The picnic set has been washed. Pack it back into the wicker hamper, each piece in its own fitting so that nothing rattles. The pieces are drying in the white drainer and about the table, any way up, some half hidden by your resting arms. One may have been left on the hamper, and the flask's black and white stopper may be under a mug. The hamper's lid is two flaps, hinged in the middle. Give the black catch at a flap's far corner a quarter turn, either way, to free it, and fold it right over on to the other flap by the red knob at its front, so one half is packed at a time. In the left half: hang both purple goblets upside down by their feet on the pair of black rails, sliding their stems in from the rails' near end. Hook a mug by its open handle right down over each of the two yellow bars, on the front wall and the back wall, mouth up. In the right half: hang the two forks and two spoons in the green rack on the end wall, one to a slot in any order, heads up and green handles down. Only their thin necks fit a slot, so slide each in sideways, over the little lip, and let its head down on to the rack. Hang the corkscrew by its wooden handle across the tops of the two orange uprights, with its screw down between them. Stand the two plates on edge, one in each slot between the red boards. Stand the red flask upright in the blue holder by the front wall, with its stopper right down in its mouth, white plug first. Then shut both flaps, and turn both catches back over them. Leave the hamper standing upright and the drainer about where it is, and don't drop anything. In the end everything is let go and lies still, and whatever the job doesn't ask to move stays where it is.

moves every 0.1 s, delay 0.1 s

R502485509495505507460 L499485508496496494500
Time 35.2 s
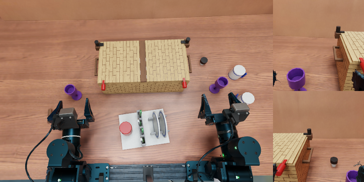C571 R564647296491502600600500509087 L442652292491509599600503509088

R504470517490510514460 L498470515493493487500
R498461533481514521474 L505458533485489479460
R494456544478518526491 L511451546483486474460
R488470554473521526500 L517463559477482472474
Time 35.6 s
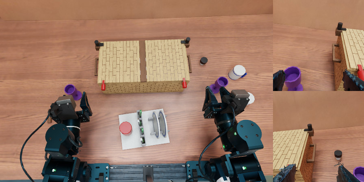C571 R560642305494528596599514502040 L445646301489534593599492515048

R485477558472524525500 L519471565476478473492
R482480562474528521500 L521475569478474477500
R480482566476531517500 L522478571480472481500
R480484567480531510500 L520481569484472486500
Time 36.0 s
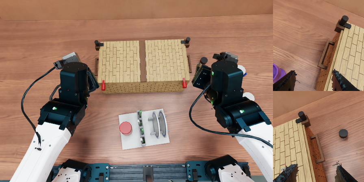C571 R553643321505564576594523475040 L451644320481568571592486537041

R481488567484531505500 L519485568486473491500
R485493563488528500500 L516491563489475495500
R487497560491525496500 L514496560491477498500
R491502551494519495500 L510502551494483501500
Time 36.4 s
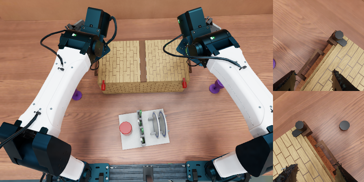C571 R547645341522585548583509445040 L457644340471586542578496562041

R492505545497513495500 L507506545497487502500
R496501529501508497500 L504502528500492501500
R498495518505505498500 L502498517504495501500
R501490508505504499500 L500493509505497501500
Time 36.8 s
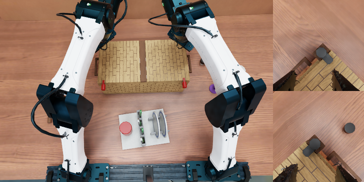C571 R544650353531588537577500436040 L459648351466589530571503571041

R502489505505503498500 L500492506504498501500
R501492505504503498500 L500493506504499501500
R501494505503502498500 L500494505503499501500
R500495504503502498500 L500497504
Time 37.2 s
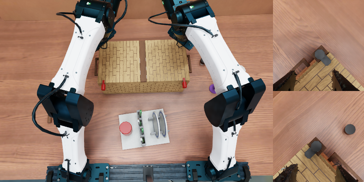C571 R544648354531587538575502434040 L459646352465588532570502572041

R500499502 L500498503
L501502501
L501504501
L501503500
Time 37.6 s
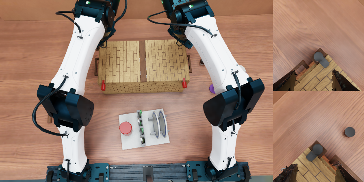C571 R544648354534586539574502433040 L459645353465587533569501572041

hold
hold
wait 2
R506510506497498500500 L495515504498502501500
R513520513495497500500 L489530507497503501500
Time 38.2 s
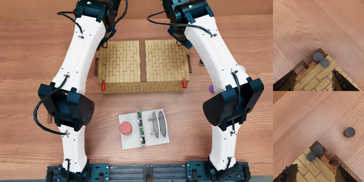C571 R544648355534585540574502433040 L459646354465587534569500572041

R516531512493498499500 L486537506495502501500
R517536509493499499500 L485533501494501501500
R513526507496500500500 L486520505498500500500
R508519505497499501500 L489516506499500499500
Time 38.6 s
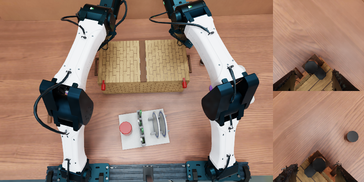C571 R547654359535586537575498433040 L458654357464587534570500572041

R505515503497499501500 L492513503
R505514500497499501500 L493513499497501499500
R505513499496499501500 L494513497496501500500
R506512498496499501500 L494512496496501500500
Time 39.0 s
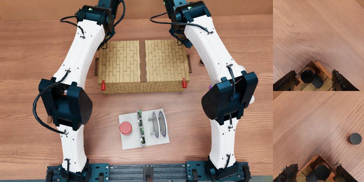C571 R547656360535586538574500433040 L457655359465586536570498572041

R506511497496499501500 L494510497496501499500
R506512497496499501500 L494510497496501499500
R504510498497499501500 L495508498497500499500
R501505499 L498506498
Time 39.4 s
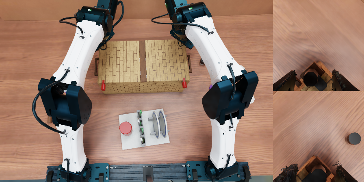C571 R549659360535587536575498433040 L455656358465587534570500572041

R499501499 L501504499
L501503499
L501503499
R500497500
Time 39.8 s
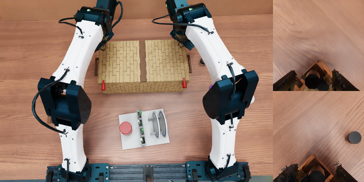C571 R549660359534587535575497434040 L455657358466588534570500571041

R500497500
R500497500
R500497500
R500497500
R500497500
R500497500
R500497500
R500497500
R501497500
R501498500
R500498500
R500498500
R500498500
R501498500500500500471 L499500500500500500470
R501498500500500500471 L499499500500500500470
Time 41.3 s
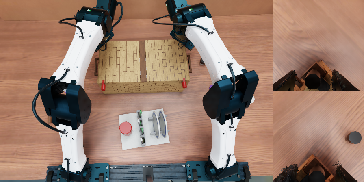C571 R549660359534587535575497434024 L455657358465588533570500571025

R500498500500500500486 L500499501500500500487
R500498501501500500495
R500498501501500500495 L500499501501500500495
R500498500501500500495 L500499501501500500495
R500498500501500500505 L500499501500500500505
R500498500
R499498500500498500500 L501499501500502500500
R498499500499496500500 L503500501499504500500
R495491499500484500500 L505492500500517500500
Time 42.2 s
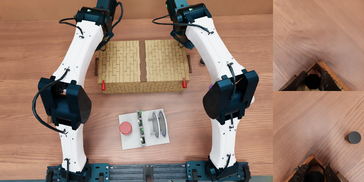C571 R549660359534587535575497434016 L455657358465588533570501571016

R493483499501471501500 L507483500501530499500
R491483499501459500500 L509484499501542499500
R489483498501451500500 L511484498501549499500
R487488498500448499500 L512490498501553500500
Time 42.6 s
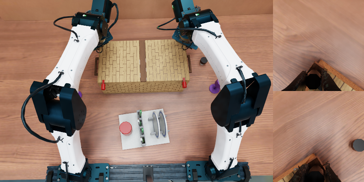C571 R549660359523587543589499455016 L456657358474588541585501553016

R486492498500447499500 L513495498500554499500
R486495498500446499500 L513497497500555499500
R485498498500445500500 L513499497501555499500
R485492500503445500500 L513493499503555500500
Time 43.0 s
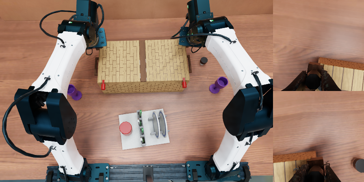C571 R548660359498588548600499507016 L456657358499588547600500501016

R485486501505445500500 L513487501506555500500
R487486501506446500500 L511487501506554500500
R488486503506447500500 L510487501506553500500
R491492505504456500500 L505493500504543499500
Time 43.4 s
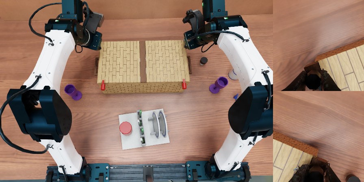C571 R549659357477589539585499553016 L457657357522589541588500453016

R495498506503465501500 L500499499502534499500
R495498507503477502500 L500499500502522498500
R495498507503486502500 L499498501502513498500
R496498507503491503500 L499499501502507498500
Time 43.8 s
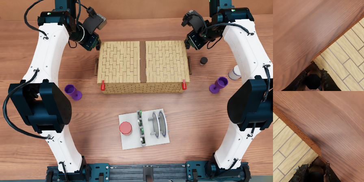C571 R549659357468589532569499572016 L457657357532588534573500431016

R496498507502494503500 L499499501502504498500
R496498507502495502500 L499499500501503499500
R496498507502496502500
R496498507502497502500
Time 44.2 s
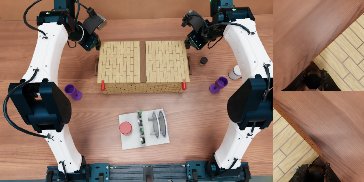C571 R549659357467589531566499575016 L457657357533588534571500429016

R496498506502498502500
R497498505
R497498504
R498499503
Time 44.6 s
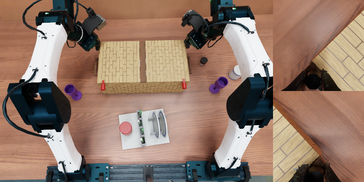C571 R548659358465588531565499576016 L457657356534588534570500429016

R498499502
R498499502
R498499501
R499499501
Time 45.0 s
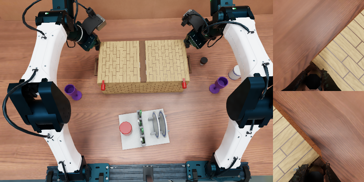C571 R548659358465588531565499576016 L457657356534588534570500428016

hold
hold
R500499500500500500528 L500500500500500500528
R501500499500500500528 L500500499500500500528
R503505494497501499515 L500498501501500500515
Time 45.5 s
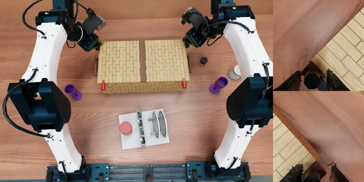C571 R547657361463586536564496577042 L457658356534588533570499428043

R504510490495501498500 L500497501
R504502490497501498500 L500497501
R504494489498501498500 L500497501
R507480485 L498484498
R510467483498501497500 L495470495
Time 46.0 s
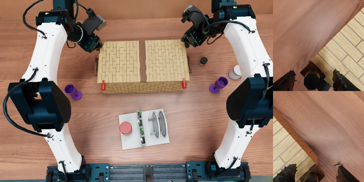C571 R547656360462586535564497577043 L457658356534588532570499428043

R513455481500500498500 L491457494501498501500
R515451480 L487451495502496501500
R529472462499502500540 L491458473502486505491
R541493447498504502540 L497468451500475508491
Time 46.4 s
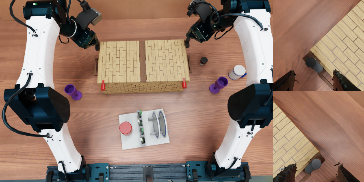C571 R550644357462585536564496577054 L455646353533589532572499430041

R551512432495506503522 L502479429498467507495
R552523430495507504505 L507479424502464506500
R548530430496506505500 L506490423505461503500
R544532431497506505500 L503503425506459501500
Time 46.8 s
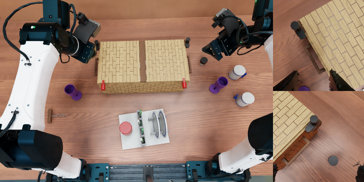C571 R570644338461582543572498569086 L458640329515590541590505456035

R542533432499506505500 L502512427508458498500
R541533433501505506500 L502515429511458496500
R540538433501506507500 L507520443509468494500
R539542435501505507500 L510525458508477493500
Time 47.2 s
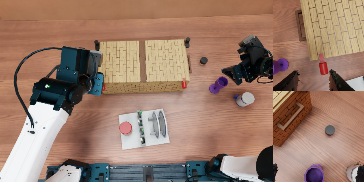C571 R586650322463578550579498561086 L463644308504586551599505484035

R536543437503506507500 L505520478504485496500
R535541439505506506500 L498513487501489499500
R533539439507508505500 L494503496502492500500
R532538441509509504500 L494502497502495501500
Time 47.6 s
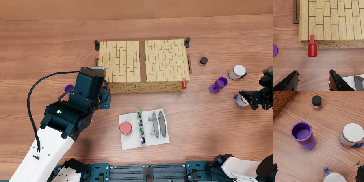C571 R605661304466572560587499549086 L466650301501584555600500498035

R529539451507509503500 L495502496502497501500
R525540462505509504500 L496502496
R504536481501504506500 L497501497
R485531495498501508500
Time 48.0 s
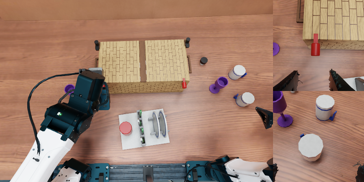C571 R623670290480565573593490534086 L465650300499583556600500501035

R475526501497499509500
R472525501495499511500
R474523497494500512500
R476521494494501512500
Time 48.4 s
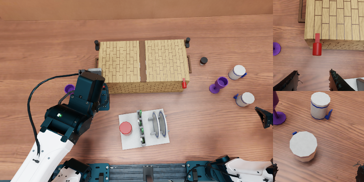C571 R622673293480564574592487536086 L465650300499583556600501501035

R477519492494501511500
R477519491494501511500
R477519491494501511500
R478518491494501511500
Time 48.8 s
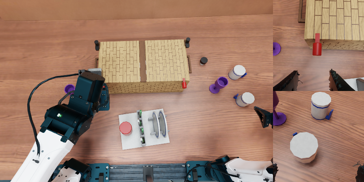C571 R621674293479564574593490536086 L465650300499583556600501501035

R483514493495501508500
R489509495496500505500
R494506496497500503500
R498504498
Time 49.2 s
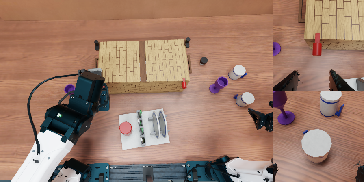C571 R617676292475564572593496535086 L465650300499583556600501501035

R499503498
R499502498
hold
hold
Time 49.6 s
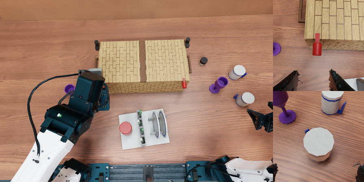C571 R617677291475565571594497535086 L465650300499583556600501501035

hold
hold
L500517510497501501500
L500534520495502501500
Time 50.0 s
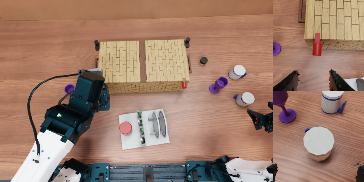C571 R617677291475566571594498535086 L465650301499582558600500501035

L498542521493502502500
L495541516493500502500
L498523513498500500500
L499513511501500499500
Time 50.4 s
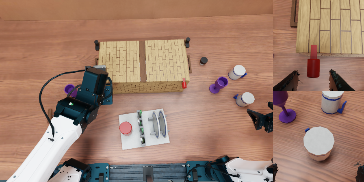C571 R617677291475566571594498535086 L465660308499583556600501501035

L499508506
L497507502
L497507500
L497507500
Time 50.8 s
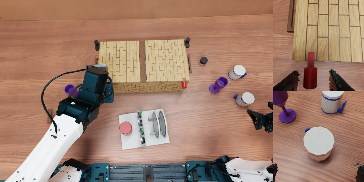C571 R617677291475566571594498535086 L466661309500582558600500501035

L497507501
L497507501
L498505500
L499503500
hold
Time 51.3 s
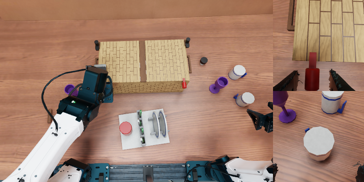C571 R617677291475566571594498535086 L465662310499583556600500501035

hold
hold
hold
hold
L500500500500500500475
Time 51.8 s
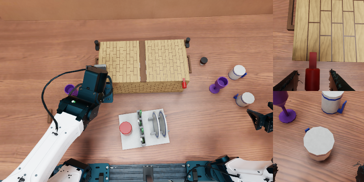C571 R617677291475566571594498535086 L465663310499583556600500501035

L500500500500500500475
L500500500500500500489
L500499500500500500495
L500500500500500500495
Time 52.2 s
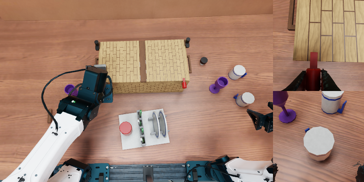C571 R617677291475566571594498535086 L465663310499583556600500501016

L500500500500500500495
L500499500500500500505
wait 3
L502476502502498500500
L505454505504497500500
L510437506505496500500
L513434506506495499500
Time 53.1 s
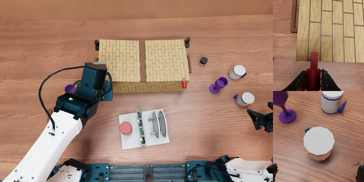C571 R617677291475566571594498535086 L466654310498584555600501501016

L520437505506495499500
L525441505506495499500
L531446505506494499500
L536449505506494499500
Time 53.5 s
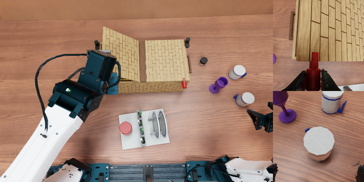C571 R617677291475566571594498535086 L473640310499584555600501501016

L541455505506494498500
L545460504507495498500
L549468504507495497500
L553473504506495497500
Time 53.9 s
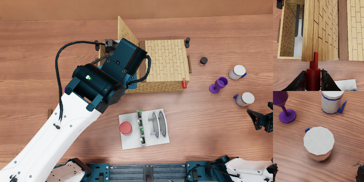C571 R617677291475566571594498535086 L488629310498583555600501501016

L555481504506495497500
L556487504506496496500
L554496504506496496500
L553501504506496497500
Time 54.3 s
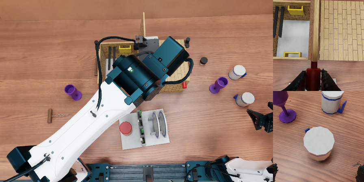C571 R617677291475566571594498535086 L507628310499583555600500501016

L549514502504497499500
L546525500503497500500
L541532499502498500500
L538537498
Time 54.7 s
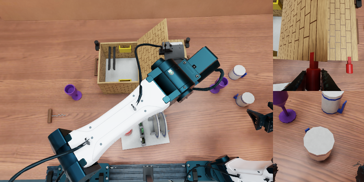C571 R617677291475566571594498535086 L524636311500583555600499501016

L529536498502500501500
L522534498
L514530499
L510527500
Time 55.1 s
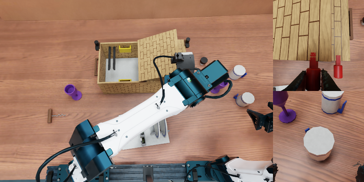C571 R617677291475566571594498535086 L534650311500583555600499501016

L507527500
L505528501
L503519500
L501509500501500503500
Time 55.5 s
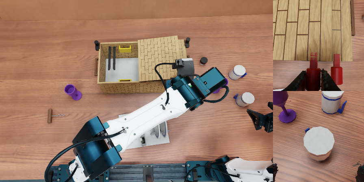C571 R617677291475566571594498535086 L536658311501583555600498501016

hold
hold
hold
R500496499499511501500 L500500501501500501514
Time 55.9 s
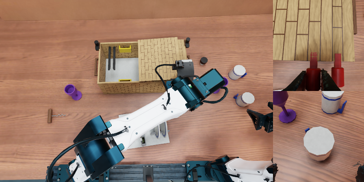C571 R617677291475566571594498535086 L536660311500584555600499501016

R499491498498522502500 L499499501501500500510
R495495499499524503500 L499498500
R492504501499522505500 L499498500
R493511500498516508500 L501485501502499497500
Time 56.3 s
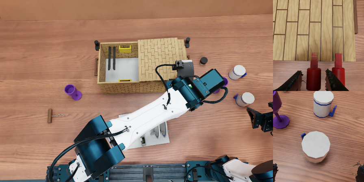C571 R615674292489564576597490522086 L536660311500584555600499501026

R496510498496511509500 L503472502504499494500
R502505499497508506500 L502465490503499493500
R504502500498505503500 L503457479504498493500
R504502500499504501500 L504455466502499492500
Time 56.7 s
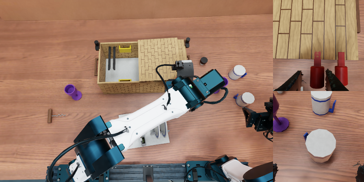C571 R613677291492565576599497512086 L535658308498584554600502501026

R504501500499503500500 L505454461501499490500
R502501500 L500458482498494475540
L496463503495489461540
L482472520495488453539
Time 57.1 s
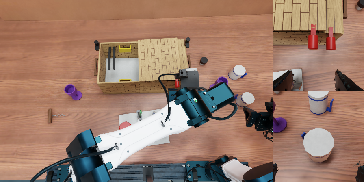C571 R614677291494565576599498510086 L537649300512583555599485502065

L471481529496489451522
L461484525500494452510
L456483519504498453500
L448477507510502456500
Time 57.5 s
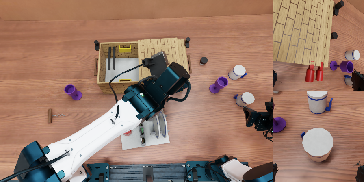C571 R614677291494565575600498509086 L526643314541565564579440510086

L443473498514505458500
L439474483519508464500
L439477473522509469500
L447487469522507477500
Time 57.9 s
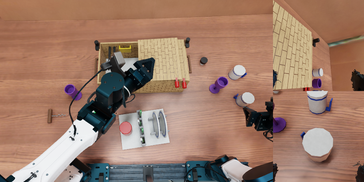C571 R614677291494565575600498509086 L502634317558522578544411492086

L455496471521504483500
L481503483511505491500
L503507496501506497500
L513503502498507499500
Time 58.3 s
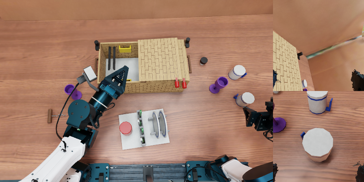C571 R614677291494565575600498509086 L487632312559494581529409472086

L512496504500505498500
L510486501503505497500
L509483500504505497500
L507483498504504497500
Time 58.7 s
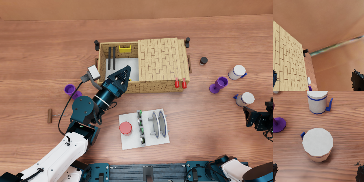C571 R614677291494565575600498509086 L488636314559497581530408475086

L507484498504504497500
L506484497504504497500
L506484498504504497500
L505488498503504498500
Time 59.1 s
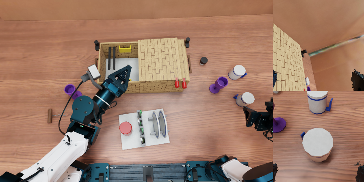C571 R614677291494565575600498509086 L489634314560495580529408473086

L504492497502503498500
L503496497
L501498498
L500498499
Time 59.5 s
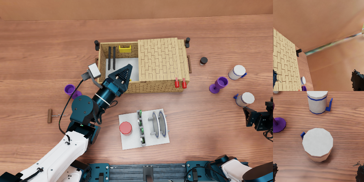C571 R614677291494565575600498509086 L490632314562493578527408471086

hold
hold
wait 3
R500514507498508504500
R500527515496516507500
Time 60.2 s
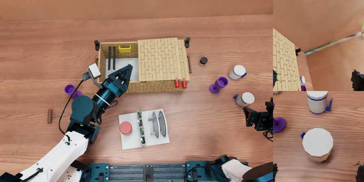C571 R615677293496564577599494510086 L490632313562493578526408471086

R496533518495515510500
R496536517494513511500
R499529514494509508500
R500523510495507507500
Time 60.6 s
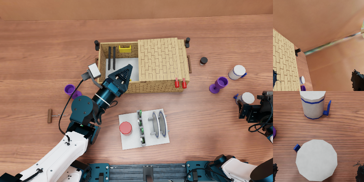C571 R613685301500564577600496503086 L490631313562493578526408470086

R502514509497505503500
R504507510500504501500
R503505506499503501500
R502507500498504503500
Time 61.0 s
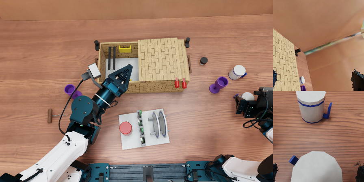C571 R613686305502563578600495502086 L490631313562493578526408470086

R502508498497503503500
R502508498497503503500
R502508498497503503500
R502508498497503503500
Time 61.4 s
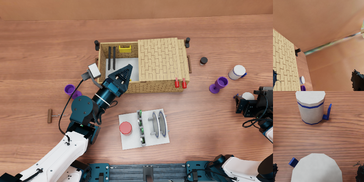C571 R613686305502563578600496501086 L490631313562493578526408470086

R502505498498502502500
R502502499
hold
hold
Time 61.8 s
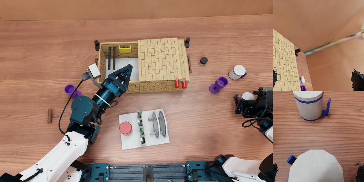C571 R613687305502565576600497500086 L490631313562493578526408470086

hold
R502499501
R502499501
R502498501500500500460
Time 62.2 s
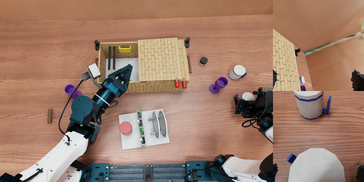C571 R613688304502565576600498499086 L490631313562493578526408470086

R502498501501500499460
R503497502501500499478
R503497502501500499493
R503497502501500499493
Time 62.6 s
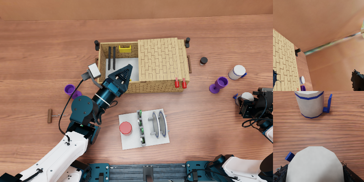C571 R613688304501566575600499499050 L490631313562493578526408470086

R502497502501500499493
R502497502
R501497502
R502478502502500498490
R502460502504499496490
R502444502504501496490
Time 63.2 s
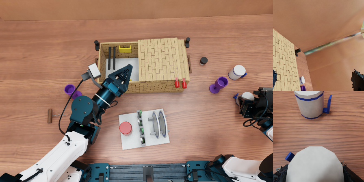C571 R612685304501566575600500499050 L490631313562493578526408470086

R502437503504502497504
R480449506495504510500
R459461510488506521490
R440465517485505527490
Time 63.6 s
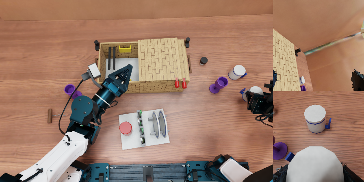C571 R606668305494571570600510498050 L490631313562493578526408470086

R436464519485506528490
R431461519485506530504
R427461519485506533500
R426466518483506534490
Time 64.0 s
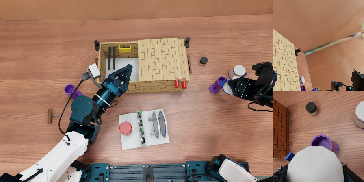C571 R582655312472578557592538494050 L490631313562493578526408470086

R424470517480506536490
R422470516479505536490
R422468516479505536504
R421468514477504536500
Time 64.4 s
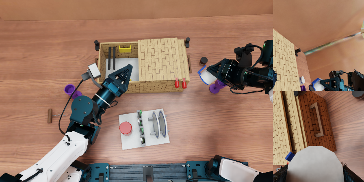C571 R561647318451575544578561484050 L490631313562493578526408470086

R421469511475504536490
R421471510474504536490
R421472508473503535504
R423476510473504532500
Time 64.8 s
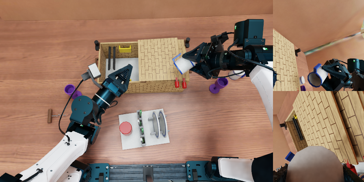C571 R537639324428563530554577468050 L490631313562493578526408470086

R426481510472504529490
R433488509477502523490
R440493507483500519490
R462497501488499512504
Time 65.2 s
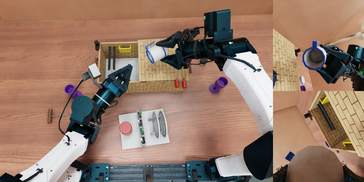C571 R511633332413544523530584454050 L490631313562493578526408470086

R482500495489499506500
R494502494492500503490
R496501495495499502490
R496501495497498502490
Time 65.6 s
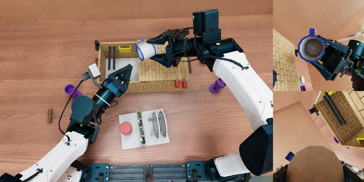C571 R507632332412542521526581448050 L490631313562493578526408470086

R496501495498498501504
R496501495
R497501496499498501490
R498502497
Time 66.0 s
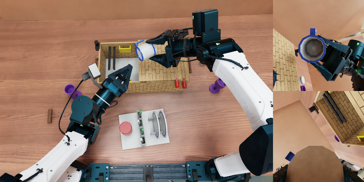C571 R507632331411541520525581447050 L490631313562493578526408470086

R499502498
R500503499499500500504
R500503500
R500503500499500499490
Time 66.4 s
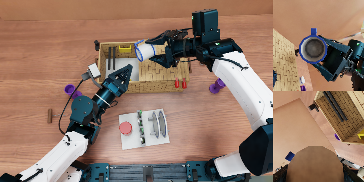C571 R506632331410540519525581447050 L490631313562493578526408470086

R500503500
hold
R500499500501500500504
hold
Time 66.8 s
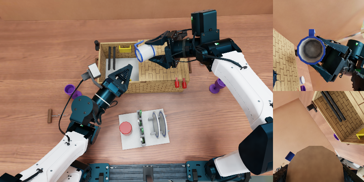C571 R506633331411541518526580446050 L490631313562493578526408470086

R501499500501500500490
L507505511499500500500
L514508522498499500500
R501499500501500500504 L521510530
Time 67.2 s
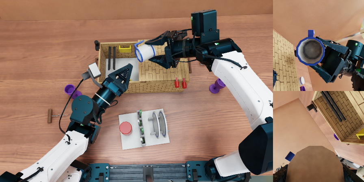C571 R506633331411541518526580446050 L491631316562492578526408470086

L523509530
R500499500501500500490 L520505525
L517504521499500500500
R501499500501500500504 L513500516
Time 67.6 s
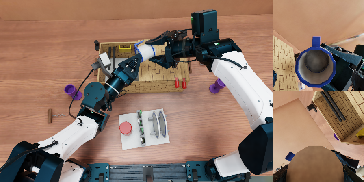C571 R506633331411541518526580446050 L497633324562494578526408472086

L512496513501501499500
R500499500501500500490 L509498508
L507504505
R501500500500500500504 L505507502
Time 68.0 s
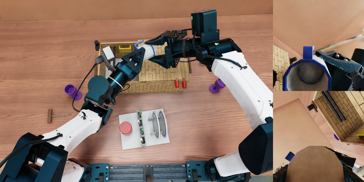C571 R506633331411541518526580446050 L500630327562491578525408470086

L504506502
R501500500500500500490 L504506502
L504506502
L503505501
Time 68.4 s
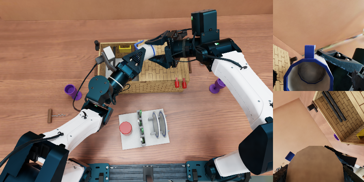C571 R506633331410541518526581447050 L500631327563492578525408470086

R500500500500500500504 L502502501
hold
R500500499500500500490
hold
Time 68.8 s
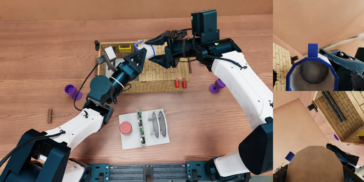C571 R506633331410541518526581447050 L501632328563492577525408470086

hold
R500500500500500500504
L500500500500500500460
R500500500500500500490 L500500500500500500460
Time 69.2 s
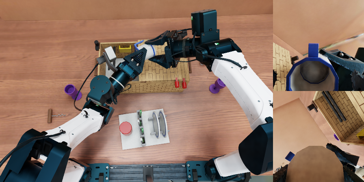C571 R506633331410541518526581447050 L501632328563492578525408470065

L500500500500500500478
L500500500500500500493
R500500500500501500504 L500500500500500500494
L500500500500500500494
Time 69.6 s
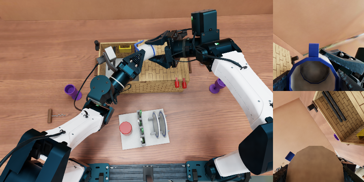C571 R506633331410541518526581447050 L501632328563492578526408470050

R500500499499500500490 L500500500500500500504
hold
hold
R500499500500500500504
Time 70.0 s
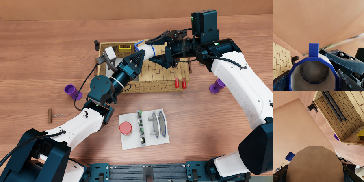C571 R506633331410540518526581447050 L501632328563493578526408470050

hold
R500499500500500500490
R500499500500500500515
R500499500500500500516
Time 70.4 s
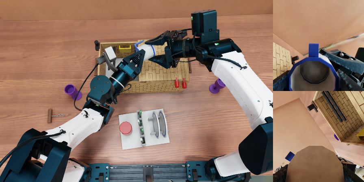C571 R506633331410541518526581447054 L501632328563493578526408470050

R502493503503500500511
R503487505506499500500
R517477501509499501500 L499499500500499501500
R531468498511498501500 L498499501501498501500
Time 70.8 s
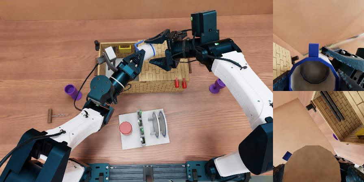C571 R506633330411541517527580446064 L501632328563493578526408470050

R545467498509500500500 L489492508498493512500
R551469502509502499500 L480484515495489523500
R563487506503508494522 L475477518495488533500
R574503508498513489522 L474471522497490537500
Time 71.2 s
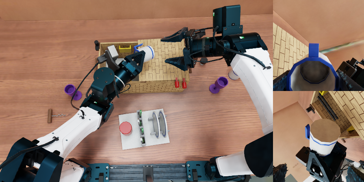C571 R524628328413545520526576441076 L499636331557521580547412490050

R580512510494517487510 L472484525493494543500
R582518512492518486500 L471496526489497546500
R582525512488519486500 L473503529487502547500
R583532512485520487500 L474511529485505547500
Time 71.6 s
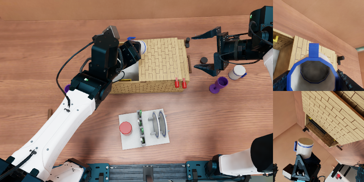C571 R547631328422556529520565427086 L494634336539555574578437505050

R583536511483520486500 L475517528482510545500
R583536509483519486500 L476518527480513543500
R584537508482519486500 L481523525481513535500
R585538506481520486500 L485529523483511527500
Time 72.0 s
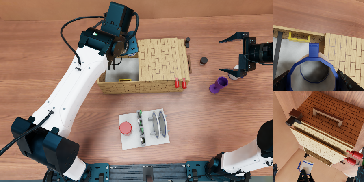C571 R576641329438572533506545411086 L489642344510588547599486506050

R584540505480521486500 L488528515490507517500
R584541504479522487500 L490523510497504509500
R583543503479522488500 L490516504500502505500
R582545503479523488500 L490518500499501504500
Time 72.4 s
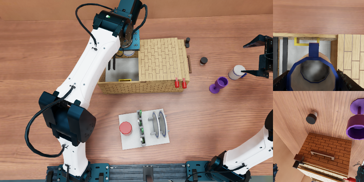C571 R598650331452582531493531405086 L489648348502591541600497501050

R564548505482519493500 L489520495496500504500
R546551507484516497500 L489516495497500503500
R522544506486510500500 L490512496498500503500
R507535505487506502500 L489509494497500503500
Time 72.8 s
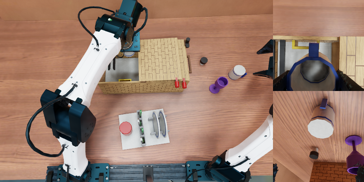C571 R616665334461589523477514404086 L489653349501591540600498500050

R503524504492504500500 L490505495498500503500
R503519504495503499500 L490504496
R501515503496502499500 L490504495
R501515502496501499500 L490504495
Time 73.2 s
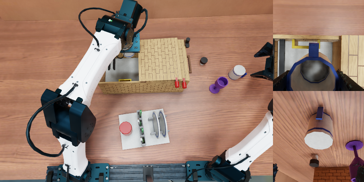C571 R616668335461590520474510404086 L489653348501592540600499500050

R501515501496501500500 L491502496
R502515500496501500500 L493498498
R502515500496501499500 L496496499
R502515500496501499500 L498495499
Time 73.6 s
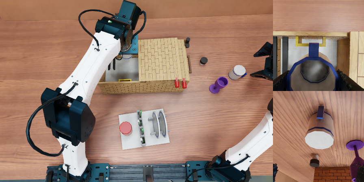C571 R616669335461590520474510404086 L487655348499592538600501500050

R501514499496501500500 L500495499
R500511498496501501500 L500496499
R501507499 L500498499
R501502499
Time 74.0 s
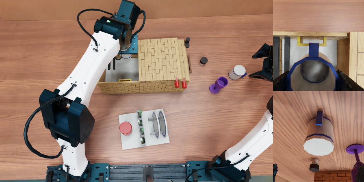C571 R616672335461590518473507404086 L487654347499592539600501500050

R500499500
R500497500
R500497500
R500497501
R500498501
R501498501
R500498501
R500498501
R500498501
R501498501
R500498501
R501498501
R500498501
R501498501
R501498501
R501498501 L500508498500499500500
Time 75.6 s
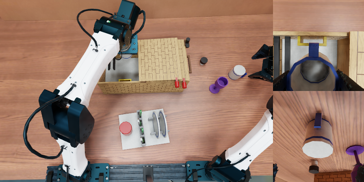C571 R617673335461591517473507404086 L487654347499592539600501500050

L500516497499498501500
L499521501
L500522507499498501500
R492517500497500502500 L500519507
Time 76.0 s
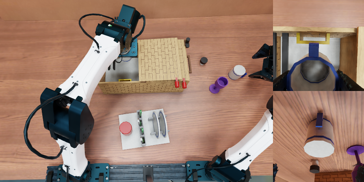C571 R617672335461591518473507404086 L486659347498592538600502501050

R484534499493500504500 L500521507
R478543498492500505500 L500528505
R477546496492500505500 L500533503
R483537498495500503500 L500535502497499501500
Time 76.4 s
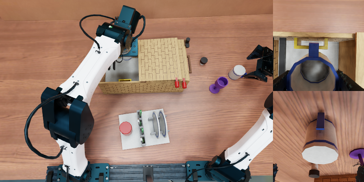C571 R612680337460591515474505403086 L487661348499591541600501501050

R489527499497500502500 L500534503
R493519498497501502500 L500528502
R494516495496501502500 L500523502
R494515493496501503500 L500520502
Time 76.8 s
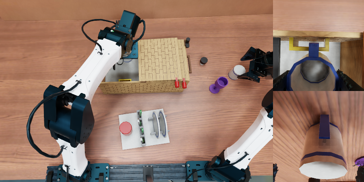C571 R611683339461591516474506404086 L487664349499591541600501501050

R494515492496501503500 L500519502
R494514492496500503500 L500519501
R494513493496500502500 L500519501
R496510495497500502500 L500516501
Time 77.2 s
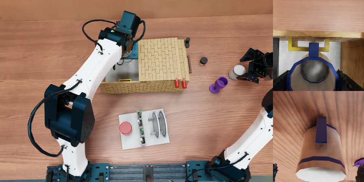C571 R611685338460591515474505404086 L487666349498592540600501501050

R497507496 L499510501
R499504498 L500503501
hold
hold
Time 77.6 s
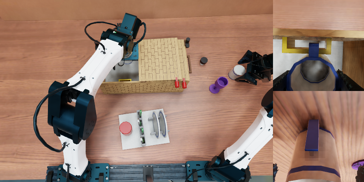C571 R610687337459590513474502403086 L487669349498592538600502502050

hold
hold
R500500500500500500460 L500500500501500500514
R500500500500500500460 L500499500500500500508
R500499500500500500478 L503494501501500499500
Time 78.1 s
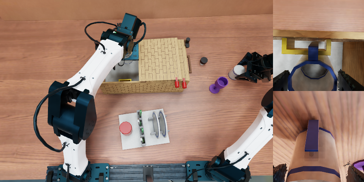C571 R610687337459590513474502403050 L486669350497592539600502502060

R500499500500500500493 L509489502502500498500
R500499500500500500493 L509472493502500496500
R500499500500500500493 L507454484502499495500
L508439475499498483529
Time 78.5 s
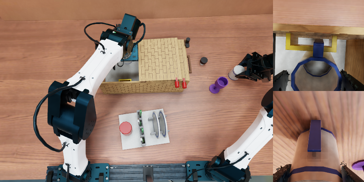C571 R610687337459590513474502403050 L485670347496594535600503504058

L514424470498497471529
R501482503502499499490 L515420463495493457514
R502465506505497499490 L508428458490488449500
R500451506507495499490 L505437452485487446500
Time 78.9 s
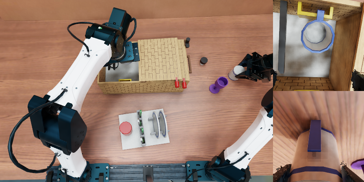C571 R609685336458590511474500403050 L484652335521594527596475514086

R498444506510492499490 L507446445480488446500
R483447501521480496490 L511445445480490445500
R470448500534468492490 L512439446481490444500
R458449494539460489490 L511433449483490444500
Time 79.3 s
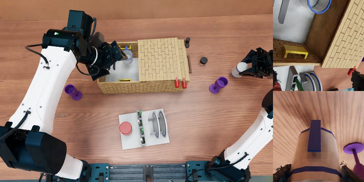C571 R607676335458590514484507402050 L479643322556582516573443538086

R452451491541457489490 L510430452484489444500
R453459489540457489490 L511447461487491453500
R453465486539458489490 L512465468489493462500
R453468486539458488490 L519479480493497475500
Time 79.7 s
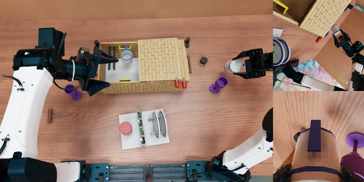C571 R592665331459585533529547416050 L479631309586548516531425559086

R452467486540458487490 L523484487496500484500
R452466487541458486490 L522484491498501490500
R452467486541459486490 L520486489498502492500
R452469485541460486490 L514486489498502494500
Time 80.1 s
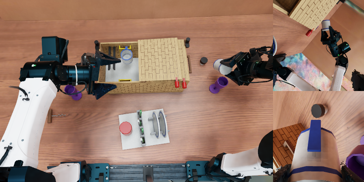C571 R578660327454576546563564457050 L482632310590541518522425562086

R451470484541460486490 L510486489499503495500
R451471483542461486490 L508485490501503495500
R451471483542461485490 L508485490503503495500
R452472482543463485490 L508485490503503495500
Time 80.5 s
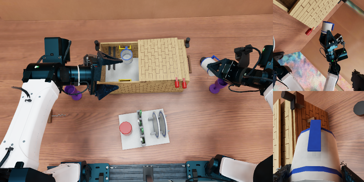C571 R566655323447565554579562503050 L483632309590540517521427565086

R452473482544464486490 L508485490503504495500
R452475480543465486490 L506486492503503496500
R452476479543466486490 L503491495502502498500
R452477479544467486490 L502495497
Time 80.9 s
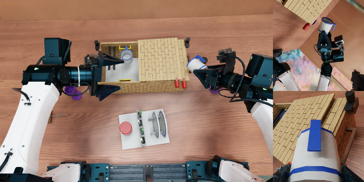C571 R552650320436550558577537553050 L485629307591537516519425563086

R453478479545468487490 L501497499
R454479479545470487490
R455481479545472487490
R454487480544474488490
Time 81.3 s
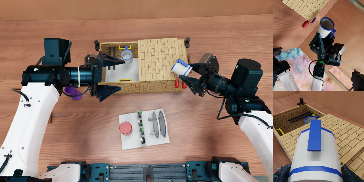C571 R537646316424533556557494582050 L485628307592536515519425563086

R454494483543475488490
R453495483542476489490
R453496483543477490490
R454487483540481494490
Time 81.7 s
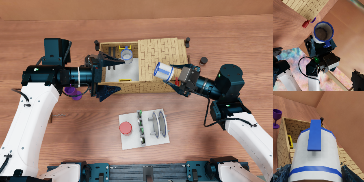C571 R521642313413517546532449580050 L485628307592536515519425563086

R455482483536484497490
R472487488523490498490
R488494495512496498490
R499493499507499499490
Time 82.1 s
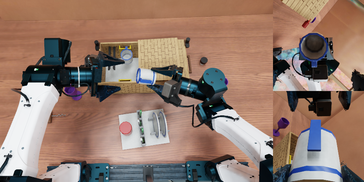C571 R507639309406507533517425564050 L485628307592536515520425563086

R500492500506500500490
R500491500505500500490
R500492499505500501490
R500492499504500501490
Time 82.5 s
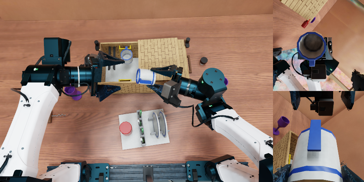C571 R507639309406506533517423562050 L485628307592536515520424562086

R500494499
R500496499
R500496499
R500496499
R500496499
R500497500
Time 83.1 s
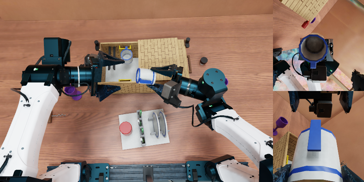C571 R507638309406505533517422560050 L485628307592537516520424562086

hold
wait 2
L510506502497500498500
L521512504494499497500
L529519503491499497500
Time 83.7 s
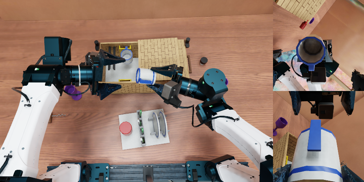C571 R507638309406505533517422560050 L488626309592534517520419556086

L530527499486498497500
L524526499487497499500
L518525498488497500500
L514523498490497500500
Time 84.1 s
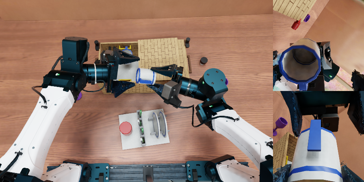C571 R507638309406505533517422560050 L497629310594532515518420557086

L513521498492498500500
L507520497491498501500
L502519498491498501500
L499518499492498501500
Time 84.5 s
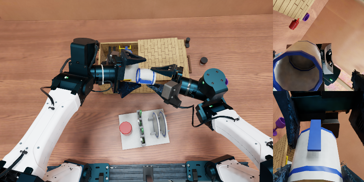C571 R507638309406505533517422560050 L502631310594531515518420558086

L499518499493499501500
L499518498493499501500
L499518499493499501500
L499515499494499501500
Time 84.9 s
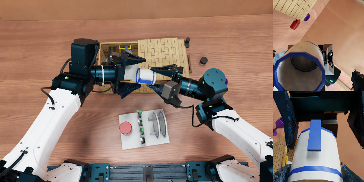C571 R507638309406505533517422560050 L501632309594532514517422560086

L500511500496499501500
L500506501
L500503501
hold
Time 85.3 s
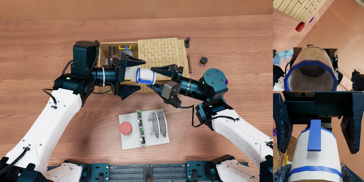C571 R507638309406505533517422560050 L501635310593533514517424563086

hold
hold
L500500500500500500460
L500500500500500500460
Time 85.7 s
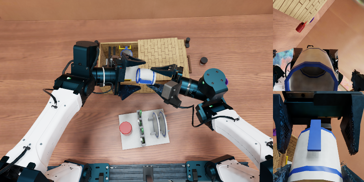C571 R507638309406505533517422560050 L501635310593533514518424563065

L500500500500500500478
L500500500500500500493
L500500500500500500493
L500500500500500500494
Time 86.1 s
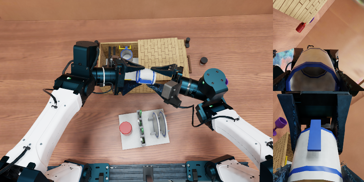C571 R507637309406505534517422560050 L501635310593533514518424563050

L500500500500500500504
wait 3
L500499500
hold
R500500500500499500515
R501500500500499500515
R502495495501498500511
R503492490502496500500
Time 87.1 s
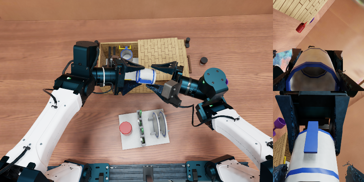C571 R507637309406504534517421559063 L501635310593533514518424563050

R516498482501495500500 L499501502502500502500
R529505474499494500500 L498503504504499503500
R542511473493498501500 L496496522514498515490
R548512474489501502500 L494489540523496528504
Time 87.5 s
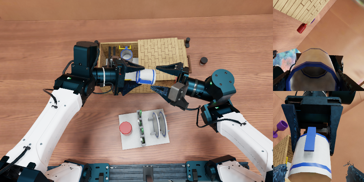C571 R515634306406503533518421558064 L501637310591538514520427565050

R555520476482509506517 L491489552531501539500
R562529478476517509517 L487494554534505546500
R565534482473523510508 L481507547531511550500
R565531486474526511500 L476513541527515551500
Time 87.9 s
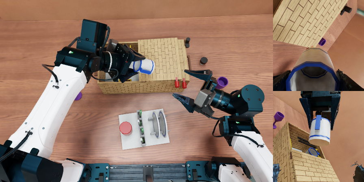C571 R537639301415504552537434566081 L500636322569569520554432550050

R567537490475528510500 L471511534524520551500
R569546493474530510500 L468508530521523550500
R569551492472531511500 L466507524517526549500
R568550490473532509500 L465507520513528547500
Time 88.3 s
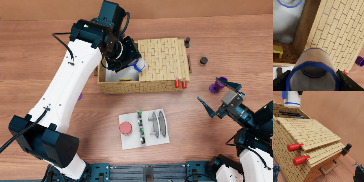C571 R560648300436515575566460564081 L494641327537591518586459530050

R566547493475532507500 L472514513507525539500
R569542498476532504500 L479519509503521531500
R556537505480526504500 L485518507503513520500
R543534509483520505500 L490515508504508512500
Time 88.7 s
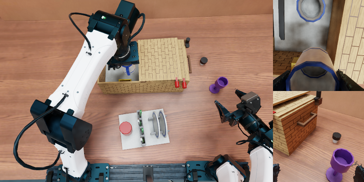C571 R581663298463534586589489543081 L489648328506599514599493507050

R522525512490512504500 L492511506504504506500
R509518513494507503500 L493512501502503505500
R500513511496504503500 L494508501502502503500
R494513507496502504500 L495504501503502502500
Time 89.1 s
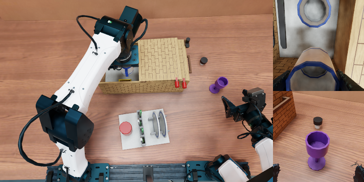C571 R590670304474541587594492532081 L488655329501599515600499503050

R495512502496502504500 L495499501503502502500
R495511498496501504500 L495494500503501502500
R495510496497500503500 L496491501503501502500
R494509496497500502500 L496491501503501501500
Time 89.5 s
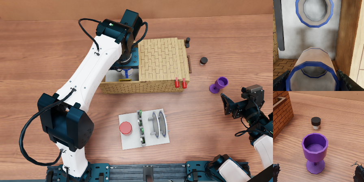C571 R590670306475542587595495530081 L488657329501599514600499503050

R494509496498499502500 L496491501504501501500
R494508496 L496491501503501501500
R494508496 L496491501503501501500
R495507496 L497490501503501501500
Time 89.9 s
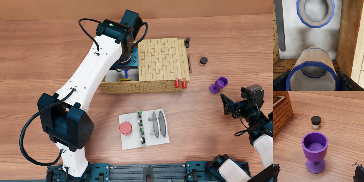C571 R590671306475543587595495530081 L487657329500599515600500502050

R495506496 L498491501
R496503498 L499493500
R498501499 L500496500
hold
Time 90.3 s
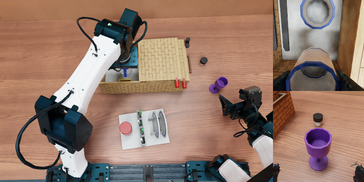C571 R589673305474544586595497530081 L487655329499599517600501502050

hold
hold
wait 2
L501499501
L501499502
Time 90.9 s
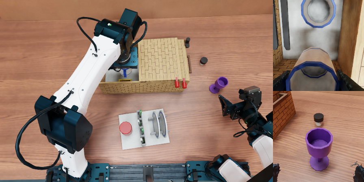C571 R589673305473543586595497531081 L486655329499599517600501502050

hold
hold
hold
hold
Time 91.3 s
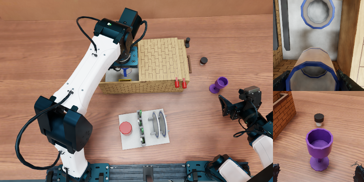C571 R588673305473543586595497531081 L487655330499598517600501502050

hold
R501501500499501500500 L500508498500499499500
R502501500499502501500 L500516495500498499500
R504500514500503500500 L499520489
R507500529502504499500 L498521483497499501500
R502508534499504501500 L499519486
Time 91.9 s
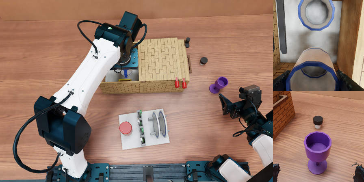C571 R589672307473541587595493532081 L487658329500598519600500501050

R500513534497504503500 L498518490
R500510528497505503500 L497524493498498501500
R502506523498505502500 L497530494496498501500
R502504519499504501500 L497528496497498501500
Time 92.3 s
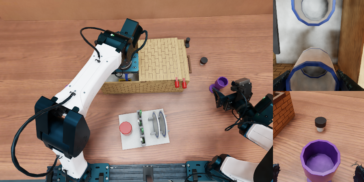C571 R585678315471542586594496534081 L488663328500598519600500501050

R501504517499503501500 L498524499499498500500
R504501514499503500500 L497520499
R507496512500504500500 L497515499
R509492512501504499500 L496512499
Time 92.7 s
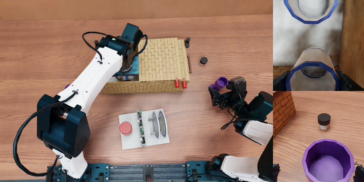C571 R583681317470543585594498534081 L488667328501598519600499500050

R508492511502504499500 L496512499
R508492511502503499500 L496512499
R508493510501503499500 L496512499
R506495508 L497509499
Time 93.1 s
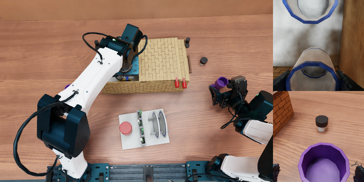C571 R584680319472542586594497533081 L488668328501598519600499501050

R504497504 L497507499
R502500501 L498506498
L498506498
L498505498
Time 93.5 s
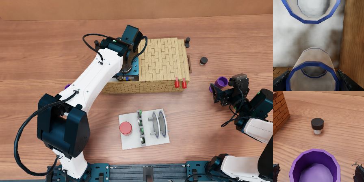C571 R585679320473543586595497531081 L488669328501598519600499502050

L499504498
L500503498
L500503499
L500503499
L500502499
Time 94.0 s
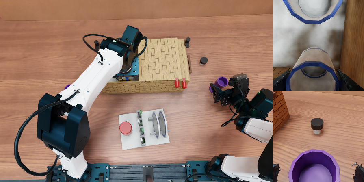C571 R585679320473543586595497531081 L488669328500598519600500502050

hold
hold
hold
hold
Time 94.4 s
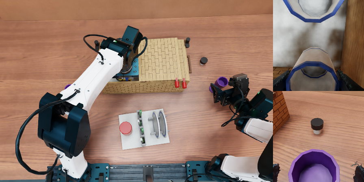C571 R585679320473543586595497531081 L487670327500598518600500502050

hold
R499500500500500500460 L500499501500500500514
R499501499499500500460 L500499502500500500508
R499501499499500501477 L502495505502500499500
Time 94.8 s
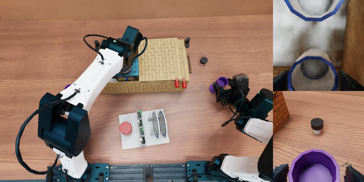C571 R585679320473543586595497531052 L487670327499598517600500502057

R499501499500500500492 L504489508503500498500
R499501499500500500492 L505471501504499497500
R499501499500500500492 L505455494504499495500
L507445495506493484500
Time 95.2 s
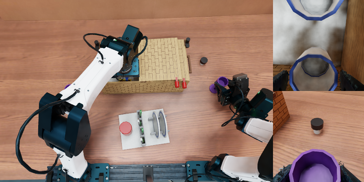C571 R585679320473543586595497531045 L487668326498599514600502503058

L510434502509488472500
R499480499501500501490 L511433507513483460525
R499460500502501501490 L509439512515480452525
R493444508498503511490 L503449501513482449512
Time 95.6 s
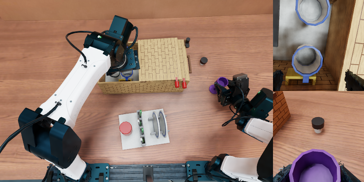C571 R584678318472546584595501531045 L488650331525591533594468515082

R489435520496505520490 L501456492509486448500
R476437529490507531490 L497455480508492447500
R467441532485508538490 L495450472509497446500
R457446532481509541490 L491449455510504448500
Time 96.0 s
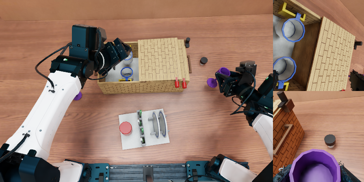C571 R578662324464547581593524528045 L483640332555565553567428519082

R453450530479511542490 L490450443512510450500
R447459525474512542490 L493469442513512461500
R445466520470512542490 L497489445512512472500
R442468515468513540490 L508504464503511483500
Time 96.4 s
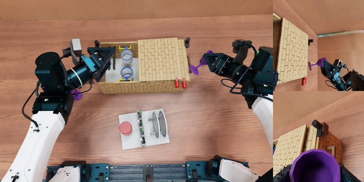C571 R557645333447548570573568509045 L476626319577514562525404491082

R439469511467513539490 L516507482496508490500
R437471505465514536490 L517501494496506495500
R436474501464514534490 L515502498497504498500
R436478496464513530490 L509500499
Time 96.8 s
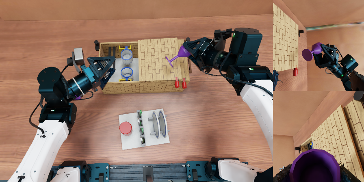C571 R534636334435549557544587476045 L479629316581510557517402494082

R435480493465513528490 L505496499
R443491494472509521490 L503494499
R450500495478506514490 L503494498
R472503500487505508490 L503494498
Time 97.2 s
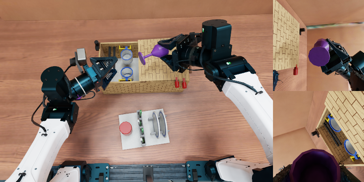C571 R514633331426549546524583450045 L480630316581511557517401495082

R488499504494505504490 L502494498
R500493506499504502490 L501494499
R501493506501503501490 L501494499
R500493505 L500494499
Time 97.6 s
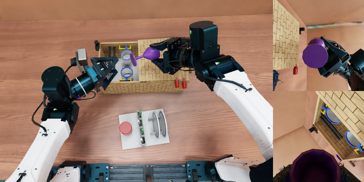C571 R509635330425551544519579441045 L481630316582511557517401495082

R500493505 L500494499
R500494504 L500495499
R500495503 L500495499
R500498501 L500496500
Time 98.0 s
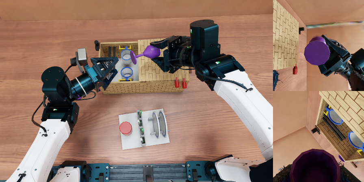C571 R510633331426550545518580442045 L481629316582511557516402495082

L500497500
hold
hold
hold
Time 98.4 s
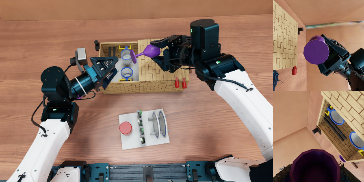C571 R510633331426549546518580443045 L481628316582510557516402494082

L512501510501498499500
L523503520501497499500
L529510525497497499500
L526516527494496500500
L521514522495497500500
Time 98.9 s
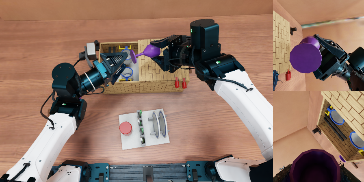C571 R510633332426549546518580443045 L491627320583507555515402489082

L517510518497498500500
L509510512497498500500
L503511509496498500500
L500510506496498500500
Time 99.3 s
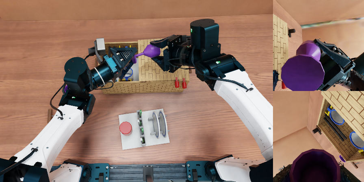C571 R510633332426549546518580443045 L495627323583507555515402489082

L500510506497499500500
L500510505497499500500
L500511505496499501500
L500509504497499501500
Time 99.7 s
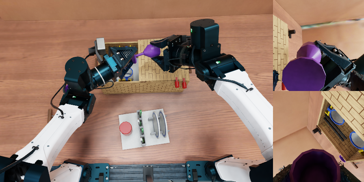C571 R510633332426549546518580443045 L495628324583507556515402490082

L500506502
L500503501
hold
hold
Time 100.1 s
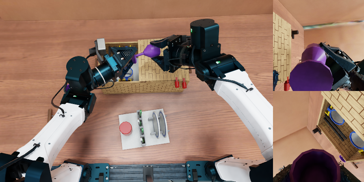C571 R510633332426549546518580443044 L495629325582508556516402492082

hold
L500501500500500500460
L500501500500500500460
L500501500500500500477
L500500500500500500492
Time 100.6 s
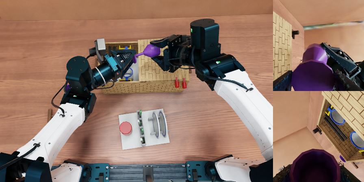C571 R510633332426549546518580443045 L495630325582509556516402492046

L500500499500500500492
L500500499500500500492
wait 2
L500500499
hold
L500500499
L500500499
R500500500500500500515
R500499500500500500515
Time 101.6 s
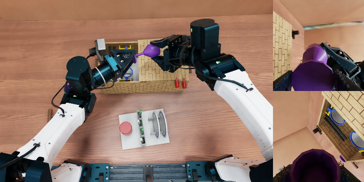C571 R510633332426549546518580443048 L495630325582509556516402492046

R500492497503498500510
R500484494506497500500
R512477488506497500500 L499500501501499501490
R525470481506497501500 L498500502503498502490
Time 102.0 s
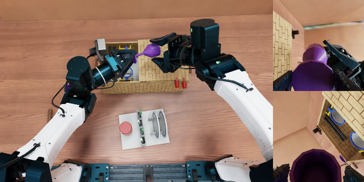C571 R510632331426549546519580443058 L495630325582509556516402492046

R535465478509497498500 L495498517504495512490
R543466478511498494500 L492496532505491523490
R553480474513497481500 L488490543508491534490
R564487473515496470500 L484491549510493543490
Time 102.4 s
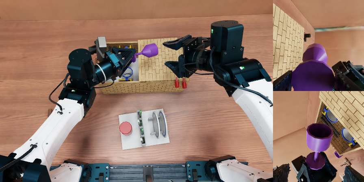C571 R522627323429554546523579443058 L493632329577525559530405501046

R570488474518494462500 L480501540507498548490
R573489476520493458500 L477506531506503550490
R574500474517492457500 L474506518504509549490
R575511471513491456500 L472504510501513548490
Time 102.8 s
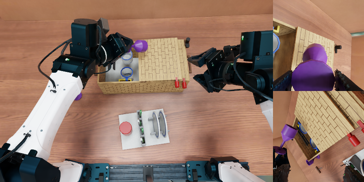C571 R543629311449572546550569448058 L488634337556561556570429508046

R575514470511491455500 L470503499498518546490
R575519467508491454500 L469502493496521544490
R574520468507491454500 L467501486494525541490
R573520468506491455500 L466501481491527539490
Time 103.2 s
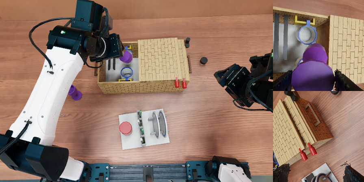C571 R569634299484583554580543458058 L479636331526590535596474497046

R570522471505491457500 L472504481490523530490
R568523473504491458500 L479507484491519522490
R560524482502494466500 L487513493495512513490
R552524490501498474500 L493517501498507508490
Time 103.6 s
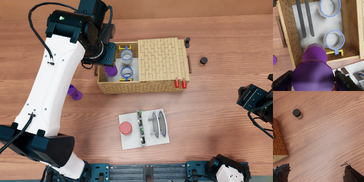C571 R589640292512578561592515463058 L472637323509598520598495480046

R531518495499498485500 L497520503499504504490
R513512495497498493500 L498523500498502503490
R504503497498498496500 L498520498498501502490
R504500498 L498515497
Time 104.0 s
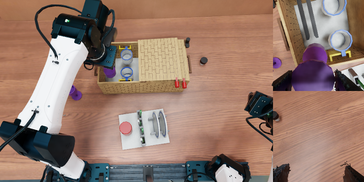C571 R598645291523575561594500465058 L472642324505598520597499477046

R504500498 L498508497
R503500498 L498503497
R503500499 L499501498
R502500499 L499501498
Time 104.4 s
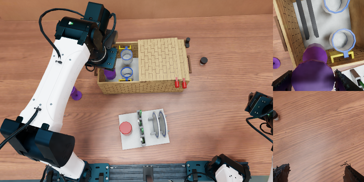C571 R599645291524575561594499465058 L472644324505598519597500477046

L499501498
L498500498
L499498498
L499497499
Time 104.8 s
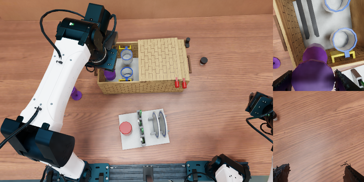C571 R599645291525575561593498465058 L471645324504598518597500476046

L500497500
L500499500
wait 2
L499509499499500498490
L499518497499500497490
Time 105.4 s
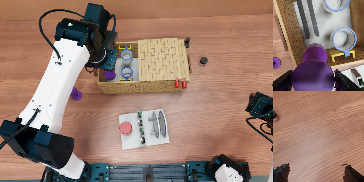C571 R599645291525575561593498465058 L471645324505598519597500476046

L499525496498499497490
L500527496498500498490
L501531498498500498490
L500535498498500498490
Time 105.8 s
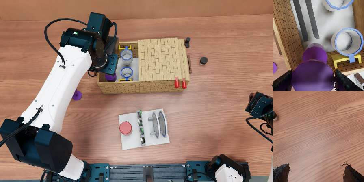C571 R599645291525575561593498465058 L471654324505598520597500475046

L499533503497499498490
L497529507497499498490
L498517519499499498490
L497514524497499498490
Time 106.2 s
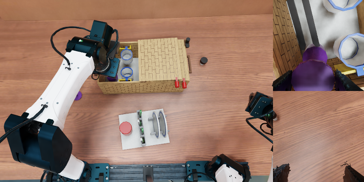C571 R599645291525575561593498465058 L471660326506597522597500475046

L498513531497499499490
L498509536
L497509537
L496511538
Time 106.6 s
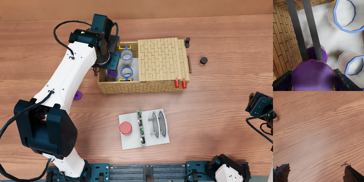C571 R599645291525575561593498465058 L471662334505597522597500476046

L496512539
L497513538
L499513534
L500514530498500499490
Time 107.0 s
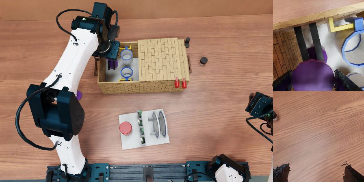C571 R599645291525575561593498465058 L471663346505597522597500476046

L501519521497500499490
L499526514495500499490
L498524507495500499490
L498519505496500499490
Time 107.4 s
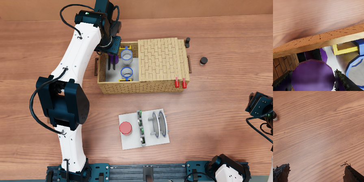C571 R599645291525575561593498465058 L471667351504598521597501475046

L498513504497499498490
L498511505497499498490
L499512505497499498490
L499511505497499498490
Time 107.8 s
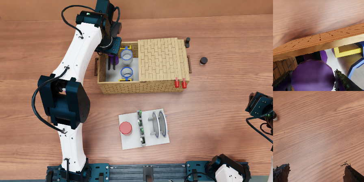C571 R599645291525575561593498465058 L471667352505598521597501475046

L499511502497499499490
L499507501
hold
hold
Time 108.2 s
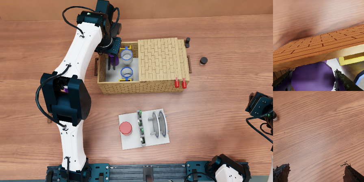C571 R599645291525575561593498465058 L471670353505598518597499475046

hold
hold
hold
hold
R480489509509498514524 L500500500500500500514
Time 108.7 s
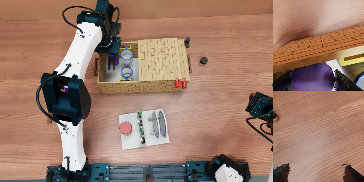C571 R599645291525575561593498465058 L471670353505598518597499475046

R460478518519497527524 L501499500500500500506
R445472523525495539512
R437469524526494546500
R433477523521490550500 L499478497502500500500
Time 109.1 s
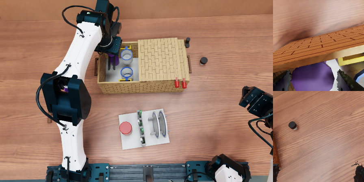C571 R589638296507564577590529468082 L471669353506598518597499475052

R431483520516487553500 L498455493504500499500
R433491520508484555500 L493439488506500499500
R434496519501482556500 L488430483508499499500
R433495517495479555500 L474438465510496499530
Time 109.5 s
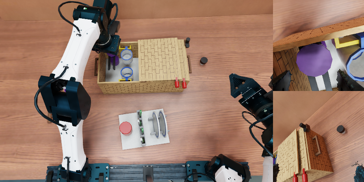C571 R574634303476546585574566486082 L470662349505599515597499476052

R433497514490476553500 L462450451512494499530
R433495512486474550500 L452469436511493499514
R434495509482471548500 L450485433510493499500
R435491513479470542500 L451500433508494499500
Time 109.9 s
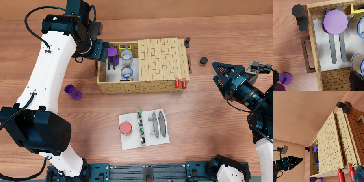C571 R554631313435523573533594499082 L454649332504596528599500486081

R436490517476469537500 L453507434508495499500
R443493515481473526500 L454512437508496500500
R451490512488478517500 L455516438509496500500
R462489508493486510500 L461523453507496500500
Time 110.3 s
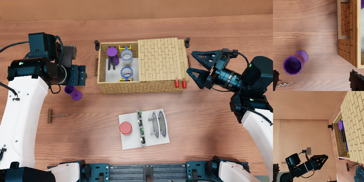C571 R537632320414510549506599490082 L436652311501593537600500498081

R471490507495491506500 L466528466504496500500
R479491507497495503500 L484528484
R484491509499498502500 L498525493
R489490508 L506518499501504500500
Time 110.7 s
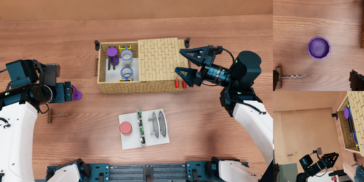C571 R530632320410509543503599486082 L426659305498591541600500504081

R493491507 L506517499
R495491506 L506515496498502499500
R495491506 L506512495498502499500
R494491505 L505509494
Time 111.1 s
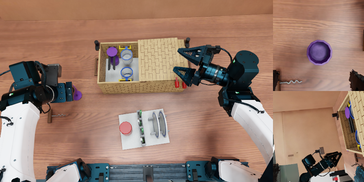C571 R529632321410508543502599485082 L426662306498591542600500504081

R494491505 L505508494
R496492504 L505508494
R498495503 L506508495
R499498501 L504505496
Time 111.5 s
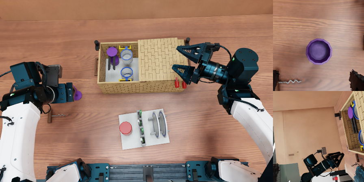C571 R528630322410507542502599486082 L426664305499591540600499504081

L503501498
L502499499
L502498500
L502497500
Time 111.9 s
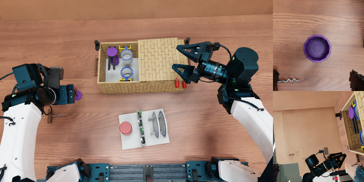C571 R528630322410507542502599486082 L427665305500592540600499503081

L501497500
L500498500
hold
hold
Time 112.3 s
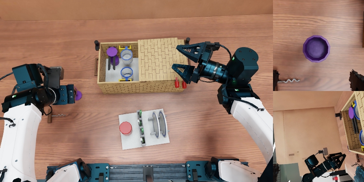C571 R528630322410507542502599486082 L427664305500591541600499502081

hold
L500510506
L500520512500499501500
L501530514
L501538512495498499500
L499535507494497499500
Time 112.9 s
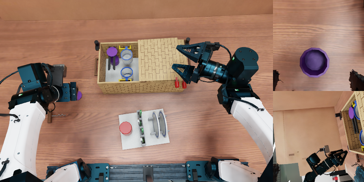C571 R528630322410507542502599486082 L428668310499589545600501500081

L498528504495497499500
L497523503496497500500
L497521504496497500500
L498518501496497500500
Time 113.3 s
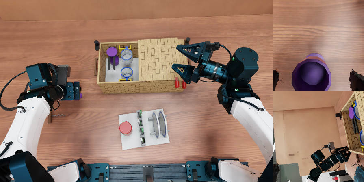C571 R528630322410507542502599486082 L428675313500590544600500499081

L498513498496497500500
L497510497496497500500
L497508498496497500500
L497508498496497500500
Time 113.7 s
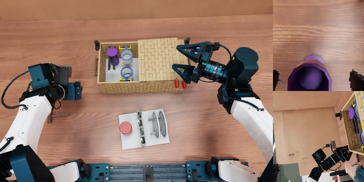C571 R528630322410507542502599486082 L428677313501590544600500499081

L497508498497497500500
L497506498497497500500
L498503499
L498502500
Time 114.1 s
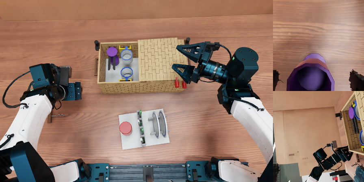C571 R528630322410507542502599486082 L428679313500591541600499501081

hold
L499498501
L499498501
L499498502
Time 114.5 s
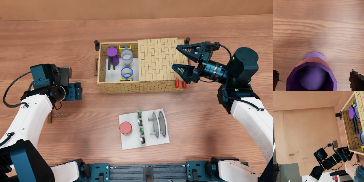C571 R528630322410507542502599486082 L427679312500592540600499502081

L500498502
L500498502
L499497502
L499498502
L500498502
L499498502
L499498502
L500498502
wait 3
L500499500501501500460
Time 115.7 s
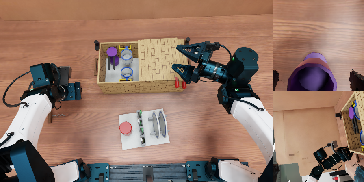C571 R528630322410507542502599486082 L427679313499592540600500502081

L500499500501501500460
L500499500500500500477
L500500500500500500493
L500499500501500500493
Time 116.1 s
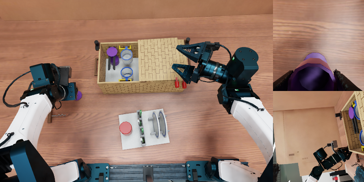C571 R528630322410507542502599486082 L427679313499592540600500502044

L500499500501500500493
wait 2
L503473504504500498490
L506446509507500497490
L515426511512496491504
L523419511516492486500
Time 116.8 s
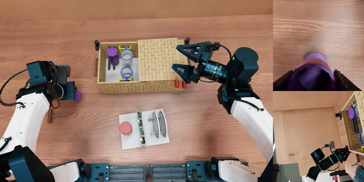C571 R528630322410507542502599486082 L428668313501590543600497503044

L539429505516488475500
L550437503516486467490
L559442504516486459490
L564443504515486453504
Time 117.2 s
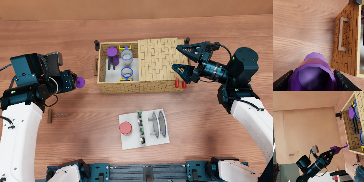C571 R528630322410507542502599486082 L438648315513580558597476511044

L566456506509489449500
L567475503500493446500
L568489500492499444490
L568491498489504444490
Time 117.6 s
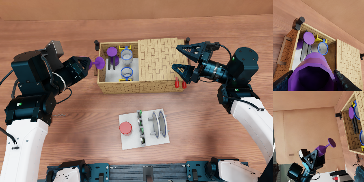C571 R528630322410507542502599486082 L457631320539554575575434508044

L568490497485509446504
L568495496481513448500
L568508502477516453500
L566519507474518457490
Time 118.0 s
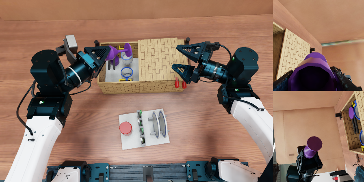C571 R528630322410507542502599486082 L480620324571519567527404499044

L555533509476516469490
L545542508479513480504
L527537502483508490500
L513526498487505495500
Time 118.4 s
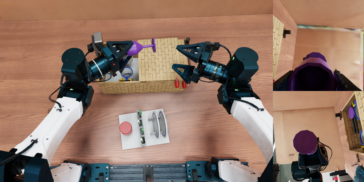C571 R528630322410507542502599486082 L495627330584506554501400510044

L504515495492502498500
L503512495495502499490
L503513496495502500504
L503512496495502500500
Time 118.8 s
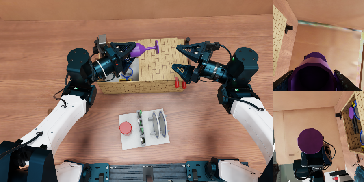C571 R528630322410507542502599486082 L496628329585507553499401513044

L503511497496501500500
L502510498497501500490
L501507499
L500502500499500500504
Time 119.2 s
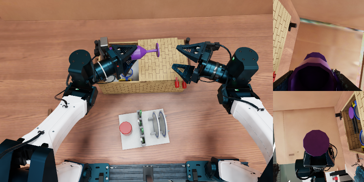C571 R528630322410507542502599486082 L496631329585509552500401517044

hold
hold
L500499500501500500490
R488502511500502500500
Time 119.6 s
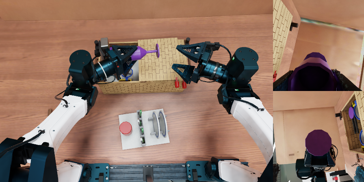C571 R528630322410507542502599486082 L496631329585509552499401517044

R476504521499504499500 L500499500501500500504
R469505523499503500500
R470503522499504500500
R477501517499503500500 L500500500500500500490
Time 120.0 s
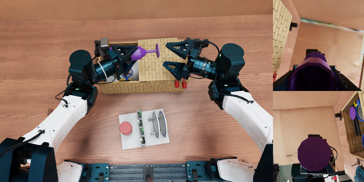C571 R519631326409509541503599486082 L496631329585508552499401517044

R481499513500502501500
R490498509 L500500500500500500504
R496499506
R500498504
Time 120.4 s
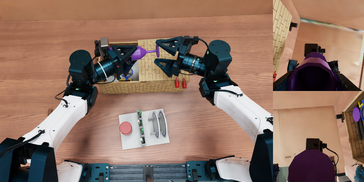C571 R513632329409509541503599486082 L496631329585508552499401517044

R501498503 L500500500500500500490
R501497503
R500498502 L500500500500500500504
hold
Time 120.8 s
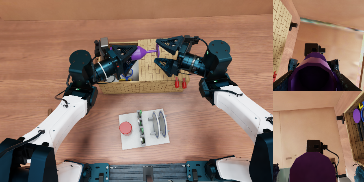C571 R513632330410508542502599486082 L496631329585508552499401517044

hold
hold
hold
R500500500500499500460
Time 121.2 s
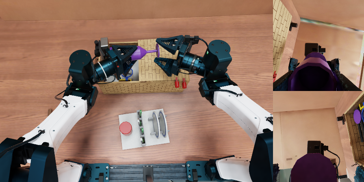C571 R513632330410508543502599485082 L496631329585508552499401517044

R500500500500499500460 L500500500500500500490
R500500499500499500476
R500501499500499499492 L500499500500500500504
R500501499500499500492
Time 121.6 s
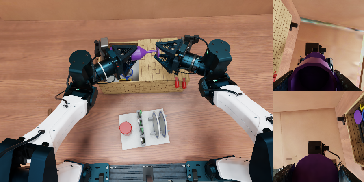C571 R513631330410508543502599486046 L496631329585508552499401517044

R500501499500500500492
L500499500500500500490
hold
L500499500500500500504
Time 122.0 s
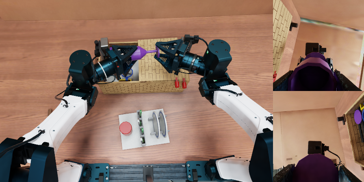C571 R513631330410508543502599486046 L496631329585508552499401517044

hold
hold
R500501499 L500499500500500500490
L500499500500500500515
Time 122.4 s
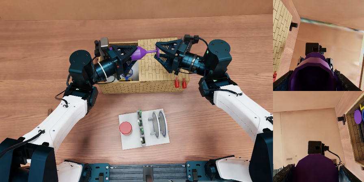C571 R513631330410508543502599486046 L496631329585508552499401517044

L500499500500500500516
L500492497502501500511
L501485493504502499500
R501501500502500499490 L485483487507501500500
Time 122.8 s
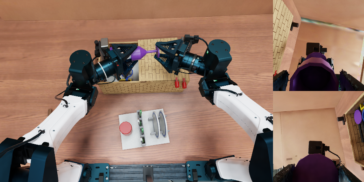C571 R513631330410508543502599486046 L497631328586509551500402518058

R501501501503501498490 L469483481509501502500
R494496502509501487490 L453487480512496507500
R487491503514501476490 L445489484515491513500
R479484504522500465490 L436480495525481527500
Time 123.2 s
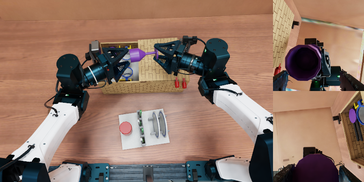C571 R511635330410517541509598480045 L487629323584510553502401515059

R474468506532497460490 L430478504531475540500
R471467506534495457490 L428484505531475550500
R472474506533495455490 L427485504529477556500
R472484509530495454490 L430491494524483560500
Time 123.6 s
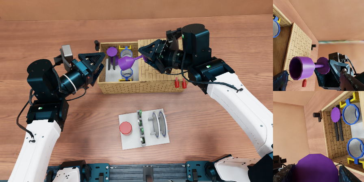C571 R500633327420547538549587495045 L467628320565527571534406505059

R472496511526497453490 L431496487518486563500
R473502512524498452490 L433503477511492564500
R474501512523498453490 L435508470504495565500
R473500511523497455490 L439513461497501563500
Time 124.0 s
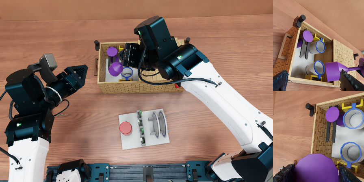C571 R484633323448575542585548520045 L448634309530554579582444507059

R472500510522497456490 L443516455492504561500
R470508506518496465490 L457518463490508549500
R469515504514497474490 L470520472489510537500
R485517506507499482490 L480514486492507523500
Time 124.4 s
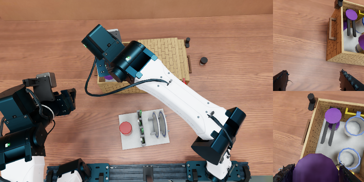C571 R470639321474583549594509533045 L437643295506573568599488504059

R498515509503501487490 L485507494496503514500
R506509511503502493490 L489503498498500509500
R507508509503502496490 L491503498498499505500
R507512508502502496490 L493502498499499504500
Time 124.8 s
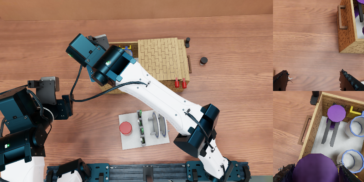C571 R467642321480584550594502534045 L435644294501575566600497501059

R510514505501502495490 L494502499499499503500
R509509504501502496490 L494501499
R509504504501502497490 L496501499
R509499504501502498490 L498501500
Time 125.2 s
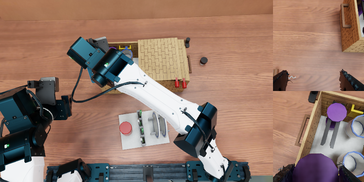C571 R467646322482584550594500534045 L434644294499575566600500501059

R509499504501501498490
R508499504501501498490
R508499504501501498490
R507498503
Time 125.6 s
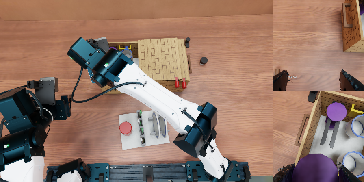C571 R467647322483585550594499534045 L434644294498575566600501502059

R506497502
R505496501
R504495501
R503494501
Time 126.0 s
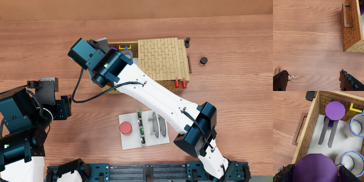C571 R468648322485585550594497534045 L434644294498575566600501502059

R502493501
R501493500
R500495500
R500498500
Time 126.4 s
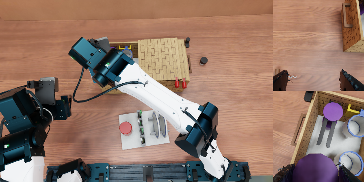C571 R469646322484584551594498533045 L434644294498575566600501502059

hold
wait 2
R502509504501502500490
R506517508502504501490
R506525506502504500490
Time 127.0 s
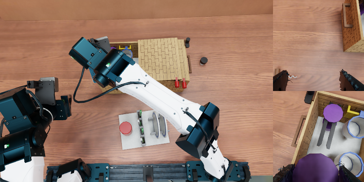C571 R469648323483583553595498532045 L434644294498575566600501502059

R506527503
R503531501499501499490
R501534500
R501532505
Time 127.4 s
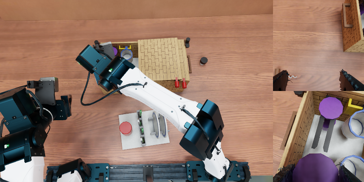C571 R470658325485583554595497531045 L434644294498575566600501502059

R501529508498499500490
R498517516
R497513520498498500490
R493515525
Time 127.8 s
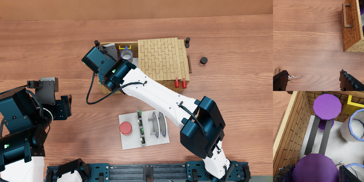C571 R472661328485582555595498530045 L434644294498575566600501502059

R491519528498498501490
R492518532
R496517533
R499524526500501498490
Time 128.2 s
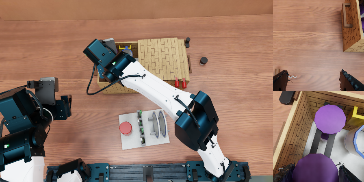C571 R470663335482582554595500532045 L434644294498575566600501502059

R498530516498500496490
R498529509497500496490
R498524507498500496490
R499518505498501497490
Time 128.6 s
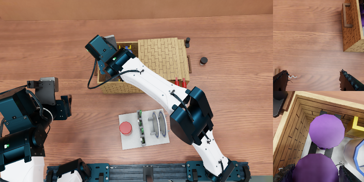C571 R469667339482583554595500532045 L434644294498575566600501502059

R499516505
R499516505
R499516505
R499514503
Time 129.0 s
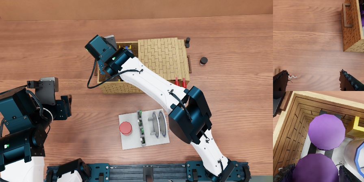C571 R469668340483583554595499531045 L434644294498575566600501502059

R499509502
R499503501
R499503500
R500503499
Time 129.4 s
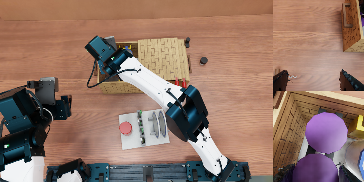C571 R469670341485583553595498531045 L434644294498575566600501502059

R500503499
R500503499
R500502499
R500502499
R499502499
R500502499
R500502499
R500502499
R500502499
R500502499
R500502499
R500502499
R500502499
R500502499
R500501500500500500514
R500500500500500500507
R499498499501501500500
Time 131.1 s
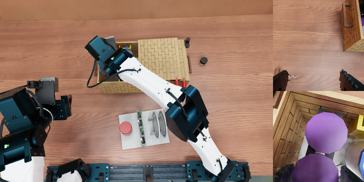C571 R469671341485583553595497531052 L434644294498575566600501502059

R498495498502503500500
R504477489503503501500
R510460481503504501500
R522449473504505501500 L497500499500498500500
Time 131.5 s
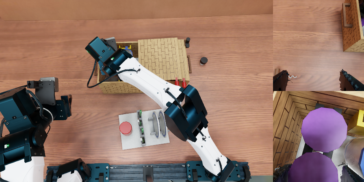C571 R470672340487584552596497529052 L434644294498575566600501502059

R531435470505506503500 L494501499499495500500
R552436471506509504500 L508488501501492500500
R569441475508513505500 L521474504502489500500
R576453476507514505500 L542475507501489500468
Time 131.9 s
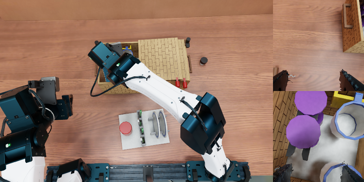C571 R480663328490586550597497526052 L437645294499577564600499503059

R577464473506513504500 L550476511502487501468
R575472471505511503500 L557484509502487500485
R573474471505511503500 L558488509502486500500
R572474472506511503500 L561485508504487500500
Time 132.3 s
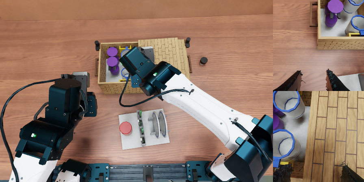C571 R509655318496585552599498511052 L464643295502580560600499498027

R573476472507511503500 L563483509505489499500
R573480471507511502500 L564485510505490498500
R573483470506510501500 L565488509504491498500
R572486470505509500500 L567490509504492498500
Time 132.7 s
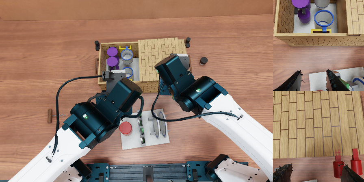C571 R533650309501583556600501497052 L489643296500582557600500499027

R570488470505507499500 L568491509504493498500
R566490470505505499500 L569493510504494498500
R563492470505502499500 L569495510504495498500
R561493471505501499500 L569497511503497499500
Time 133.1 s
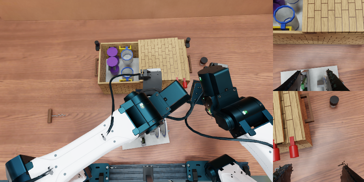C571 R556647301509581558599501484052 L511645297500584555600500500027

R559495472505499498500 L569500511503499500500
R559499477504499497500 L554501514503499500500
R560503482503499497500 L539502516504498500500
R557502487503501496500 L519496513504498500500
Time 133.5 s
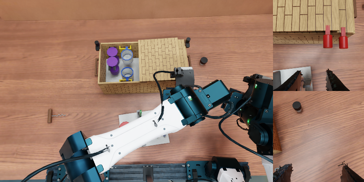C571 R586646292521578558594500466052 L534650300499585552600501499027

R553497491505503495500 L509491509505498500500
R528496497504498495500 L503489506505499500500
R507498500502494497500 L502489506505499500500
R494498502502493498500 L502491506505499500500
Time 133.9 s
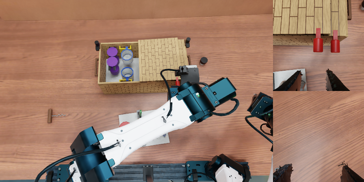C571 R600647290528577557591498459052 L536650300499585552600501500027

R494496502503494498500 L502491506505499500500
R495496501503496498500 L502492505504499500500
R495496501503496498500 L501495503
R496497500503497499500
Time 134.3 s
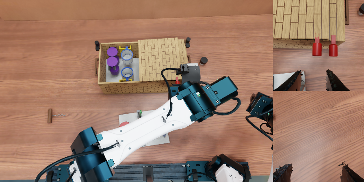C571 R600647290526577559592498461052 L536648302500583555600500501027

R497498500
hold
hold
hold
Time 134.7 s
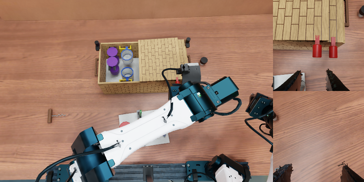C571 R599646290525575561593498464052 L536648302499583556600501501027

hold
L497518509498501502500
L494535519497501504500
L493541522497501504500
L489541522496500505500
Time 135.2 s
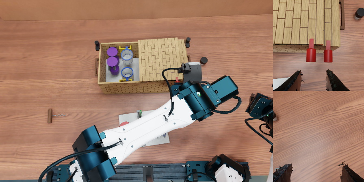C571 R599646290525575561593498464052 L538651305501582557600499501027

L494529515497501503500
L499519510498501501500
L498515504
L495513502497501502500
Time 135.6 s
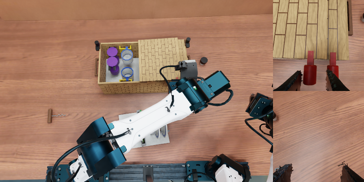C571 R599646290525575561593498464052 L538658310499582558600500502027

L495511502497501502500
L495510502497501501500
L495510501497501501500
L494509502498501501500
L495508500498501502500
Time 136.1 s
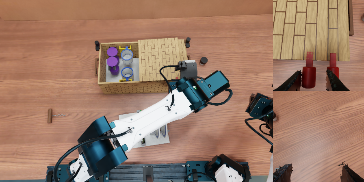C571 R599646290525575561593498464052 L538659311499582557600500502027

L496505499
L498502499
L498502499
hold
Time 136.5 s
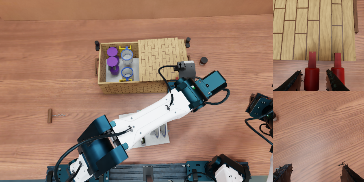C571 R599646290525575561593498464052 L537661311498583556600501501027

hold
L500498501
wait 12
L500498500500500499483
L500498500500500499483
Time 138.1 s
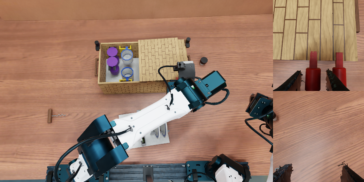C571 R599646290525575561593498464052 L537661311498583556600501501018

L500498500500500499492
L500498500500500499495
L500498500500500499495
L500499500500500499495
L500499500500500499505
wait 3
R502500499500502499500 L498469500502500497500
R503500499499503499500 L496439500503501494500
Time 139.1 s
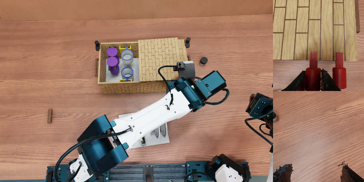C571 R599646290525575561593498464052 L536661311498583556600501501016

R489487499499503499481 L490425500504501494500
R476473500500503498481 L482424499503501495500
R455468504501498498491 L474438497503502498500
R444465510504496498500 L471450495501502499500
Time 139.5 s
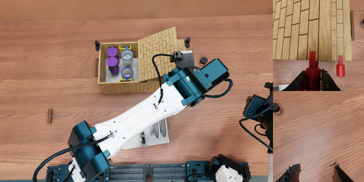C571 R589644290522577559595497469034 L529642311499583555600500502016

R433480513501493500500 L467455496502502499500
R430490517499493501500 L463454496503503498500
R426503514496490502500 L458461495502503498500
R421514510493487502500 L456466495502503497500
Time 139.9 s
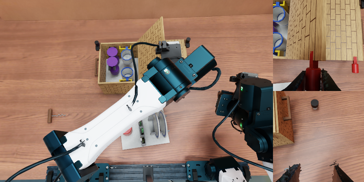C571 R565642293509579560599497489034 L518632310498583555600501502016

R436511511497489502500 L453473494502504498500
R451504517502492502500 L450478494503504498500
R475500518505498502500 L451486494504504498500
R490503516503501501500 L451492494504505498500
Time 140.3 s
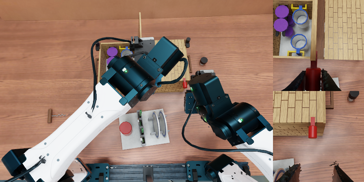C571 R543649298498583555600498506034 L498628310500584554600499502016

R498505512 L451500494504505500500
R501509508 L452505494503505501500
R502509504 L455513495503504502500
R502506502 L458518496504504502500
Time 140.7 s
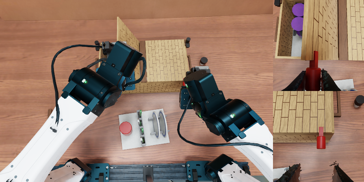C571 R541650300497582557600500506034 L484632309502583555600497502016

R501503501 L462528497503503503500
R501503501 L465537498501503505500
R501502501 L472540499499502506500
R501502501 L479541500498502505500
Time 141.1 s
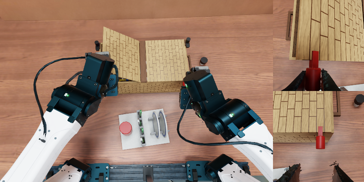C571 R541651301497582557600499506034 L470646309502582557600497502016

R501502501 L486536500498501504500
L491532500499501503500
L495529500
L497529500
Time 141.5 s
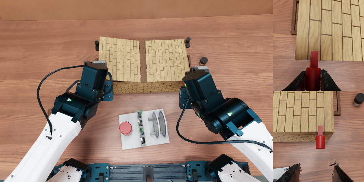C571 R541651301498583556600499506034 L466658309500583556600499502016

L499519500
L500510500
L500505501
L500504501
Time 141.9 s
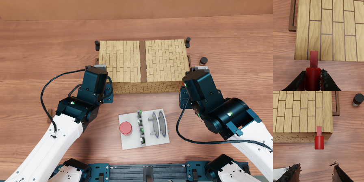C571 R542651301499582557600498505034 L466661309500582557600499502016

L500504500
L500504501
L500503500
L500502500
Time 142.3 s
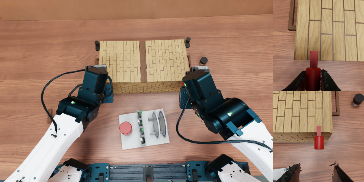C571 R542651301499582557600498505034 L466662309500583556600500501016

hold
hold
R500511509500499500500
R500523518499497500500
R503531519497497498500
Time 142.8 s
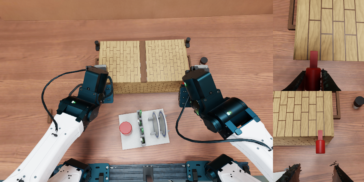C571 R542653305499581559600499503034 L466662309499583556600500501016

R502532514496496498500
R499525511497496499500
R499521509498496500500
R498514504498497500500
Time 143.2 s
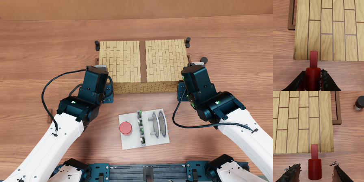C571 R543661310500581558600498503034 L466662309499583556600500501016

R498509499498496500500
R498504498498496500500
R498503498498497501500
R498502498498497501500
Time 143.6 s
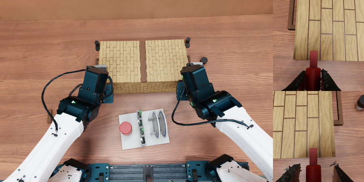C571 R543663311500582558600497503034 L466662309499583556600500501016

R497502498498497501500
R497502498499497500500
R498502498
R500501498
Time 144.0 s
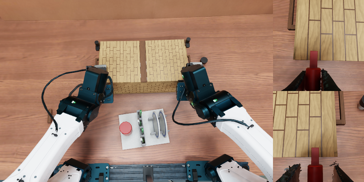C571 R542664311499582557600498506034 L466662309499583556600500501016

R500501499
hold
hold
hold
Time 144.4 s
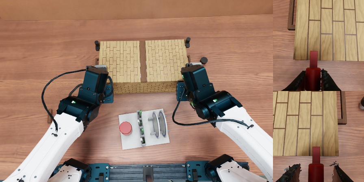C571 R542664311498582556600498506034 L466662309499583556600500501016

R500500500500500500476 L500500500500500500517
R500500500500500500476 L500499500500500500517
R500499500500500500489 L500500499499499499509
R500499500500500500494 L500501498499497499500
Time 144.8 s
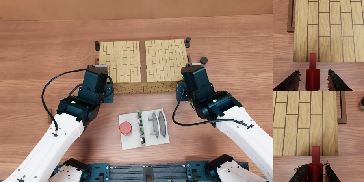C571 R542664311498583556600498506016 L466662309500582557600502499031

R500499500500501500494 L499496498501497498500
R500499500500501500494 L498491497502497497500
R498476502502502501504 L500476489504496496500
R496453504504504501500 L503461481507495495500
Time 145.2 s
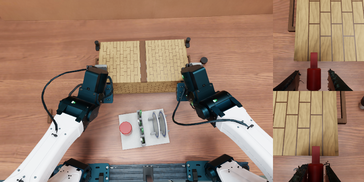C571 R542664311498583556600498506016 L465662307499583555600502500031

R491437506505504501500 L504455474507496495500
R487433505506505502500 L506454472507499495500
R480437504506506502500 L488461476504497495500
R476441505506506501500 L471467480503494495500
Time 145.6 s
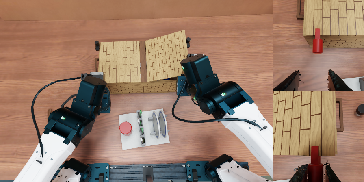C571 R538646310498583556600499506016 L464652296499583556600501500031

R470446505507506501500 L453471490504491496500
R465449504507506502500 L445472496506490496500
R459455503506506502500 L441475496508491498500
R454458503506506503500 L441478492508492499500
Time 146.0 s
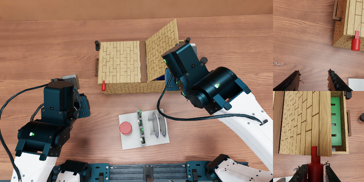C571 R526633310500583556600496506016 L442646293488581558598500521031

R450466503506506504500 L441484487507491500500
R448472503506506505500 L440491485505491501500
R446481503506505505500 L447498487505491502500
R444487502506505505500 L454504490505492502500
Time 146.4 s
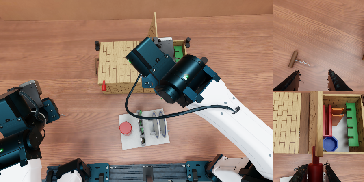C571 R508628309499583556600497506016 L417642287472577558591501542031

R444495503506505504500 L478508495503497500500
R444501503506504505500 L496507499
R449515502504504503500 L505504503501504498500
R453525500503503501500 L504502503501503498500
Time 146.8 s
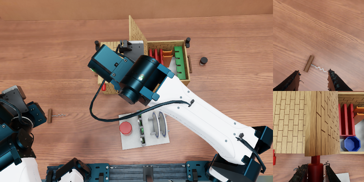C571 R490632309498583556600498506016 L411644285468575558589503546031

R456533499502502501500 L504502502501502498500
R460538499 L504502502502502497500
R471537499502501499500 L504502502501501498500
R478536500 L503501501
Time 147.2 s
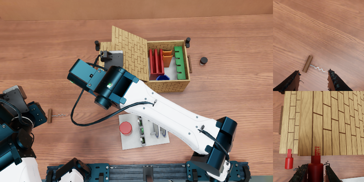C571 R476645309498583556600498506016 L411644286470575559590501544031

R485532501
R490530502
R493530502
R495531503
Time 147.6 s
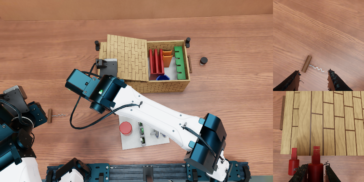C571 R473654309497583556600500506016 L411644286470575559590501544031

R498522503501501497500
R500512502501501497500
R500505503502501498500
R501503503
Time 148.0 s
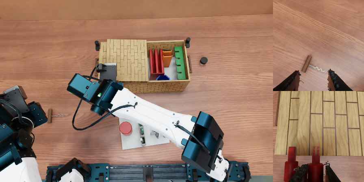C571 R471660309497583555600499506016 L411644286470575559590501544031

R501503502
R501503502
R501503503
R501502502
R501501502
R501499502
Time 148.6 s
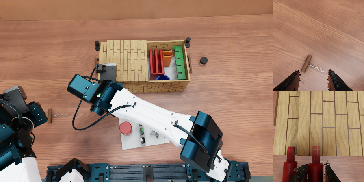C571 R471661309498583555600498506016 L411644286470575559589501545031

R501498502
R501498502
R501498502
R501498502
R501499502
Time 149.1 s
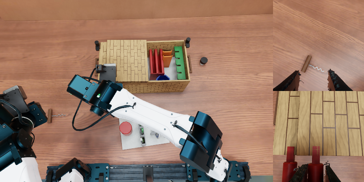C571 R471661309498583556600498506016 L411644286470575559589501545031

R501498502
R501499502
R501499502
R501499501
hold
R500499501500500500514
R500500500500500500509
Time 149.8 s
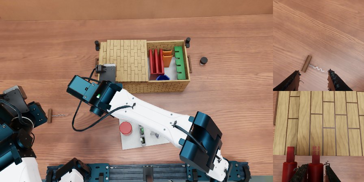C571 R472661309500582557600496506020 L411644286470575559589501545031

R498501498
R496503495497499502500
R494498496497499503500
R493493498498500504500
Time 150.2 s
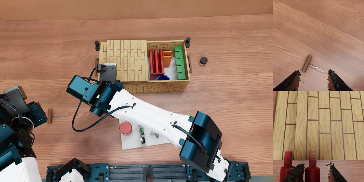C571 R472660310501581559600495505025 L411644286470575559589501545031

R495476486498500507500
R496459475500500509500
R497457462498499507500
R499456452497497506500
R514457451489495506500
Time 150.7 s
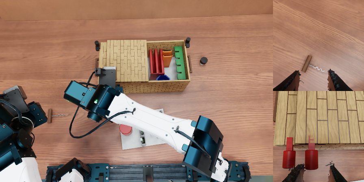C571 R474656301503582556600492506025 L411644286470575559589501545031

R528459453481494506500
R545466455474493506500
R554476455470491507500
R563488457468489507500
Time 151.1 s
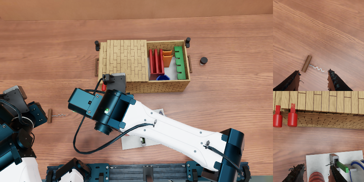C571 R488645289502591541599493510025 L411644286470575559589501545031

R564495457468487508500
R561500458469486512500
R559502460471486515500
R550514468476491511500
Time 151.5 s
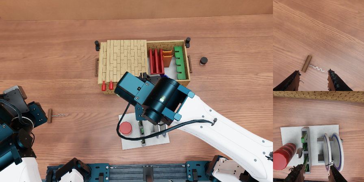C571 R514646282497599515599501514025 L411644286470575559589501545031

R540524475481495507500
R518526481487495506500
R501520486492495507500
R492510487495494508500
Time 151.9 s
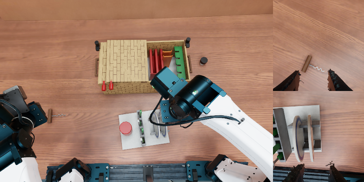C571 R526654278497600502599502514025 L411644286470575559589501545031

R492505488496496507500
R492500489497496507500
R492497489497497507500
R493495490497497507500
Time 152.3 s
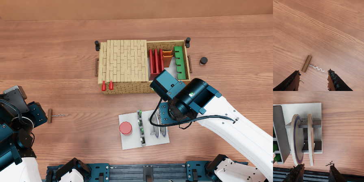C571 R526658278497600501599503515025 L411644286470575559589501545031

R493494490497497507500
R493494490497497507500
R493494490497497507500
R494495492497498506500
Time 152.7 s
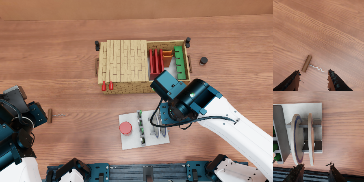C571 R525657277494600501599505516025 L411644286470575559589501545031

R495498494497498504500
R497500496498499502500
R499500497
hold
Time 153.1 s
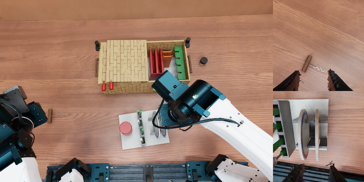C571 R524657276491600499598509517025 L411644286470575559589501545031

hold
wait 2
R499515500499500499500
R497530500497500498500
R497537499497500498500
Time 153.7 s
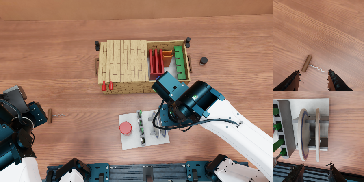C571 R524659276490600499598510517025 L411644286470575559589501545031

R497537498498500498500
R498529497
R498522497499501499500
R498517499
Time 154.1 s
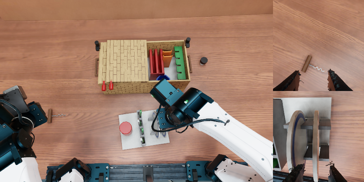C571 R523669275490599498598510518025 L411644286470575559589501545031

R498515500499501500500
R498511500
R499507499
R499505499
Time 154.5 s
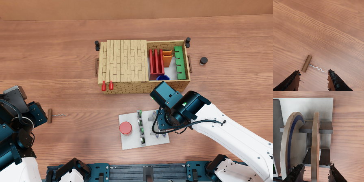C571 R523672275489599499598511518025 L411644286470575558589501545031

R498505500
R498504500
R499504500
R499504500
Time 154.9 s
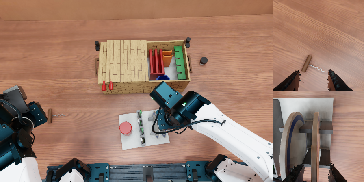C571 R523673275489599499598511518025 L411644286470575558589501545031

R499503500
R499502500
hold
hold
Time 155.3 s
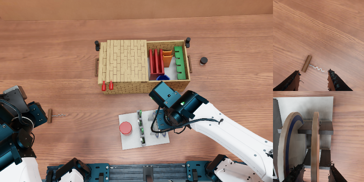C571 R523673275490599498598510517025 L411644286470575558589501545031

hold
R500500500500500500475
R500500500500500500475
R500500500500500500493
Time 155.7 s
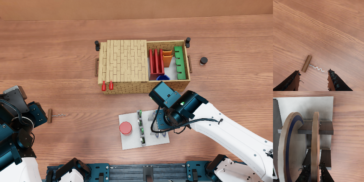C571 R523673275490600498598510518004 L411644286470575558589501545031

hold
hold
hold
R500481504501500501496
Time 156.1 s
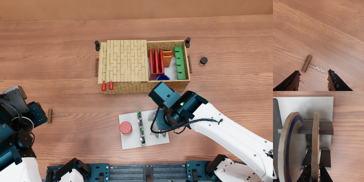C571 R523673275490600498598510518004 L411644286470575558589501545031

R500462507503499503496
R499446509504499503496
R499439512506498504496
R501430524510499502496
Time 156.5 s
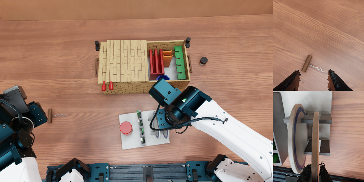C571 R523665274492600494598509517005 L411644286470575558589501545031

R503423535513499501496
R500430556518500500496
R499444572520500498496
R501460581519501496496
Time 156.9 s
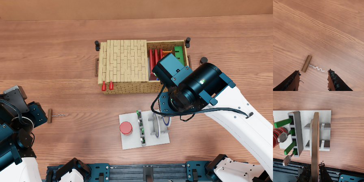C571 R521641288488599506598511516005 L411644286470575558589501545031

R503467583519502494496
R503476584519504494496
R503481584519505493496
R503495583517506493496
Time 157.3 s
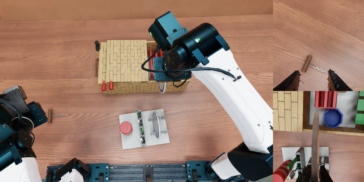C571 R518636314491597521599507511005 L411644286470575558589501545031

R502506582516506493496
R500518565512505494496
R496524551510503496496
R500518530508501497496
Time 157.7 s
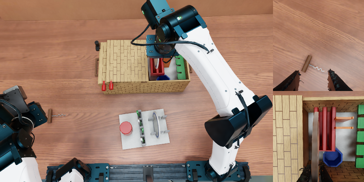C571 R514643335494595532600504507005 L411644286470575558589501545031

R506513515506500496496
R512512504503500495496
R512506502503500495496
R512498503504500496496
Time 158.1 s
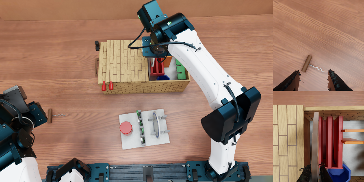C571 R512653340495594533600503507005 L411644286470575558589501545031

R511493504505500497496
R511489504506500497496
R511485503506500497496
R512485503505501497496
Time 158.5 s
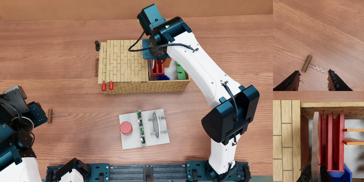C571 R512655340495594533600503507005 L411644286470575558589501545031

R512485503505501497496
R511485503505501497496
R511485503505501497496
R510485503505500497496
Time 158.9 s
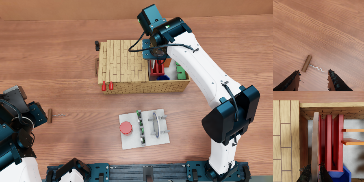C571 R513655340496594534600502506005 L411644286470575558589501545031

R508487502504500498496
R505491501
R502497500
hold
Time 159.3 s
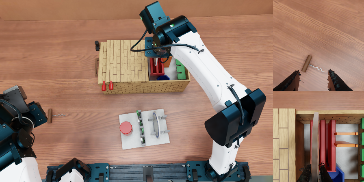C571 R515651341497593538600500506005 L411644286470575558589501545031

R499502500
R499502500
R499502500
R499502500
R499502500
R499502500
hold
R499502500
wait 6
R496508498498499500496
R493514496496498499496
R493520497495498498496
R495525498494499497496
R495528499493499497496
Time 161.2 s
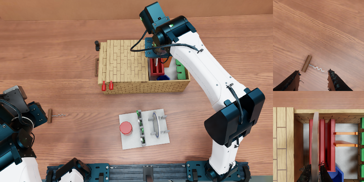C571 R515654341499593536600499506005 L411644286470575558589501545031

R495527499494499497496
R496529500495499499496
R499533502496500500496
R500534502497500500496
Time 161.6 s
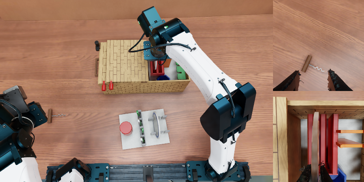C571 R515660341500595532600498507005 L411644286470575558589501545031

R500532500497500500496
R500526500
R499520501
R499516501
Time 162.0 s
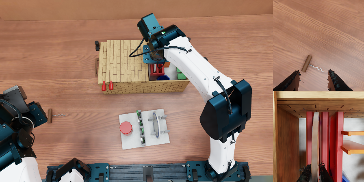C571 R514666341500595532600498507005 L411644286470575558589501545031

R499514500
R500513500
R500512500
R500512500
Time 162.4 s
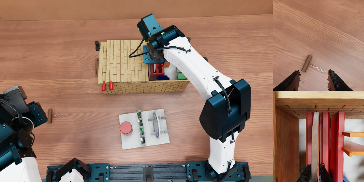C571 R514667342500595532600498507005 L411644286470575558589501545031

R500510499
R499506499
hold
hold
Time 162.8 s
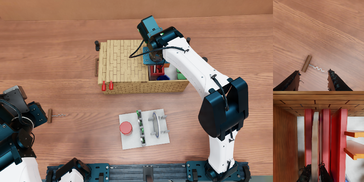C571 R514670341500596530600498507005 L411644286470575558589501545031

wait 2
R500500500501500500514
R500500500500500500508
R497495500501501501500
R493489502502501502500
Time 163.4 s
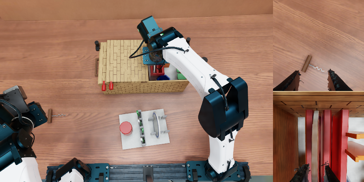C571 R514670342500595530600498507013 L411644286470575558589501545031

R493469495504501503500
R494448489505502504500
R494438479504501505500
R492431471504500507500
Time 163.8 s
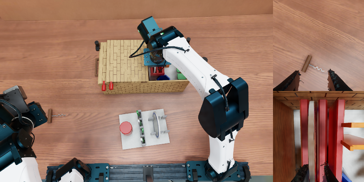C571 R516668338502597525600496507013 L411644286470575558589501545031

R492436453502498509526
R493446440499498511526
R496460426494497510513
R499472420491497509500
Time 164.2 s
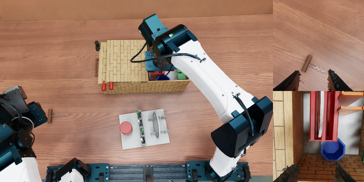C571 R516652323497597523599501510038 L411644286470575558589501545031

R499482419490497508500
R500486419489498507500
R500489420490499506500
R500492422490499506500
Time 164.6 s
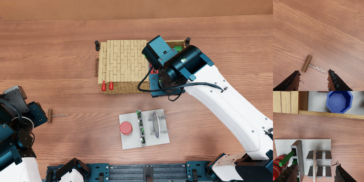C571 R517648297492599510599507515038 L411644286470575558589501545031

R501505435490498503500
R501517448491498500500
R500521469493499499500
R498518484497501501500
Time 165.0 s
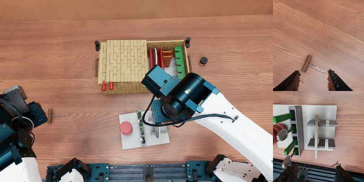C571 R518652277492600499598508519038 L411644286470575558589501545031

R497510494500502503500
R498507494
R498501495
R498496495
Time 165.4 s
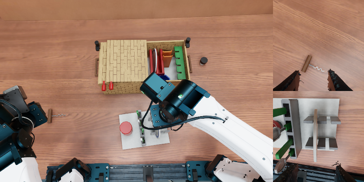C571 R518658275493600497598508519038 L411644286470575558589501545031

R498494495502501502500
R498494496502501502500
R498494496502501502500
R498494496501501503500
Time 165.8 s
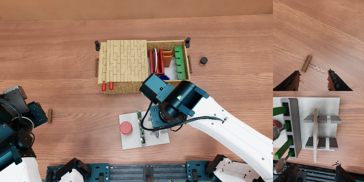C571 R518658275492600497598508519038 L411644286470575558589501545031

R499495497
R499497498
hold
hold
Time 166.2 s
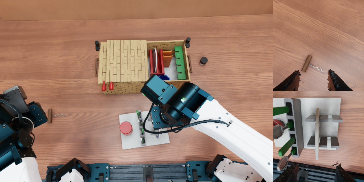C571 R518656274490600498598510518038 L411644286470575558589501545031

hold
hold
R499516501499500497500
R498532501498501495500
R499539500498501495500
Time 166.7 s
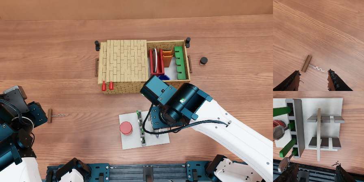C571 R517658274489599499598511518038 L411644286470575558589501545031

R501539499498501496500
R502529499
R502521500
R501517500500500498500
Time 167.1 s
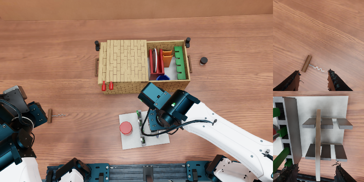C571 R516669274490599498598510517038 L411644286470575558589501545031

R500517501
R502513500
R502508501
R502507501
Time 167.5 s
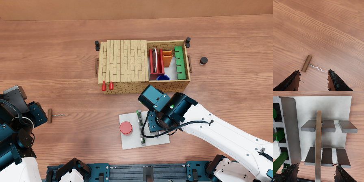C571 R515672274489599498598511517038 L411644286470575558589501545031

R502506501
R502506501
R502506501
R502505501
R501503501
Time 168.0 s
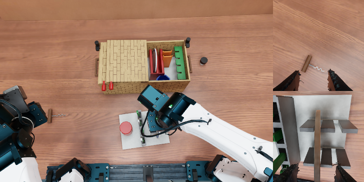C571 R516673274491600497598510517038 L411644286470575558589501545031

R501501501
R501501502
hold
hold
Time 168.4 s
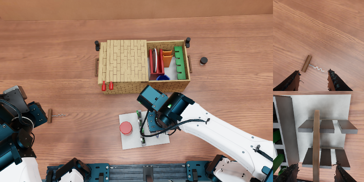C571 R516673274492600497598509517038 L411644286470575558589501545031

hold
hold
R500500500500500501461
R500500500500500501461
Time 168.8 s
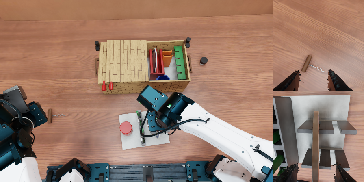C571 R516674274492600498598508517014 L411644286470575558589501545031

R501499500500500500486 L499500500
L499500500501499499500
L513487497501498496510
L527474495500497493510
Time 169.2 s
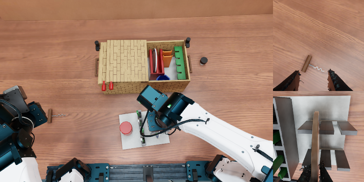C571 R516674274492600498598508517004 L412645285471576558589500545034

L544471496499497491506
R500499499 L551472497500496491500
R499480502501500502496 L557484495497495491500
R498462505502501503496 L558489495496493491500
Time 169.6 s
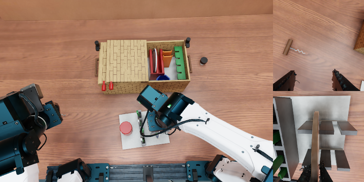C571 R516673274492600498598508517005 L431641283485584552592493537042

R497446507503499504496 L560490497497493493500
R496438510505497505496 L561493499497493495500
R498433526510497505496 L563496500498494497500
R500430541514498506496 L565497501499495498500
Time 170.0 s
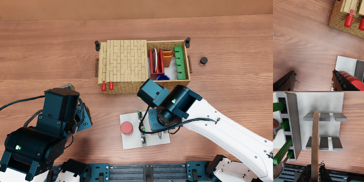C571 R517660273494600495598507518005 L456641280496590544596490528042

R502435561520499505496 L567498501501496500500
R504445573523500503496 L568500501502497501500
R507459579523501500496 L567507499502501504500
R510465581523502498496 L567510497503504505500
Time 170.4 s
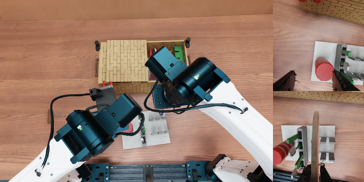C571 R518641292488598514598510516005 L482644278496593538598496520042

R511476582522502496496 L556517500503504505500
R512485582521503494496 L546520504503503503500
R512498581521506493496 L523517510504500501500
R511505582521508494496 L510512513504499500500
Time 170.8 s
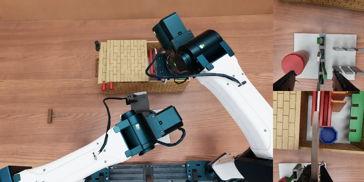C571 R521637322492592538599504511005 L502654276494593536599502512042

R506519560516506496496 L499508512504498500500
R501531540510503497496 L494511510502499503500
R501532516504501497496 L493509508502499504500
R502529506500500496496 L493506507502499503500
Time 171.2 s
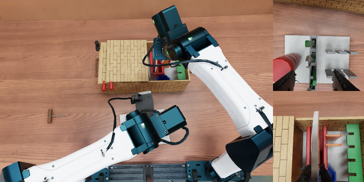C571 R520643337495585552600503506005 L503655278496592538599499512042

R503521503500500497496 L494505506502499503500
R502515504 L494504506502499503500
R502513503 L494503506502499503500
R502510503 L494503506502499503500
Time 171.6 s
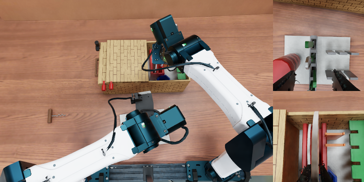C571 R521652338496586551600501506005 L503656278496592538599499512042

R502505503 L495503505501500503500
R502502503 L497502503
R502500504 L498501501
R501499504
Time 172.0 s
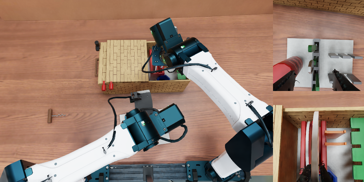C571 R521653337496586551600501506005 L502657279494592539599501513042

R501499504
R501499503
R501500502
R501500502
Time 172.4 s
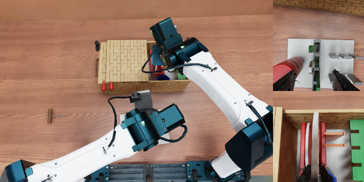C571 R521653338497585552600500506005 L502657279494592539599502512042

hold
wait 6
R499505502499500500496
R498511502498500499496
R498515502497500498496
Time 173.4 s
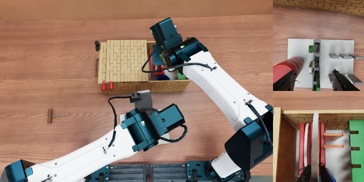C571 R521654339497586552600499506005 L502657279493592539599502512042

R498516501496499498496
R498515500496499498496 L501510506
R498514500497499498496 L501521511501501500500
R498523500496499499496 L499530513
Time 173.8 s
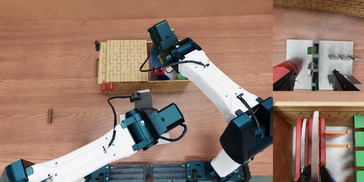C571 R521660339499588548600497506005 L502658281495591540599500513042

R498533500495499500496 L497534512499502503500
R499532498495499500496 L497528510499502502500
R501526496496499500496 L498521508
R499514497 L499516505
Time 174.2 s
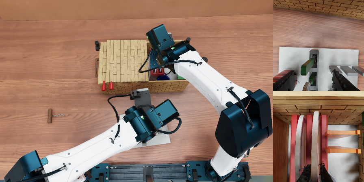C571 R521669340500589546600496507005 L501668286494591541599500513042

R498508498500499502496 L500515505499501501500
R498506498 L500512502
R499505496 L500507500
R499503496 L501503499
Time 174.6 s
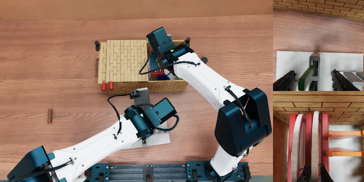C571 R521670341500588547600497506005 L501672287494591541599501513042

R499503496 L502502499
R499503496 L502502499
R498502496 L501502499
R498500497 L502502499
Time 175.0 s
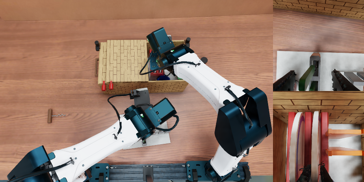C571 R521671341500589546600497507005 L501672287494591541599501513042

R499500498 L501502499
R499499499
R499499499
R499499499
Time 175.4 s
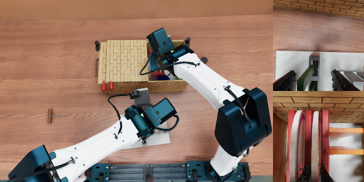C571 R521671340499589546600497507005 L501672287494591540599501512042

hold
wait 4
R500499500500500500514 L500500500500500500460
R500500501500500500508 L500500500500500500460
R500497502 L500500500500500500483
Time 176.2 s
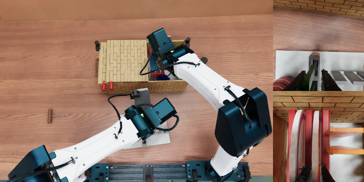C571 R520671340498589545600498508014 L501672287494591540599501512005

R500493504
R500476494502502502500
R499459485503503503500
R498449474503505512500
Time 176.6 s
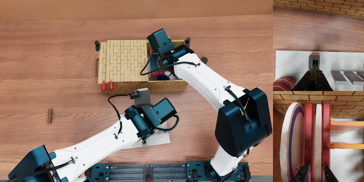C571 R521671338499590543600498508013 L501672287494591540599501512005

R499448467503507520500
R499462463497509533528 L503478502502500497496
R501476464491511543528 L506456503504500494496
R502479473488512549513 L509442503504500493495
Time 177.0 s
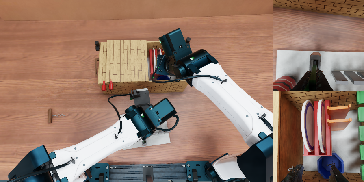C571 R522656328481587546598520502033 L501672287493592540599502512005

R500475478487511551500 L511434503504501491495
R497466480487508553500 L510437503501501486495
R498460480486505554500 L507442502498501481495
R500459480484501554500 L505445512497498466495
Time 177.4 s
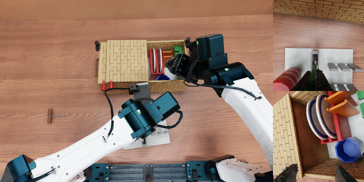C571 R528648323447572544576564486040 L501657287497592538599498512006

R502460480482497554500 L505446520497497454495
R506457479481494553500 L504452526497495449495
R510451479481492553500 L501465521493496450495
R504457496489491541500 L502477520490497452495
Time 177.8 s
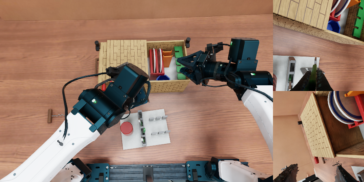C571 R535636320416537539527592472040 L498640300538582543583449524006

R497467510495491530500 L502480520489497451495
R486485511494493518500 L502476520490496449495
R481502505487495511500 L500473520489495448495
R481509502486497506500 L499474522489493450495
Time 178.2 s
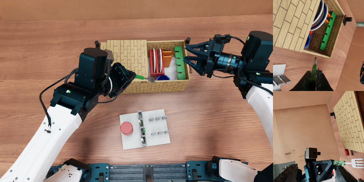C571 R534626324408515535507597477040 L494636315568555548546417531005

R482508503489498503500 L498480526488492453495
R489508504492499502500 L506490524490496461495
R493507504494500501500 L512498522493500469495
R496508505495501500500 L511502510492502481495
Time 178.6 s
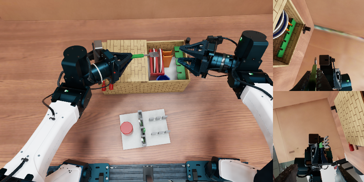C571 R531626323406514532505596472040 L493630327581519556504404527006

R496508504495500500500 L506504500490502490495
R496507505496500500500 L504498495493502494495
R496507505496500500500 L504494496497502496495
R497505504497501500500 L504493496499502497495
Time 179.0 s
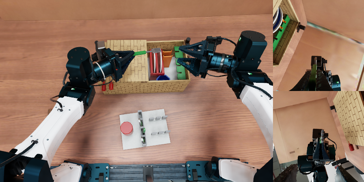C571 R530628324406515532505595470040 L494632328582518555497406535006

R498502503 L503494496500503498495
R500500502 L502494497
L502494497
L501495499
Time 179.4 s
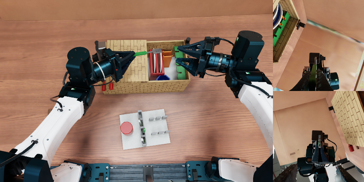C571 R530628324407515532505595468040 L494632328583517553497407536006

L501495500
L500495500
L500495501
L500496501
L500495500
L500496501
L500496501
L500496501
L500496501
L500496501
L500496501
L500496500
L500497500
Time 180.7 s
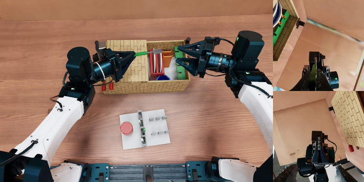C571 R530628324407515532505595468040 L495632328583517552496407536006

L500498500
hold
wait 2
R486504506498501500500
R473507512497503500500
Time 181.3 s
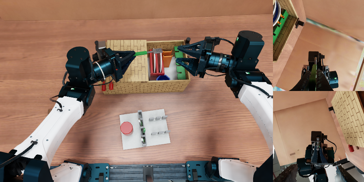C571 R530628325407515533505595470040 L495631327583517553496406535006

R465510513495502500500
R467511512494503500500
R474508510496502500500
R479505508497501500500
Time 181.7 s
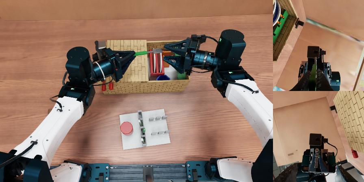C571 R518631328406515531505595470040 L495631327583517553496406535006

R488502506
R494499505
R498495504
R498494503
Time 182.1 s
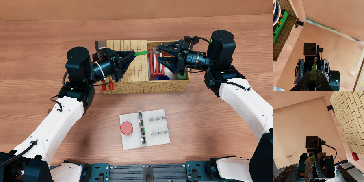C571 R515633328406516531505594467040 L495631327583517553496406535006

R498494503
R498494503
R498493503
R498493503
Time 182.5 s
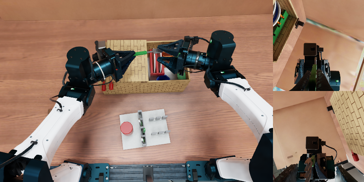C571 R515633328406516531505594466040 L495631328583517553496406535006

R499493502
R499495502
R500497501
R500498501
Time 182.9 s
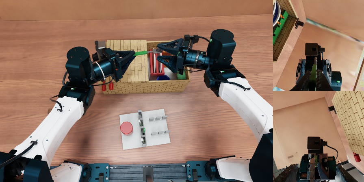C571 R514632329406516531505594467040 L495631328583517553496406535006

hold
hold
hold
hold
R500500500500500500460
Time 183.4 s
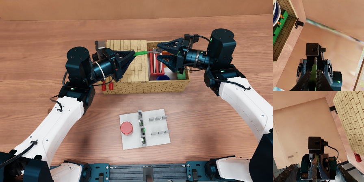C571 R514631329406516531505594468040 L495631328583517553496406535006

R500500500501500500460
R500500500501500500485
hold
hold
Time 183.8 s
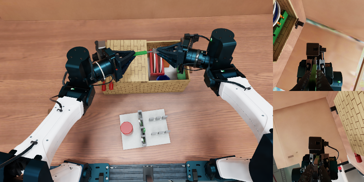C571 R514631329406515532505595468003 L495631328583516553496406535006

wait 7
L500500500499500500516
R500502499 L500500500500500500516
R500502499 L501500499500501500512
R500502499 L502502497501502501500
R501503501501501499497 L487493488504502501500
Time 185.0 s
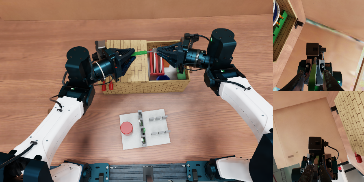C571 R514631329406515532505595469003 L495631328583516553496406534020

R502503503503502498497 L473483479506501501500
R509497512509508487497 L470486479503500505500
R518492520514515477497 L475494485500498508500
R528485530524518464497 L503509489495499520521
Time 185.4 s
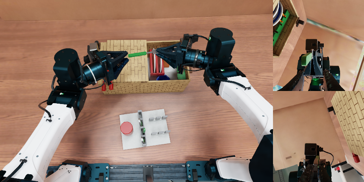C571 R515634330408522533510593465003 L488627323582519554499406535021

R532467536533516457497 L531526489488501530521
R533462534533509452497 L545535478489507539510
R532467531529505449497 L544539471491511543500
R530475531524500448497 L531542463493515545500
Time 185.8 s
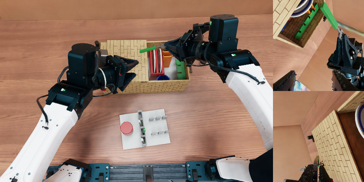C571 R523630338433554550551583478003 L500634310573557537534422553041

R530487532519497447497 L522540458495518546500
R530495530513494447497 L509533456498521545500
R530494529511492447497 L502527456500524544500
R528492528509488449497 L492523456501527543500
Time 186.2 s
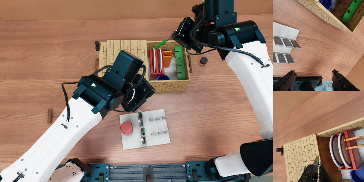C571 R530631345464578551587548489003 L508642290544589513577455545041

R527493526506486450497 L486521457501529543500
R520500523503488460497 L484522460499527536500
R512506521501490469497 L487524463497523530500
R508509514501494481497 L491526480498514520500
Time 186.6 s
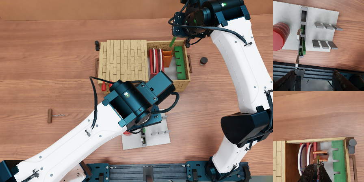C571 R534633351492588547600507504003 L505647272510599500598490519041

R507509508503497490497 L495527494499507512500
R506507503503499495497 L494527501500503508500
R506509497501500497497 L492529499498502508500
R505500496 L492524498498501508500
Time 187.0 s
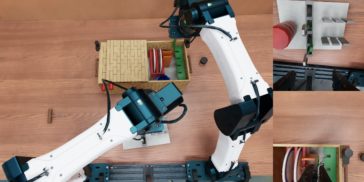C571 R534640354497588547600499507003 L505650271506600501599494514041

R505494495503501499497 L493519497498501507500
R505487495504501500497 L493517498498501507500
R505483495504501500497 L493517497497501507500
R505481495504501500497 L493517497498501507500
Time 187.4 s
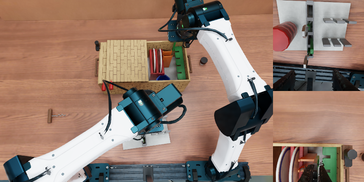C571 R534645354498589546600498508003 L505651271505600501599495513041

R505481495504501500497 L493517497498501507500
R504481495504501500497 L495514498498501506500
R504481495504501500497 L497509499499500504500
R504484496504501500497 L498505499
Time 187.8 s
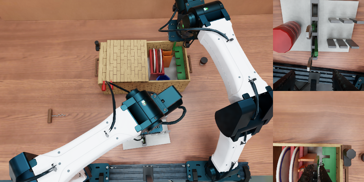C571 R535642354498588548600498507003 L504655270500600499599500513041

R503491497 L499502500
hold
R500504500
R500505501
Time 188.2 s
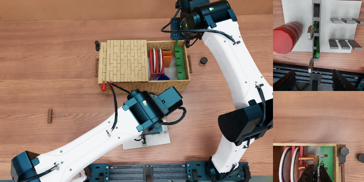C571 R536639353498587550600498507003 L503655270499600499599501513041

R500503501
R499502501
R499502501
R499502501
R499502501
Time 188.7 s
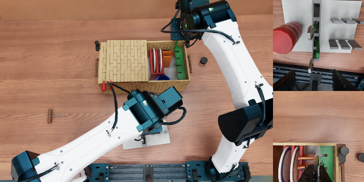C571 R536639353498587550600498507003 L504655270499600499599501513041

R500502501
R500502501
R500502501
R500502501
R500502500
R499502500
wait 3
R499511501
R499521501500501501497
R500527498
R500524496
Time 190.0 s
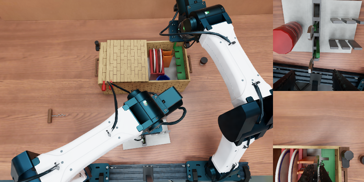C571 R535648354499587549600497507003 L504655270499600499599501513041

R501518496
R501516497
R501518496
R502518496503501501497
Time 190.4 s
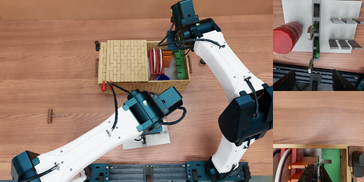C571 R535658354499588548600497507003 L504655270499600499599501513041

R502519496
R502518496
R502506497
R502495498
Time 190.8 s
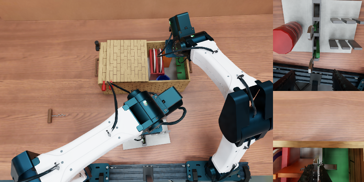C571 R536670353499588548600497507003 L504655270499600499599501513041

R501488500
R501487501
R501487501
R501487501
R501488501
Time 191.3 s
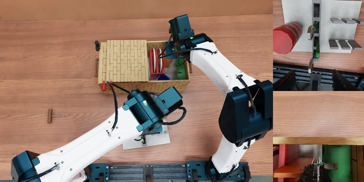C571 R536670353499588548600497507003 L504655270499600499599501513041

R501490501
R501495500
hold
hold
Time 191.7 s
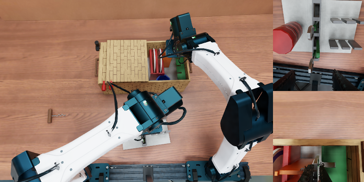C571 R536667353499586550600498506003 L504655270499600499599501513041

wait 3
R505500501499501500497 L498513497
R510499501 L496527495501499502500
R512499501499502500497 L493536492500500503500
R513499501499503500497 L494535493
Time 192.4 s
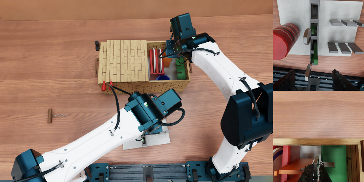C571 R536667353499586550600498506003 L504661270500600500599501513041

R514499500498503500497 L494527496
R514499500498503500497 L493520497
R510502500 L496515499501500501500
R506505501498501500497 L499512501
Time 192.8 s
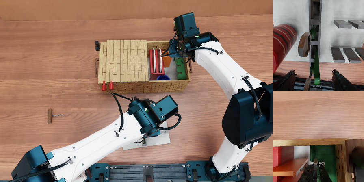C571 R540668353501587549600498503003 L504671270500600500599500513041

R503505500 L498508500
R503505500 L497506499
R503505500 L496504499
R503505500 L496504499
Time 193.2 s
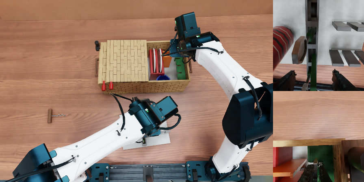C571 R540668353501587549600498503003 L504672270500600500599499514041

R503505500 L496504499
R503505500 L496504499
R502504500 L497503499
R501504500 L498501499
R500504501
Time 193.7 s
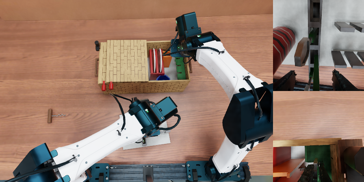C571 R541668353501587549600498502003 L503673270499600501599501514041

R499503501
R499503501
R498503501
R498503501
R498502501
R498501501
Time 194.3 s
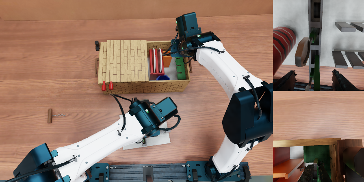C571 R541669353501588548600497502003 L503673270499600501599501513041

hold
hold
R500500500500500500514 L500500500500500499460
R500500500500500500507 L500500500500500499460
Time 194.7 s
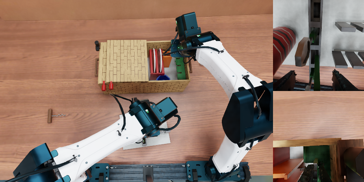C571 R541669353501588548600497502006 L503673270498600501599501513016

R500486504504500501500 L500499500500500499484
R499471508508500502500 L500499500500500499495
R496459499507501503500 L500499500500500499495
R493449489506502505500 L500499500500500500495
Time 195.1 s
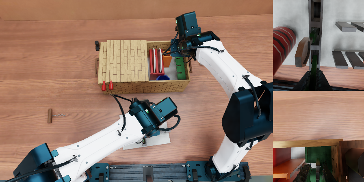C571 R541667353501588547600498502010 L503673270499600501599501513005

R488440474501502514530
R484432467498502523530
R481439458489505535515 L504477500501500496495
R480451450481507543500 L509456500501500493495
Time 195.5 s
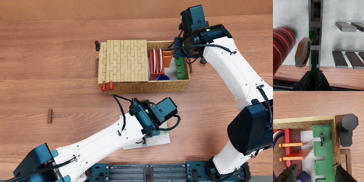C571 R539654341488592537599513500040 L503673269498600500599502513005

R483462450476509546500 L514442501502501490495
R482464452476509546500 L515439501502502489495
R480460456478508546500 L514450503501510486495
R481457457480508547500 L513460505499518482495
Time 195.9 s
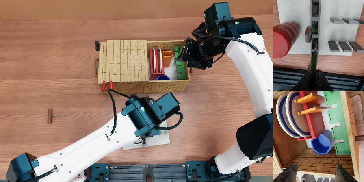C571 R539649327458590512587544479040 L504659269503600501599497512006

R482458457480508547500 L517472512504528474495
R482464454479508547500 L521480521510534466495
R482471455477510546500 L517486522517538466495
R483474458476511545500 L509492517521539471495
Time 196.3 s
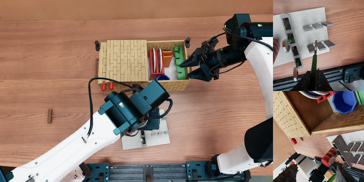C571 R536640312420561496554568450040 L509651277536593508593466485006

R480488460477509536500 L506490515527539474495
R478503463479506528500 L503487514531538476495
R483502474488503518500 L499484512535536479495
R490495486497502510500 L497483510538534481495
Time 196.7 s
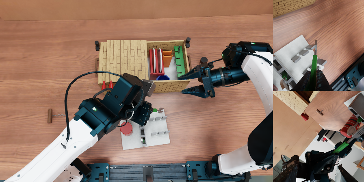C571 R532642300406533491529561426040 L509649285563575520570456445005

R493492494503501506500 L494482506542532485495
R494494493502500504500 L492482503544530487495
R494495492502500503500 L489482499546528490495
R495496492502499503500 L488483497547526492495
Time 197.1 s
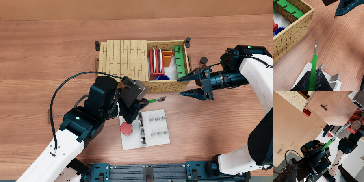C571 R532641300405529492525561425040 L505645290579551532548480414005

R496496493502499502500 L487484493548524495495
R498497497 L487484490549522497495
R498498497 L487492491547518500495
L487499494545514503495
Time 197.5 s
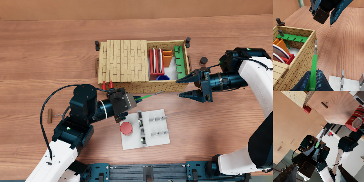C571 R531640299404528492525563427040 L499642290588528539533526409006

L492503495538510504495
L497501495533508503495
L500498495521506501495
L500501497509504501495
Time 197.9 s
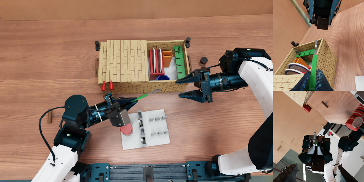C571 R531640299404528492525564427040 L497643289590515542526559423005

L500502498503503501495
L500500499502503501495
hold
hold
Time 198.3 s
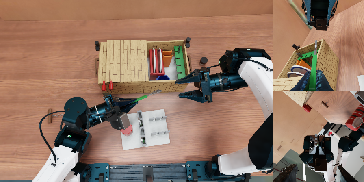C571 R531640299404528492525564427040 L497643289590515541525560424006

hold
L501498500
L501497501
L500497501
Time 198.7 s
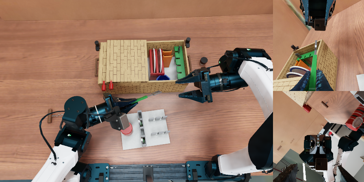C571 R531640299404528492525564427040 L497644288591515539523560424006

L500497502
L500497502
R490505501496501500500 L500496502
R479508501492501501500 L500496502
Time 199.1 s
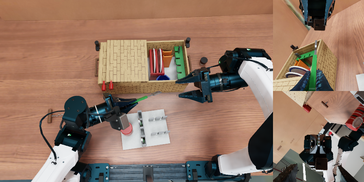C571 R530641299404528492525565429040 L497644288591515539523560423006

R471508498488501501500 L500496502
R469507495487501501500 L500497501
R474504495488502501500 L500498501
R479502494488502501500
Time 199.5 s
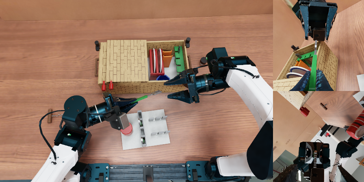C571 R519645299405528490527567431040 L497643289591515539523561424006

R484501495490502500500
R486501495493501500500
R492500496494501500500
R497500498494502500500
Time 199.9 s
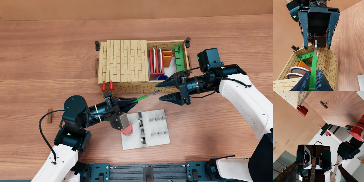C571 R515646298405528489527565429040 L497643289591515539523561424006

R500499500496502500500
R500499500497501500500
hold
hold
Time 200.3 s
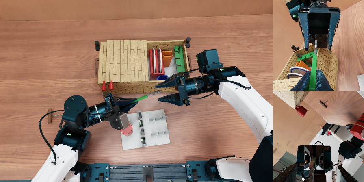C571 R514646297404527489526563427040 L497643289591515539523561424006

R500499500499501500460
R500498500499500500460
R500499500499500500484
L499499502
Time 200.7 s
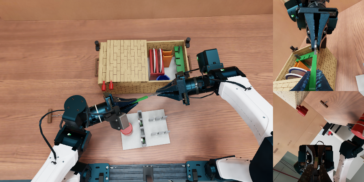C571 R514646298404527490526563427003 L497643288591515538522560423005

L499499502
L499499502
L499499502
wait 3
R500500501
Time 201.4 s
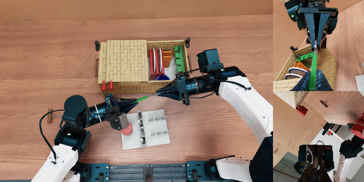C571 R514646298404527490526562426003 L497643288591515538522560423005

L500499501
L500499501501499500516
L499499501501499501517
L500496498502501500512
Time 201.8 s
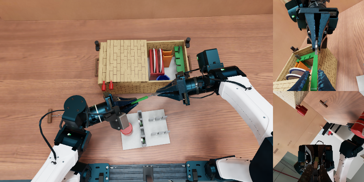C571 R514646297404527489526561425003 L497643289591514539523561425020

R500500502 L501493491502504499500
R501503503503500499497 L491491484503506499500
R502506504505500497497 L481491478502507499500
R509501518514499486497 L472496482500504499500
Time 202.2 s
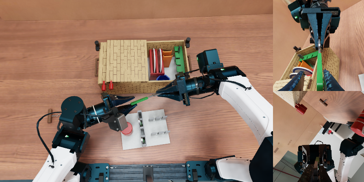C571 R514645297404526489526562426003 L494642287591514540523562425021

R516495533524498476497 L469501488498501500500
R523490546535495467497 L480503491497502500500
R527487550540492463497 L496500488499507499500
R530489551540491460497 L504497488501508498500
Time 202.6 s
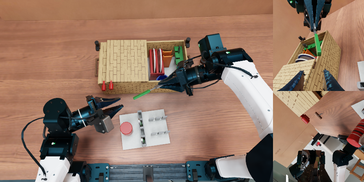C571 R517639307415552493547568444003 L484641287588517545526562426021

R533492552539491458497 L505499488499507497500
R534494551536491457497 L505500489498507497500
R534494550535491456497 L505502490497506497500
R535493552533491455497 L504503492496505498500
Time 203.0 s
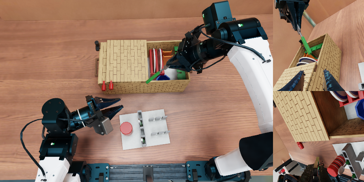C571 R524635320437577509573562473003 L484640286589515543524564427021

R537491553532491453497 L502504494496504498500
R537494551529492452497 L502505496496502499500
R538496546526492452497 L501504497
R530499539522495460497 L500504499
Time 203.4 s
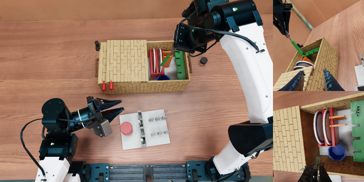C571 R530633335471591531595531499003 L485640284591514539522563426021

R522499536520498469497 L500504500
R516503524514500480497 L500504500
R514512512507502487497 L500503500
R514520503502503492497 L500503499
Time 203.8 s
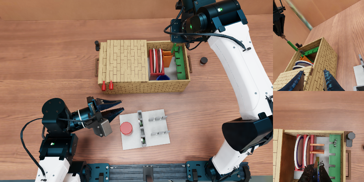C571 R533634345493588547600503509003 L485640284591514539522562425021

R511515500502503495497 L500503500
R509507498502503497497 L500502500
R509500498503503498497
R508494498504503498497
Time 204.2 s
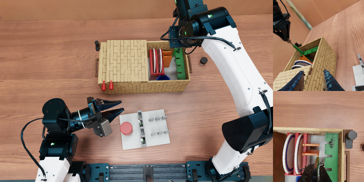C571 R534642346496589545600500509003 L485641284591515539522561424021

R509492498504503498497
R509489498505504499497
R508489498505503499497
R508488498505503499497
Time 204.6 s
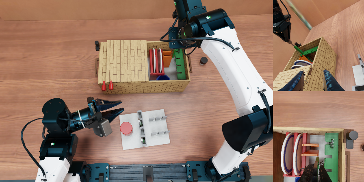C571 R534643346496589545600500510003 L485641284591515539522561424021

R508488498504503499497
R507489498504503499497
R505494499502503499497
R503499500
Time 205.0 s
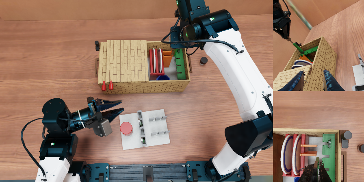C571 R535640345497587548600498508003 L485641284591515539523561424021

R502502501
R500502500
R500502500
R500502500
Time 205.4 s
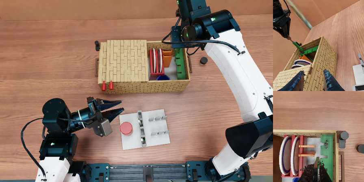C571 R536639345499587549600498507003 L485641284591515539523561424021

R500502500
R500502500
R500502500
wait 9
R499510502
R499519502501499500497
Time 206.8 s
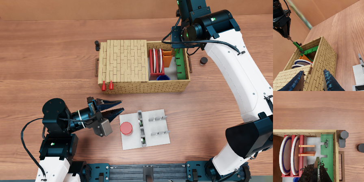C571 R536639345499587549600498506003 L485641284591515539523561424021

R499528501
R501530497
R501526497
R501525497
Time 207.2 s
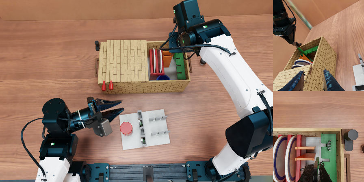C571 R535650347499587548600498506003 L485641284591515539523561424021

R502527496
R503526496
R503525496
R502525497
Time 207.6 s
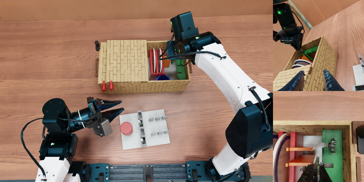C571 R535662346499588548600498506003 L485641284591515539523561424021

R502514497
R501505497
R501499498
R500498499
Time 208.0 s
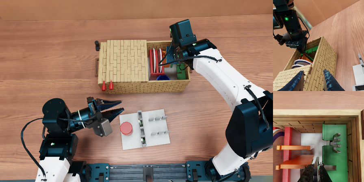C571 R536667346499588548600498506003 L485641284591515539523561424021

R500498499
R500498499
R500497499
R500496499
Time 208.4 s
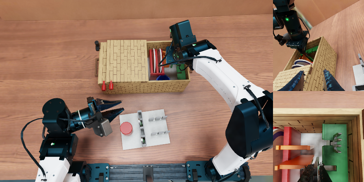C571 R536668345499588548600497507003 L485641284591515539523561424021

R500495500
R500495500
R499495500
R499497500
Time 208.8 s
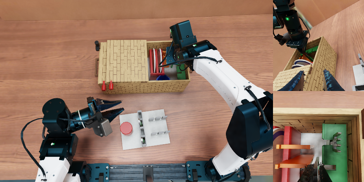C571 R536667345499587549600497507003 L485641284591515539523561424021

hold
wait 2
R505500500500502501497
R510499501500503500497
R513499501499504500497
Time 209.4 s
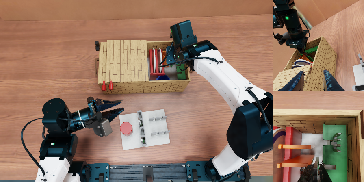C571 R536667345498587549600498507003 L485641284591515539523561424021

R515498502499504500497
R514498501499504500497
R513498501499504500497
R509502500499503500497
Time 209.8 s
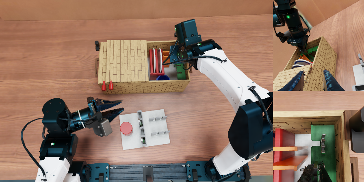C571 R540667346500587549600498504003 L485641284591515539523561424021

R505506501498502500497
R503505500
R502505500
R503505500
R503505500
R503505500
R503505500
R502505500
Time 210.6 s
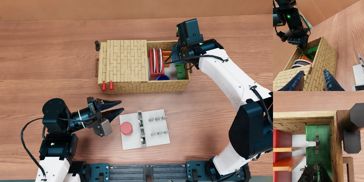C571 R541667346501587549600498503003 L485641284591515539523561424021

R501505500
R500504500
R500504501
R500503501
R500503501
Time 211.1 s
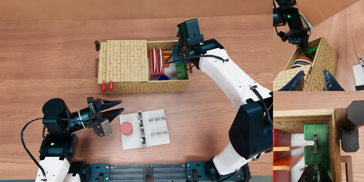C571 R542668346501588548600497503003 L485641284591515539523561424021

R500502501
hold
hold
hold
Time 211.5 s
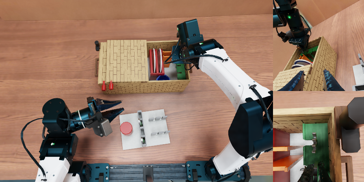C571 R542668346501588547600497502003 L485641284591515539523561424021

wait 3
R499499501500500500514 L484504519492488501500
R500499500500500500507 L468507538483475503500
R499488503503500501500 L449507549479465505534
R499475505506500501500 L437502552481461506534
R497467494505501502500 L429504544482461507515
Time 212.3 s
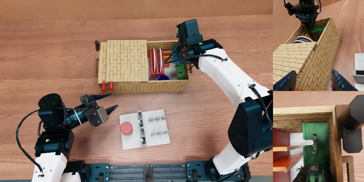C571 R542668346501588547600498502010 L475647292579528555540544419046

R495460482504501502500 L426508536482462507500
R492450469504502502500 L424512525481463507500
R487442464506501502500 L422512518481463507500
R478449451507500502532 L422514508480464506500
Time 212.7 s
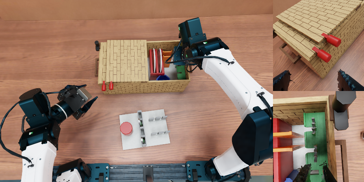C571 R541661339501590544600499501010 L453654301551550570569525432054

R473460442506500502532 L421515500479465506500
R470474431503500501515 L423516490478466505500
R471486428501501501500 L424516483478467505500
R471494430500502500500 L428516474477468505500
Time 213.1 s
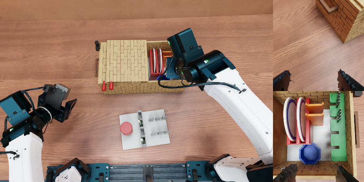C571 R528648316496589546600501506041 L428664296520574564592508461054

R472498431499503500500 L431517468476469504500
R471502432499503500500 L437517461476470503500
R471504433499503500500 L440518456475471502500
R470504433500503501500 L453513464482477502500
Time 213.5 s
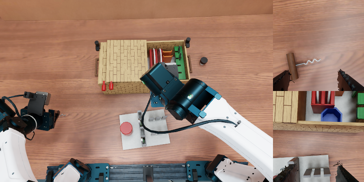C571 R514648292495591541599501512041 L410672283505591542600498491054

R470503434501502502500 L462509474488482502500
R474509445501500500500 L476507490495490502500
R478515457501498499500 L485509502498495502500
R490519482 L489507508500498503500
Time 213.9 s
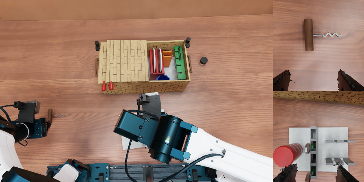C571 R502650271491592538598502518041 L403677277500595533600499505054

R500520498502501498500 L494508506
R506518507502502498500 L497506503
R507516506502501497500 L500505501
R507512505502500496500 L500503501
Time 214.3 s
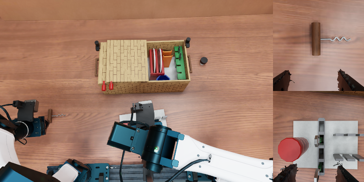C571 R500655270491592538598503517041 L401679278498595533600500506054

R507509503502500496500 L499502502
R507507503502500497500 L499502502
R507506503502500497500 L499502502
R507506503502500497500 L500501502
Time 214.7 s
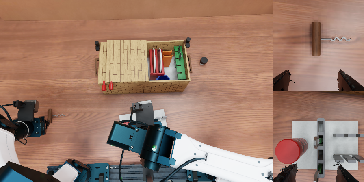C571 R500656270491592537598502517041 L401679278498595533600500506054

R507505503503500497500
R506504503503500498500
R504501503
R503499501
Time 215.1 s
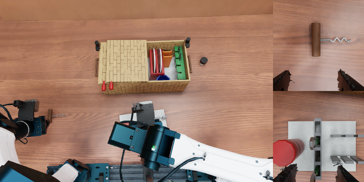C571 R502658270494592539599499517041 L401679278498595532600500507054

R501497501
R500497500
R500497500
R500498500
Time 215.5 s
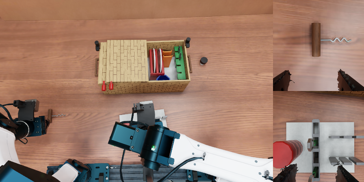C571 R502658271495592540599499517041 L401679278498595532600500507054

R500498499
hold
hold
hold
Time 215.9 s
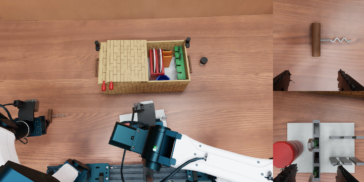C571 R502657271494591540599500517041 L401679278498595532600500507054

hold
R497511503499499499500
R495522506498498499500
R496531509498498498500
R498537510497499496500
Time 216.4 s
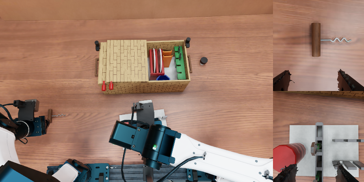C571 R500660273491591541598502517041 L401679278498595532600500507054

R500534508497499495500
R500528506497499496500
R500522504497499497500
R500521504497500498500
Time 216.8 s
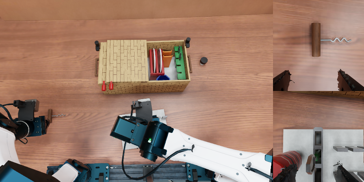C571 R500668277492590542598500518041 L401679278498595532600500507054

R500518501497500498500
R500514499496500497500
R499510498496500498500
R499509498497500498500
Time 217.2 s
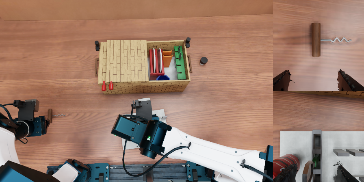C571 R500670277493591542599500517041 L401679278498595532600500507054

R499508498497500499500
R499508498497500498500
R499506498497500499500
R499504498
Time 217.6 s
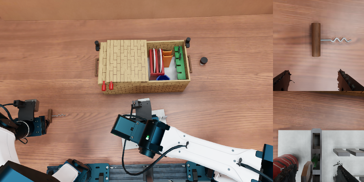C571 R500672277494591540598498517041 L401679278498595532600500507054

hold
hold
hold
hold
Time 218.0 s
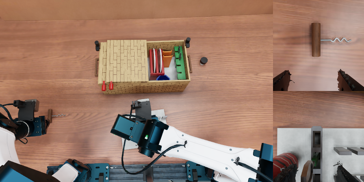C571 R500673277494592539598499517041 L401679278498595532600500507054

R499499501500500500460
R499499501500500500460
R499499501500500500483
hold
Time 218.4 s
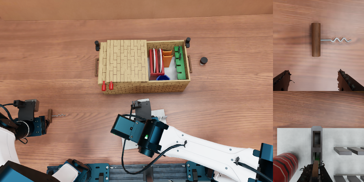C571 R500673277494592539598499517004 L401679278498595532600500507054

hold
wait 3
R497479501501500502496
R494460502502500504496
R493450503502499505496
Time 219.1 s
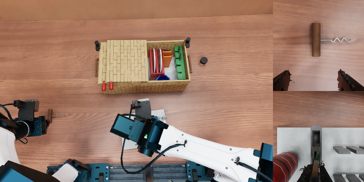C571 R500671277495592538598498517004 L401679278498595532600500507054

R496449502503499504496
R500442505503498504496
R503436509502498504496
R512436526503498505496
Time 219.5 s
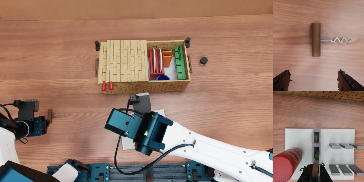C571 R501656277497593537598496518004 L401679278498595532600500507054

R519441538503497505496
R529452548503497503496
R531459551502497503496
R532467553502497502496
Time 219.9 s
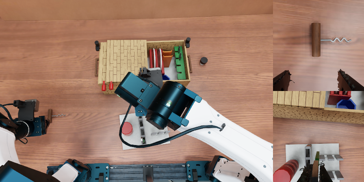C571 R508639292496592539599499514004 L401679278498595532600500507054

R531474554501496501496
R531483555500496499496
R531486556500496499496
R531489558501497500496
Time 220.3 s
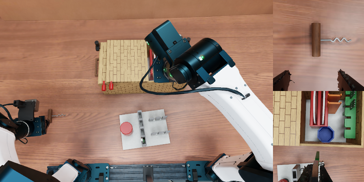C571 R521631313497592540600500509004 L401679278498595532600500507054

R531492559502498501496
R527505548500499500496
R522517538498499499496
R510519520
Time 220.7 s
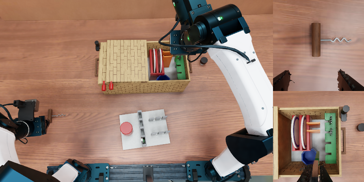C571 R534632333499592540600499505004 L401679278498595532600500507054

R500516510
R496513500501497501496
R497515494
R497509493
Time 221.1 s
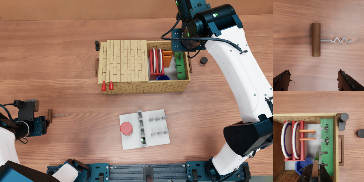C571 R536640338500592538600498506004 L401679278498595532600500507054

R498504493
R497497493502499502496
R498494492502499502496
R498490493503499502496
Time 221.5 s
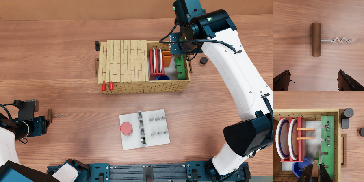C571 R536643338500593537600497506004 L401679278498595532600500507054

R497490493503499502496
R497490493503499502496
R498490493502499502496
R499491495
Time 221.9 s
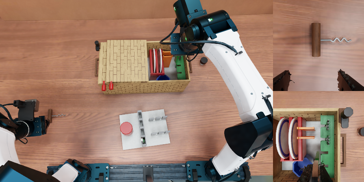C571 R536642337500592538600498506004 L401679278498595532600500507054

R499495497
R499500498
R499502499
hold
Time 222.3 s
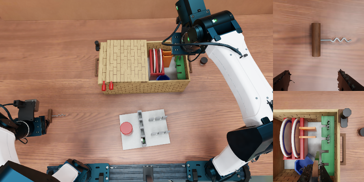C571 R536640337498592539600499506004 L401679278498595532600500507054

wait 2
R498510500501499500496
R497519499
R498526497
R498526497
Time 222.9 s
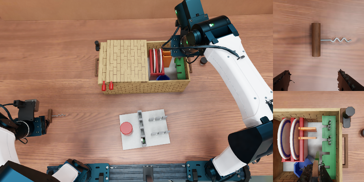C571 R536646337498592540600499506004 L401679278498595532600500507054

R499526498
R500528499
R501530498
R502532498
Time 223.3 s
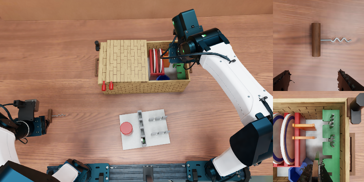C571 R536657337498592540600499506004 L401679278498595532600500507054

R503532498
R503531499
R502519499
R501509499
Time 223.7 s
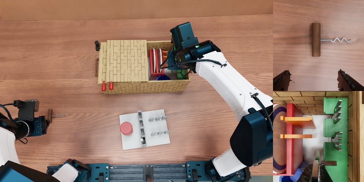C571 R536667336498592540600499507004 L401679278498595532600500507054

R501503501
R501502501
R501503501
R501502501
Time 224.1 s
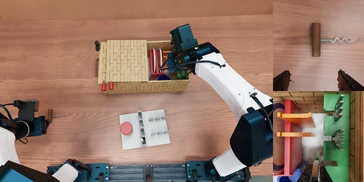C571 R536667336498592540600499507004 L401679278498595532600500507054

hold
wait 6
R504501501500501500496
R509501502500503500496
R512502501499503500496
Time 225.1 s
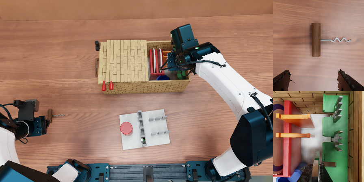C571 R537667337498591540600499507004 L401679278498595532600500507054

R512502500499503499496
R511501499499503499496
R514500500499504498496
R513504500498504498496
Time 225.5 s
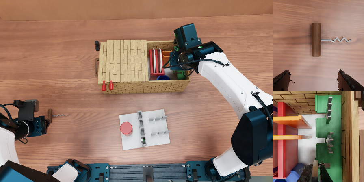C571 R538668337497592539600501505004 L401679278498595532600500507054

R512508501498503497496
R507507500498502497496
R506507500499502497496
R506507500499502497496
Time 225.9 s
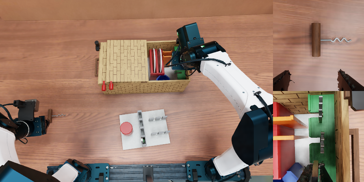C571 R540668337498592539600501504004 L401679278498595532600500507054

R506507500498502497496
R505506500499501497496
R505506500499501497496
R504505500499501497496
R503503500
R503502500
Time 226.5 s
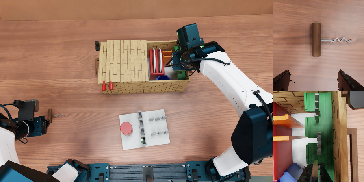C571 R541669337499592538600499503004 L401679278498595532600500507054

hold
hold
hold
R500500500500500500514
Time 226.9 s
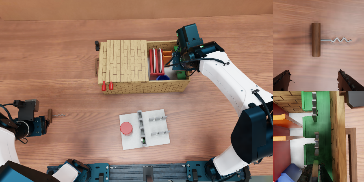C571 R541670337500593538600498503004 L401679278498595532600500507054

R500501500500500500507
R498495504501500501500
R497490507503500501500
R495470501505501502500
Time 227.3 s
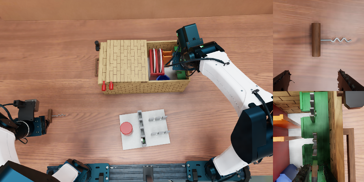C571 R542670337501592538600498502011 L401679278498595532600500507054

R493450494507502502500
R493444482506502502500
R492441475506503502500
R479447462506501504531
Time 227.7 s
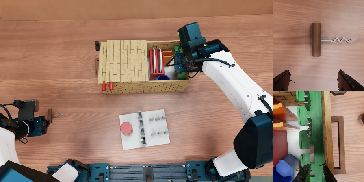C571 R543663331505594535600495501011 L401679278498595532600500507054

R469455453504500505531
R462464443502500506515
R463474437499500507500
R463484435496501506500
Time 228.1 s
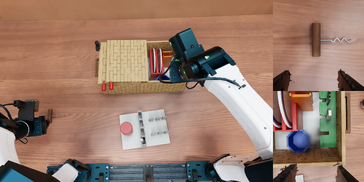C571 R533651312502594534600496505041 L401679278498595532600500507054

R463488434495502506500
R460488436495502507500
R459487438495503507500
R461488436495503507500
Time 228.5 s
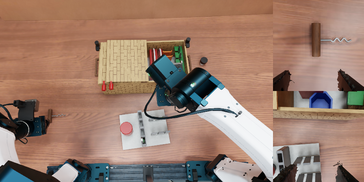C571 R521649290500597526599497511041 L401679278498595532600500507054

R461488435495503507500
R463491433495503506500
R465495432494503506500
R468501444494501505500
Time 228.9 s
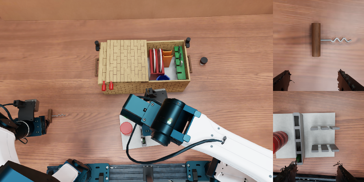C571 R510649268501598520598496517041 L401679278498595532600500507054

R471506454494499504500
R481511474495501503500
R488512487496502504500
R495512494497503503500
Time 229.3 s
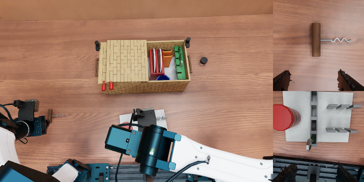C571 R504652259499598518598497519041 L401679278498595532600500507054

R499513494497502501500
R499508494497502502500
R499504494497501502500
R498501494497501502500
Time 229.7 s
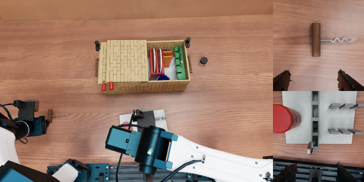C571 R504656259499598518598497518041 L401679278498595532600500507054

R498500493497501502500
R498500493497501502500
R498500494497501502500
R498500495497501502500
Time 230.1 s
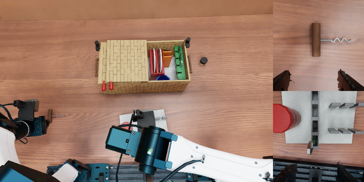C571 R504656259499598518598498518041 L401679278498595532600500507054

R499500496
R499499497
R500499498
hold
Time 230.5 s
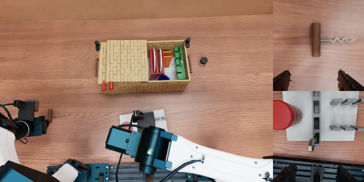C571 R503656258498599515599499517041 L401679278498595532600500507054

hold
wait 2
R499516501500499500500
R498533503499498499500
R501539503499498497500
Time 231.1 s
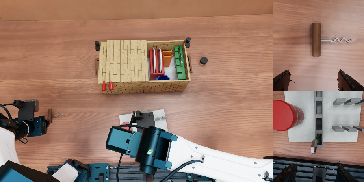C571 R502661258496599516599502517041 L401679278498595532600500507054

R503536504499499496500
R503529505499499497500
R503524506499499497500
R503515504499498497500
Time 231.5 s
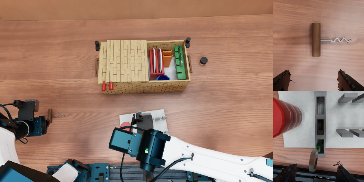C571 R502669258495599515599502517041 L401679278498595532600500507054

R503510503499498497500
R502507502500498497500
R502507503500499497500
R502506503500499497500
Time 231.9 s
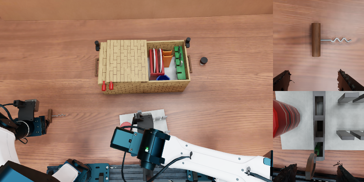C571 R502670259495599515599502517041 L401679278498595532600500507054

R502506503500499497500
R502505503
R501503502
hold
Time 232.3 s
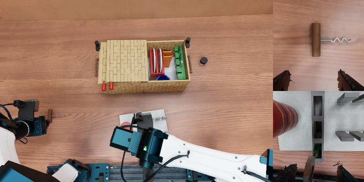C571 R502672259497599515598500518042 L401679278498595532600500507054

hold
hold
hold
R500500501500500500460
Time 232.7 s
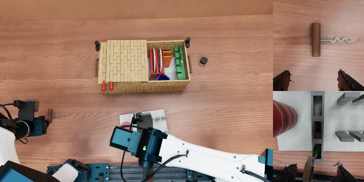C571 R502672259497599514598500518042 L401679278498595532600500507054

R500499501500500500460
R500499501500500500482
hold
hold
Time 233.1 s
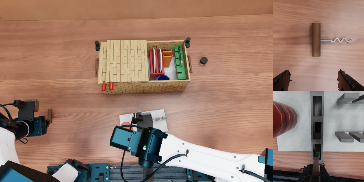C571 R503672259497599514598500518004 L401679278498595532600500507054

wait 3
R497480500501500503496
R494461501501500505496
R492447501502500506496
R492443500502499506496
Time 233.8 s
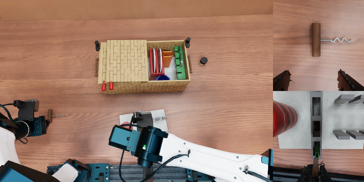C571 R503665259499599514598498518004 L401679278498595532600500507054

R498441510503498506496
R503440520504497506496
R513446539505498506496
R521452552506497506496
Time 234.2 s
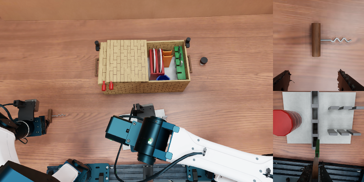C571 R505650265498599515598499517004 L401679278498595532600500507054

R527459560507497505496
R528462561507496505496
R528465561507496504496
R528469561506496503496
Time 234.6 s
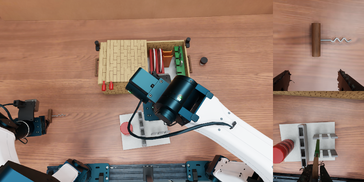C571 R516638288496598521599502512004 L401679278498595532600500507054

R527475561505496502496
R526479561504496503496
R526481561504496504496
R525482562504497504496
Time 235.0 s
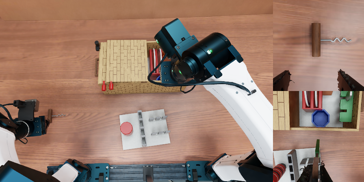C571 R528632311496596527600502508004 L401679278498595532600500507054

R521495553503498503496
R517508545502499503496
R506514525498498502496
R498512511495497502496
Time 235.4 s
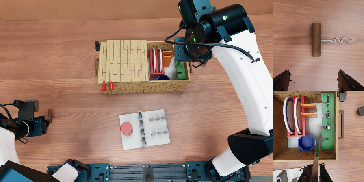C571 R538636327499596527600500504004 L401679278498595532600500507054

R492508503494497502496
R491505501494498502496
R491504501494498501496
R492503501494499501496
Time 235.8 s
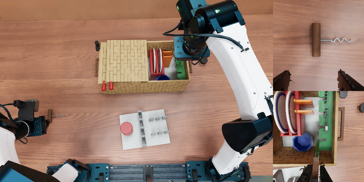C571 R537640327500598519600499506004 L401679278498595532600500507054

R492500501497499502496
R492496502500499503496
R492494501501499504496
R493493500501499504496
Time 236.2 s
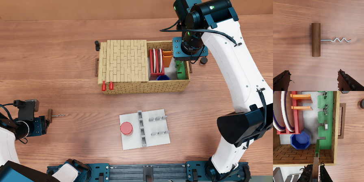C571 R537642328502599514600497506004 L401679278498595532600500507054

R492494499500499503496
R492494500501499503496
R494496501501499503496
R496499500
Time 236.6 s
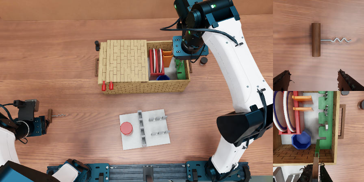C571 R537641328501599514600498506004 L401679278498595532600500507054

R497499500
R498499501
R499499501
hold
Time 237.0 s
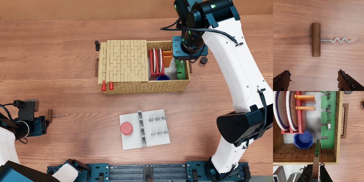C571 R536641328500599514600500506004 L401679278498595532600500507054

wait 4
R499505496
R497512492502500501496
R499522488
R500523485
R502528488497500499496
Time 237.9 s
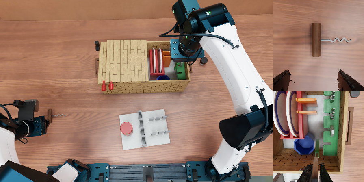C571 R535646329498599517600500507004 L401679278498595532600500507054

R503536489496500499496
R505540489495500499496
R507540488495501499496
R506531492498501499496
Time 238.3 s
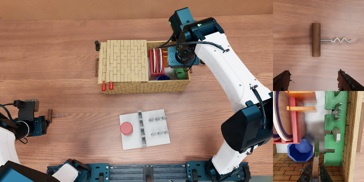C571 R535661329499599515600500507004 L401679278498595532600500507054

R505525494500501500496
R505514494
R506507491
R505501491
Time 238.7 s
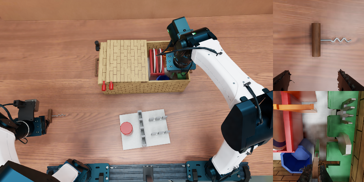C571 R535667329499599515600500507004 L401679278498595532600500507054

R505500492
R505500492
R505500492
R504499493
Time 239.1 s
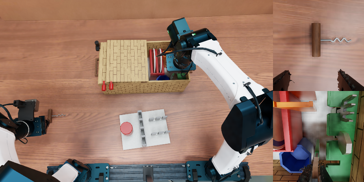C571 R535668328499599514600500507005 L401679278498595532600500507054

R503497496
R502498499
hold
hold
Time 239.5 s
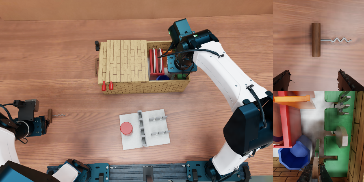C571 R536667327499599515600500506004 L401679278498595532600500507054

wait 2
R505501499499501499496 L499512503500497500500
R510502500498502499496 L499523507500495500500
R512502500498503499496 L504535507499495497500
R512502499497503499496 L510543501496496495500
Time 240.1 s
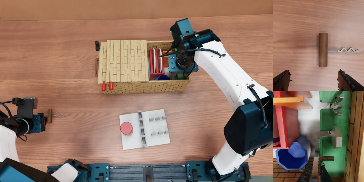C571 R538667328499599515600500505004 L398681282493593536600504508054

R511502499498503499496 L510537499496497495500
R511501500498503499496 L509530497496498496500
R507505500497502499496 L508525496496498497500
R503509499497501499496 L508524496496499497500
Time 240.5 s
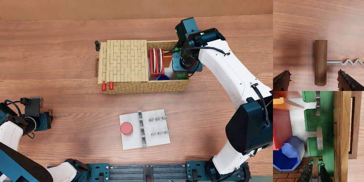C571 R542667328500599513600500501004 L398691285495593536600502509054

R500508500 L509519493496499497500
R500508500 L509514491496498497500
R500508500 L508510491496498498500
R500508500 L507509492497498498500
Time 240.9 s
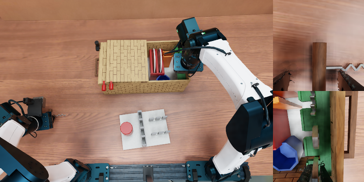C571 R542667328500599513600500501004 L399693286496593535600501509054

R500508500 L507509492497499498500
R500508500 L507509492497499498500
R500508500 L505507493497499498500
R500506500 L503505496
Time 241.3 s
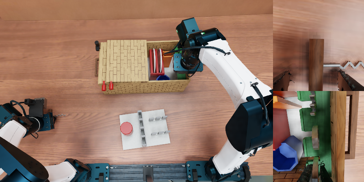C571 R542668328500599512600500501004 L400695285496594534600500510054

R500502500 L501503498
L501502499
hold
hold
R500500500500500500514 L501501499500500500460
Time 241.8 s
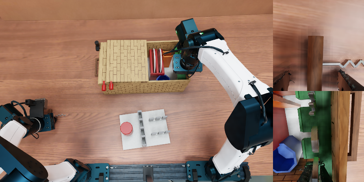C571 R542669328501599511600499501004 L400695284497594533599500510054

R500499500500500500507 L501501499500500500460
R499488504503500501500 L502501499500500499477
R498477508507500502500 L502501499500500499494
R495463504507499502500 L502501499500500499494
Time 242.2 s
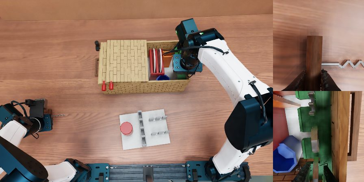C571 R542669327501599511600499501011 L400695284496594533599500511016

R492449500507498503500 L502501499500500499495
R487434495509492506500 L502501499500501499504
R484425491511488509500 L502500499
R476416481515476515540 L502474507505505501500
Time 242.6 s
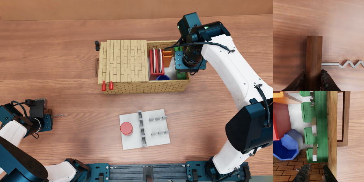C571 R542657325499600510600501504011 L400695284496594533599500511016

R469412471518466519540 L501447515510509503500
R464411462520459522522 L520434522520521510500
R462411457521455524500 L534429532531531517500
R460420454520453525500 L557436527533539518500
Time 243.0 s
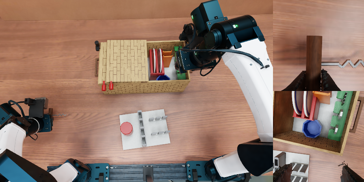C571 R535633315476595520592516536054 L408681286497589545600505496016

R459429451519452525500 L569448519531542516500
R461450463516459521500 L569450518530542516500
R463466475513466517500 L569450518531542517500
R470483485509478511500 L568454518530541517500
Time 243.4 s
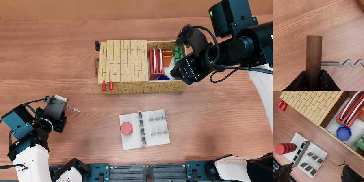C571 R526619304450585516567526570054 L430667291509572569587529459016

R476492492507486508500 L568458517529541516500
R482498495505492505500 L568460515528540516500
R486502493502495503500 L569461514528540517500
R490498492502496503500 L570452515532540518500
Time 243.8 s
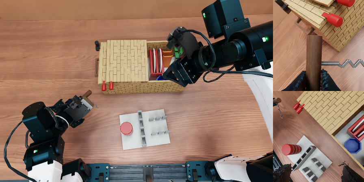C571 R521620304446583515559525576054 L450657296529554579560554441016

R493495492502497503500 L570445516534540518500
R495493492502498503500 L571446515535540518500
R495492492502498503500 L572446516535541518500
R495491492502498503500 L571445518536539518500
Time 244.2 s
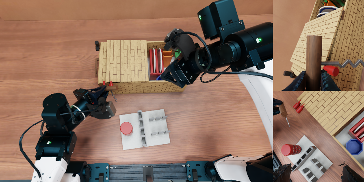C571 R520621305446583514559525577054 L477644302561534572517583446016

R495491492502498503500 L570446520537537517500
R496492493502498503500 L562460520529530512500
R498494495 L556472519522523509500
R499497497 L535479512514514505500
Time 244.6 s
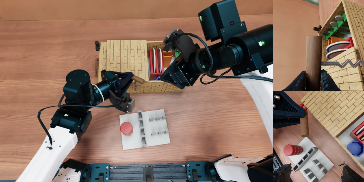C571 R519619303443581515557525579054 L498639309578530554488593465016

L517478507512507502500
L506473504511503499500
L504473504510503498500
L504474504508502498500
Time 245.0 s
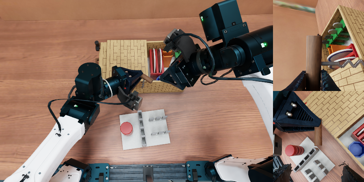C571 R519619302443581515556525579054 L501639310580531551484594469016

L504475504508502498500
L503479503506501499500
L502488501504501499500
L501493499
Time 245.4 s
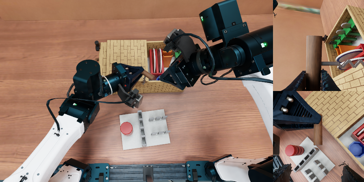C571 R519619302443581515556525579054 L502634311581527552485596475016

L500496499
L500497499
L500497499
L500497499
L500497500
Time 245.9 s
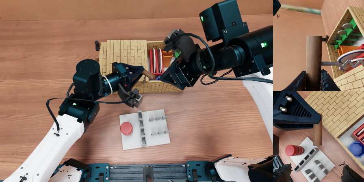C571 R519619302443581515556525579054 L502634311582526552485596475016

L500498500
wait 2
R493510503500501500500
R486520505500502500500
R482526506
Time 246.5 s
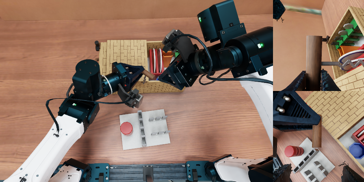C571 R517621303442580515555525579054 L502633311582526552485596476016

R483526505499503499500
R487520505500504499500
R491517504500503498500
R494513505500503498500
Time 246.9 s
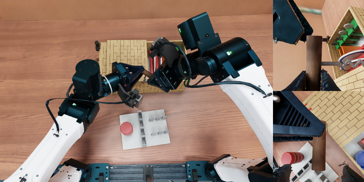C571 R510630304441580514554526580054 L502633311582526552485596476016

R494511506501503499500
R497508505501503499500
R500506504500503498500
R502503504500503498500
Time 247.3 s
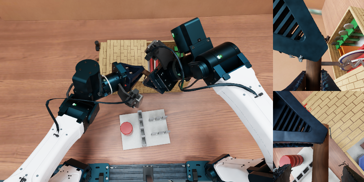C571 R508633304441580514554527580054 L502633311582526552485596476016

R502501505501502498500
R502501505
R502501505
R502501504
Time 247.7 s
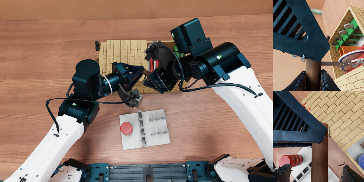C571 R508633305442580514555526579054 L502633311582526552485596476016

R501500503
R500500503
R500500502
hold
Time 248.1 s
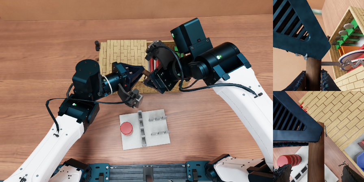C571 R508633305443581515556525579054 L502633311582526552485596476016

R499499502
R499499501
R499499501
R499498501
R499497501
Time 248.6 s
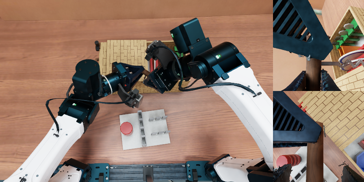C571 R508633305443581515556525579054 L502633311582526552485596476016

R500498501
R499498501
R499498500
R499498500
R500498500
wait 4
R500499500500500500460
R500499500500500500460
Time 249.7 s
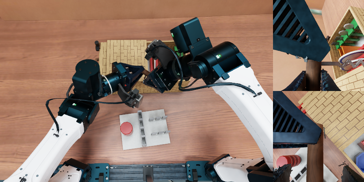C571 R508633305443581515556525579043 L502633311582526552485596476016

R500500500500500500476
R500501500500500500493
R500501500500500500494
R500501499500500500494
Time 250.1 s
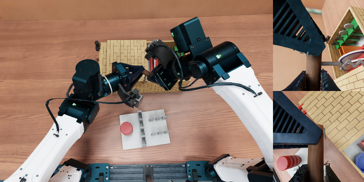C571 R508633306443581516556525579016 L502633311582526552485596476016

R500501499500500500504
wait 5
L500500500500500500516
L500500500500500500516
R501501499 L500494496501501500510
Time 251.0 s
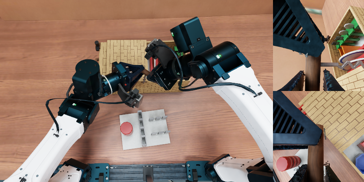C571 R508633306442580516556524579016 L502633311581526552485596476030

R501502498 L499488492503502499500
R503503500499502499500 L486493485501502499500
R505504502499504497500 L473502479498502500500
R519501524501518492500 L463499475497502501500
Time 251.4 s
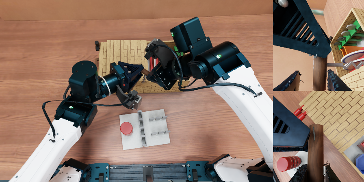C571 R508633306443580517557524578016 L498628308582524553486597478031

R531497546504530488500 L458498474496501501500
R542502566507543485500 L457523475481496503540
R550508578510552484500 L456546477467492503540
R556516578511555486500 L458555475461489503531
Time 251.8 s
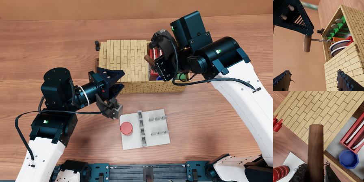C571 R515634320461584537581513557016 L483635299576539552486587453070

R559518575513556489500 L460551473462486503514
R547523558512545493500 L468550463460486501506
R535534541508534495500 L472551455457485499500
R525539520502521496500 L481546449455485497500
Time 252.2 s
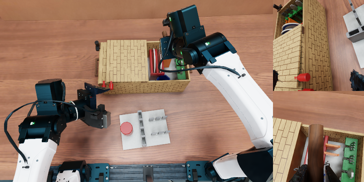C571 R524638339485578560598503521016 L472649287568562540495558419083

R519536510499513496500 L489542445454485495500
R515527504498508496500 L501537454460488494500
R512521504499506497500 L508532464467492493500
R511520504498504497500 L513527477477495494500
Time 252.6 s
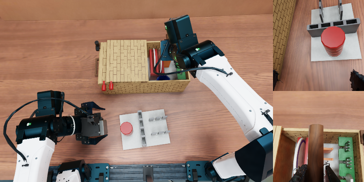C571 R527647342493577563600501509016 L469659272566573519511517402083

R510519503498504497500 L516525485484497496500
R510515504498503497500 L514521490489498497500
R510513504498503497500 L511519490490497497500
R509511504499503497500 L507515489491498497500
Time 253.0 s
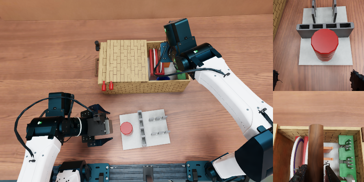C571 R527650342493578562600501509016 L473663271567573515512509401083

R509510504499503497500 L504512489492498498500
R510510503498503497500 L502510490493499498500
R510509503498503497500 L502510490494500498500
R508508503499503498500 L502510490495500498500
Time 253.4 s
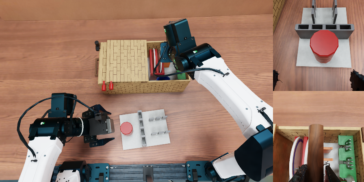C571 R527651343494578562600501508016 L474664271567573514514507401083

R506505502 L502510490495500499500
R503502500 L502507492496500499500
L502503496
L501502497
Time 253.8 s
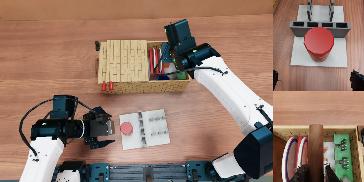C571 R529652343497578562600499506016 L474666269567573512514503401083

L501501498
hold
hold
hold
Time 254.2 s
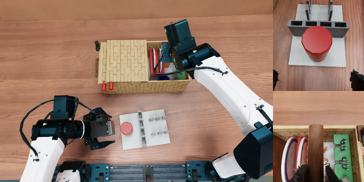C571 R529652343497578562600499506016 L474666268568573511514502401083

R500500501
R500500503
R500500502
R499500502
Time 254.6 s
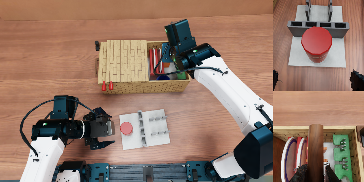C571 R530653343497579562600499506016 L474666268568572511514502401083

R498498501
R498498501
R498498502
R498498502
R498498501
R498497501
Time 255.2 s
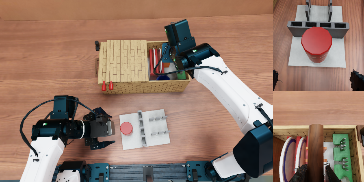C571 R530653343497579561600499506016 L474666268568572511514502401083

R498496501
R498496501
R499496501
R498496501
R499496501
R499497501
R499496501
R498497501
R499497501
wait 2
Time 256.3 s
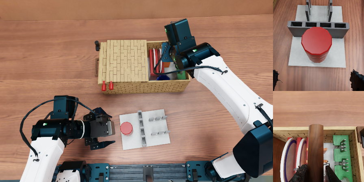C571 R529652344497578562600499506016 L474666268568572511514502401083

hold
R498508500498499499500 L500500500499499500500
R496516500496499498500 L500500501498498500500
R497523500494499497500 L510507502496497499500
R499528499493499497500 L520514503495497499500
R502534495493500498500 L525524499492497500500
R504541491493500498500 L524531497489496501500
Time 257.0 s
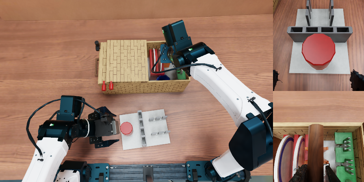C571 R529659345499581558600497506016 L481669270570571511511505401083

R504538493495500499500 L518529498490495502500
R503536495495500499500 L512523499492495503500
R501528497496499499500 L509514501496496502500
R500523499497500500500 L508510503499497502500
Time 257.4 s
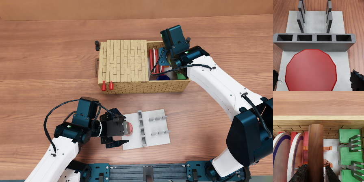C571 R528665345498582557600498506016 L487676270571570508511501401083

R501520498 L503508502499497502500
R502518498 L499507502498497503500
R503516497 L497506502498497503500
R503515497 L498505502499498502500
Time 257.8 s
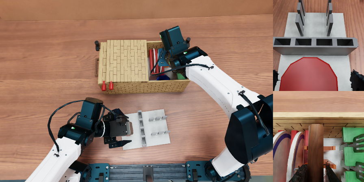C571 R528666345498582557600498507016 L489677269571570509511501401083

R503515497 L498504502499498502500
R503514497 L498504502499498502500
R503512497 L498504502
R503508497 L498502502
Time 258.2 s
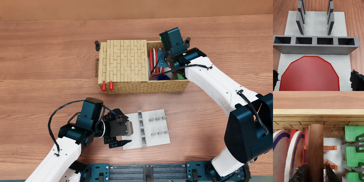C571 R528668345497582557600498507016 L488678270570571509513501401083

R503505497
R503502498
R503502498
R502501498
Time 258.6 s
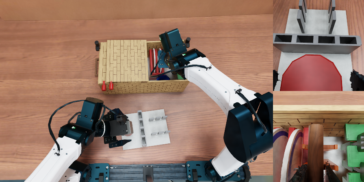C571 R528669345498583556600498506016 L488678270569571509513500401083

R502501498
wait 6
R501500500500500499514 L501500500500500500460
R500500500500500500508 L501500500500500500460
R499500499 L500500500500500500477
R498501499 L500499501500500500493
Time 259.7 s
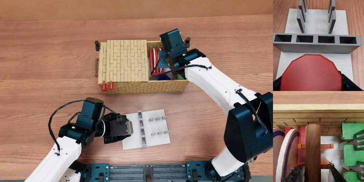C571 R529669345499583556600497505024 L488678270569571509513500401046

R496482490501499502500 L500500500500500500493
R493463481502498504500 L500499500500500500494
R491449475503498514500 L500499500500500500504
R487436477506498524500 L500499500500500500490
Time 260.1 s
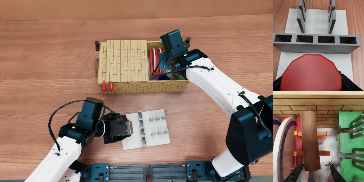C571 R530667341500585553600497505023 L488678270569571509513500401046

R485438478505496539540 L501476504503500497490
R487447478502494549540 L502454508506500495504
R491450476501492554527 L505441510507501494500
R489448471501488556509 L506437512506501493500
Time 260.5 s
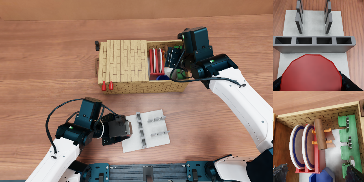C571 R533650335469575559593536502067 L487671269569572508514497401046

R488441463502482556500 L507437518496491490490
R490435456503478556500 L508435525488482487490
R493438449502475553500 L509441535477472483504
R495442443502472550500 L509451539469466480500
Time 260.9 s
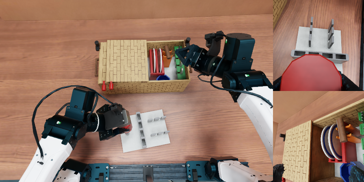C571 R538636327433546558562578510071 L488654275572568511528487405046

R484458453503474538500 L508461540463464479500
R473472464505477527500 L508462540461464478490
R469484477502482517500 L509462542460466477490
R470491486498488510500 L509462542460466476504
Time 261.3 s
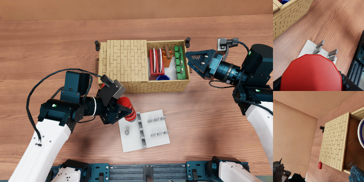C571 R536629319414518548533592523071 L490646289578561516554448434046

R475492492498491506500 L508464542459468476500
R480494496499493503500 L508464541457469475500
R487497497500495502500 L509465541456471475490
R490495497502496501500 L511466540455472475504
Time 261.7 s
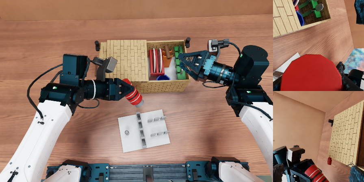C571 R531628318411516543528594521071 L491640304583552520555419482046

R493493497503497501500 L511467541455473475500
R493494496503496500500 L510469542454473476500
R493494496503496500500 L511471543454474476490
R493494496503496500500 L512473544454475476490
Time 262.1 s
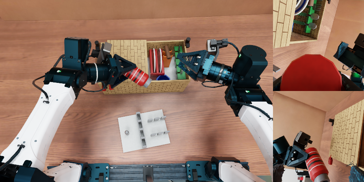C571 R530628318411516543527594521071 L494635318587544524535412533046

R495494497503497500500 L517482539460481479504
R497495498503498500500 L522491533466486482500
R498495499503498500500 L518492519478492487500
R498495499502498500500 L513489507487497491490
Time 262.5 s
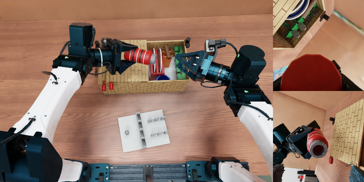C571 R529628318411516542527594522071 L497636330588539527513425565046

R498496499 L507483503495499494490
R499495499 L505482503500501496504
R499496500 L505482502503502496500
R500496500 L505484502503502497500
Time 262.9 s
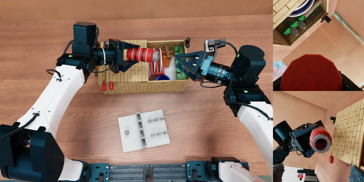C571 R529628317410515541527594523071 L498636331589538527508431572046

R500496501 L504487500503502498500
R500497501 L504491500502502498490
L502495499
L501498499501501500504
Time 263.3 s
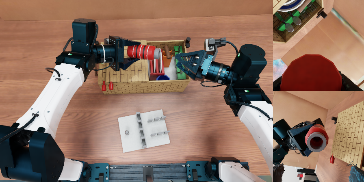C571 R529627318410515541526593524071 L499633331590535526507430571046

hold
hold
hold
L500501500500500500490
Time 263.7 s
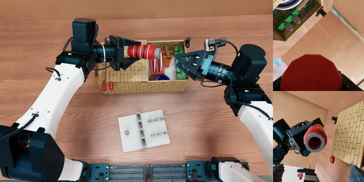C571 R529627318410515541526593524071 L499632331590535526507429570046

R491495509501502501500
R481489517502503501500 L500501500500500500504
R474492520501503502500
R473498520499505502500
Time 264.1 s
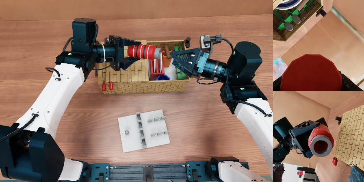C571 R524624319409513539525592529071 L499632331590535526507429570046

R478507517496505501500 L500501500500500500490
R483511514495505501500
R488510511496504500500 L500501500500500500504
R489509509496503500500
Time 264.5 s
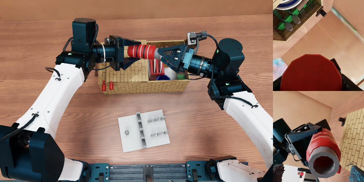C571 R514627322408513538524593527071 L499632331590535526507429570046

R494505507497504500500
R499502506498504501500 L500501500500500500490
R502499506499504501500
R502500505499504501500 L500501500500500500504
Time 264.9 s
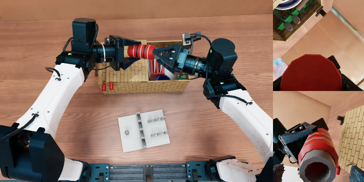C571 R512628323408514537525593526071 L499632332590535526507429570046

R502501505499504500500
R502501505499504500500
R502502503
R501501502 L500501500500499501490
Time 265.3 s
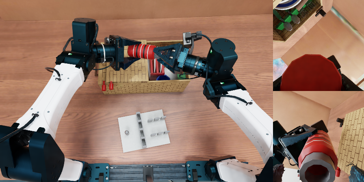C571 R513628324409514540525593525071 L499632332590535526507429570046

hold
L499501500500499500504
L498501500
L498502500
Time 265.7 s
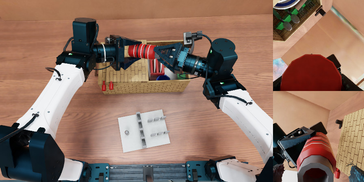C571 R513628325410514541525594525071 L500632332590534526507428569046

L498503499498499501490
L498503499
L498503499499499501504
hold
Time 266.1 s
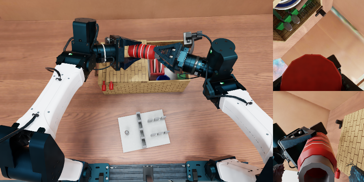C571 R513628325410514541525594525071 L500632332590535526507429570046

hold
L499499500500500500490
L499498500
L500498500500500500504
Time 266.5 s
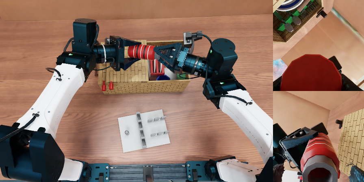C571 R513628325410514541525594525071 L499633331590536526508430571046

L500498500
L500497500
R500501499500499500460 L500497500501500500490
R500501499500499500460 L500497500
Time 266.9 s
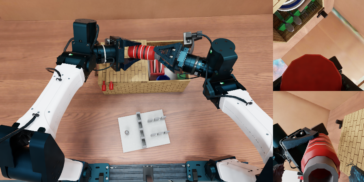C571 R513628325410514541525594525050 L499633331590536526508430571046

R500501499500500500477 L500497500501500499504
R500499499500499500492
R500499499500499500493
R500499499501499500493 L500499501501500500490
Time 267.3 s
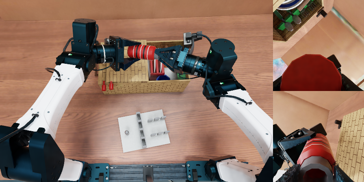C571 R513629325410514541526594524034 L499633331590535526507430571046

hold
L500499501501500500504
hold
hold
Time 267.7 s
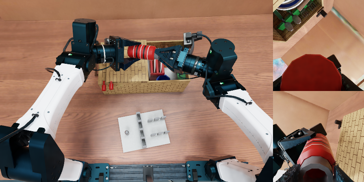C571 R513629325410514541526594524034 L499633331590535526507430571046

L500500501500500500490
R500499499
L501499501500500500516
L501498501501500500516
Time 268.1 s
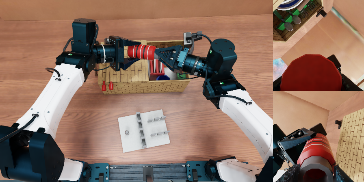C571 R513628325410514541526594524034 L499633332590535526507429570050

L501499500500500500510
L501500498500501501500
R502500504501503499490 L486487492504502500500
R504501507502505499490 L470473486509503500500
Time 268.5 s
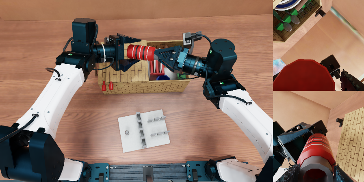C571 R513628324409514539525593525034 L499633331590536525508430571060

R510501508499511488490 L457468484514503504500
R516501510497517478490 L452468487518502508500
R520493511500518468490 L444484482520503523500
R521477513507515462490 L434500475520503538500
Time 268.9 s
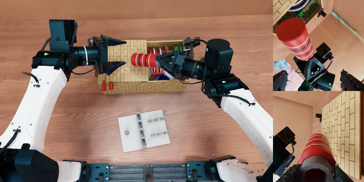C571 R516638323419540542545589502034 L483627324586542527513429569060

R522479511507510457490 L427506472522504547500
R523487511504506453490 L424508470523506551500
R523497513502501452490 L423516465518507552500
R522507515499497451490 L422523462514506552500
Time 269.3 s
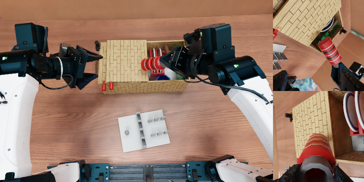C571 R521635320446575538580560495034 L462627311561571535545432558060

R522512514498493452490 L423526459510506552500
R520511513497489453490 L424529455506505551500
R513512512497489462490 L425530455505506550500
R507515512498491471490 L426529456505506550500
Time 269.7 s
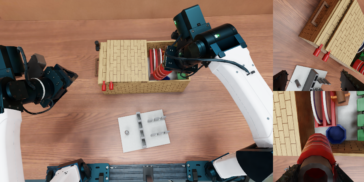C571 R523640319477594523597524501034 L443631300526585546572451549060

R508518510500495480490 L431529459505506548500
R508518507501498488490 L436530461504506545500
R507513505503500492490 L442532472502503536500
R506515503502501494490 L448533483500500528500
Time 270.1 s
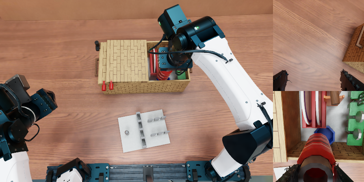C571 R524645322491598519599508507034 L421636289485578560588483544060

R507514501501501494490 L469528490496500516500
R506512500502501495490 L487523491493501507500
R506507500502501495490 L496514493494501503500
R506503499502501495490 L497511494495500501500
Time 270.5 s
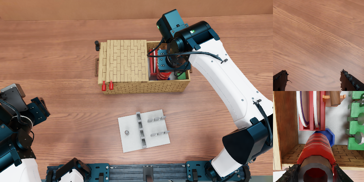C571 R524651322492598519600506507034 L412641287470572562590499544060

R506499500503501496490 L498512494495500500500
R506499500502501496490 L498513495495499499500
R505499500502501496490 L498511496496499499500
R505498500503501496490 L499508497497499499500
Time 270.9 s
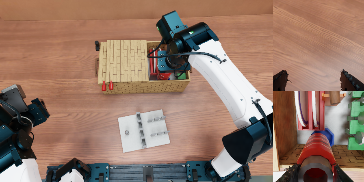C571 R524651322493598519600506507034 L411643286470573561590500544060

R505498500502500497490 L500505498
R504498499 L500503499
R502496500
R501496500
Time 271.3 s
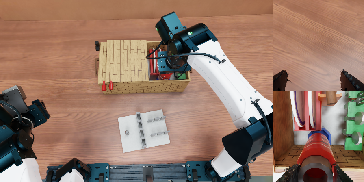C571 R525651322496598520600503507034 L411643286469574560590501544060

R501496500
R500498500
hold
hold
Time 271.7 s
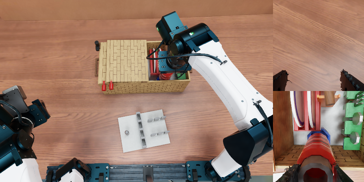C571 R525650322496598521600503507034 L411644286470574560590501544060

hold
R498507501499500499490
R497514502497500498490
R497520502495500497490
R498527502493500496490
R498526503494500497490
R498523504495501497490
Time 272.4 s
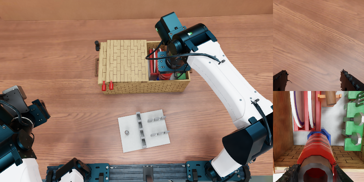C571 R525652322497598519600502507034 L411644286470574560590501544060

R498517503496501498490
R498515503497501498490
R499515503497501498490
R499515502497501498490
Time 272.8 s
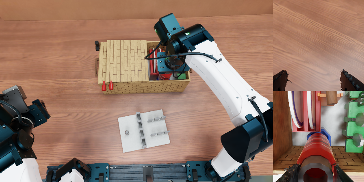C571 R525653323497598519600502507034 L411644286470574560590501544060

R499515501496501498490
R499515501496501498490
R499513501496500498490
R499508501
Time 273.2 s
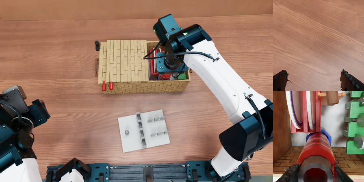C571 R525657323498599516600500507034 L411644286470574560590501544060

R499503500
R500498500
R500497500
R500497500
R500497500
R500497500
R500497501
R500497501
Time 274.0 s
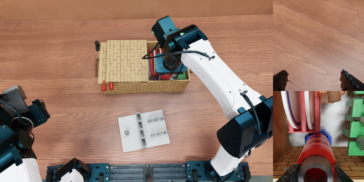C571 R525658323499599515600500507034 L411644286470574560590501544060

R499497501
R499497501
R499497502
R499497502
R499498501
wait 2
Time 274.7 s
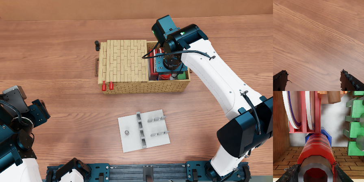C571 R524657323499599515600500507034 L411644286470574560590501544060

hold
R500507500499501499490
R500514500497501498490
R500521500495500497490
R501527500493500496490
R501527500495500498490
R501523501499500500490
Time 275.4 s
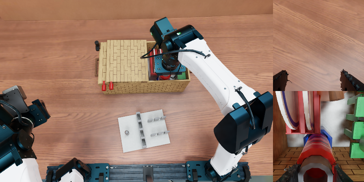C571 R524662324501599511600498507034 L411644286470574560590501544060

R502524499
R503528498
R502520497
R502513497
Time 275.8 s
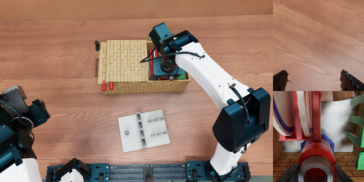C571 R524668324502599512600497507034 L411644286470574560590501544060

R502508497
R502508497
R502507497
R502505497
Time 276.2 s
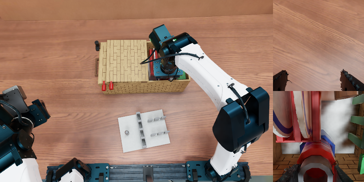C571 R524670324502599512600497507034 L411644286470574560590501544060

R502502498
R501501497
R500501497
R500501497
R501501498
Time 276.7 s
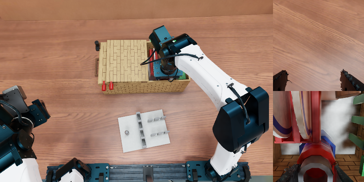C571 R524670324502599512600497507034 L411644286470574560590501544060

R501501498
R500501498
R500501498
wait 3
R500500499500500500514
R501500500500500500507
R499495504502500501500
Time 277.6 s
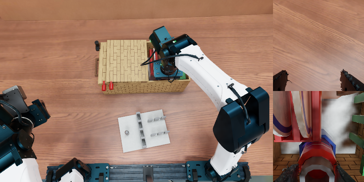C571 R524671323501599511600498508043 L411644286470574560590501544060

R498489509504501501500
R497475506504500501500
R496462503504500501500
R501448507505499503529
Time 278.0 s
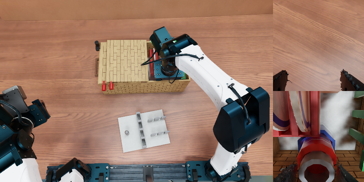C571 R525669321502600507600498508041 L411644286470574560590501544060

R507441511506499504529
R527451520508498504514
R547465530509498504500
R562488535506498501500
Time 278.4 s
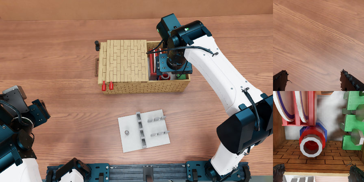C571 R530657323498600508600501508069 L411644286470574560590501544060

R564504537504496500500
R561512538505495500500
R560518539505495500500
R561529536503496498500
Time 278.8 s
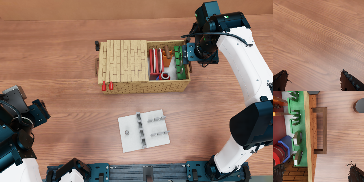C571 R556657334496599514600503506069 L411644286470574560590501544060

R561537535502497497500
R546534529503498497500
R532529524504499497500
R515525515502499498500
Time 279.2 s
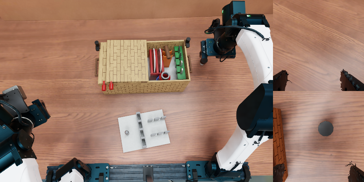C571 R574666344498598521600501505069 L411644286470574560590501544060

R505526510
R502527506497499499500
R501526505497499499500
R501519505
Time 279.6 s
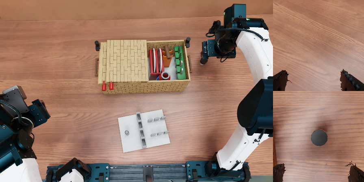C571 R574670346498598521600501507069 L411644286470574560590501544060

R501514504
R501512504
R501512504
R502511504
R502511504
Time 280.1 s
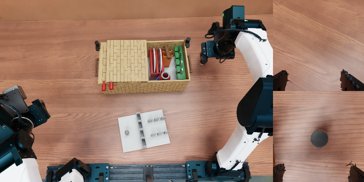C571 R574672346498598521600501507069 L411644286470574560590501544060

R502509503
R502504503
R502500503
R501498503
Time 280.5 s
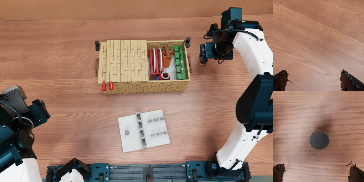C571 R574675346498598519600501507069 L411644286470574560590501544060

R501498502
R501498502
R501498502
R501498502
R501498502
R501498502
R501498502
R501498502
R501498502
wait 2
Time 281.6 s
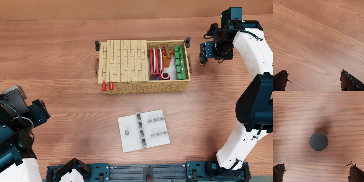C571 R574674347498598520600501507069 L411644286470574560590501544060

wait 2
R501511503
R502522507
R501532507
R500538502
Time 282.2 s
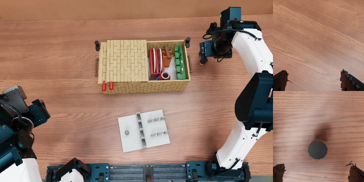C571 R575678351498597523600500507069 L411644286470574560590501544060

R499535497496500500500
R499531492495501500500
R499527491496501500500
R499525492496500500500
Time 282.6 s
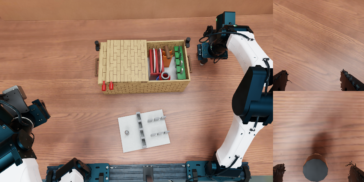C571 R575685354499597524600499507069 L411644286470574560590501544060

R499520489495500501500
R499516488495500501500
R499512489496500501500
R498511489496500501500
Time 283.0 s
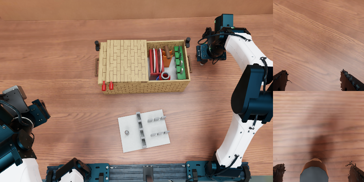C571 R575688354499597523600499507069 L411644286470574560590501544060

R498511489496500501500
R498511489496500501500
R498509491497500501500
R499505495
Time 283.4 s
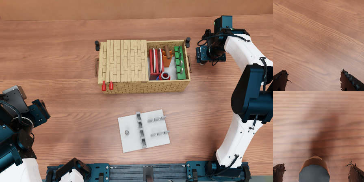C571 R575690352499598521600500507069 L411644286470574560590501544060

R499502498
hold
hold
R499500500500500500460
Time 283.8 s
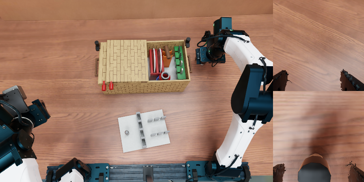C571 R575691351499598520600500507069 L411644286470574560590501544060

R500500500500500500460
R500500500500500500476
R500499500500500500492
R500500500500500500493
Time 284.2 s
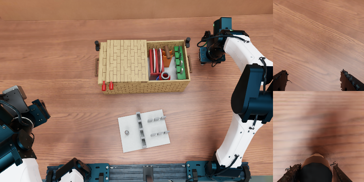C571 R575691351499598520600500507032 L411644286470574560590501544060

R500500500500500500493
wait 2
R499470504503502498490
R499440507507503497490
R490417503509503498490
R480397505514503498504
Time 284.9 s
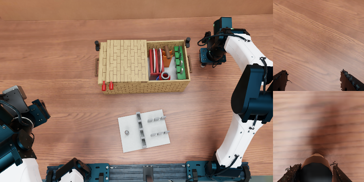C571 R575688348499599514600500506032 L411644286470574560590501544060

R465393496515503499500
R457401489514503499490
R451417479511504500490
R449427475510505501490
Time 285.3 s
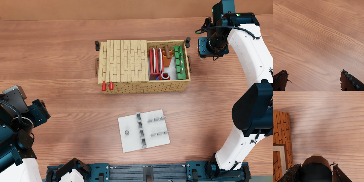C571 R561660342499598520600499506032 L411644286470574560590501544060

R447438469508506501504
R446443466508506501500
R440452466509505503490
R436458467511505505490
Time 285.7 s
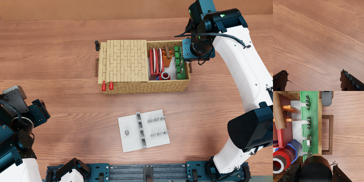C571 R543649332499598520600499507032 L411644286470574560590501544060

R448488474508503504504
R464518480503501501500
R486528489500502499490
R499523494500503498490
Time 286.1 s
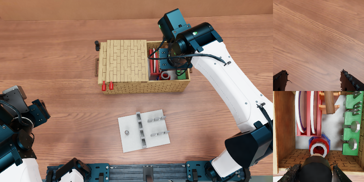C571 R525652323495597523600503509032 L411644286470574560590501544060

R502511499502503499490
R502506499503502499504
R501502499503502499500
R501500499503501499490
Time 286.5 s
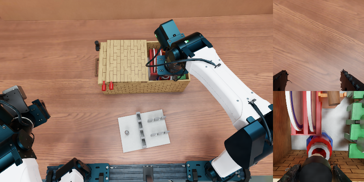C571 R525659323496597523600502508032 L411644286470574560590501544060

R501495500504501499490
R501493500504501500504
R501491500504501500500
R500489499503501500490
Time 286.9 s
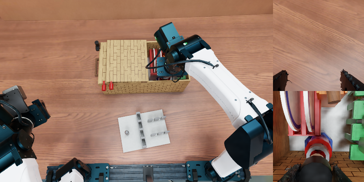C571 R525660323496597523600502507031 L411644286470574560590501544060

R500488500504501500490
R500488500504501500504
R500489500503500500500
R500490500503500500490
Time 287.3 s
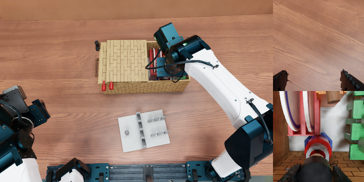C571 R525659323497597524600502507031 L411644286470574560590501544060

R500493500
R500495500501500500504
R500497500
R500499501500500500490
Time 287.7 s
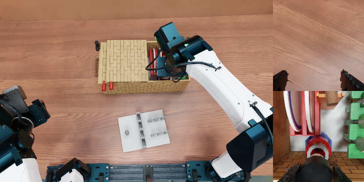C571 R525658322497597525600501507031 L411644286470574560590501544060

R500498501
R500498501500500500504
R499498501
R499498502
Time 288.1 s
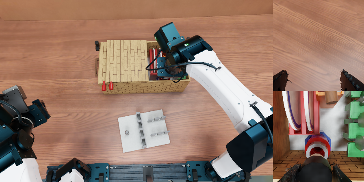C571 R525658322497597525600501507031 L411644286470574560590501544060

R499498503501500501490
R499499502
R499499502501500500504
hold
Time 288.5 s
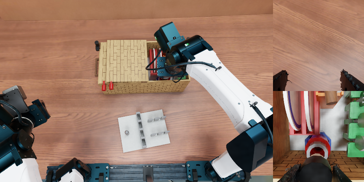C571 R525658322497597525600501507031 L411644286470574560590501544060

R500500502500500501490
R501501503
R501501502499500501504
R501501502
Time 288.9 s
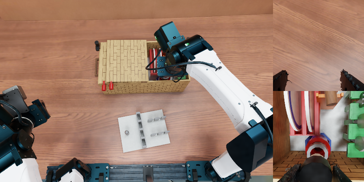C571 R525657323497597526600501507031 L411644286470574560590501544060

R500502501499500500490
R501503500
R501504500498500500504
R501504500
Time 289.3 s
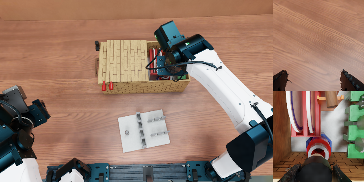C571 R525657323497596526600502507031 L411644286470574560590501544060

R500504500498500500490
R500505499
R500505499498500500504
R500505499
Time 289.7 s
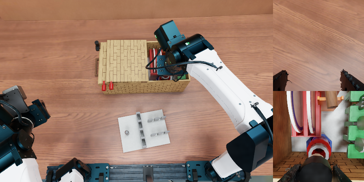C571 R525656323496596526600502507031 L411644286470574560590501544060

R500504499499500500490
R501503500
R501502500499500500504
R501502499
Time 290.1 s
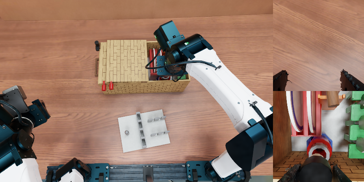C571 R525657323496597525600502507031 L411644286470574560590501544060

R500501500500500500490
hold
R500500499500500500504
R501505499498500499500
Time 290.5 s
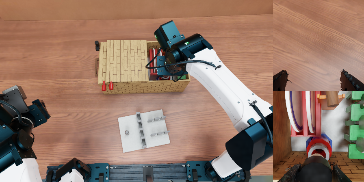C571 R525657323496597525600502507031 L411644286470574560590501544060

R502510500497500498490
R502514500496500498490
R502516500496500498504
R501515499496500498500
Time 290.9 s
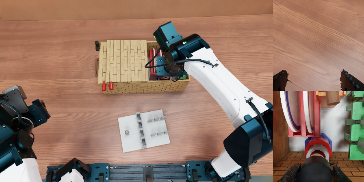C571 R525661323498598522600501506031 L411644286470574560590501544060

R501516498495500497490
R501517498495500497490
R501517498495500497504
R501510499497500498500
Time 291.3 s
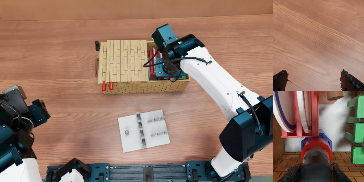C571 R525665323500598518600499506031 L411644286470574560590501544060

R501505499
R501502499499500499490
hold
R501501499500500500504
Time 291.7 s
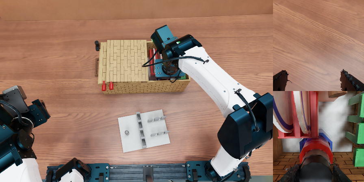C571 R525667323501599516600498506031 L411644286470574560590501544060

R500500500500500500514
R500500500500500500507
R498499499
R495499498
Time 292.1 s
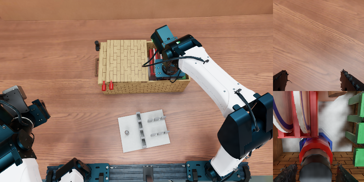C571 R525667323501599516600498506039 L411644286470574560590501544060

R497479496503501500500
R499459495505502500500
R494446496509503501500
R488438496513504502500
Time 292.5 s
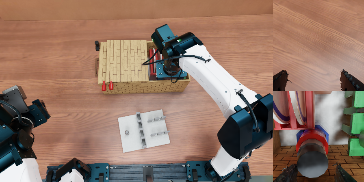C571 R526663320503599513600496505039 L411644286470574560590501544060

R469450489516504501488
R452463485519505501488
R441472478520505501494
R440472478522506502500
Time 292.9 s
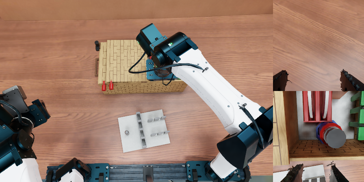C571 R511652314503597525600495507027 L411644286470574560590501544060

R440471480524506503500
R439472481525507505500
R438479482524506505500
R436488482522505504500
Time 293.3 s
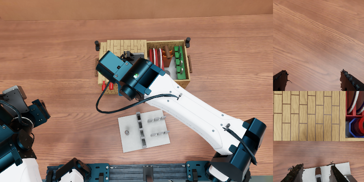C571 R489646303499590544600497508027 L411644286470574560590501544060

R445501488517503502500
R453508493512502502500
R474504501509503502500
R487496504507503502500
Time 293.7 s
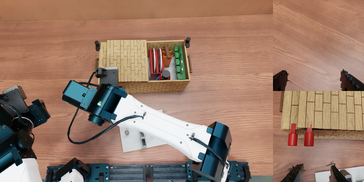C571 R474650298499585552600496509027 L411644286470574560590501544060

R495489504506503503500
R495488504506502503500
R496491502505501502500
R496491502505501502500
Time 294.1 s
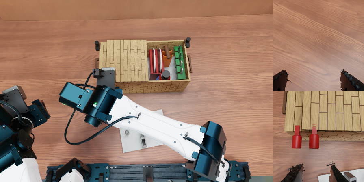C571 R473650299500584554600496507027 L411644286470574560590501544060

R496492501504501502500
R497494500503501502500
R498496500
R500498500
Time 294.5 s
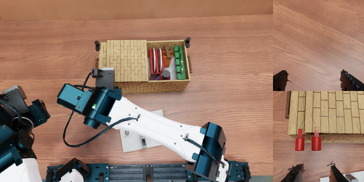C571 R472649299499582557600497506027 L411644286470574560590501544060

hold
hold
R504517509498498498500
R508535518497497495500
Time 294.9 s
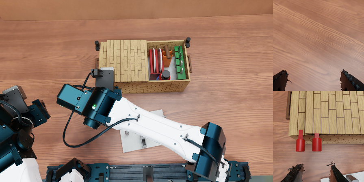C571 R470648300496581558600500506027 L411644286470574560590501544060

R513542520496498493500
R515540519495499493500
R506531514496499496500
R500528508496498497500
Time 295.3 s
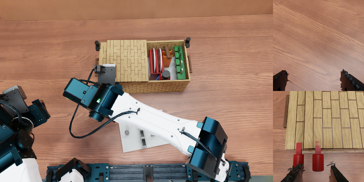C571 R471655307496580560600501505027 L411644286470574560590501544060

R502525503496498496500
R506523501495498495500
R508521500495498495500
R508521500495498495500
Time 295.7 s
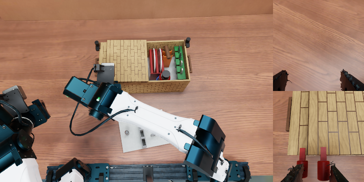C571 R469656308495579560600502505027 L411644286470574560590501544060

R508521499495498495500
R508520499495498495500
R506516499496499496500
R503510499497499497500
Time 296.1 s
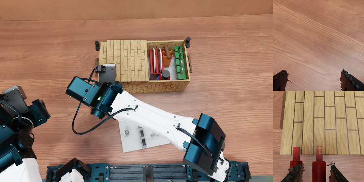C571 R471659308497581558600500506027 L411644286470574560590501544060

R501506499
R501503499
hold
hold
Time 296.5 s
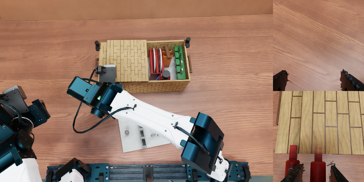C571 R471661308497582557600498507027 L411644286470574560590501544060

hold
hold
hold
R500499500500500500483 L509491515497509500500
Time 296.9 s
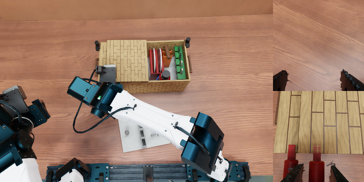C571 R471661308498582557600498507027 L411644286470574560590501544060

R500499500501500500483 L517481531494518500500
R499499501501500501492 L531477551494530501480
R499499501500500501494 L541478560495538501480
R499499500500500500494 L547485562495541500490
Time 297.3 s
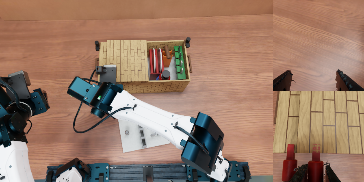C571 R472661308498583556600497507016 L418639299486580558598501521041

R499499500501500501494 L547487562496541501500
R501469501502500504504 L547491561496541502500
R504440501503500506500 L547493560497542502500
R511426501504500507500 L546495560498541501500
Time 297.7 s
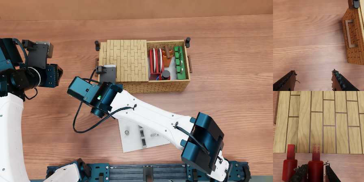C571 R472659308498583556600497507016 L430637317507585553599501485041

R518426500504499506500 L546497560499541501500
R527432499503499505500 L545501560500540501500
R535436498503499504500 L544504560501538501500
R541441498503498504500 L536508549501530501500
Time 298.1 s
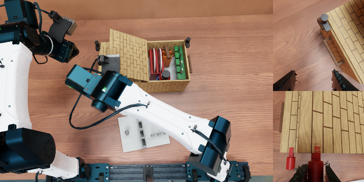C571 R479641308498583556600498507016 L444638340528588539583498444041

R545446498503498504500 L528509538502522501500
R549455498503498504500 L520510523502513501500
R551463497502497504500 L515511514503508500500
R554472496502497503500 L513511508502505500500
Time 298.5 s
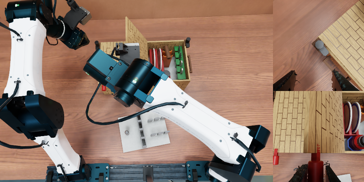C571 R493631308498583556600497507016 L449641349532588535574500433041

R553478496503497503500 L512513505500504499500
R552487496503496504500 L511515500497503499500
R551493496503496504500 L509514499497503499500
R550502496503496502500 L508513499497503499500
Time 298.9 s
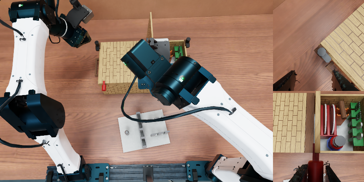C571 R512628309498583556600498507016 L450641352532587537573503431041

R547507496503496502500 L508514499497503499500
R544514496503496502500 L508513499497503499500
R540519496503496502500 L508513499497503499500
R535528497503497501500 L507511498497502499500
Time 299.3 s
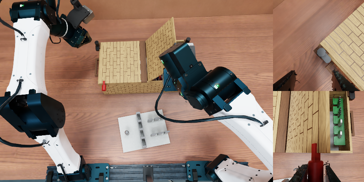C571 R529636309497583556600499507016 L450643352532587537572502431041

R531534499502498501500 L505507499
R522535499502498500500 L503502500
R515535500501499500500
R509530500
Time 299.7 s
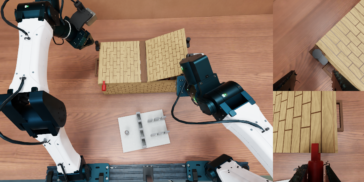C571 R540650310499583556600497507016 L452645351534588534571500430041

R505525499
R501521499502499503500
R500520500502499503500
R499511499502500503500
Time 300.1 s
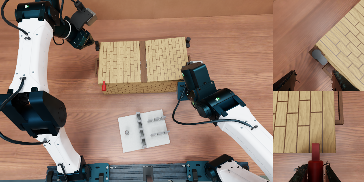C571 R542662310499583556600496507016 L452645351534588534571500430041

R499503499
R499497500
R499497499
R499497499
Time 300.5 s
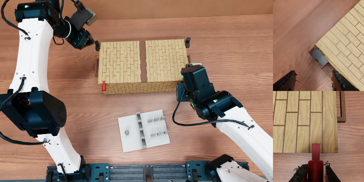C571 R542664310499583556600497507016 L452645351534588534571500430041

R499497500
R499496500
R499496499
R499496499
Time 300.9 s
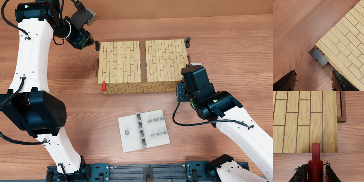C571 R542664310498583556600497507016 L452645351534588534571500430041

R499496500
R499497500
hold
hold
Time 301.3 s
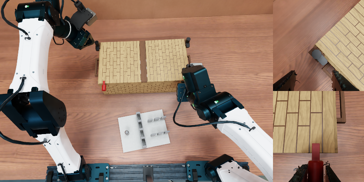C571 R542663310498582557600498507016 L452645351534588534571500430041

R499499500500500500516
R500500500500500500516
R500500500500500500510
hold
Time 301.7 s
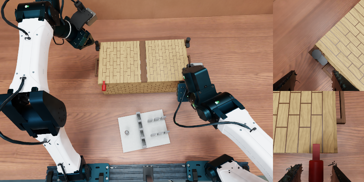C571 R542663310498582557600498507030 L452645351534588534571500430041

R499496503501500500500
R499490506502501501500
R500476493504503502500
R500461481507504503500
R497456474507501502500
R494462473504497500500
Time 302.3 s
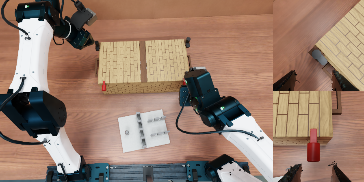C571 R543659303497583556600499506031 L452645351534588534571500430041

R496463501498482498509
R498458528495468498509
R502458557497459499500
R503468569498454499500
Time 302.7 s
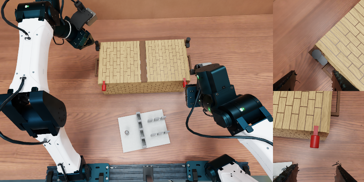C571 R546648304491585551598499519039 L452645351534588534571500430041

R504478574501454500500
R504482577505454502500
R504484579510458504500
R505487581514461505500
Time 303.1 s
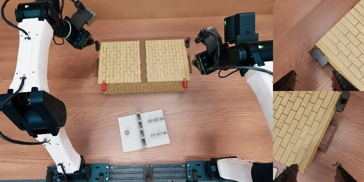C571 R553642332472587540583501556039 L452645351534588534571500430041

R503502568512470504500
R501517556508478504500
R497514533505485503500
R496505519504490502500
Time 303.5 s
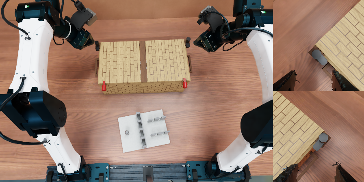C571 R555647350460584537569501573039 L452645351534588534571500430041

R497494510505494501500
R498491509505496501500
R499495507504497501500
R499495507503497501500
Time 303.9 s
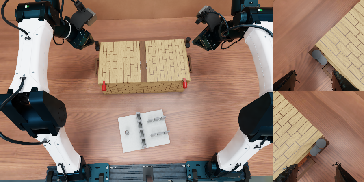C571 R554647351458583537566500575039 L452645351534588534571500430041

R500497506502498501500
R500499505
R500504502
R500504501
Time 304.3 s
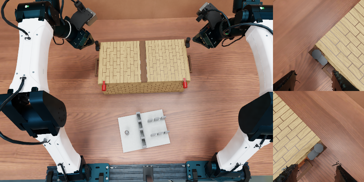C571 R554646353457582539564498577039 L452645351534588534571500430041

hold
hold
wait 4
R492517502498500500500 L505511504
R483533505495500500500 L510522509500501500500
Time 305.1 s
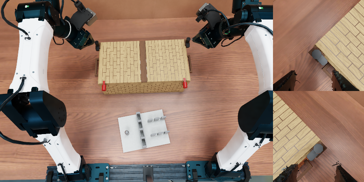C571 R554646353457581539564497577039 L452644353534587536571502430041

R481537508496500500500 L513531507497501500500
R479538506495499500500 L512537503494501499500
R485530506497500499500 L508534501494500500500
R491522507 L506529501495499500500
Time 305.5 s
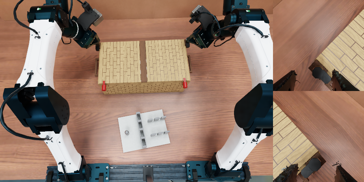C571 R550653359455580539563497578039 L457652357535587536569502428041

R495518502497501499500 L503520498496499500500
R496515499497501499500 L501515496496499500500
R495510499 L499511495496498500500
R495508498 L499510495497498500500
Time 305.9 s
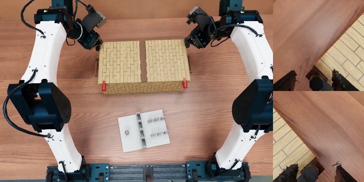C571 R549656360455581539563497578039 L458655358535587535569502427041

R496508497 L499511495497499500500
R496508496 L498510494496499500500
R496508496497501499500 L498505496
R498507497 L499503497
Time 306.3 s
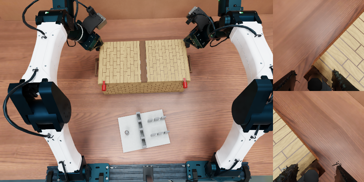C571 R548657359456581538563498578039 L458656357535587534569500428041

R500503498 L499503497
R501503498 L499502498
L499501499
hold
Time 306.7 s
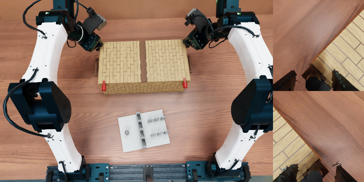C571 R548658359456582537563499577039 L458657356535588533570499428041

hold
hold
R500499500501500500471 L499499500500500500470
R500499500501500500471 L499499500500500500470
R500498500501500500486 L499499501501500500487
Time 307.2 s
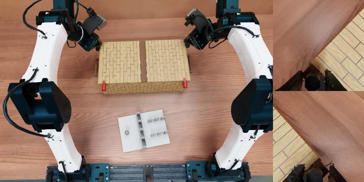C571 R548658359456582537563499577020 L458657356535588533570499428020

R500498500501500500495 L500499501501500500495
R500498501501500500495 L500499501501500500495
R500498500501500500495 L500499501501500500495
R500498500501500500505 L500499500501500500505
R500498500
R502499501499502499500 L499500501500498500500
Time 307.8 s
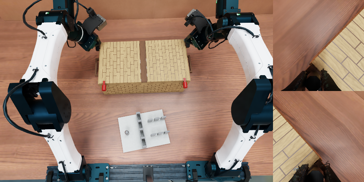C571 R548659359456582537563499577016 L458657356535588533570499428016

R504499501499504499500 L497500501499496501500
R507491502500517499500 L494492501501483501500
R510483502502531499500 L491483502502470501500
R512485503502543500500 L489485502502458501500
R515487503501549500500 L487488502502450501500
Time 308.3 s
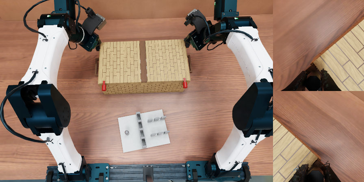C571 R548659359465581546578498562016 L458657357528588539582500443016

R516493503501552500500 L487493502501447501500
R516498503501553500500 L487499502500446501500
R516491505503554501500 L487493504503446500500
R516484506505554501500 L488487506505446499500
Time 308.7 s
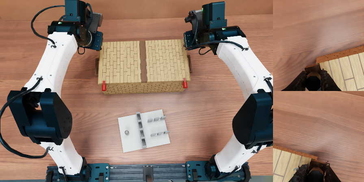C571 R549659359490582557598498519016 L457657357505588547599500488016

R515484506506554502500 L489487505506446499500
R514483506507553502500 L490486505507446499500
R512483506507552502500 L491486505507447499500
R510483506507551502500 L493487504508449499500
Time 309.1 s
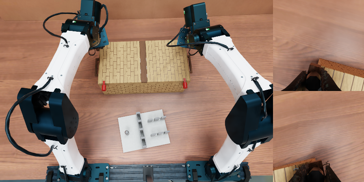C571 R549658359518582554596499471016 L456657358482588543593500538016

R506490504505543501500 L496493503505458500500
R503496503503534499500 L500499501502466501500
R502496504503522499500 L500498502503478501500
R502496504503513498500 L501498503503488501500
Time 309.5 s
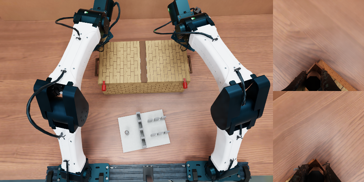C571 R550658359535583543579499438016 L455657358468588534573500569016

R501496504503506498500 L501499502502494502500
R502496503502504498500 L501499502502497501500
R501497503501503498500 L501499502
R501497503501503498500
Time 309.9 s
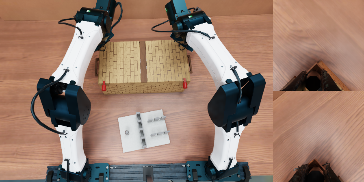C571 R550658359537582542576499435016 L455657358466588533570500571016

R501497503501502498500 L501499501
R501497503 L501499501
R501497503 L501499501
R501497502
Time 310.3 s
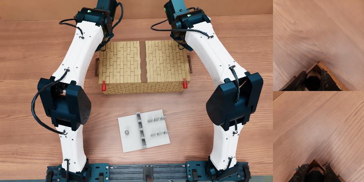C571 R550658359539582541574499433016 L455657358465587534569500572016

R501497502 L501499501
R501497502
R501497502 L501499501
R501497502 L501499501
R501497502
R501497502
R501497501
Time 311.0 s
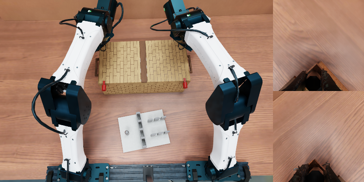C571 R550658359539582541574498433016 L455657358465587533569500573016

R501498501
R501498501
R501498501
R501498501
R501498501
R501498501
R501498501
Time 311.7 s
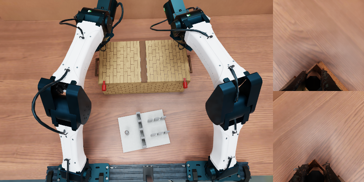C571 R550658359539582542575498434016 L455657358465587533569500572016

R501498500
R500498500501500500528 L500499501500500500528
R500499500501500500528 L499499500500500500528
R498503497499501502515 L498499499500500500515
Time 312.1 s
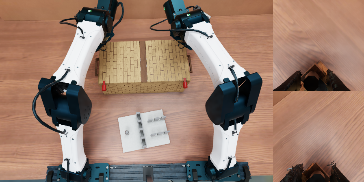C571 R551657361542579544576496435042 L456657358465587534570500572043

R496506495498501504500 L496500498
R495506495498501505500 L495492497501499500500
R496506495498501505500 L495483496503498499500
R493495492498502505500 L497472494505498499500
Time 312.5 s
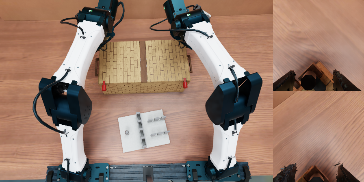C571 R551657361542579544576496435043 L456657359465587535570500571043

R491484490498502505500 L500462491506498499500
R488471492501502505500 L502450489507497498500
R486468493502502505500 L503441488509497498500
R487468479501502505517 L501443477509496498517
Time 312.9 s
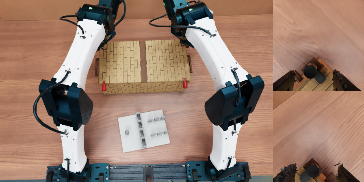C571 R549648358542580543575495435043 L458652357466587535571500570043

R489469467501502504517 L500451464506495499517
R489478461500502504508 L500460458504496500508
R489478461501502504500 L501470459502496500500
R495487473501502503500 L497483471501496501500
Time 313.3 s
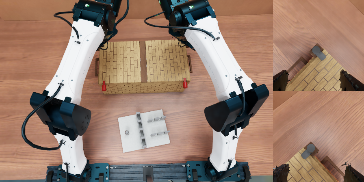C571 R545637348540581544577497436059 L462638347468586539573496569059

R499499484499503502500 L492490482501495501500
R502507491498503501500 L489494487501494501500
R503508493498503501500 L488493489501495501500
R503508493498503501500 L489492489501495501500
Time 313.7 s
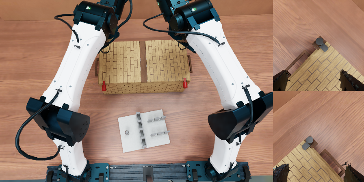C571 R544636346539581544577498436059 L463638346467586539572496569059

R502506494498502501500 L489492489501495501500
R502502495 L490491492502496501500
R501500496 L492492495502497500500
R501499497 L495496497
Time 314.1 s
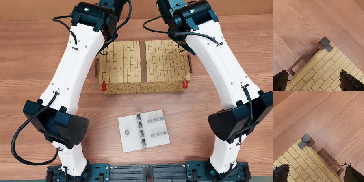C571 R544637345540581543576497434059 L462636343466586539570496571059

hold
L499503500
L500502500
hold
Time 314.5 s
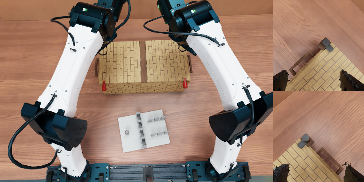C571 R544637344540581543575498434059 L461635343466585539570495571059

hold
hold
hold
hold
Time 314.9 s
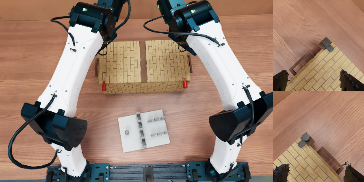C571 R544637344539582543575498434059 L461635343465585539570496571059

hold
hold
hold
hold
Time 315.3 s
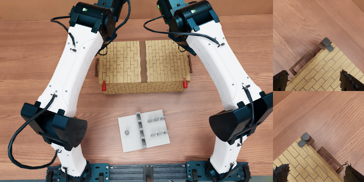C571 R544637344539582543575498434059 L461635342465585539570496571059

hold
hold
hold
hold
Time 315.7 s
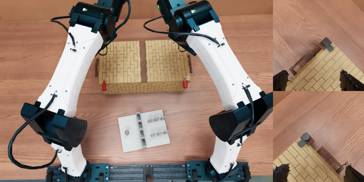C571 R544637344539582543575498434059 L461635342465585539570496571059

hold
hold
hold
hold
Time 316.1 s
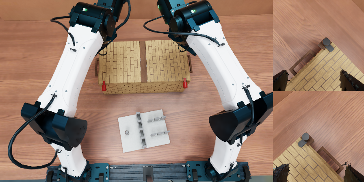C571 R544637344539582543575498434059 L461635342465585539570496571059

done
